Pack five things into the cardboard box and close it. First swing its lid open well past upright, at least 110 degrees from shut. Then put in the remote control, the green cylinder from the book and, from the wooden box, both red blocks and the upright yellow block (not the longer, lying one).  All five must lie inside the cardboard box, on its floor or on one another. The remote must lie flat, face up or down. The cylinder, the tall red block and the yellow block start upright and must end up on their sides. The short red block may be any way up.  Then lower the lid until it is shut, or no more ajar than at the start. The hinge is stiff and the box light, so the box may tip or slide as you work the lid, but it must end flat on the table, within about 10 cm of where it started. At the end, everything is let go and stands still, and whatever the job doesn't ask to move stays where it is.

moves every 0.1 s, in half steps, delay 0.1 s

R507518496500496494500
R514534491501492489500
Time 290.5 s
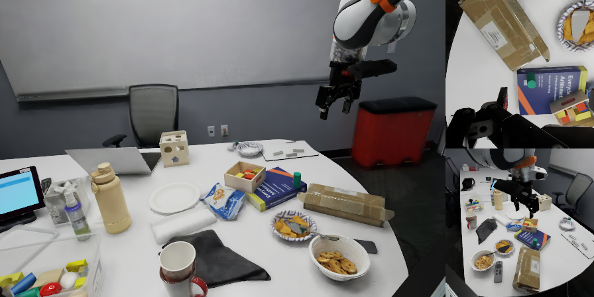C525 R582571439496599511410502457088e627460331

R532572481502484476500
R544604474504478467500
R555634469505472458500
R562650464505470454500
R566658463507468451500
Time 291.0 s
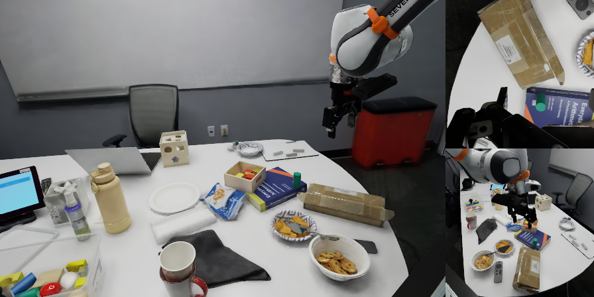C525 R589586435512598512418517446088e624461336

R564660464505466452500
R562660464505466454500
R560660465504466454500
R553656469505470458500
R549654475504472461500
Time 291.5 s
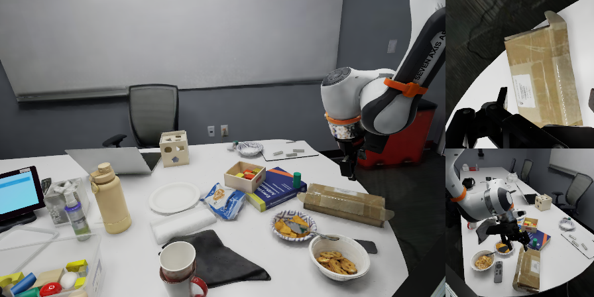C525 R603615427541589522442543431088e615465353

R536638488503480472500
R527622506503486478500
R517600520504492486500
R514582529505494490500
R508552529504496494500
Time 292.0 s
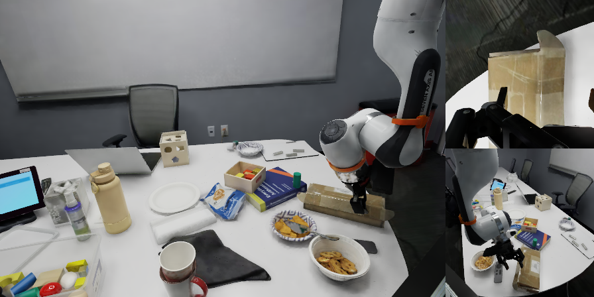C525 R610640421551582526458550425088e605476374

R505528526505498496500
R501510521506498498500
R500500519506498498500
R499496515506498498500
R501496515506498498500
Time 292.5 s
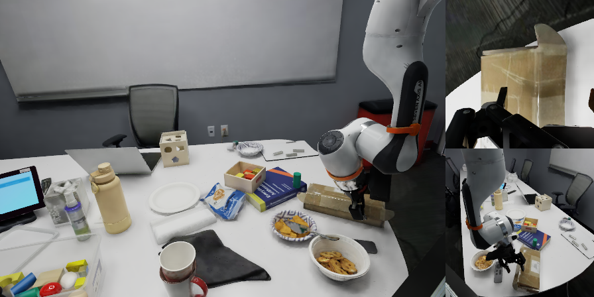C525 R610644423552581526458551425088e602481379

R501496515506498498500
R502496512506498498500
R503496514506498498500
R503496514506498498500
R502496512
R502496512
R502496512
R502496512
R502496512
R501496510
R501498508
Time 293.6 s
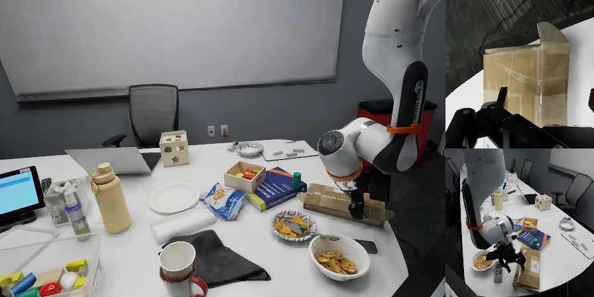C525 R610643424552581528459552425088e602481379

R501500504
hold
hold
hold
R508510504
R513518506
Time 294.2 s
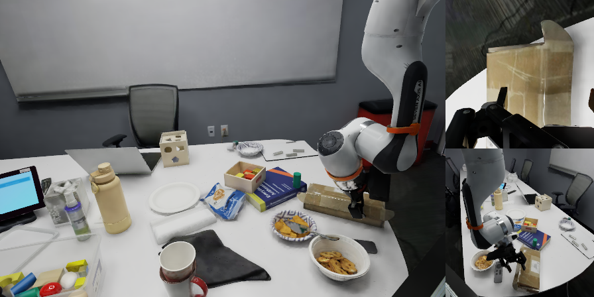C525 R611643425552580529460553426088e602481380

R517524507
R515528508
R513528506
R508526506
R506524504
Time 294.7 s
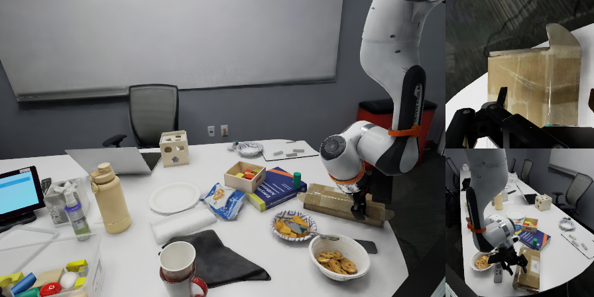C525 R614646426553579530461554426088e601483382

R506524504
R506524504
R505522503
R503518501496502506500
R499514498496502506500
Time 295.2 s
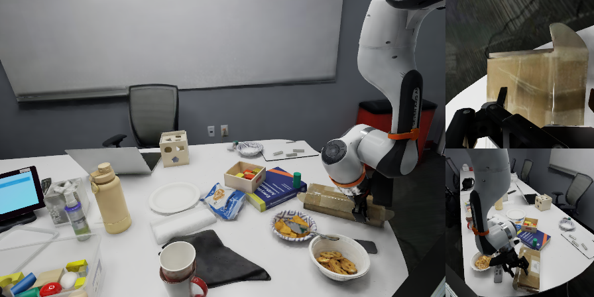C525 R616649427554578530461555426088e600486384

R497510497496502506479
R495508497496500506479
R494508496496500506483
R496508495496500506493
R496508495496502506500
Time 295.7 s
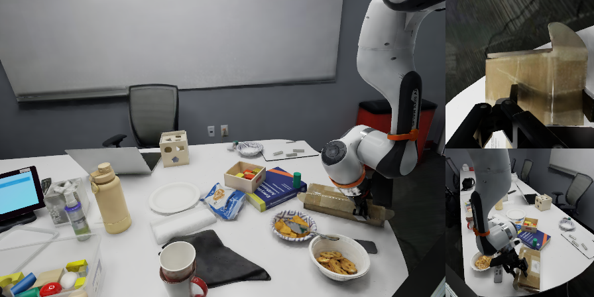C525 R616649427554578530461555426068e600487385

R496506495496502506500
R496506495496502506500
R496506495496502506500
R496506495496502506500
R496506495496502506500
R497506497497502505500
R499504496497500503473
R499504498499500503473
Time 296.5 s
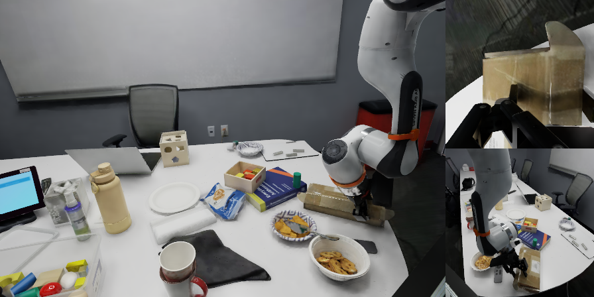C525 R615650427553580529460554426065e600487385

R497502499498500501476
R497502499498498501480
R497502499498498501480
R497502499498498501480
R497502499
R497502497
R497502499
R497502499
R497502499
R497502499
R497502499
R497502499
R497502499
R497502497
R497502499
R497502499
R493512485
R487520473500500500490
R487520473
R487520473
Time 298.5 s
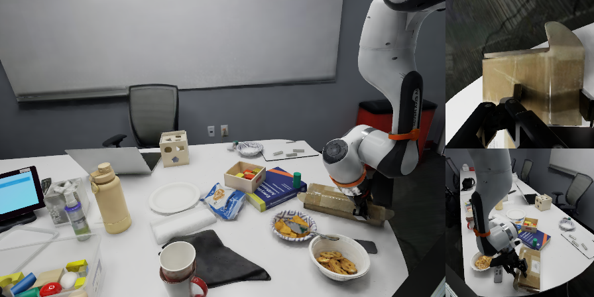C525 R615650427553580529459554426061e601487385

R487516473494500502490
R487512473491500503490
R487508473485500507490
R486504471482500508490
R486498471479500512490
R485496469475500513490
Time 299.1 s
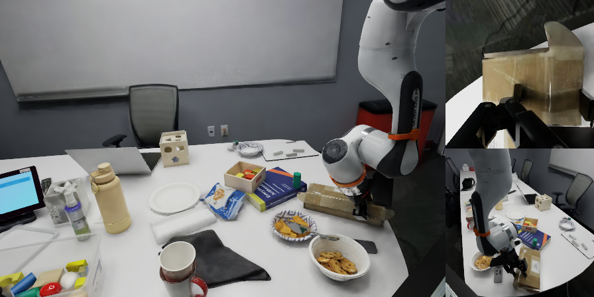C525 R615650427553580529459553426061e601486385

R485494467473498513490
R484494465474498515490
R483492462472498516490
R482492460472498516490
R480490458472498516490
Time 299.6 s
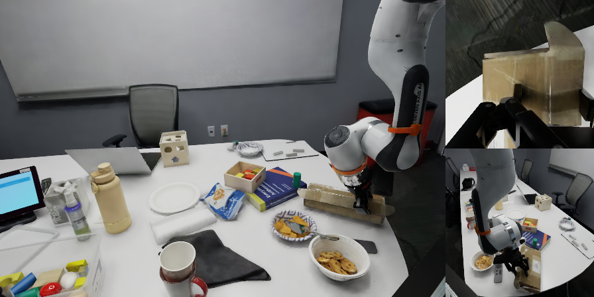C525 R616647428548586519456542421061e607483384

R480490458472498516490
R480490458470498517490
R481490458470498517490
R481490458470498517490
R481490458470498517490
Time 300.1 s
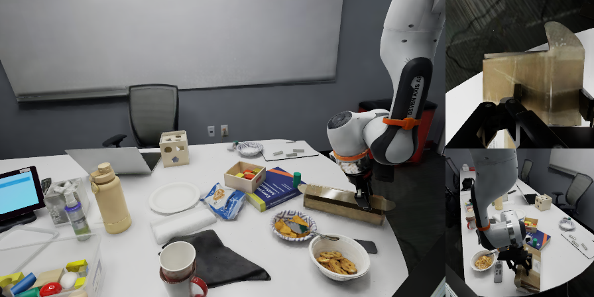C525 R616643428542590508453529416060e613480382

R482490460470498519490
R482490460468498517490
R485490461468496517490
R485490461468496517490
R485490463465496516490
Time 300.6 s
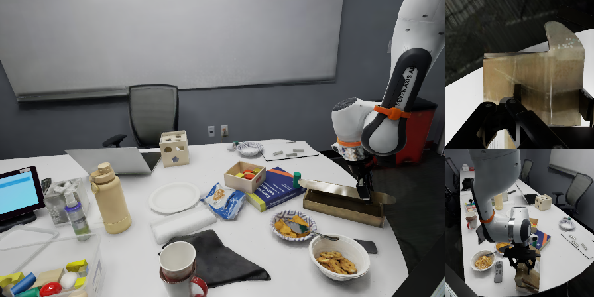C525 R616639429534594496451514414060e618478380

R486490465465496514490
R488490464463496515490
R488490466463496515490
R489490468462496517490
R490490472460496518490
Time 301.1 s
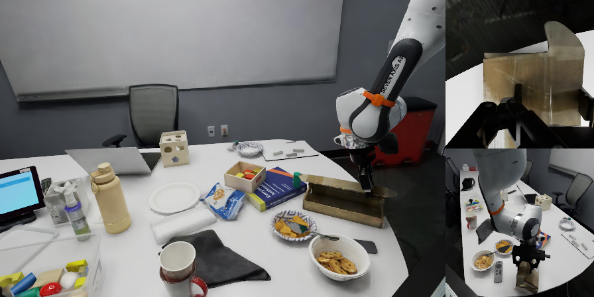C525 R616634430525595481451495413059e624477380

R492492477458496519490
R494494481458498519490
R493496485456498519490
R494496487456498519490
R494500487460500520490
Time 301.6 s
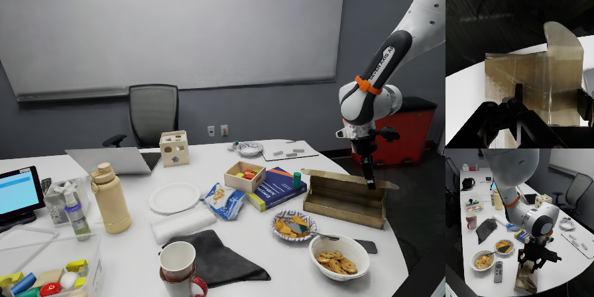C525 R618630432518592466453478414058e628478381

R491502486462500519490
R490506484466500518490
R487508481469500515490
R483510476475500513490
R481514470480500511490
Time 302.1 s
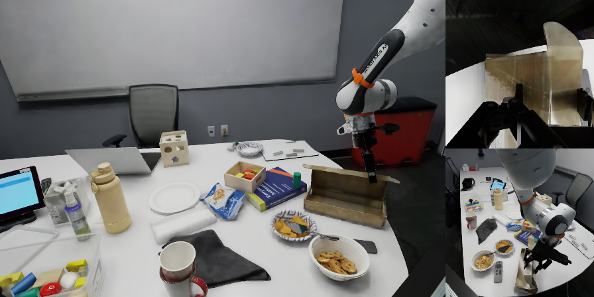C525 R620628436512588453456463419057e631483386

R478514467482500508490
R478516465484500508490
R478516465484500508490
R477516463485500507490
R477516463485500507490
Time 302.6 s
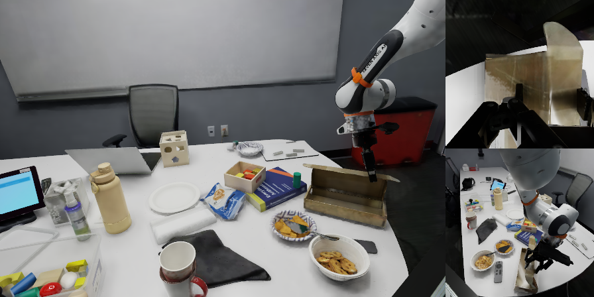C525 R621628436512587452456462419057e632484387

R477516463485500507490
R490508482493500504490
R500500500500500500490
R500500500500500500531
R499502498500500500531
R498504494498500501531
R495504491498498501522
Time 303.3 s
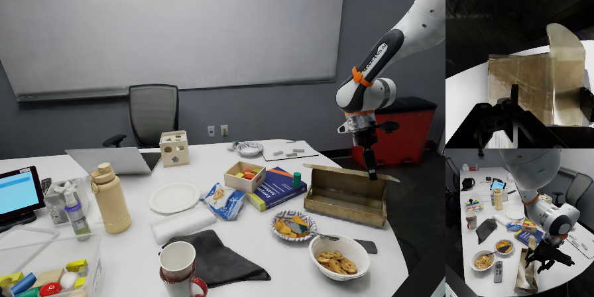C525 R622628437511588453455462419076e632484387

R493502492498498501513
R493502492
R492502490
R492502490
R492502490
R492502490
R492502490
R492502490
R493500492
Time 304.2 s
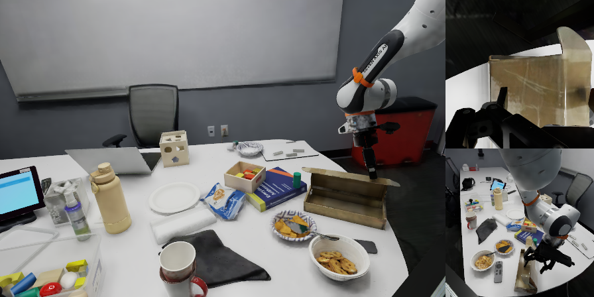C525 R622628437511587453455462419088e632483387

R493480498510498492500
R493460504523498486500
R494428508540500476500
R494398508555500469500
R462404481564508470460
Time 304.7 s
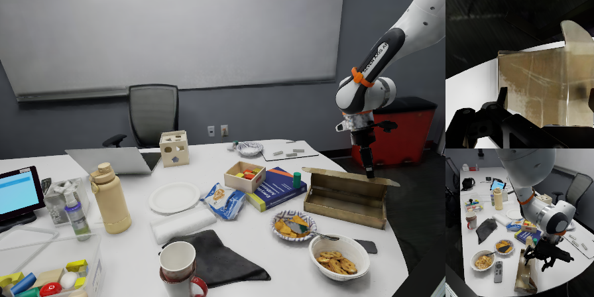C525 R620625441518592466454477414088e628479381

R431422452567514473460
R395460420566522482460
R374492403564528489460
R410500421545522495460
R420512451543524496460
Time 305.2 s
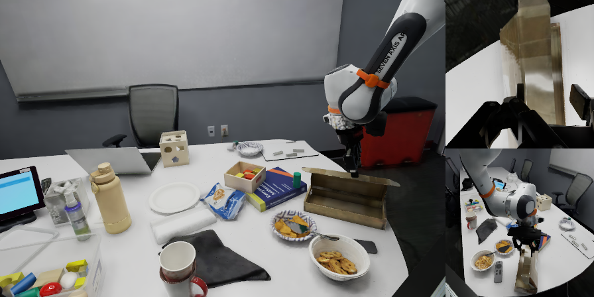C525 R600619432528596501445517418045e619469365

R446510483535522499460
R435518501542524499465
R438522504539522502475
R427538523542524500485
R438538529535522503495
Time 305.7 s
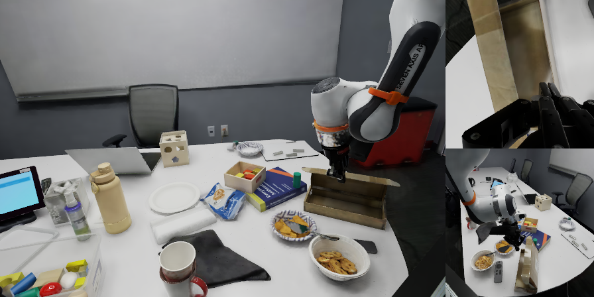C525 R588623429531593521437536432000e613469365

R428550554542526500500
R445542557534522501500
R429556577546528499500
R413568593556532498500
R415580605560532497500
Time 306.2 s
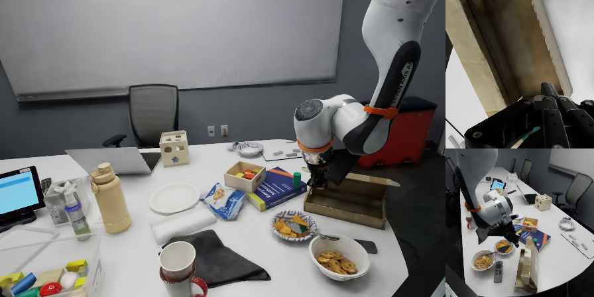C525 R576630437534586539428550452000e604477374

R420590607558530497500
R453584598546524497500
R484574590534520499500
R502548567521512499500
R506524549513508500500
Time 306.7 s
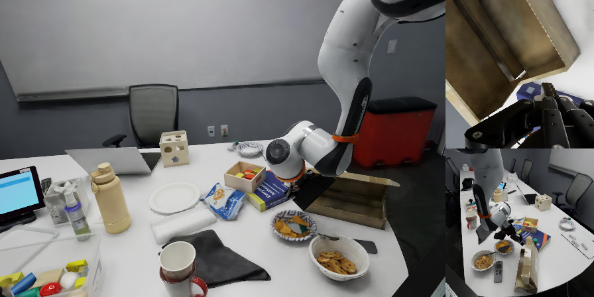C525 R567643449541574554424560476000e590491384

R503504533510504499500
R499494522508502499500
R499492517508502499500
R500492513506502498500
R502492512506502498500
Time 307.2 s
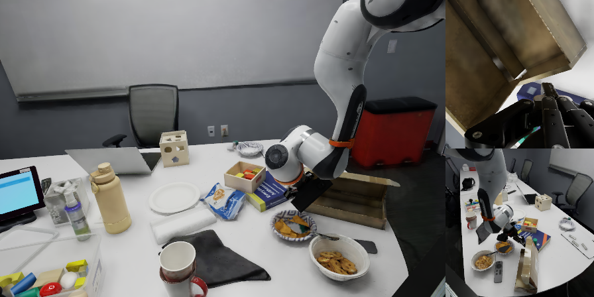C525 R567646452541572555423560478000e589495386

R502492512506502498500
R502492512506502498500
R502492512506502498500
R502492512506502498500
R502492512506502498500
R501494510
R500496506
hold
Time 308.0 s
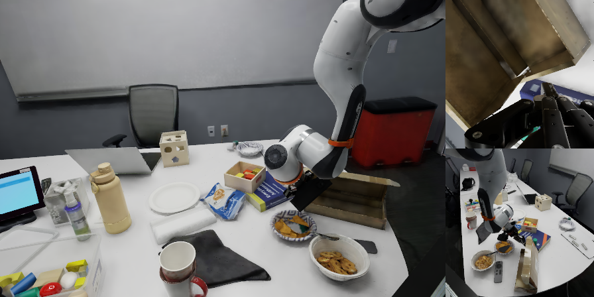C525 R567645454542571557423561481000e589495386

hold
hold
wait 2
R510510511
R518518521501500497500
R523528530503498497500
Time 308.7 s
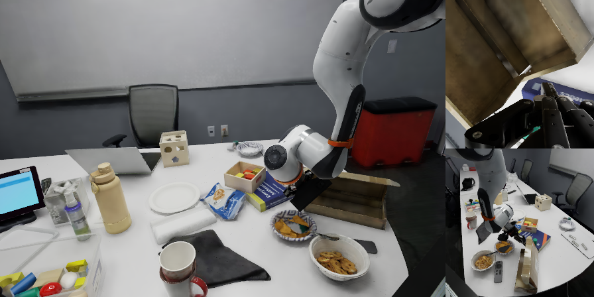C525 R568645455543570557424562481000e588496387

R524536532
R515542525
R507544515
R499534509
R496522506
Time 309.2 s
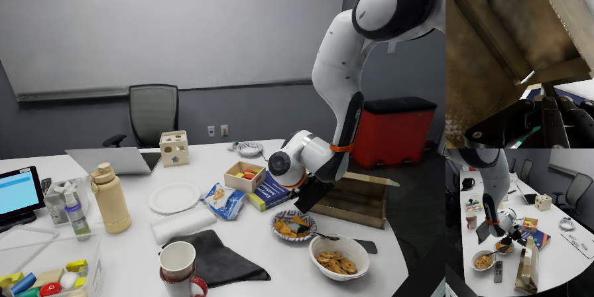C525 R572650459544568559425564482000e587500389

R497520503
R496520501492500507500
R496522501484500510500
R499522503472500516500
R499522503461500522500
R501522502452502527500
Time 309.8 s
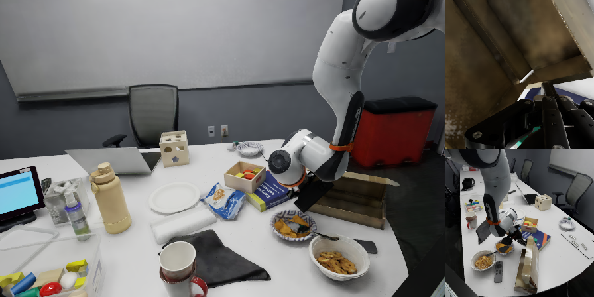C525 R571650460541572555423560478000e590499390

R500522500450502527500
R501522497450502527500
R500522494450500527500
R501520491451500529500
R501518489453498531500
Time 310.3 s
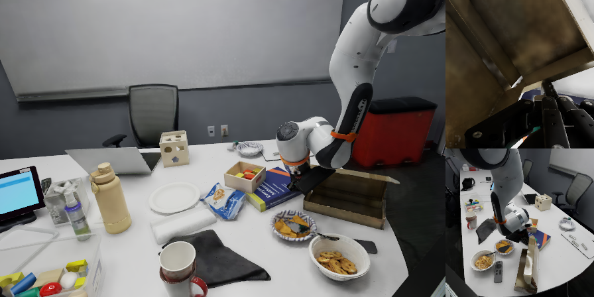C525 R572651461529590533415541465000e602498395

R501518491454498533500
R502518493457496534500
R501520496457496536500
R499520498458498538500
R500520500458500539500
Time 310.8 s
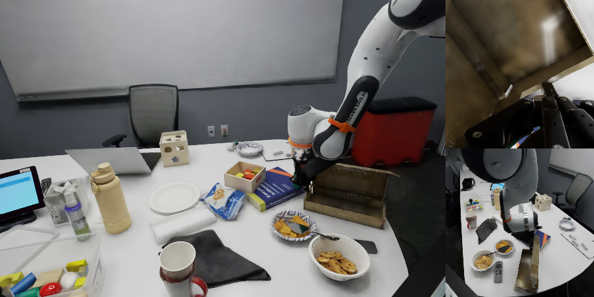C525 R572651461514598512411518458000e616500399

R501518502458500538500
R501518502458500538500
R499516503458500538500
R497516503457502536500
R497516503457502536500
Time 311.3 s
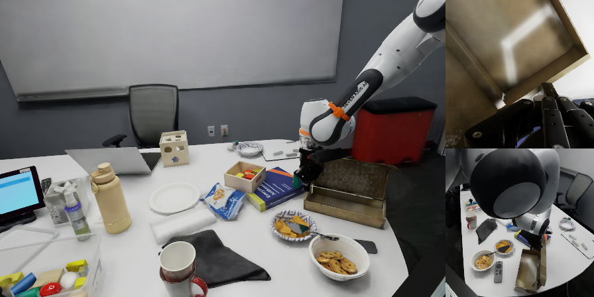C525 R573651461495599488410490457000e632506403

R497516503469500527500
R494518502479500520500
R494518502489500512500
R494518502492500509500
R494518502496500508500
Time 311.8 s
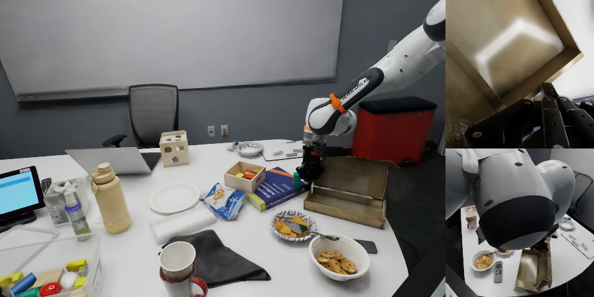C525 R573650462485595474412475460000e640513405

R494518502496500508500
R494518502496500508500
R494518502496500508500
R494506500503500503500
R492492496511500501500
R489476487518498496500
R486460477524498490500
R495436442526488485500
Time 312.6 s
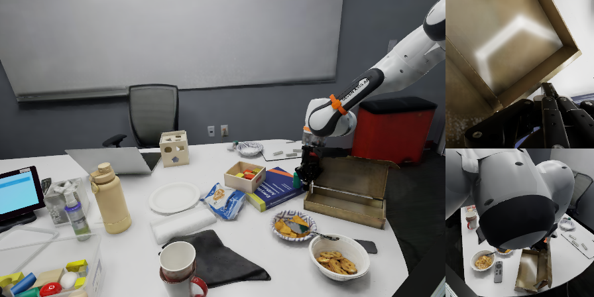C525 R571650461484596479412476459000e639510404

R504414412529478480500
R527404375523462480500
R550402350518450479500
R577412334513442481540
R593424327511434483540
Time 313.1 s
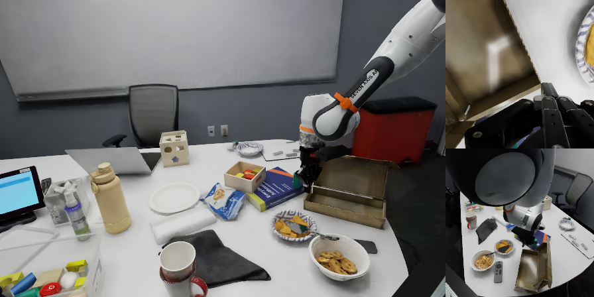C525 R570640441497599486423489437003e634494395

R612438327509432484540
R624448329508430485540
R626460335508430485537
R622468344510432486528
R602494372511442488519
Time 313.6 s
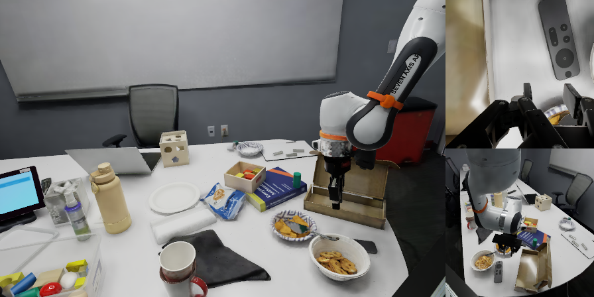C525 R587635411510599489455495411050e632478380

R584518400509454490509
R557546438506470494500
R530568464506484498500
R506574485503492501500
R490574497
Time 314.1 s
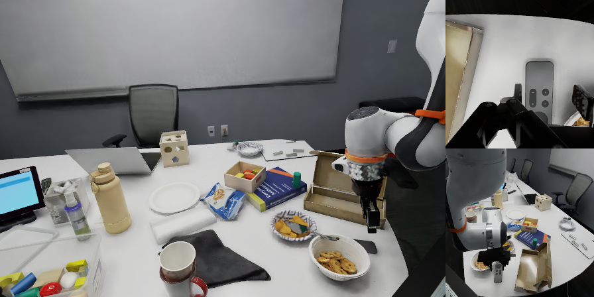C525 R601643396519598496476501403060e630476378

R481554506500500506500
R480532511500502506500
R485514511
R489500512
R491494511
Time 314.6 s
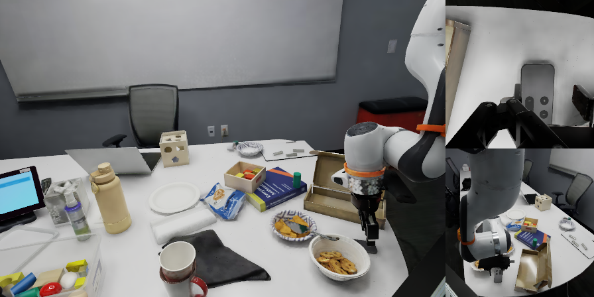C525 R600651396518598494476499403060e630483387

R491492511
R492492509
R492492509
R492492509
R492492509
R492492509
R492494507
R493494504
R497494503
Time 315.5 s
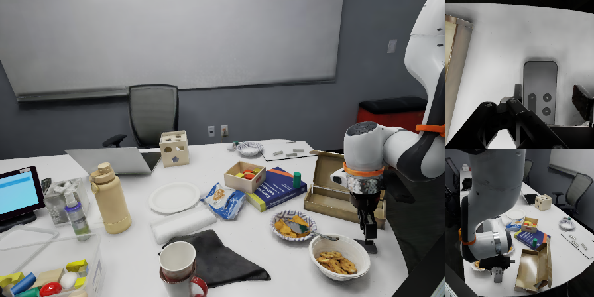C525 R599651397517598495476499403060e630484387

R499494503
R499494503
R499494503
R499494503
R501494502
R503494501
R503496501
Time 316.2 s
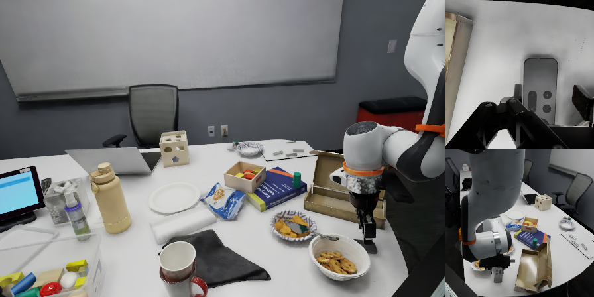C525 R598651397516599495476499403060e630483387

R504496499
R504498499
R503498497
R503498497
R509514497
R515528495
R513528495
R510538492
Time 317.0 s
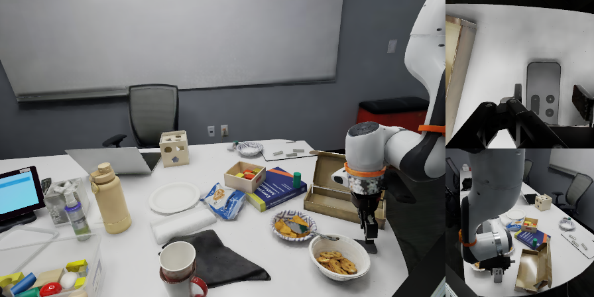C525 R601652397517599497476501403060e630484388

R506542492
R504544492
R502540493
R500536494
R498534494
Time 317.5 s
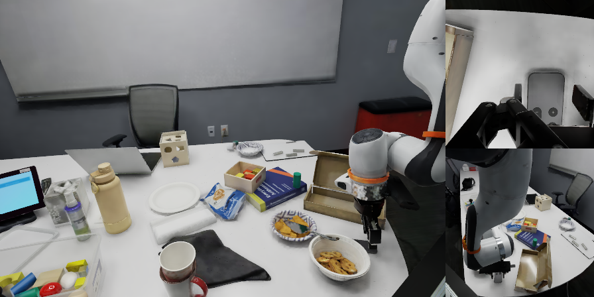C525 R603656397517599497476501403060e631488391

R498534494
R498530494
R498528494
R498526494
R499524496
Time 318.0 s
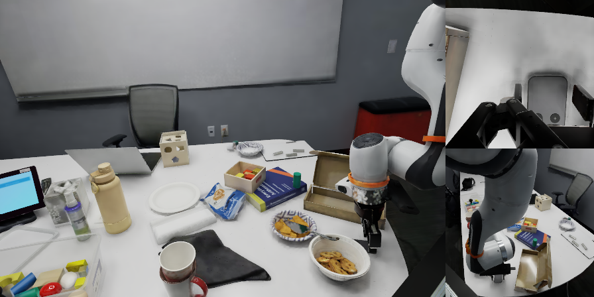C525 R603659397516599497476501403060e631491394

R499522496
R499520496
R498516494
R498514494497500499460
R498514494497500499460
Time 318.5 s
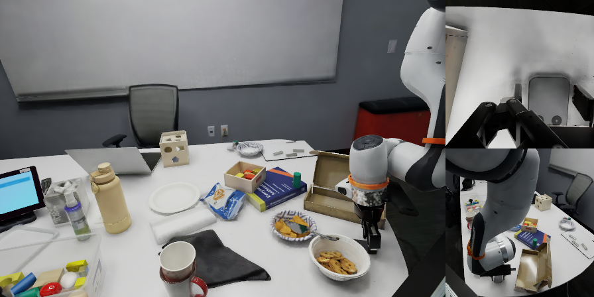C525 R603660397516599497476501403056e632492395

R498512494497500499460
R499512496497500499460
R499514496497500499460
R499514496497500499460
R499514496
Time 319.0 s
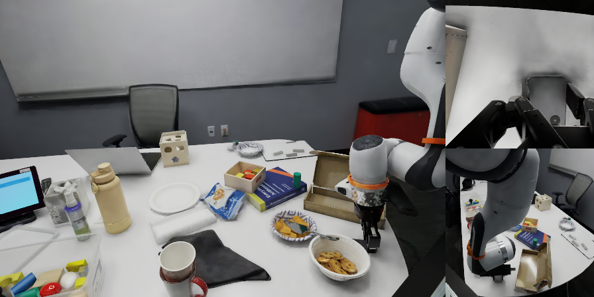C525 R603660397516599497476501403045e632492395

R499514496
R499512496
R499512496
R499512496
R499512496
R499512496
R499512496
R499512496
R499512496
R499512496
R499512496
R499502496
R499492496
R502488512
R507482527
R508454537
R512424540
R512386528
R511354513
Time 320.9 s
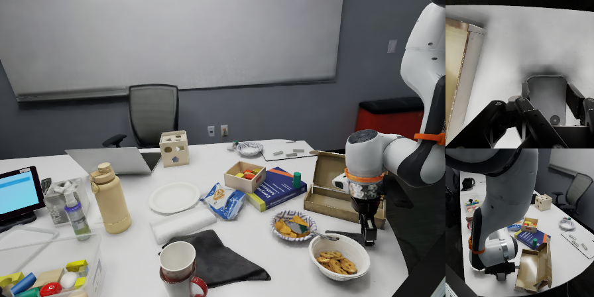C525 R602655404516599495475499403045e631486389

R521334506502502499490
R535328503503504497490
R559372518506514494490
R581418534508524491490
R580460525505524490490
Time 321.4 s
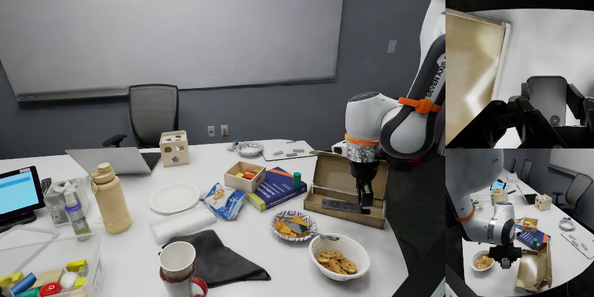C525 R602633411514599496469501405045e629471371

R572500531500526494490
R563528536499526496490
R555538545497526497490
R546558550497524497490
R539572552497520497490
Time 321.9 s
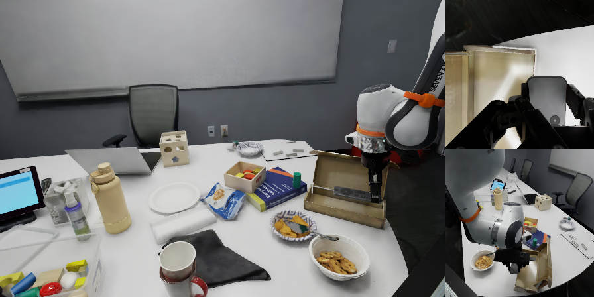C525 R615632420516599498453506412045e632471370

R529568541497514497490
R525576536495510497490
R522580535495508497490
R520564527497506497490
R517562524
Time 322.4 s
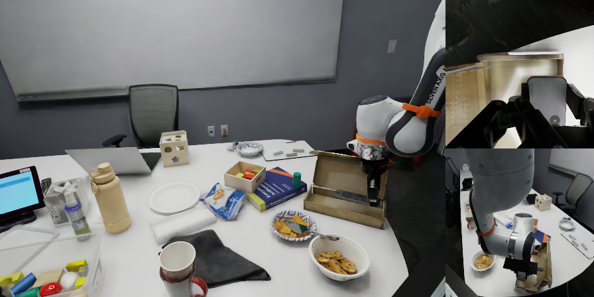C525 R619643427517599497447506415045e636479381

R515558520
R511544513
R509542514
R508538512
R508538512
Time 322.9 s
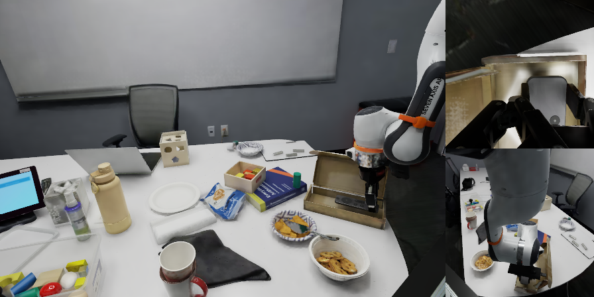C525 R621651430518598496447506416045e637486389

R507532508
R506530506
R506528504
R506526504
R506526504
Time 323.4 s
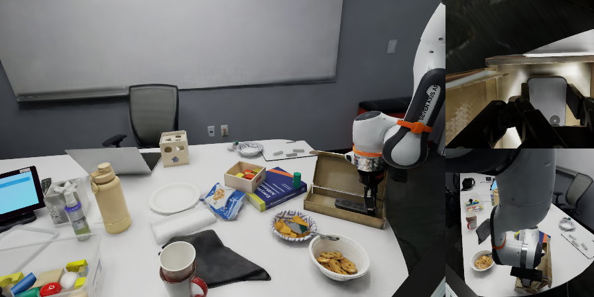C525 R622655432518598496447506416045e637490392

R506526504
R503522501
R502516499
R501512497
R501508497
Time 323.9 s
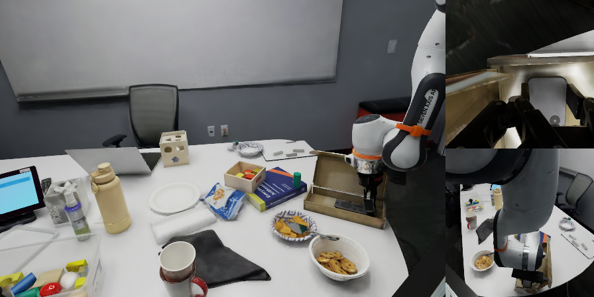C525 R622658433518598495447506416045e637493394

R503506497
R503506495
R503506495
R503506495
R503506495
R503506495
R503506495
R501506496
hold
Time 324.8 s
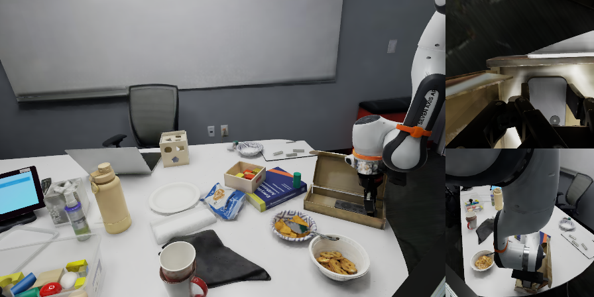C525 R623659433518598495447506416045e638493395

hold
hold
hold
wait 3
R500498500501500502514
R500498500501500502510
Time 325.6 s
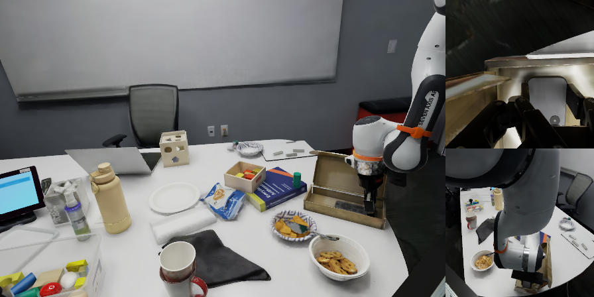C525 R622659433518598495446506416045e638494395

R502498499500500500510
hold
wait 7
R502480499
R501462497
R490434497501498504500
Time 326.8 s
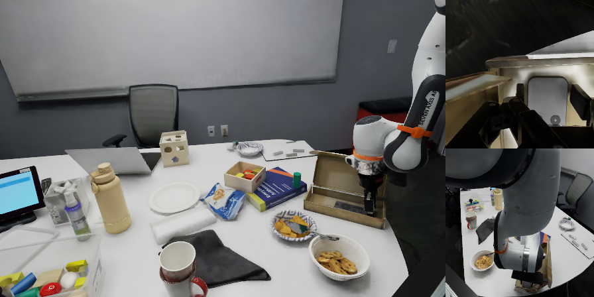C525 R623659433517598496446506416055e638493394

R478408493500498506500
R444390485505498513500
R415378480507496521500
R384384487511496526481
R367392493512494530481
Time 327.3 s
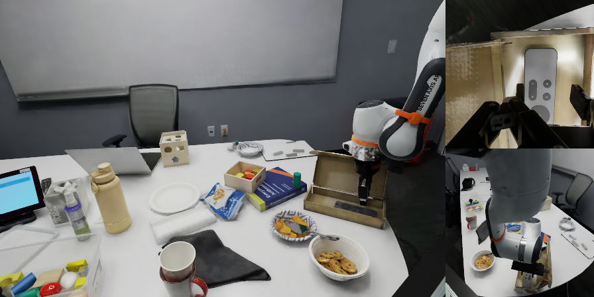C525 R611643436507600501446504416052e638484386

R358414510512494528484
R355432526512494528494
R352452544511496526500
R348466556510496524500
R344476570510496524500
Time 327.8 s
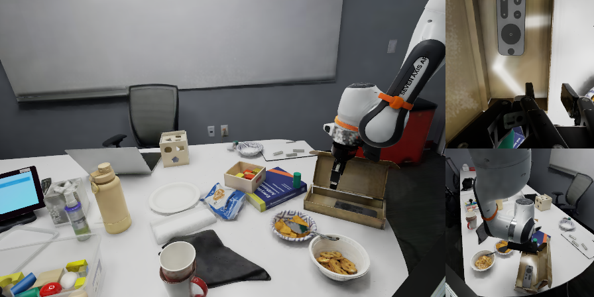C525 R587631440491599509447503415036e634479381

R333482576508498525500
R328488577509500527500
R326490578507500527500
R327492580507502527500
R329492581507502527500
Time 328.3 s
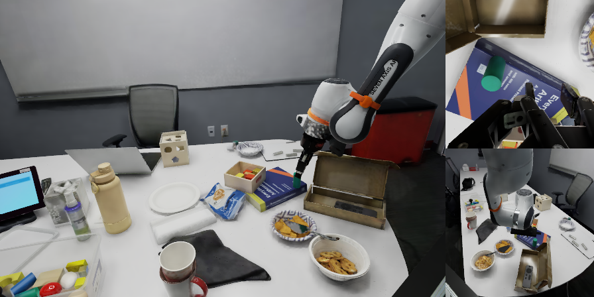C525 R559626453477596516450503414036e628484388

R332494583507502527500
R333498582506502525500
R354514573505502521500
R370530565504502518500
R399546551502502512500
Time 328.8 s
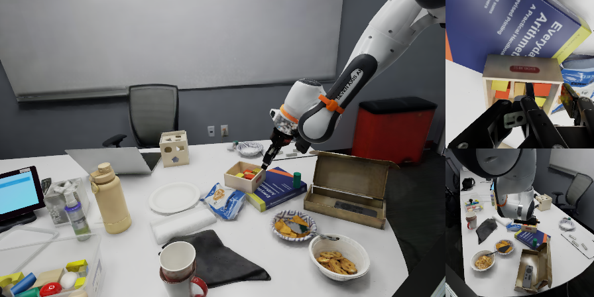C525 R528623467463590522451501413036e619495397

R421552540501502508500
R446542529
R467528520
R480514515
R487508511
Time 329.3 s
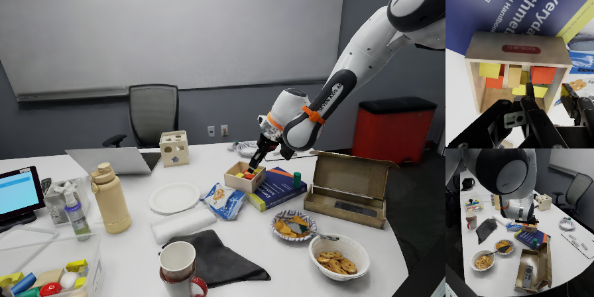C525 R520629471460589522451500413036e613503401

R490504508
R489506506
R491506503
R490506501
R490506501
R490506501
R490506501
R490506501
R490506501
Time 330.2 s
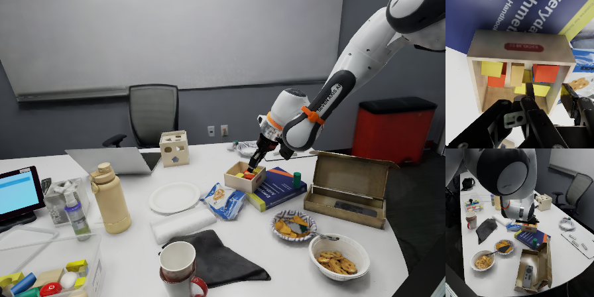C525 R520629471460589522450499413036e613504402

R492506503
R494504502
R499502503
hold
R503502503
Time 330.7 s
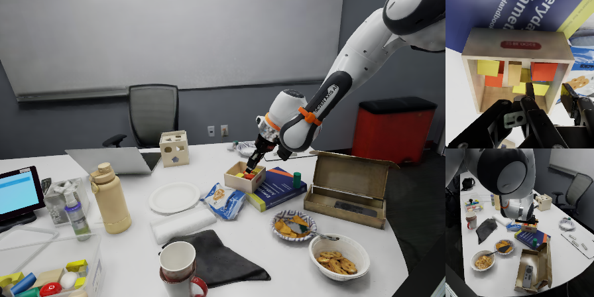C525 R518630472460589523449499414036e611505402

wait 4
R502506499
R502512499
R501518497
R501520497
R499520498
R498520501
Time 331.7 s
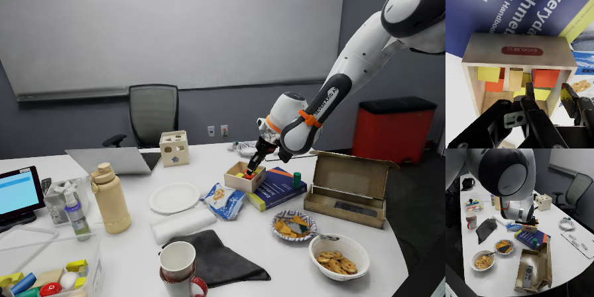C525 R519633471460589522449499414036e611506402

R498518501
R499518503502498499500
R498514501
R499514503
R499516504
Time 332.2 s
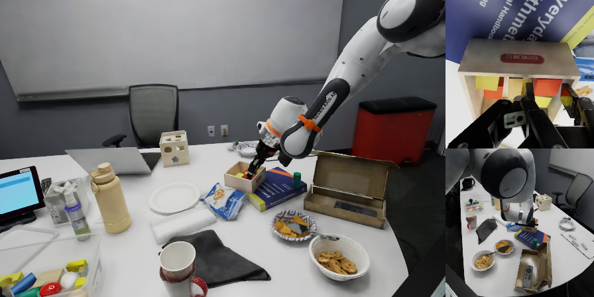C525 R519636471460589522449499414036e610508403

R500514506
R499510504
R499506503
hold
hold
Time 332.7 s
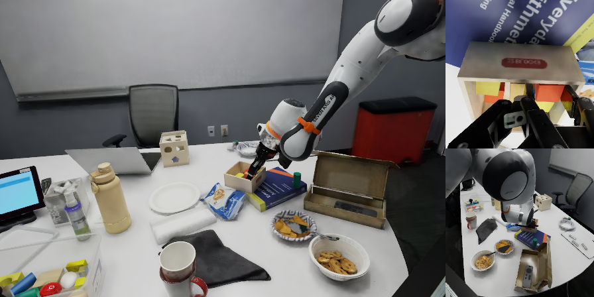C525 R519637472460589522449499414036e609509403

hold
hold
R500500500502498499464
R500500500500498500464
R502500499500498500468
R502500499500500500472
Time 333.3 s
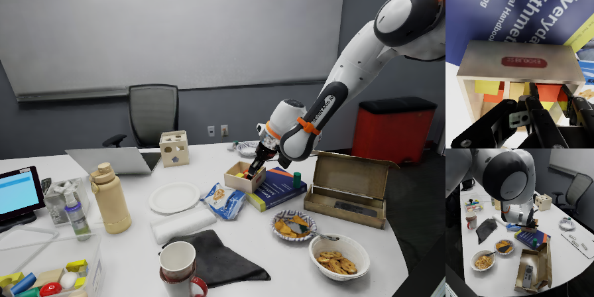C525 R519637472460589523450500413028e609509403

R502500499500500500472
R502500499500500500472
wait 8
R497486505
R495472510
R486454515
R478440516
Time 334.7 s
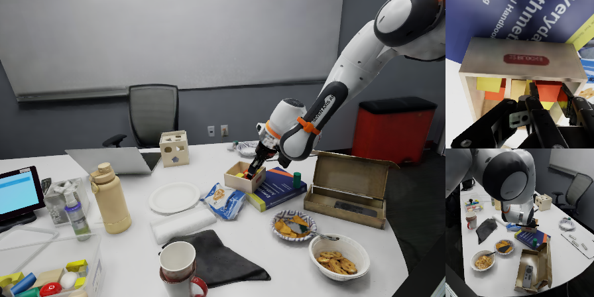C525 R518636473459588524450500413028e609509403

R475426513
R475414508
R486396503496500495490
R497382497496500495490
R532388481491498486490
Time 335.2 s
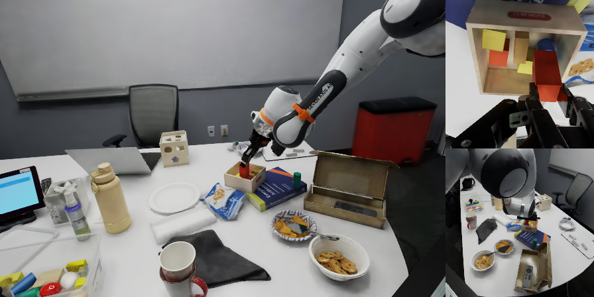C525 R512622478458587525450501413028e612504401

R562402464488496479490
R590440448483494470490
R605472435482494466490
R609496429481492464490
R586500435484494472490
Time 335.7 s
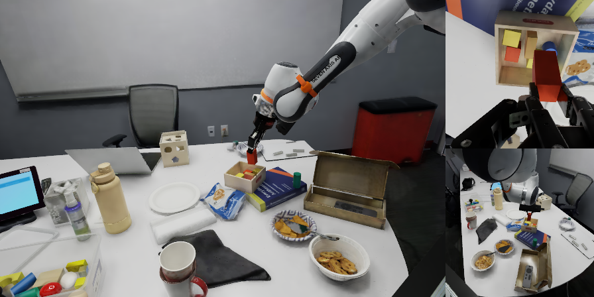C525 R524612475472594519452503412028e616494396

R584502436485494474490
R588500434484492472490
R598500433483492468490
R584494442485494474490
R586494443485494474490
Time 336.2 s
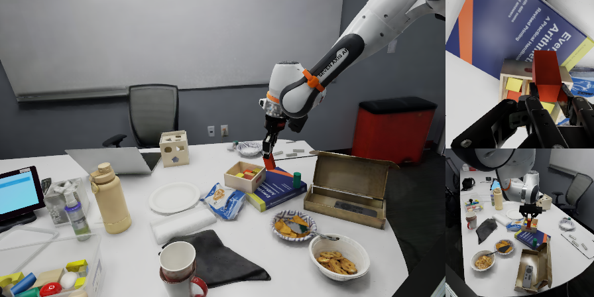C525 R538615469487599511455504411028e618490393

R592496441484494472490
R601498436483494468490
R584494444487494473490
R584494444487494473490
R590494442486492471490
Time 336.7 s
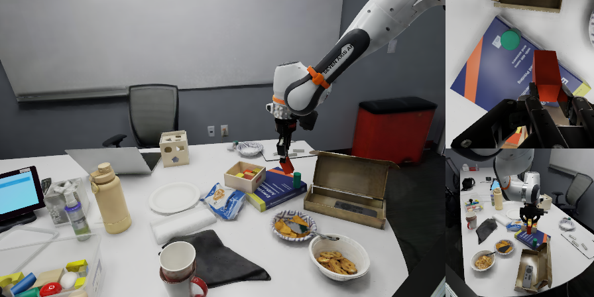C525 R551617464501600505458505409028e619487390

R600496439485492467490
R583494446487492473490
R583494446488492470490
R588494447487492468490
R597494444486490465490
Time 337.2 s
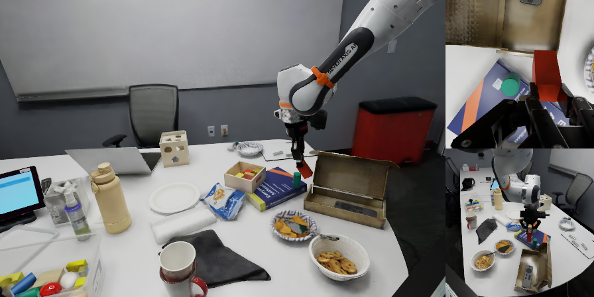C525 R567620457519598496461504408028e619485388

R578492450488490472490
R580492450488490472490
R586492448488490470490
R597492444487490467490
R579490452488492472490
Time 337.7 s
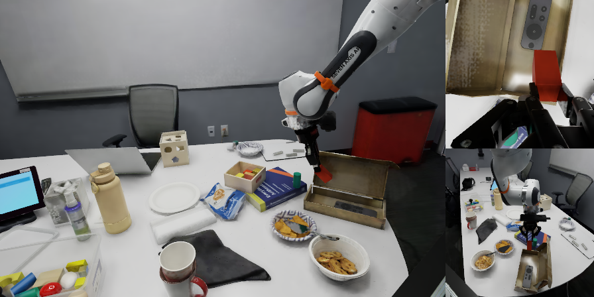C525 R582623451535593490465504406028e618484388

R581492451488492470490
R584494448487490468490
R591498446485490467490
R572498450487492473490
R568510452487492473490
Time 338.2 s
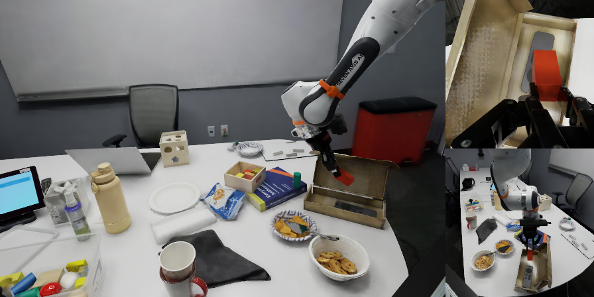C525 R597625445551585486469503405028e616485388

R569522453486492471490
R568530452486492471490
R562548452486494471490
R556562454486496471490
R543558460487496475490
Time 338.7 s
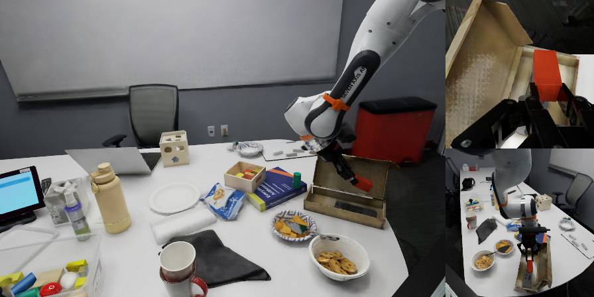C525 R610632439565574484474501403028e614489392

R530562471489498480490
R520558483493500485490
R509540490496500489490
R505536496497500491490
R501530497498502494490
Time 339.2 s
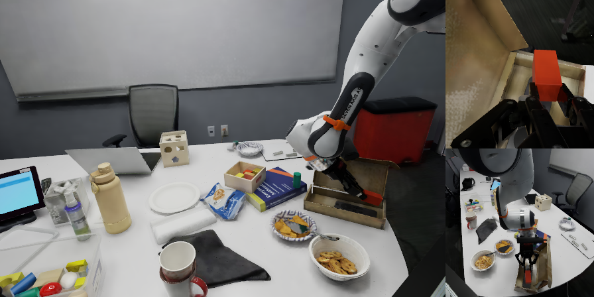C525 R615643436571569482476500403028e611498398

R501528497
R501522496
R499520496
R496518495
R494518496
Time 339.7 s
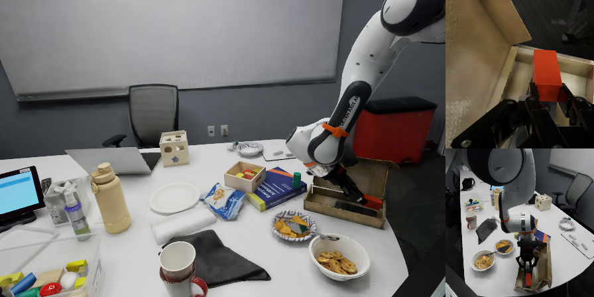C525 R616648437571568481475500403028e611502400

R494518496
R494520496
R496518495
R494512494
R494508494
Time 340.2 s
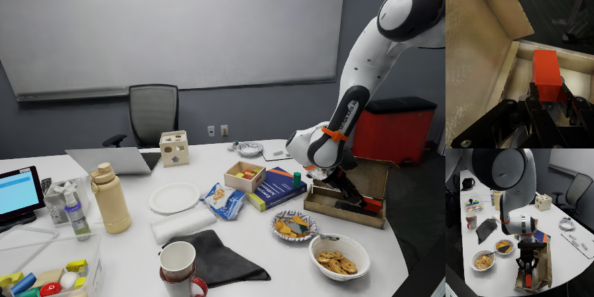C525 R616651437572567481475500403028e610505401

R494504494
R494500494
R494500494
R494500494
R494500494
R493500492
R493500492
R493500492
R496500493
R496500493
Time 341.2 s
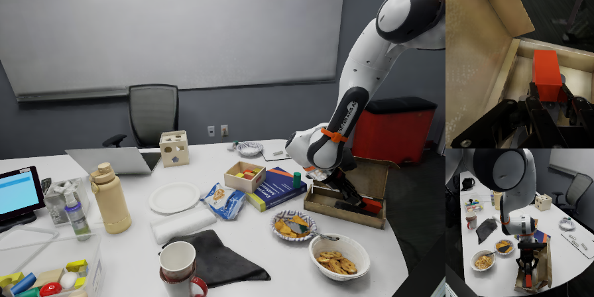C525 R616652437572567482475500403027e610505402

R497500492
R497500492
R497500492
R497500492
R497500492
R497500492
R498500494
R498498494
R499498496
R499498496
R501498496
R501498496
R501498496
R499498496498500501514
R498498494498500501510
R498498494498500501510
R499498496
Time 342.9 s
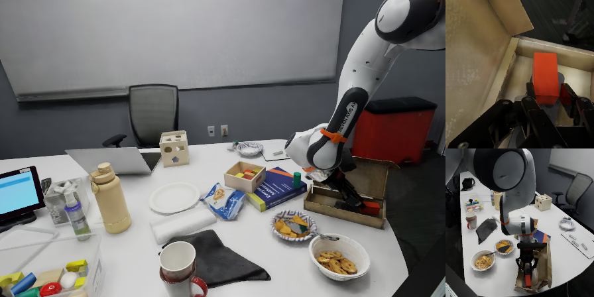C525 R616652437572567482476500403036e609505402

R501498496
R501498496
R501498496
R501498496
R501498496
R501498496
R501498496
R499480496
R499460496
R489434498504512501500
R478410499510522503500
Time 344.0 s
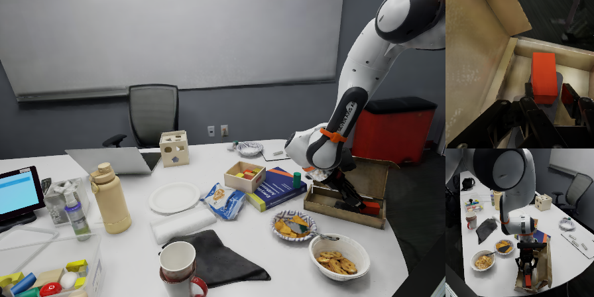C525 R615650436571567480473500404037e609503400

R453404499521544506500
R434410499532562506500
R417424505539576508500
R408436514541582507500
R396450535543584509493
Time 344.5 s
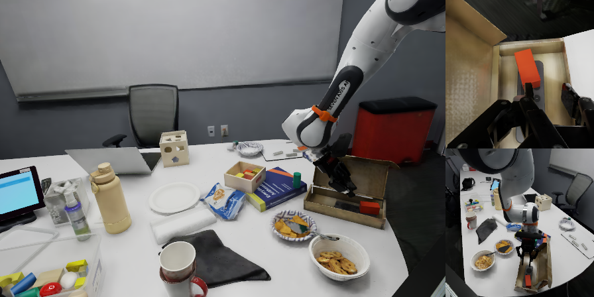C525 R604638437559575470444512418037e610496396

R386458551544586511493
R375468572544586511495
R366474585542586511500
R359476596541584509500
R355482602539584510500
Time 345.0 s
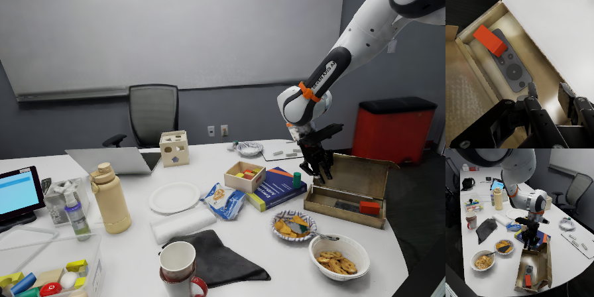C525 R580630450532589468407523470030e608494394

R356490606539584510500
R357496608537584511500
R360498609537584511500
R362498610537584511500
R362498610537584509500
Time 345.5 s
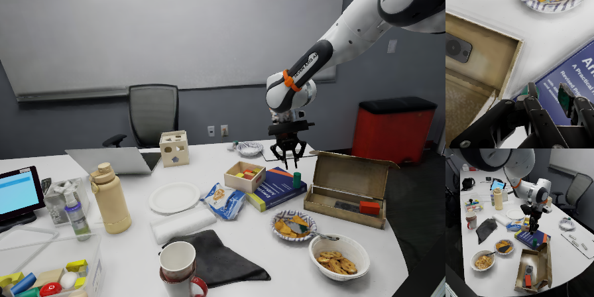C525 R552626468510598482405515527030e602498395

R364500610535582509500
R378514596528568507500
R394530585521552506500
R421546567511534502500
R441556556507522502500
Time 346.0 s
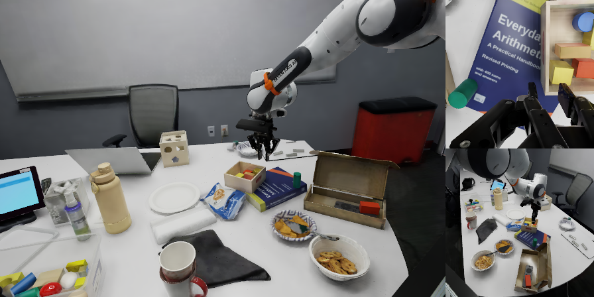C525 R532625482502600498421502561030e593505395

R467548541503514501500
R485534530500508500500
R496520520500506500500
R501510515
R501508510
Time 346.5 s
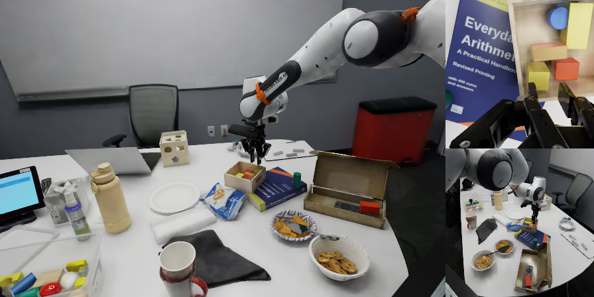C525 R526630487500600501425500566030e589514398

R501508508
R502510506
R503512503
R503512503
R503512503
R503512503
R503512503
R503512503
R503510503
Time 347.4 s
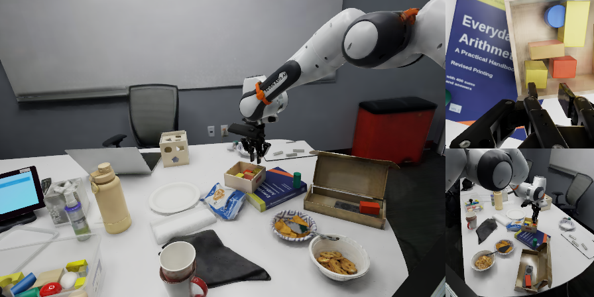C525 R526630488500600501425499566030e589514398

R503508501
hold
hold
R501496497
R501496497
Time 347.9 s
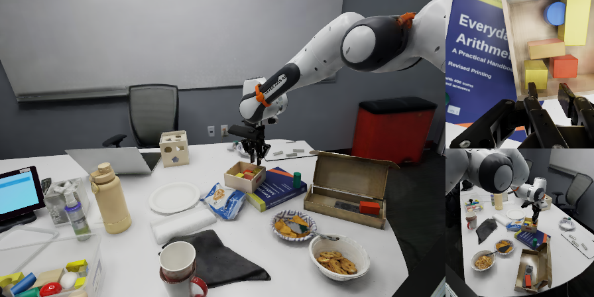C525 R526632489501600501426500567030e588516398

R501496497
hold
hold
hold
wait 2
R494510500498500501514
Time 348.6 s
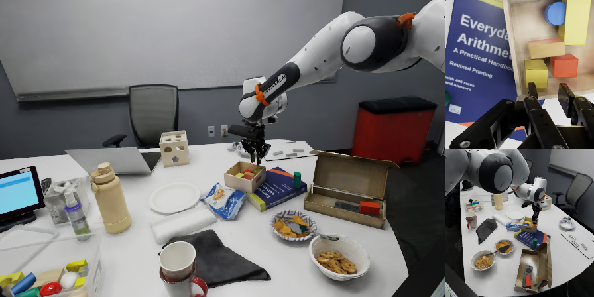C525 R526631489501600500426500567030e588517398

R486522503498500501514
R485522505500500500511
R487528506
R492530507
R496528508
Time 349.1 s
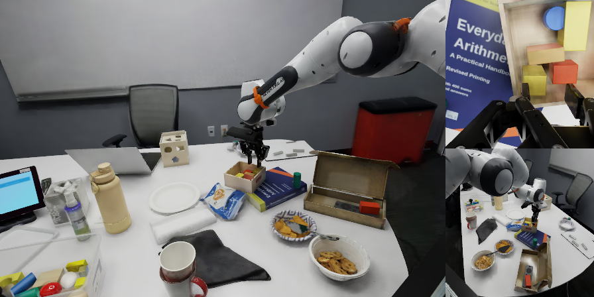C525 R524635488501600499426501567045e587519399

R499524509
R499522509
R497522510
R497522510
R497518510
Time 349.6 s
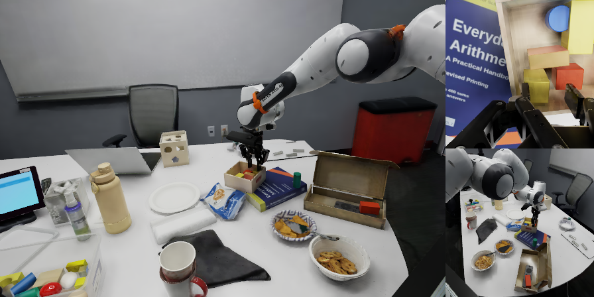C525 R524639488501600499426502567045e587522399

R498514507
R498510507
R498510507
R498510507
R498510507
R500510506
R500510506
R500510506
R500510506
R500510506
R500510506
R499510504
R491512505
R485512505
R477512506
R473512503
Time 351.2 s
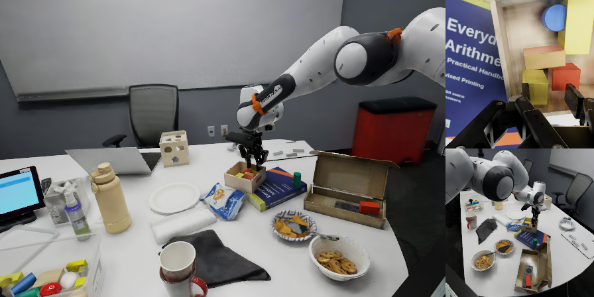C525 R523639489501600500426501567045e586524399

R471512501
R472512499
R480514498
R489514498
R497498497
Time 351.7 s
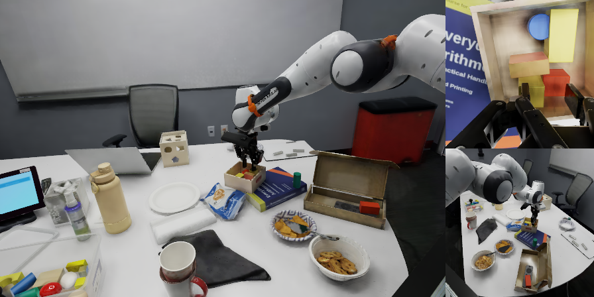C525 R518639490501600501426500567045e584527399

R499484496
R506476494506500492494
R512470492513500483494
R517466488525500473500
R525462485533500466500
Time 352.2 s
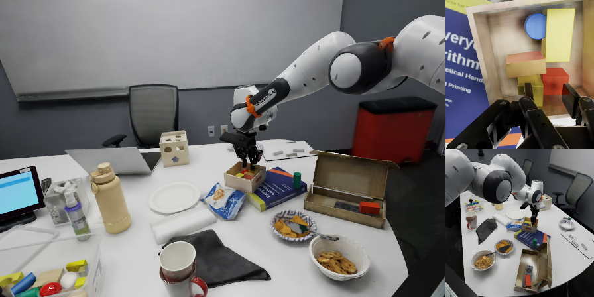C525 R518638491505600506426500567038e581526397

R529462480538498462500
R537462477538498462500
R541462478535498465500
R544466481530500469500
R539470485520500478500
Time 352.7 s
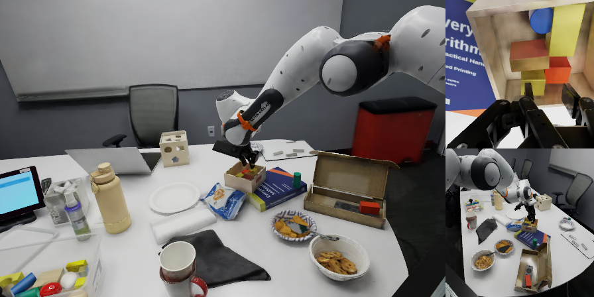C525 R519635489525593527426501567038e573522390

R534476488511500488500
R530480490504498494500
R529482492
R525482492
R521482488
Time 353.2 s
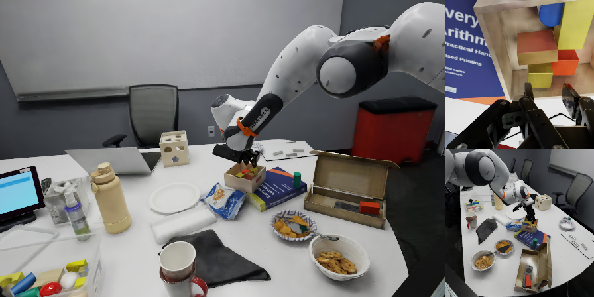C525 R521634489531589533427501568038e570520386

R519484487
R517484488
R517484488
R517484488
R517484488
R517484488
R517484488
R518488485
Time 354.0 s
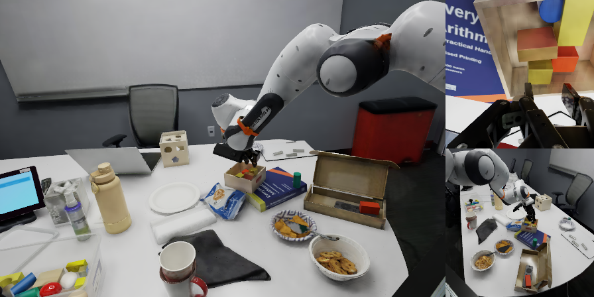C525 R521633490531589534426500567038e570519386

R518498483
R515508482
R513516483
R509520484
R508520487
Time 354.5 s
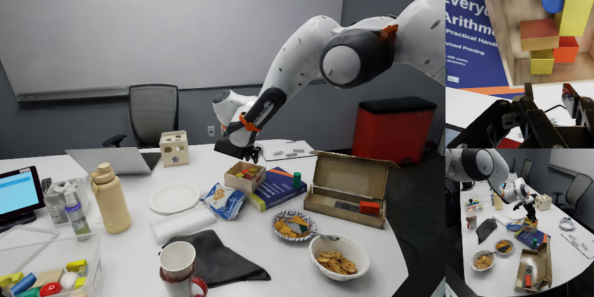C525 R523629489531589534426500567038e571516385

R508518487
R508518487
R506516487
R507516489
R507516489
R507516489
R508522491497498499505
R506528494497496499505
R504530499499494498500
R503532503499494498500
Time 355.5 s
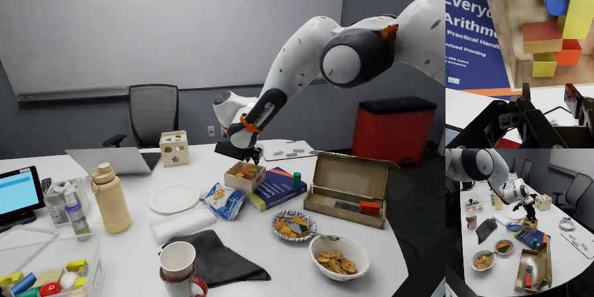C525 R523631489531588535425500566043e571516385

R502532506499494498500
R501536504
R501540504
R503542503
R502542506
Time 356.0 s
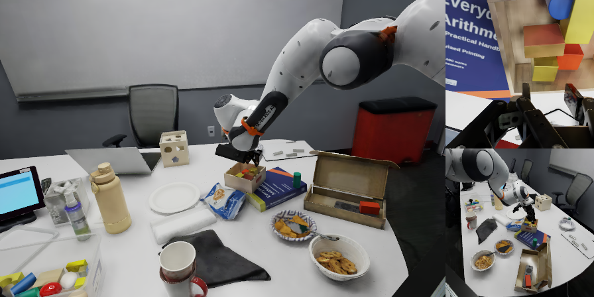C525 R523633489531588536423501564043e571517385

R502542506
R501538508
R501538508
R499538511
R499540511
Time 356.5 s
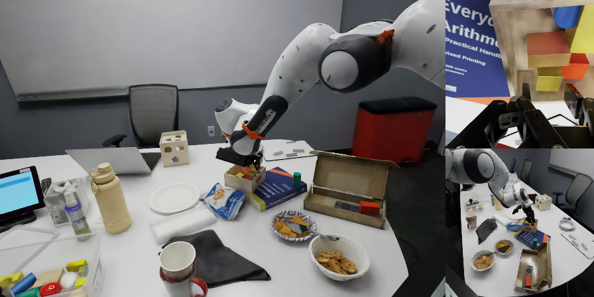C525 R523636488531588535423501564043e570518386

R500536513
R498532513
R499526515
R497522516
R497522516
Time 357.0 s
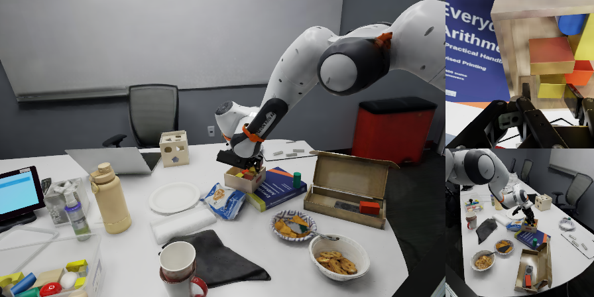C525 R523638487531589535423501564043e570520386

R499522515
R499522515
R499522515
R499522515
R499522515
R499522515
R498520513
R498514511
R496506508
R497500503
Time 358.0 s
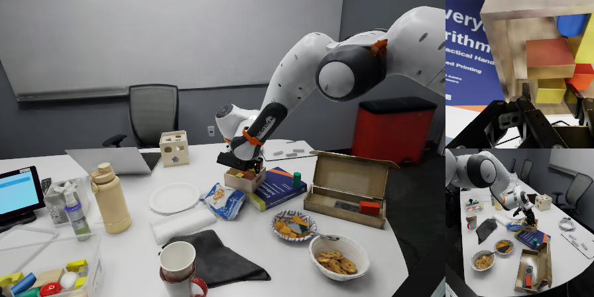C525 R523641489531588535423501564043e570523387

R497496499
R501494496
R503494495
R504496494
R504496494
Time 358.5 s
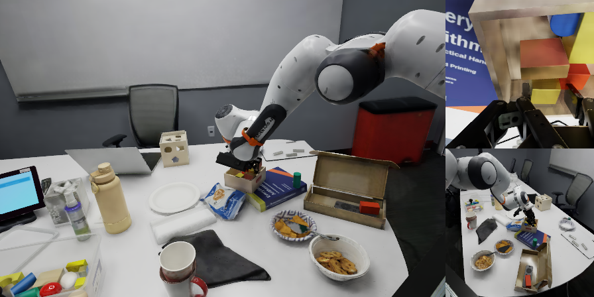C525 R523642490530588536423500564043e570524387

R506496494
R506496494
R506496492
R506496492
R506496492
R506496492
R507496489
R510494486
R510494486
R510494486
R510494486
R510494486
R508494487
R506492487
R503490490
R501490491
R500492494
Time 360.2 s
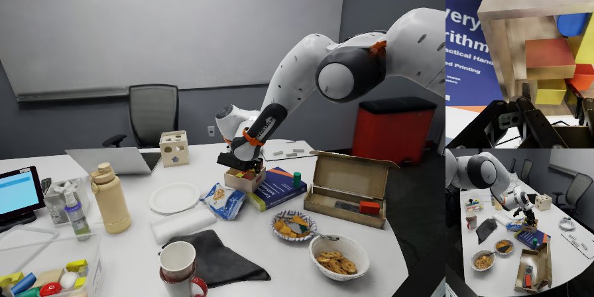C525 R524642489531588536423501564043e570523387

R500494494
R500494494
R500494494
R500494494
R500494494
R500494494
R498494494
R499496496
hold
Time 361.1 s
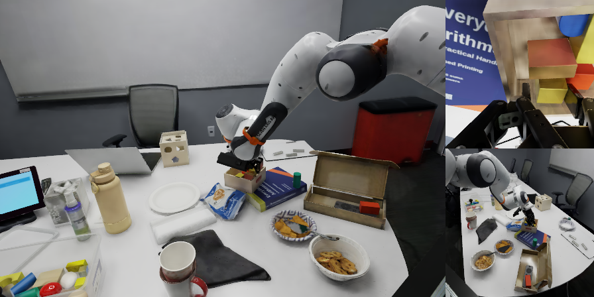C525 R524641488531588535423502564043e570522387

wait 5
R497500505
R496502508
R496502508
R496502508
R496502508501500502460
R496502508501500502460
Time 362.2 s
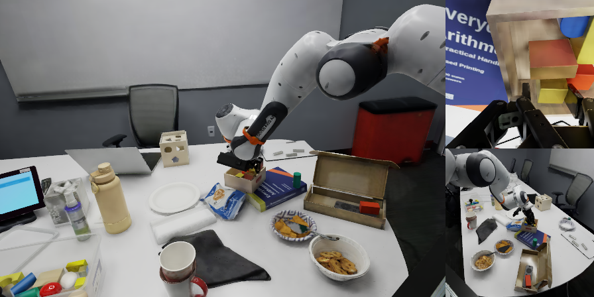C525 R524641488531588535423502564040e570522387

R496502508501500502460
R496502508501500502470
R496502508501500502471
R496502508501500502471
R496502508
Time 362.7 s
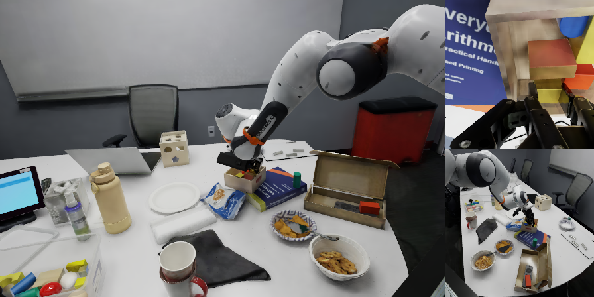C525 R524641488531588535423501564029e570522387

R498502507
R497504505
R497504503
R497504503
R497504503
R497504503
R497504503
R497504503
R496506501
R498506501
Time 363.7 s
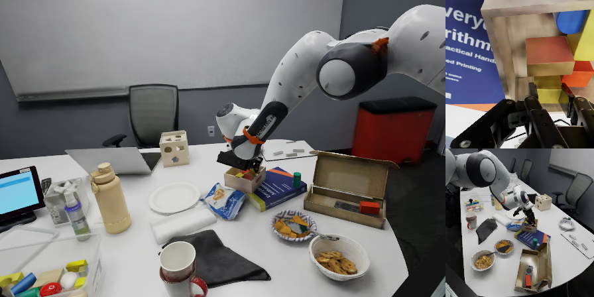C525 R524640489530588536423501564029e570522387

R498506501
R498504501
R498504501
R497504499
R497504499
R499504498
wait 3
R501488496
R501474491
R499454490
R498434488
R500412487
R504400482
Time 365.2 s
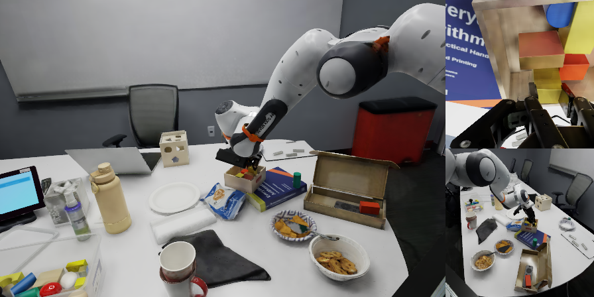C525 R522637491529588537423499564029e570520387

R511386475494500496490
R513378470494498496490
R531392454485488492490
R546410438475480489490
R564448421468470486490
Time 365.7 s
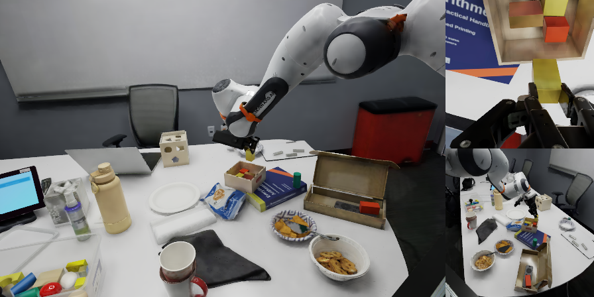C525 R522616492529588538420500561029e574509384

R574476414461464486490
R579498408459460484490
R580506407457458485490
R579504408458458487490
R574502407458458487490
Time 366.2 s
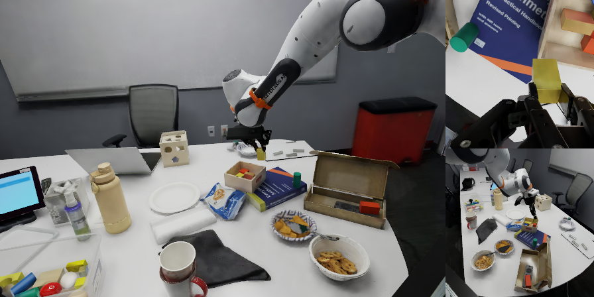C525 R533616483530592527410519538029e580500383

R572498408458456487490
R572496408459456486490
R572494408459456486490
R572494408459456486490
R573494410459456486490
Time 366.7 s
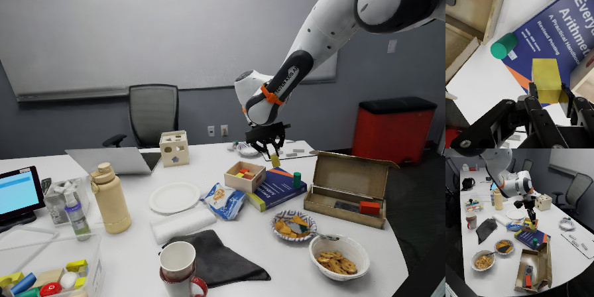C525 R545619473533593515406532507029e586494383

R574494412459458486490
R574494412459458486490
R572494412459458486490
R570494413460456488490
R570494415462456488490
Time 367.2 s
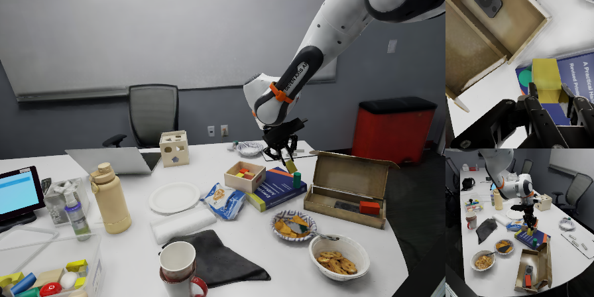C525 R556621464539592505410539478029e589491383

R573492416462456488490
R574490418461456486490
R577490421463456485490
R575488424465454484490
R576488426465454484490
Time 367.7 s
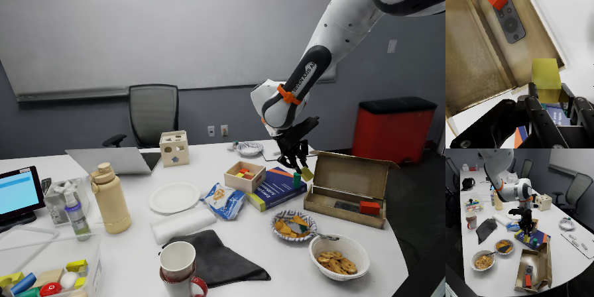C525 R568624453546589494425535445029e592489383

R579488427465454484490
R578490431465454484490
R577492436465454484490
R575496441465452484490
R575500447465452484490
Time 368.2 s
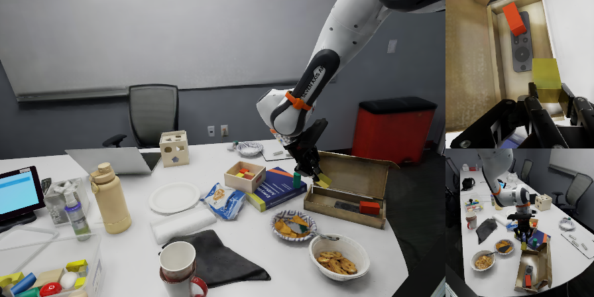C525 R580627443556582489446526420029e594488383

R572506457465454484490
R570514464465454484490
R566526477465454484490
R565538486465454484490
R561550500465456484490
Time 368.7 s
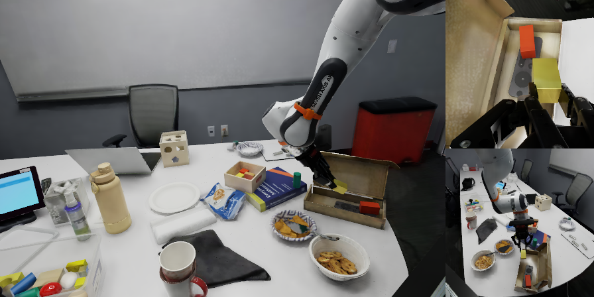C525 R591632439565575490472511405029e594490385

R559558512467456484490
R541542514477468489490
R530540521484478491490
R521538525489484493490
R517526524494488496490
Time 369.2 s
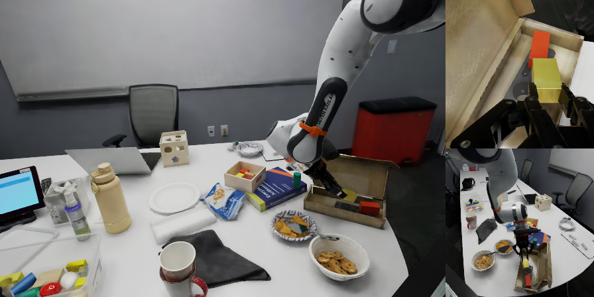C525 R598642440571570491489498401029e592498391

R516528522497492497490
R513528519497494497490
R513528519497494499490
R510522518499494498490
R510520516500494500490
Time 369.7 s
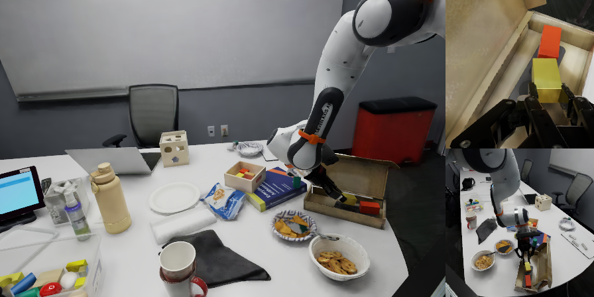C525 R600648442572569491491496400029e591503393

R510516516
R509514514
R509514514
R509516514
R508512512
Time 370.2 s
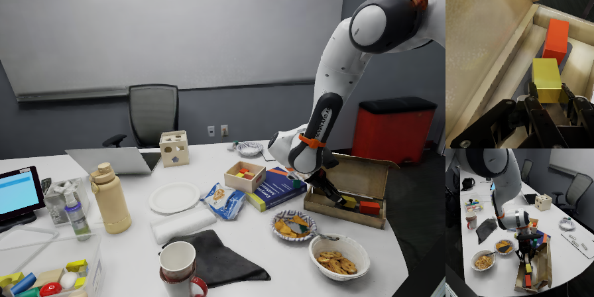C525 R601651443572569491491496400029e591506395

R508508512
R508502510
R507500508
R507500508
R506500506
R506500506
R506500506
R506500506
R506500506
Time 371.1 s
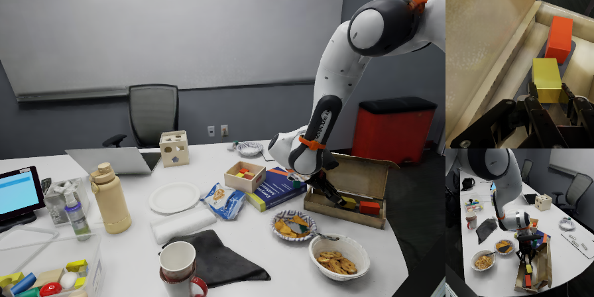C525 R601653443572569491492496400029e591507396

R504498505
R503498503
hold
hold
hold
R502498499500500500514
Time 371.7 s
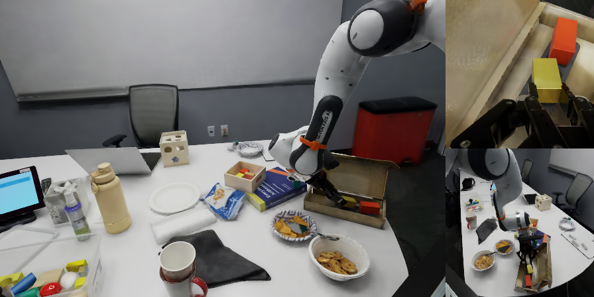C525 R602653444572569493493496400029e591507396

R501498497500500500510
R501498497500500500510
hold
hold
hold
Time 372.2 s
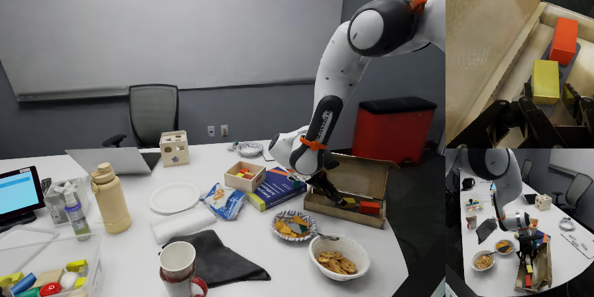C525 R602653444572569493493496400039e591506395

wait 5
R499478498
R500458500
R485430501506514504500
R474408498512530511500
R451406493522556520500
R433412489530576526500
R416426490534588531500
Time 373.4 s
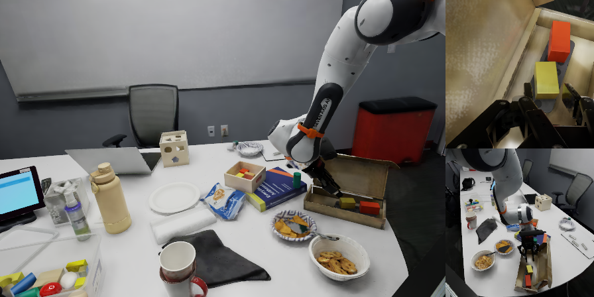C525 R597644447566574488480503402039e593501393

R406440496534594533500
R393452515537596534513
R384460531538596536513
R372466552538596536510
R364470567536596536500
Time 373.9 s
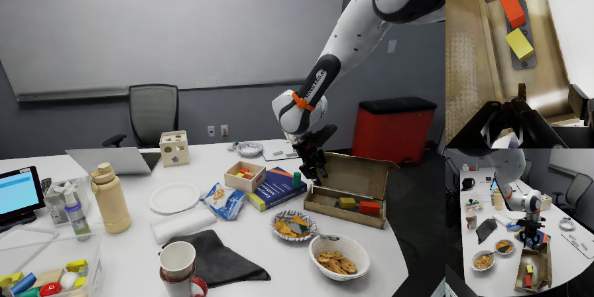C525 R581634451538590479430514430052e599492389

R357472578535596535500
R354474586533596535500
R349476589534596537500
R347480592534596537500
R347484592532596538500
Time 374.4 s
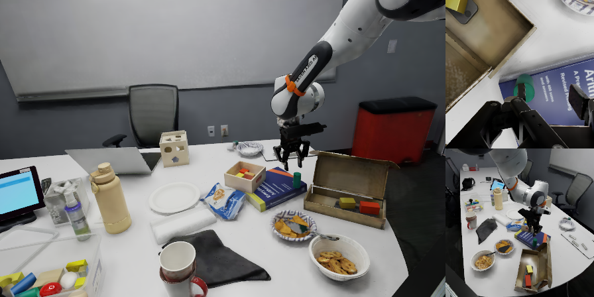C525 R557628467506599492401505484052e599492389

R347488592531596536500
R346492594531596536500
R349492598531596536500
R359508590525582531500
R371524582522568526500
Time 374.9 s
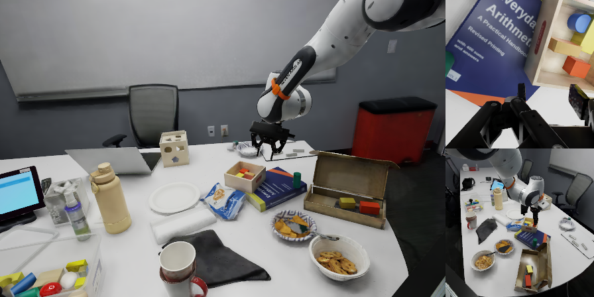C525 R529622486484596522412476542052e590498389

R396542567512546517500
R418552557506530511500
R445544542503518508500
R464532531500512506500
R477518520499508504500
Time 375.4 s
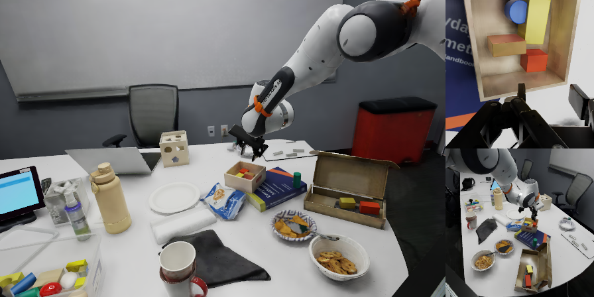C525 R518627494483594531422468554052e581507390

R480510511497508503500
R481506506497506503500
R482508502497506503500
R483510499495506504500
R483512499495506504500
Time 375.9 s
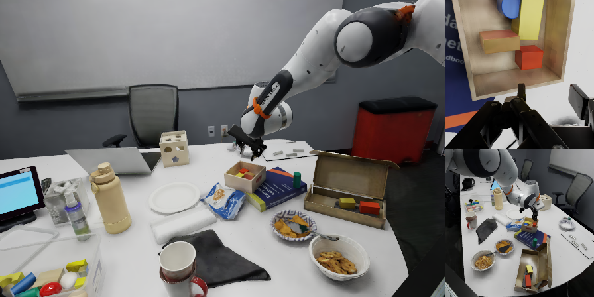C525 R517628496482593532423467554052e581509390

R483512499495506504500
R483512499495506504500
R485512499495506504500
R484512497495506504500
R484512497496504501500
R486510496
R486508496
R486506496
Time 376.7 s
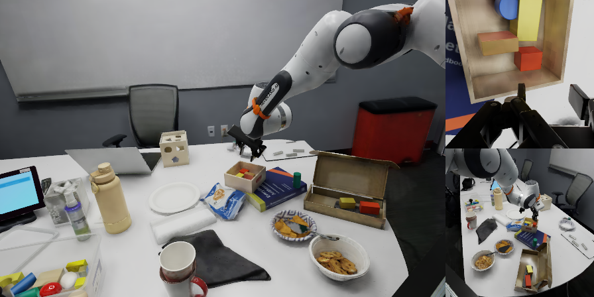C525 R516628496482593532424466555052e580510391

R489506498
R489506498
R490508497
R490508495496504501500
R490508495496504501500
R490508495496504501500
R490508495496504501500
R490508495496504501500
R490506497
R493504498
hold
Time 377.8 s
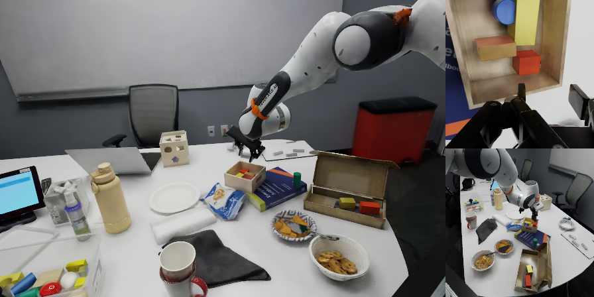C525 R515629496481593531425466556052e580511391

hold
hold
hold
hold
hold
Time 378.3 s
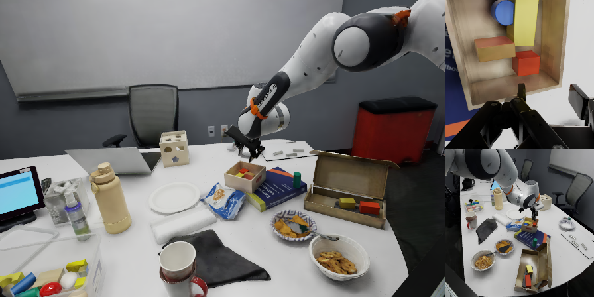C525 R515629496482593531425467557052e580511391

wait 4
R500506500
R500512500
R501518502
R501520502
R499516504
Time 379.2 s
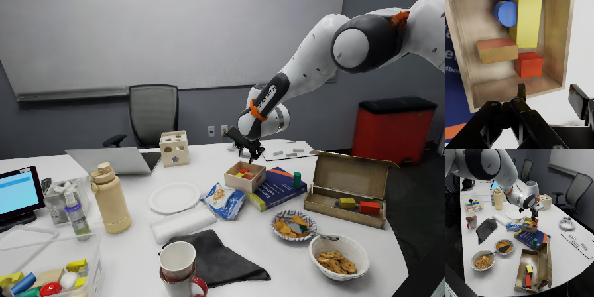C525 R515631495482594530425467557052e579512391

R497516505
R497516505
R497518505
R497518505
R497518505504502501500
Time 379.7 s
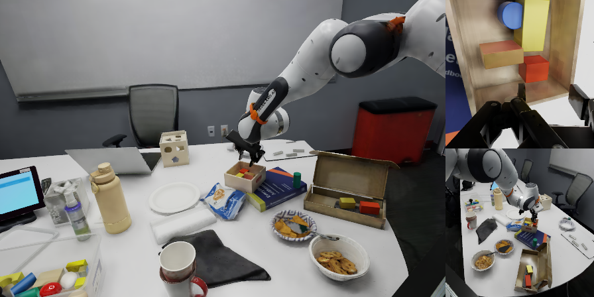C525 R515634495483594529425468558052e579514391

R496514508
R496514508
R494514508
R496516508
R496518508
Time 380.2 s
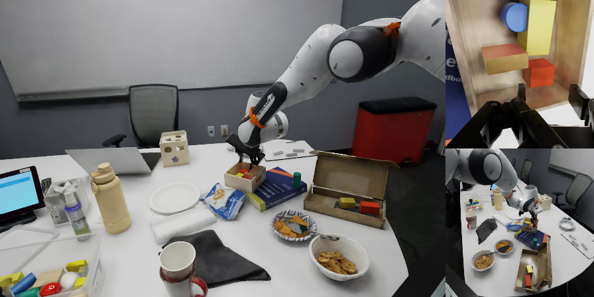C525 R515638495484594529425469558052e578517392

R496518508
R496514508
R496514508
R496514508
R494516508
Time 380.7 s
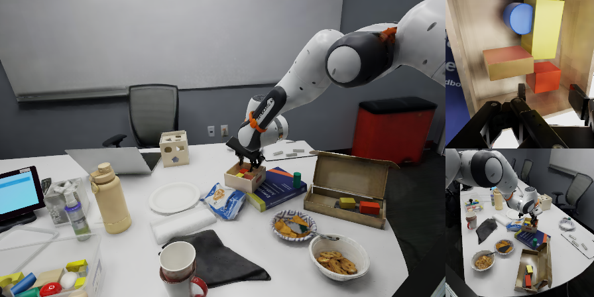C525 R516641495484594529425469558052e577519392

R494518508
R494518508
R496514508
R496514508503500503500
R496514508503500501500
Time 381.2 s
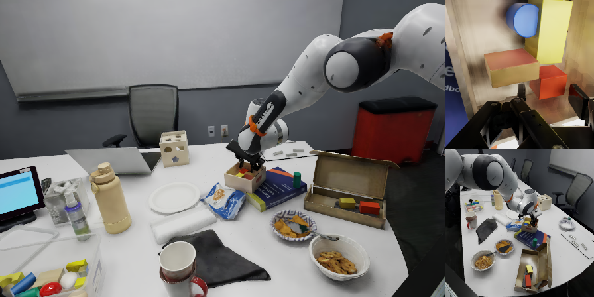C525 R516644495484594529425469558052e577522393

R498516507500500500500
R498514507
R501510502496500493500
R504504499489500487500
R502500499492500488500
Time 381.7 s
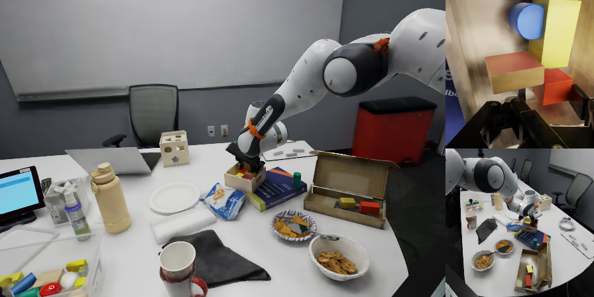C525 R516647495486595528424472559052e576524393

R499496503495500491500
R499500504
R504504505
R506504506
R506504506
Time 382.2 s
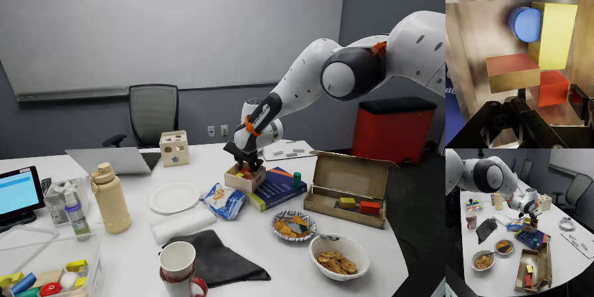C525 R515646495490596524423477560052e575525392

R506502504502498499460
R503502503502498499460
R503502503502498499460
R503502503502498499461
R503502503502498499465
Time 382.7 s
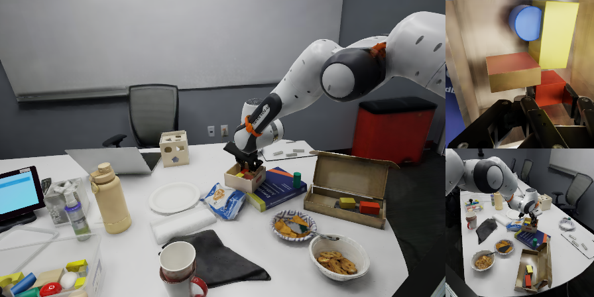C525 R515646495490596524423477560036e575525393

R503502503502498499465
R503502503502498499465
R503502503
R503502503
R503502503
R503502503
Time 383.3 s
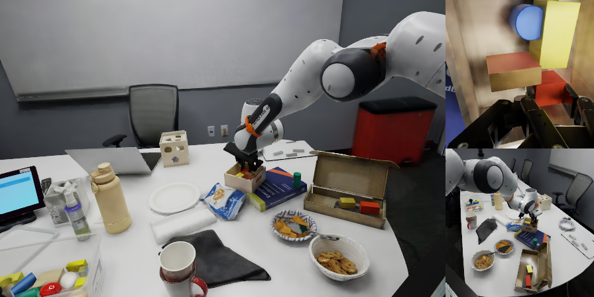C525 R515646495490596525423477559036e575525393

hold
hold
hold
R499502496
R498502494
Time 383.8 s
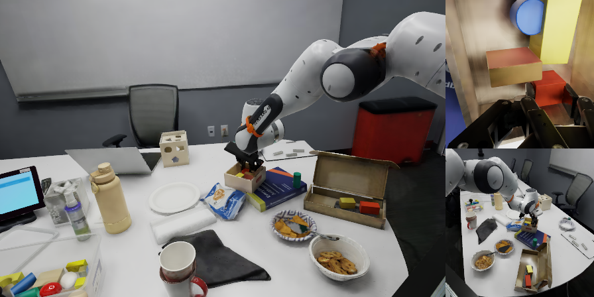C525 R516646496490596526423476559036e576525393

R498502494
R498502494
R498502494
R498502494
R498502494
R498502494
R498502494
R498502494
R498502494
R500502494
R501502496
R501502496
R501502496
R501486496
R499472496
R499450496
R499430496
R501404496
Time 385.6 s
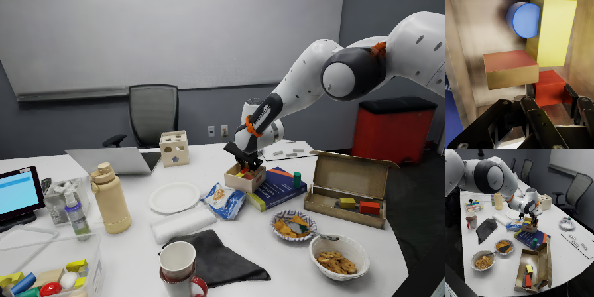C525 R515645496489596526423475559036e576524393

R506386492
R510372486496502495490
R515362482496500495490
R541386465494500494490
R569414447493498492490
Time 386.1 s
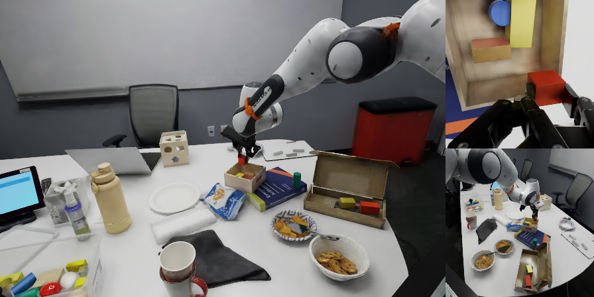C525 R513626497487596527423474559036e578513390

R581444441492496490490
R594468434492494488490
R598480433492492490490
R602484434495492491490
R584482448496492495490
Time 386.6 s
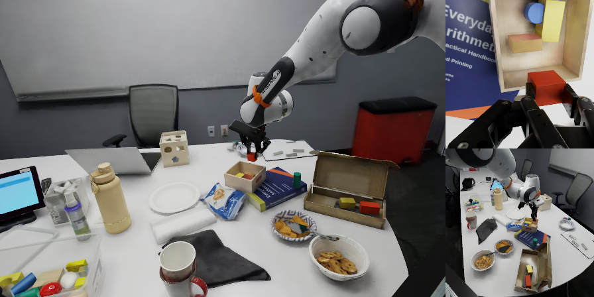C525 R525624487492597522421480559035e582501386

R586480448496492495490
R587478445496492495490
R591480439496492495490
R576478451497494497490
R578478450497492497490
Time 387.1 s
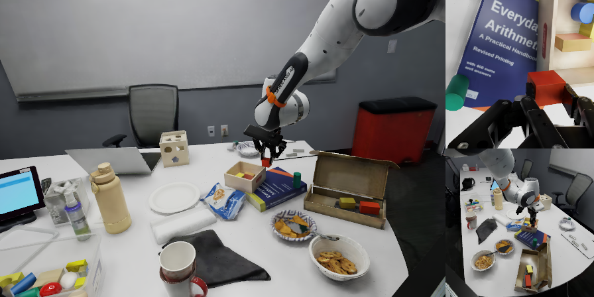C525 R537626479494598519419484557035e586494384

R581478447497492497490
R590480442496492495490
R575478453499494496490
R577478453499492496490
R581478451497492497490
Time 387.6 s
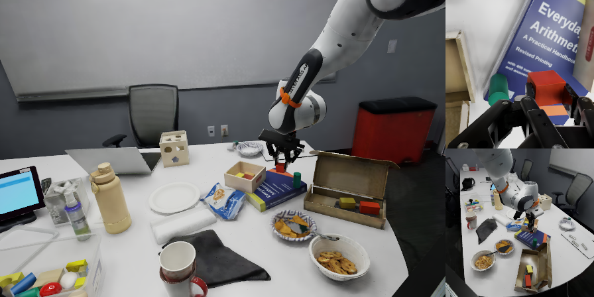C525 R551628470497599515417489555035e591488381

R590482446496492495490
R577478459497494497490
R576484457499494496490
R578492457499494496490
R585500452499492496490
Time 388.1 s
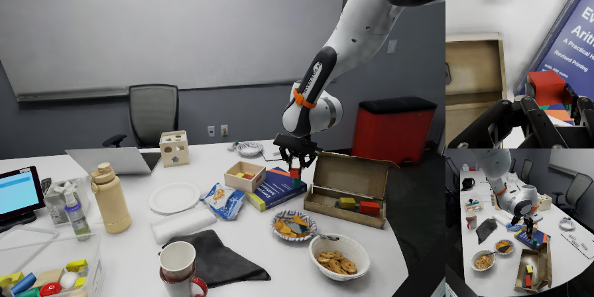C525 R563630461499599512415493553035e595484379

R572496463499494498490
R569508468499494498490
R564520470499494498490
R561532469499494498490
R554548473499494498490
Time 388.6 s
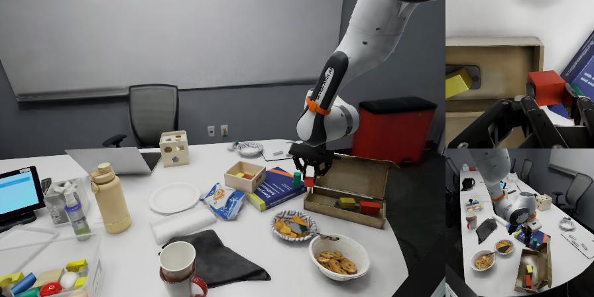C525 R574637453501599510414496550035e597484380

R545558483
R535560492499496498490
R524542502
R518534509
R513526514
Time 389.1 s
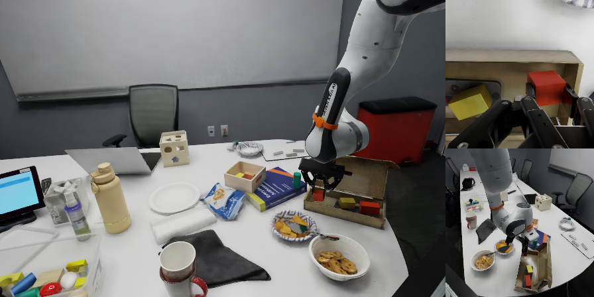C525 R579648447502600508413498548035e596488385

R510522518
R509516520
R510514522
R508512525
R508512525
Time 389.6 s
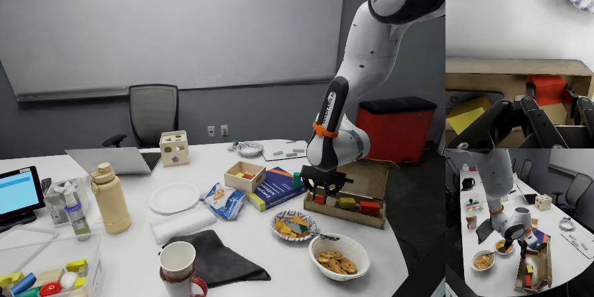C525 R580652446502600508412498548035e595491387

R508512525
R508514525
R508510525
R508504525
R509498527
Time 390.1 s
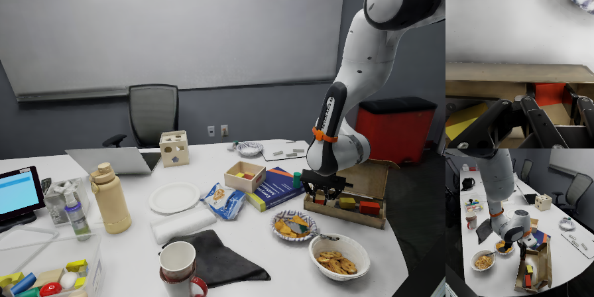C525 R580656445502600508412498548035e595494389

R509496527
R509496527
R509496527
R508496523
R506498517
R503498508
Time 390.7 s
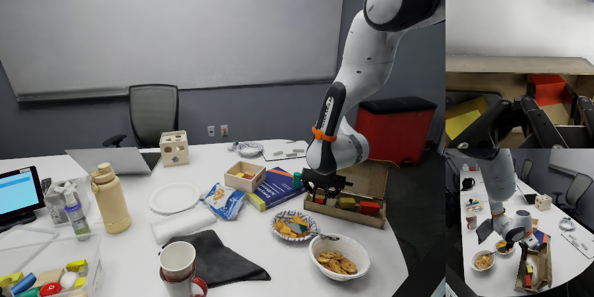C525 R581655448502600510412497548035e595494389

hold
hold
hold
hold
hold
hold
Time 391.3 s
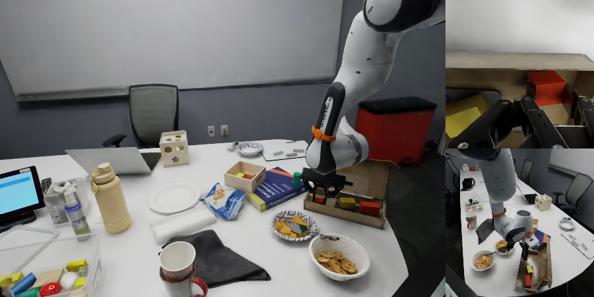C525 R581655449502600510412497548035e595495390

hold
hold
hold
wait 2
R504498499
R504498499
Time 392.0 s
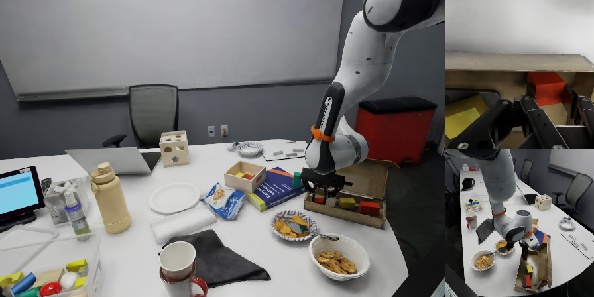C525 R580655448501600510412497548035e595495390

R504498501
R504498499
R504498499
R504498499
R504498499500500500514
R504498499500500500508
R504498499500500500508
R504498499
R504498499
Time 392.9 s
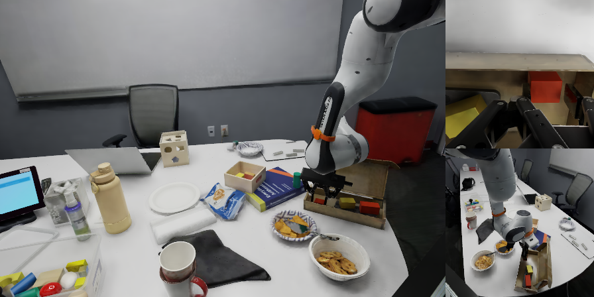C525 R580655448502600510412497548043e595494389

R504498499
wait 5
R501482497
R501464497
R497436497500498500512
R494414496499494498512
R478392499508476497509
R461378505513458495500
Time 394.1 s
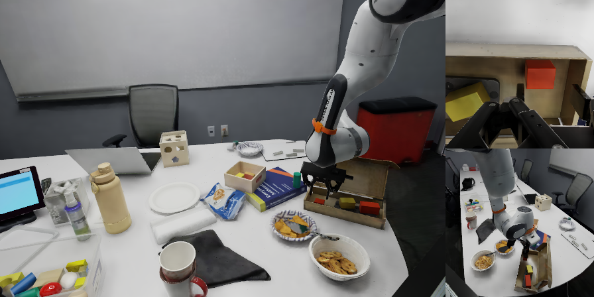C525 R580648450501599511411496546055e596490386

R454388520521438493493
R455404536524424490493
R462426555527418491495
R468444572530414490500
R467474583527424493500
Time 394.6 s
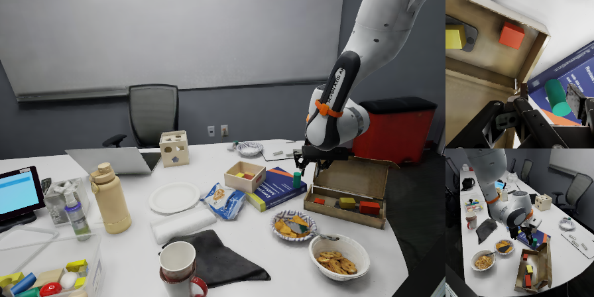C525 R571629457497597524400496507048e598481377

R463498589523434494500
R458522582516456497500
R457540572512472498500
R462542549506484500500
R467536532504490501500
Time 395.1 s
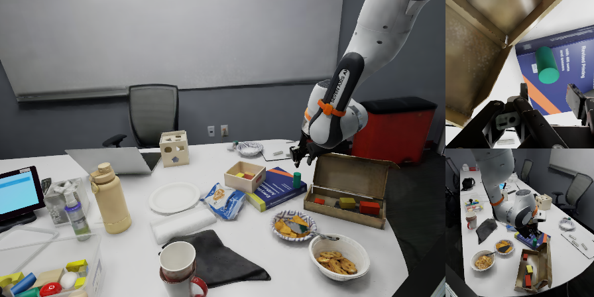C525 R568627469492594533403501475048e600483381

R474526522503492503500
R481516519503494503500
R482512517503494503500
R484512516
R486512513
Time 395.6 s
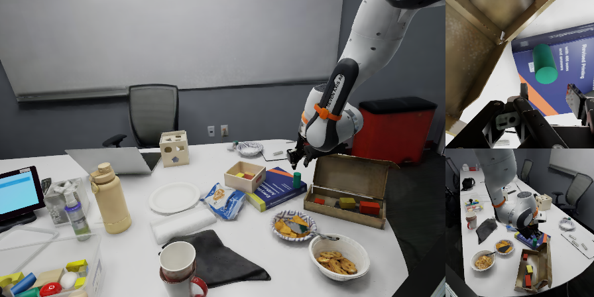C525 R566629470491594533404501473048e599486383

R486512513
R485512511
R483512512
R483512512
R483512512
R486512513
R486512513
R487512513
R489512510
R488510508
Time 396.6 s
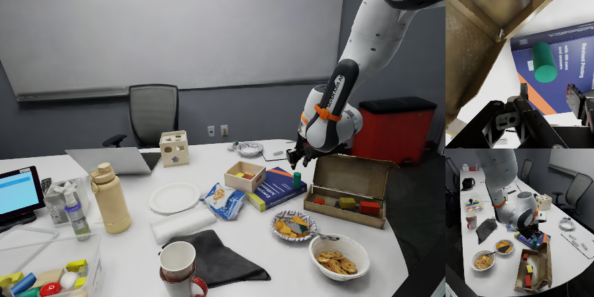C525 R566629471491594534404501472048e599486384

R490510508
R490508508
R490508508
R490508508
R490508508
R490508508
R492508507
R494508506
R497504503
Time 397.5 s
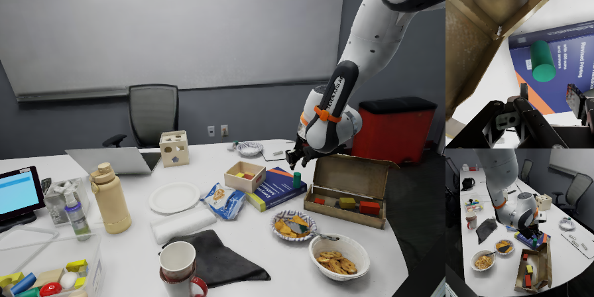C525 R565630472490593534405500470048e599487385

hold
hold
hold
hold
R499510498497504499500
R501522497
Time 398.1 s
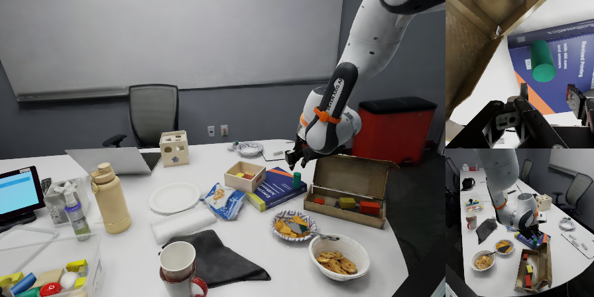C525 R565631472490593534404500471048e599488386

R501534497
R501540497
R500534500
R499530503
R499524503
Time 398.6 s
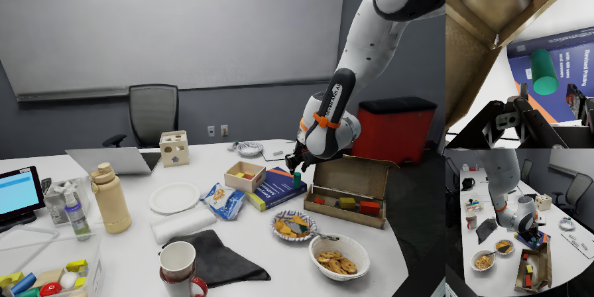C525 R565637471490594533404500472048e598491388

R499520504
R499520504
R499520504
R499520504
R501514502
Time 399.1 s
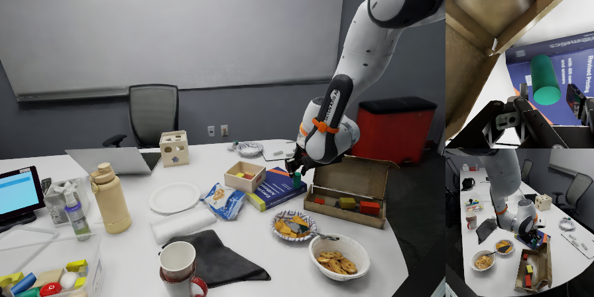C525 R565640471490594533404499472048e597493390

R501510502
R501504502
hold
hold
hold
R503500501501502497460
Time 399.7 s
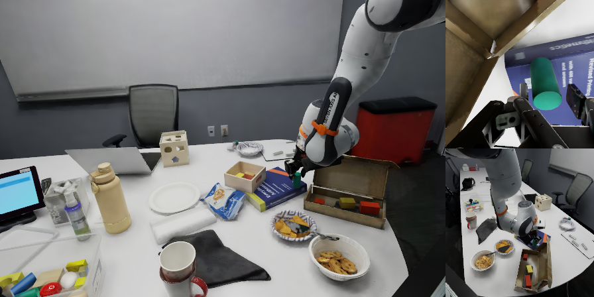C525 R564641471490594533404499472048e597495390

R503500501499502498460
R503500501499502498460
R503502501499500498466
R504502501499500498470
R504502501499500498470
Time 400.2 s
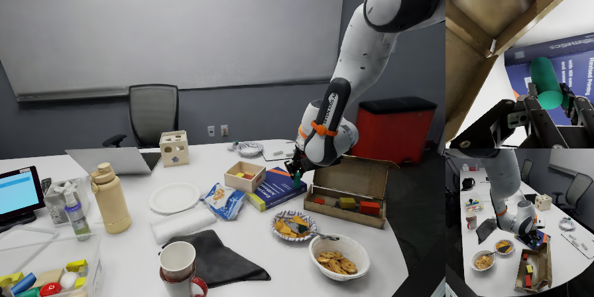C525 R564641472490594533404500472030e596495390

R504502501499502498470
R504502501
R504502501
R504502501
R504502501
hold
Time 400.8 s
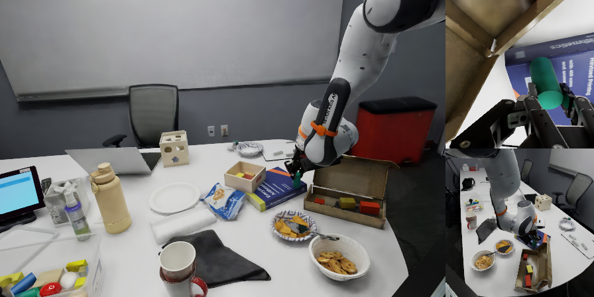C525 R564641472491594534404501472030e595495390

hold
hold
hold
hold
R502486499
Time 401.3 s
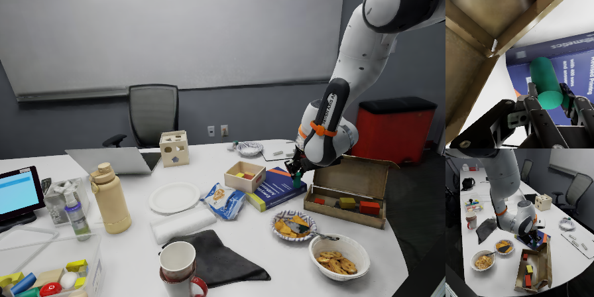C525 R565641472491594534404500473030e595495389

R502472499
R501452497
R501432497
R502414493497494499490
R506404485496490495490
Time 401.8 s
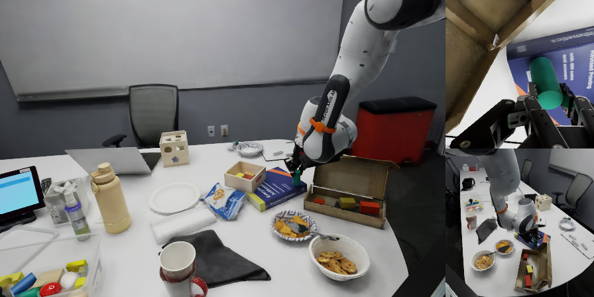C525 R564638473492594534404501473030e596493388

R512422473489480487490
R517442463485470480490
R521466455481462475490
R523480456482458472490
R523488463481456470490
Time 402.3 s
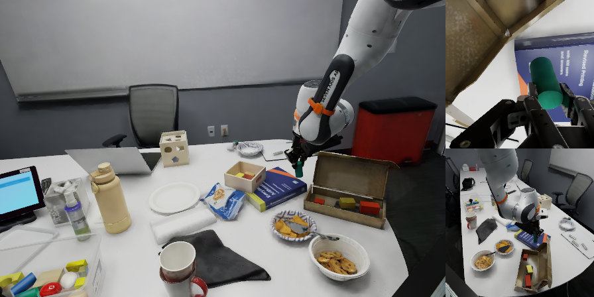C525 R566629470500597524410510459030e599486383

R522492471481456470490
R519492476483456468490
R518490479483454468490
R519492481483454468490
R517494482483454470490
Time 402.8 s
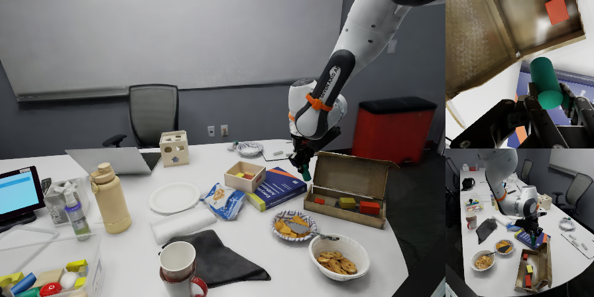C525 R570630464514598513426520435030e598485382

R515496482483456470490
R516500484483456468490
R516502486483454468490
R515504489483454468490
R515504489483454468490
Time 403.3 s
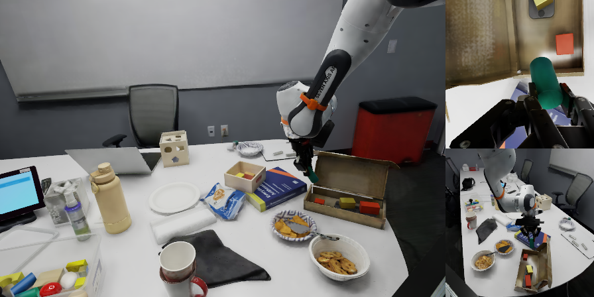C525 R573630459531595507450522416030e595486382

R516504490483456468490
R516504490485456467490
R516504492485454467490
R517508494483454468490
R519510494483454468490
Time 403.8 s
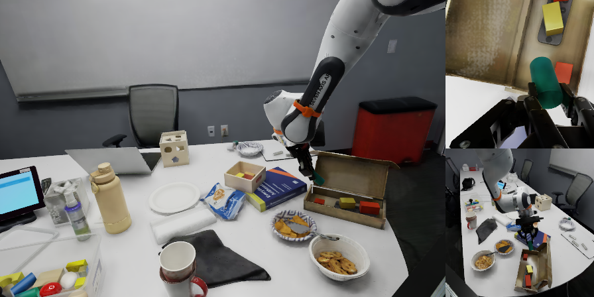C525 R576632455548588506478519404030e591489382

R523516499483456468490
R527520499483456468490
R533530504483454468490
R536538507483454468490
R541552514486458471490
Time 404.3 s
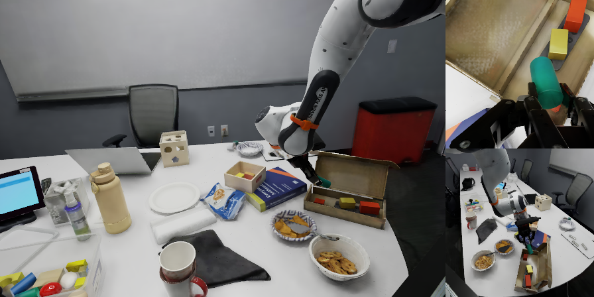C525 R581636451562578510506508400030e586494383

R541556520487464475490
R535552522491472480490
R527546523494478487490
R517538524497484491490
R510530522498486494490
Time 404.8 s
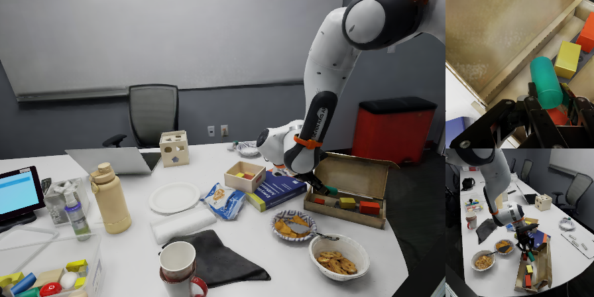C525 R588646451569571514520500402030e582502386

R503524522499488498490
R500520519500490500490
R499518517502492499490
R499520517503492501490
R499520517503492501490
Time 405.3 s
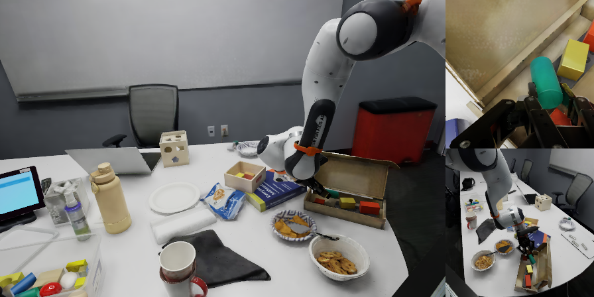C525 R589650452571569514522498402030e580506388

R499522517503492501490
R497520516503494503490
R495514516503494503490
R494510515504494505490
R494506515504494505490
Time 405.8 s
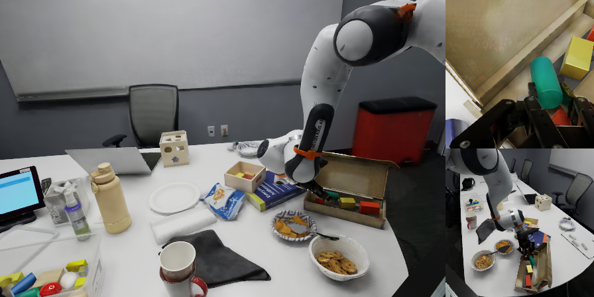C525 R590653453571568515522498403030e580508389

R494504513504494505490
R496504512503494503490
R496504512503494503490
R496504512501494504490
R496504512503494503490
R496504512501494504490
R496504512501494504490
R496504512501494504490
R496504512501494504490
R498504511501494504490
R497504510501494504490
R500504506
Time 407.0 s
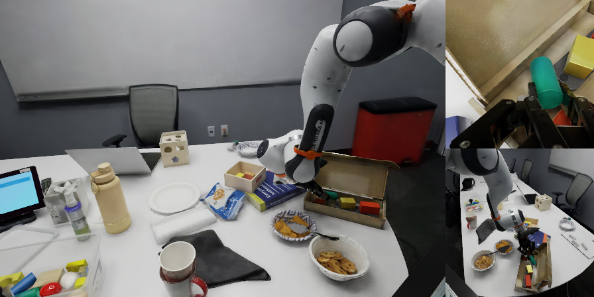C525 R589653454571569516524498403030e580508389

R501504504
R501504502
R501504502
hold
hold
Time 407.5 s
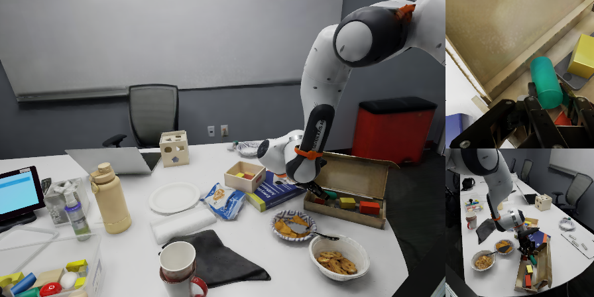C525 R589653455570569517525499403030e580509389

hold
R503500497
R501498496
R500498494
R498498494
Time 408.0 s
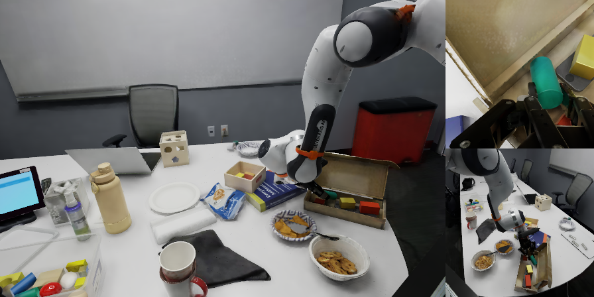C525 R590654455570570517525499403030e580509390

R498498494
R498498494500502500514
R498498494500502500509
R498498494500502500509
R498498494
R498498494
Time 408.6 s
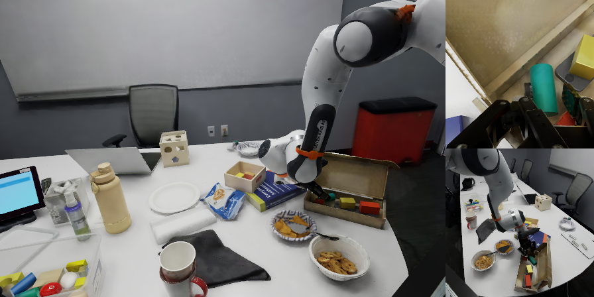C525 R590654455570570517525499403039e580509390

R498498494
R498498494
R499498496
R501498496
R503496497
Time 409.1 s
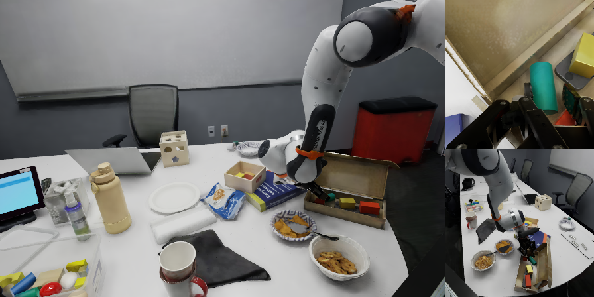C525 R589654455569570517525499403039e580508389

R503496497
R503478497
R501460497
R506430494499504503500
R514404491497506503500
R535376478493518511500
R552358466489528517500
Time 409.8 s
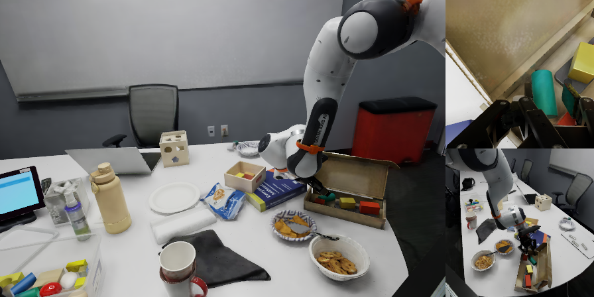C525 R590646456569571517522501403039e585501387

R569344453485536524500
R578338448482538527500
R582338449479542532500
R583342451480546534500
R582370485478552541500
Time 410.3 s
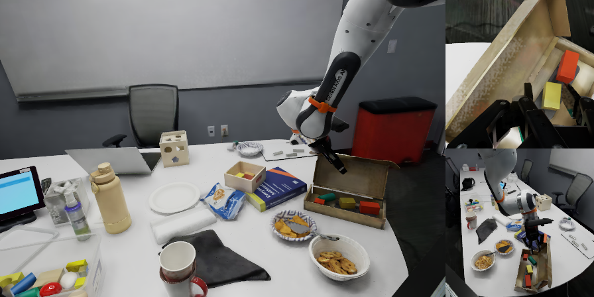C525 R604619452558581493495495400039e600483381

R580398517477558546500
R573446560478558548500
R566482596479558545500
R550522610482550540500
R535554610482542534500
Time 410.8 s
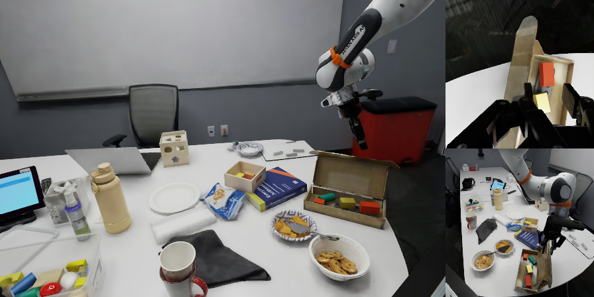C525 R620605458530590470464481409039e614478380

R512574587485524524500
R497580565488512515500
R483558542491502510500
R475532527494500506500
R477508520496498508500
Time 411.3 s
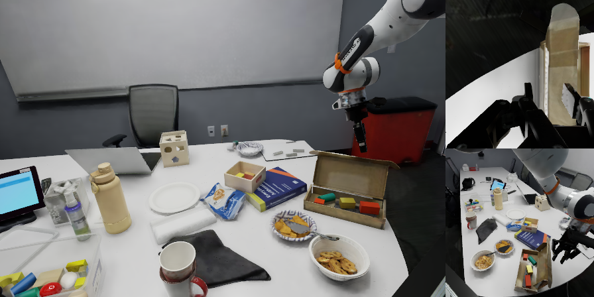C525 R626616468515591461452472417039e619490393

R480494515498498507500
R481492513498498507500
R482494510497498505500
R484494508497498505500
R483496506496498506500
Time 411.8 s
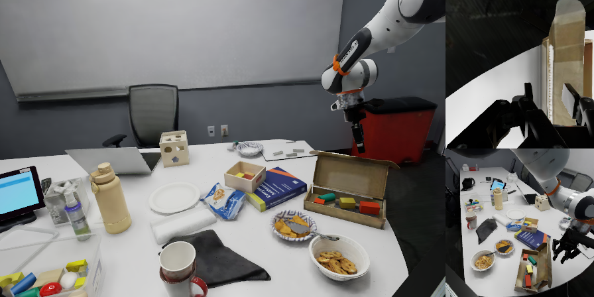C525 R626617470515591460452472417039e619492395

R483496506496498506500
R484496508497498505500
R484498508497498505500
R484498508497498505500
R484498508497498505500
R484498508497498505500
R484498508497498505500
R486498509497496505500
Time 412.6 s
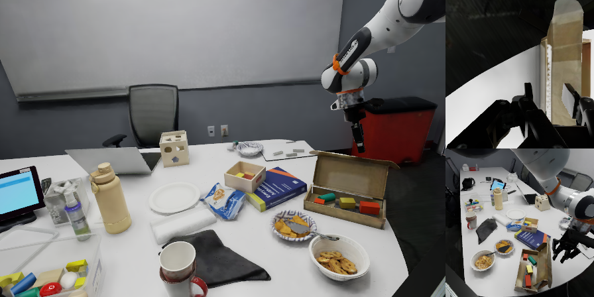C525 R625616470514591460452471417039e618492395

R492500507
R497504505
R501504504
R503504501
R503502501
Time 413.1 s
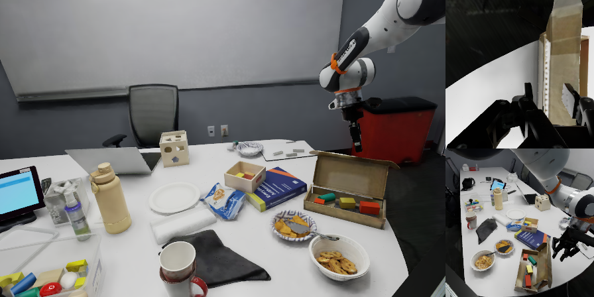C525 R623616470513591459454469417039e618493395

hold
hold
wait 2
R501512497
R497522492
R495532491
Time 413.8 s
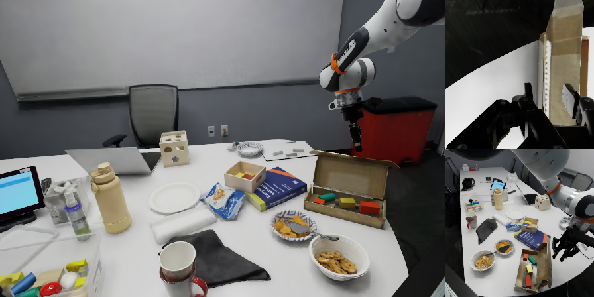C525 R623617470513590459454469417039e618494396

R495536491
R496536493
R497534497
R494520487
R488506479
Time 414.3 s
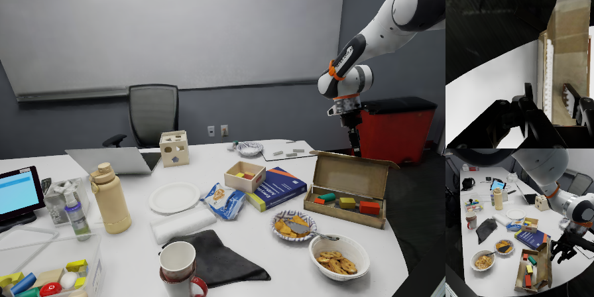C525 R622622469513590457455467417039e617495397

R479496463506502500500
R472488448506502500500
R464488430506504500500
R457488417506504500500
R452496409506504498500
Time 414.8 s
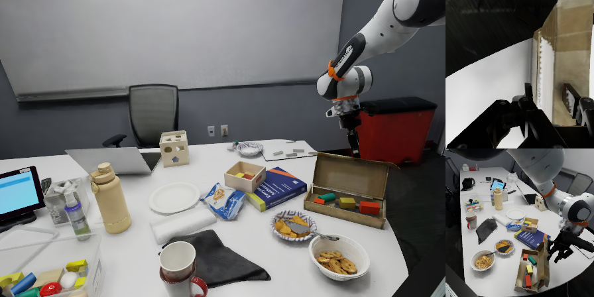C525 R619621465513590458455467417039e616493395

R449502401506504498500
R448512397506504500500
R449520395506504500500
R453530398506506500500
R455540403506506500500
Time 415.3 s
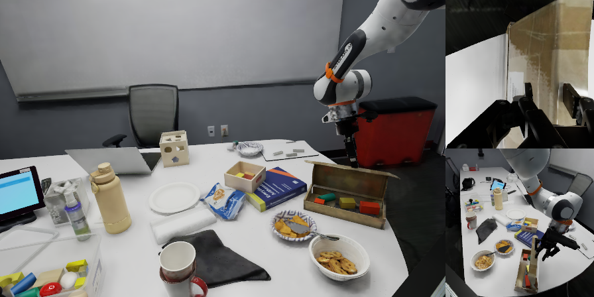C525 R610623449514589457455467417039e613486389

R459550410506504500500
R463558417506504500500
R469562428506504500500
R473560439506504500500
R477554451506504500500
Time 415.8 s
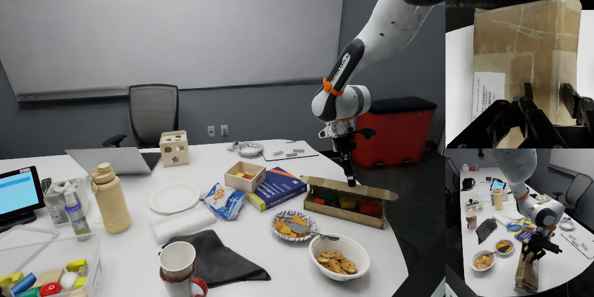C525 R604633437513589457455467417039e610485387

R481548462506504500500
R483542470506504500500
R485536475506504500500
R486530477504504501500
R487522481504504501500
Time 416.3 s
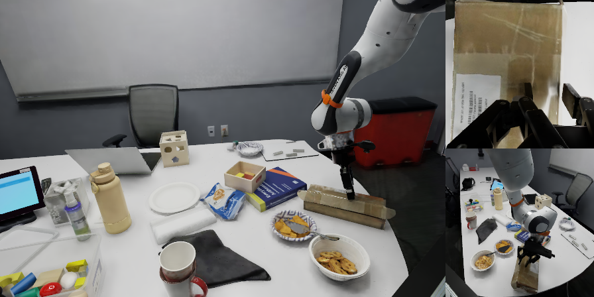C525 R602641432513590458455467417039e609488389

R488520483504504501500
R489518485506504500500
R489520485506504500500
R489520485504504501500
R489514485
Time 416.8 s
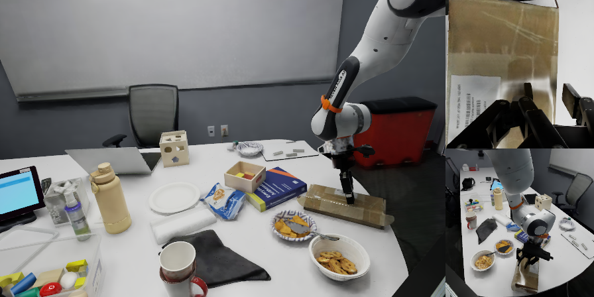C525 R602645431513590458455467417039e608490391

R487508487
R488504489
R489502491506502500500
R489500491506502500500
R489500491
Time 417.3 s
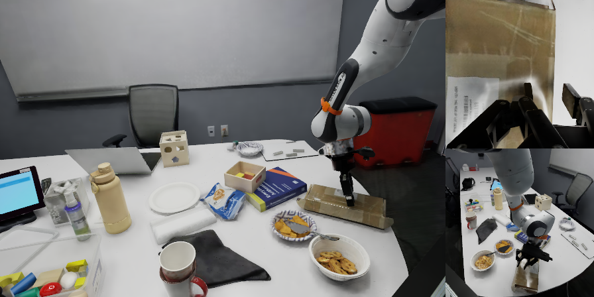C525 R602647431513590458455467417039e608491391

R489500491
R490500491
R490500491
R490500491
R490500491
R490500491
R492500490
R497496491
R502494493
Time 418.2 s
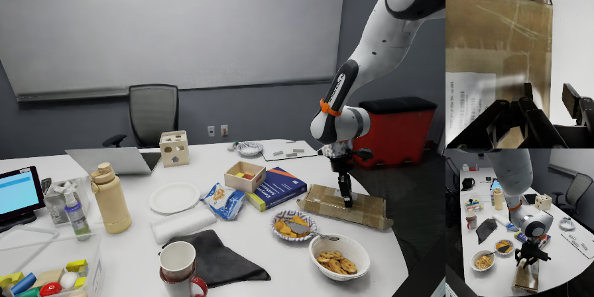C525 R600648430512590459454469417039e608491391

R505492496
R506490498
R504490499
R504490499
R504490499
R504490499
R504490499
R506490498
R506492498
R504494499
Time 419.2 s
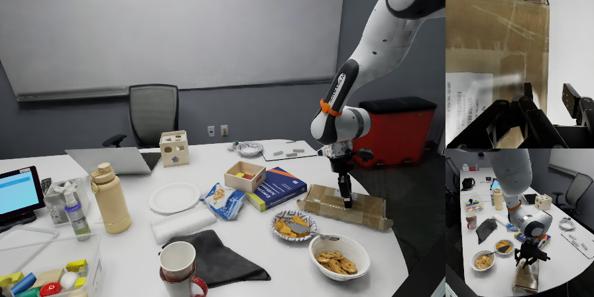C525 R600647430512591460454469417039e608490391

R504496499
R504480499
R504462499
R504422499499500498540
R506386498497500499540
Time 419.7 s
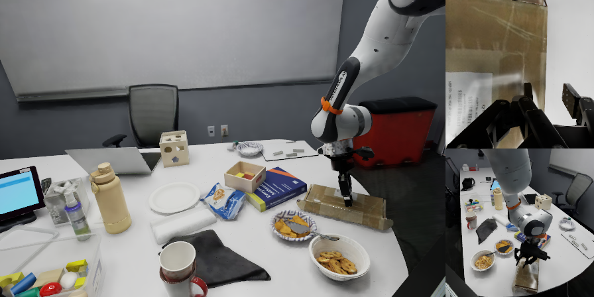C525 R600644430512591460454470417042e609487388

R507360496497500499540
R506346494497500499536
R509366490497498499527
R511392488497498499518
R513436487497498499509
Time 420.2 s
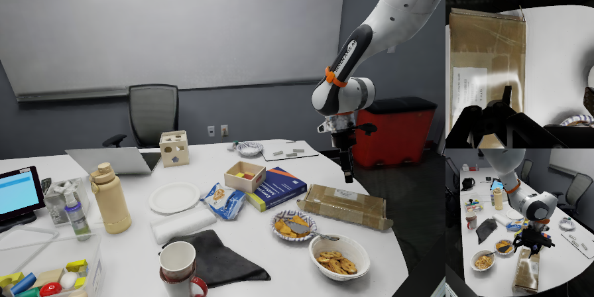C525 R599623431511591460453470417084e612477378

R513470487
R511490490
R510498492
R509498497
R508498499
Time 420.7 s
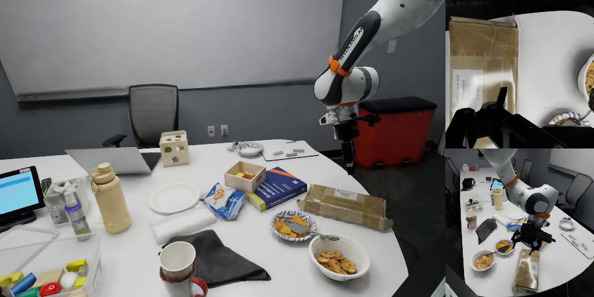C525 R599617430511591461453470417088e613473373

R508498499
R506498500
R506498500
R506498500
R506498500
R504498501
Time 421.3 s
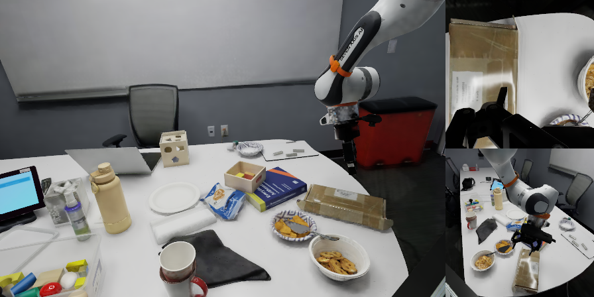C525 R600617429512591460454469417088e613473373

hold
R499498504
R497498505
R496498506
R497498505
R497500505
R497500505
R499500504
R499500504
R499500504
R499500504
hold
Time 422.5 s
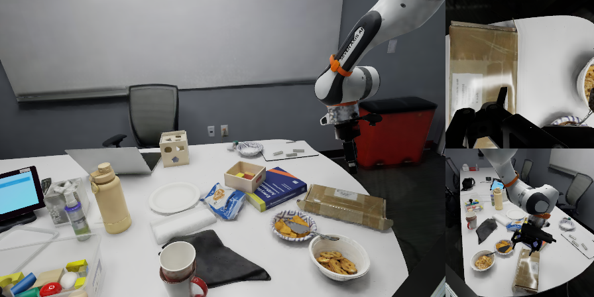C525 R601616430512591459454469417088e613473373

hold
hold
hold
R500504500
R500504500
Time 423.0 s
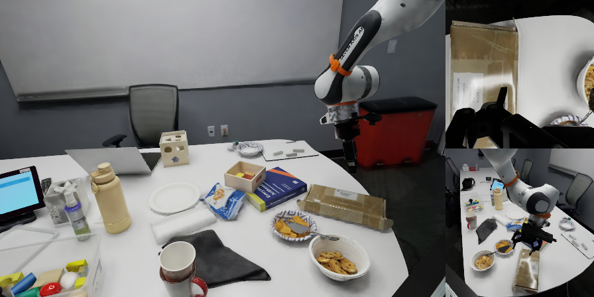C525 R601616430512591459454469417088e613473373

hold
hold
hold
hold
hold
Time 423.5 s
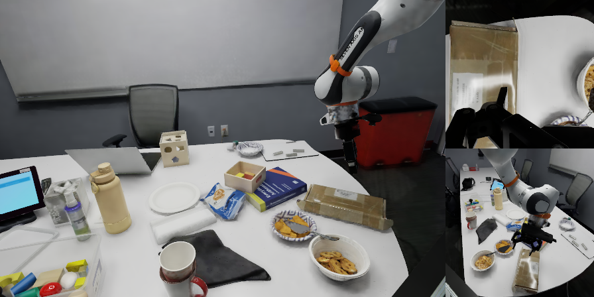C525 R601616430512590459454469417088e613473373

hold
hold
hold
hold
hold
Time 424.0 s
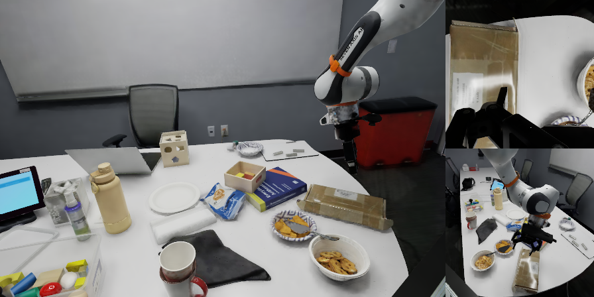C525 R601617430512590459454469417088e613474373

done
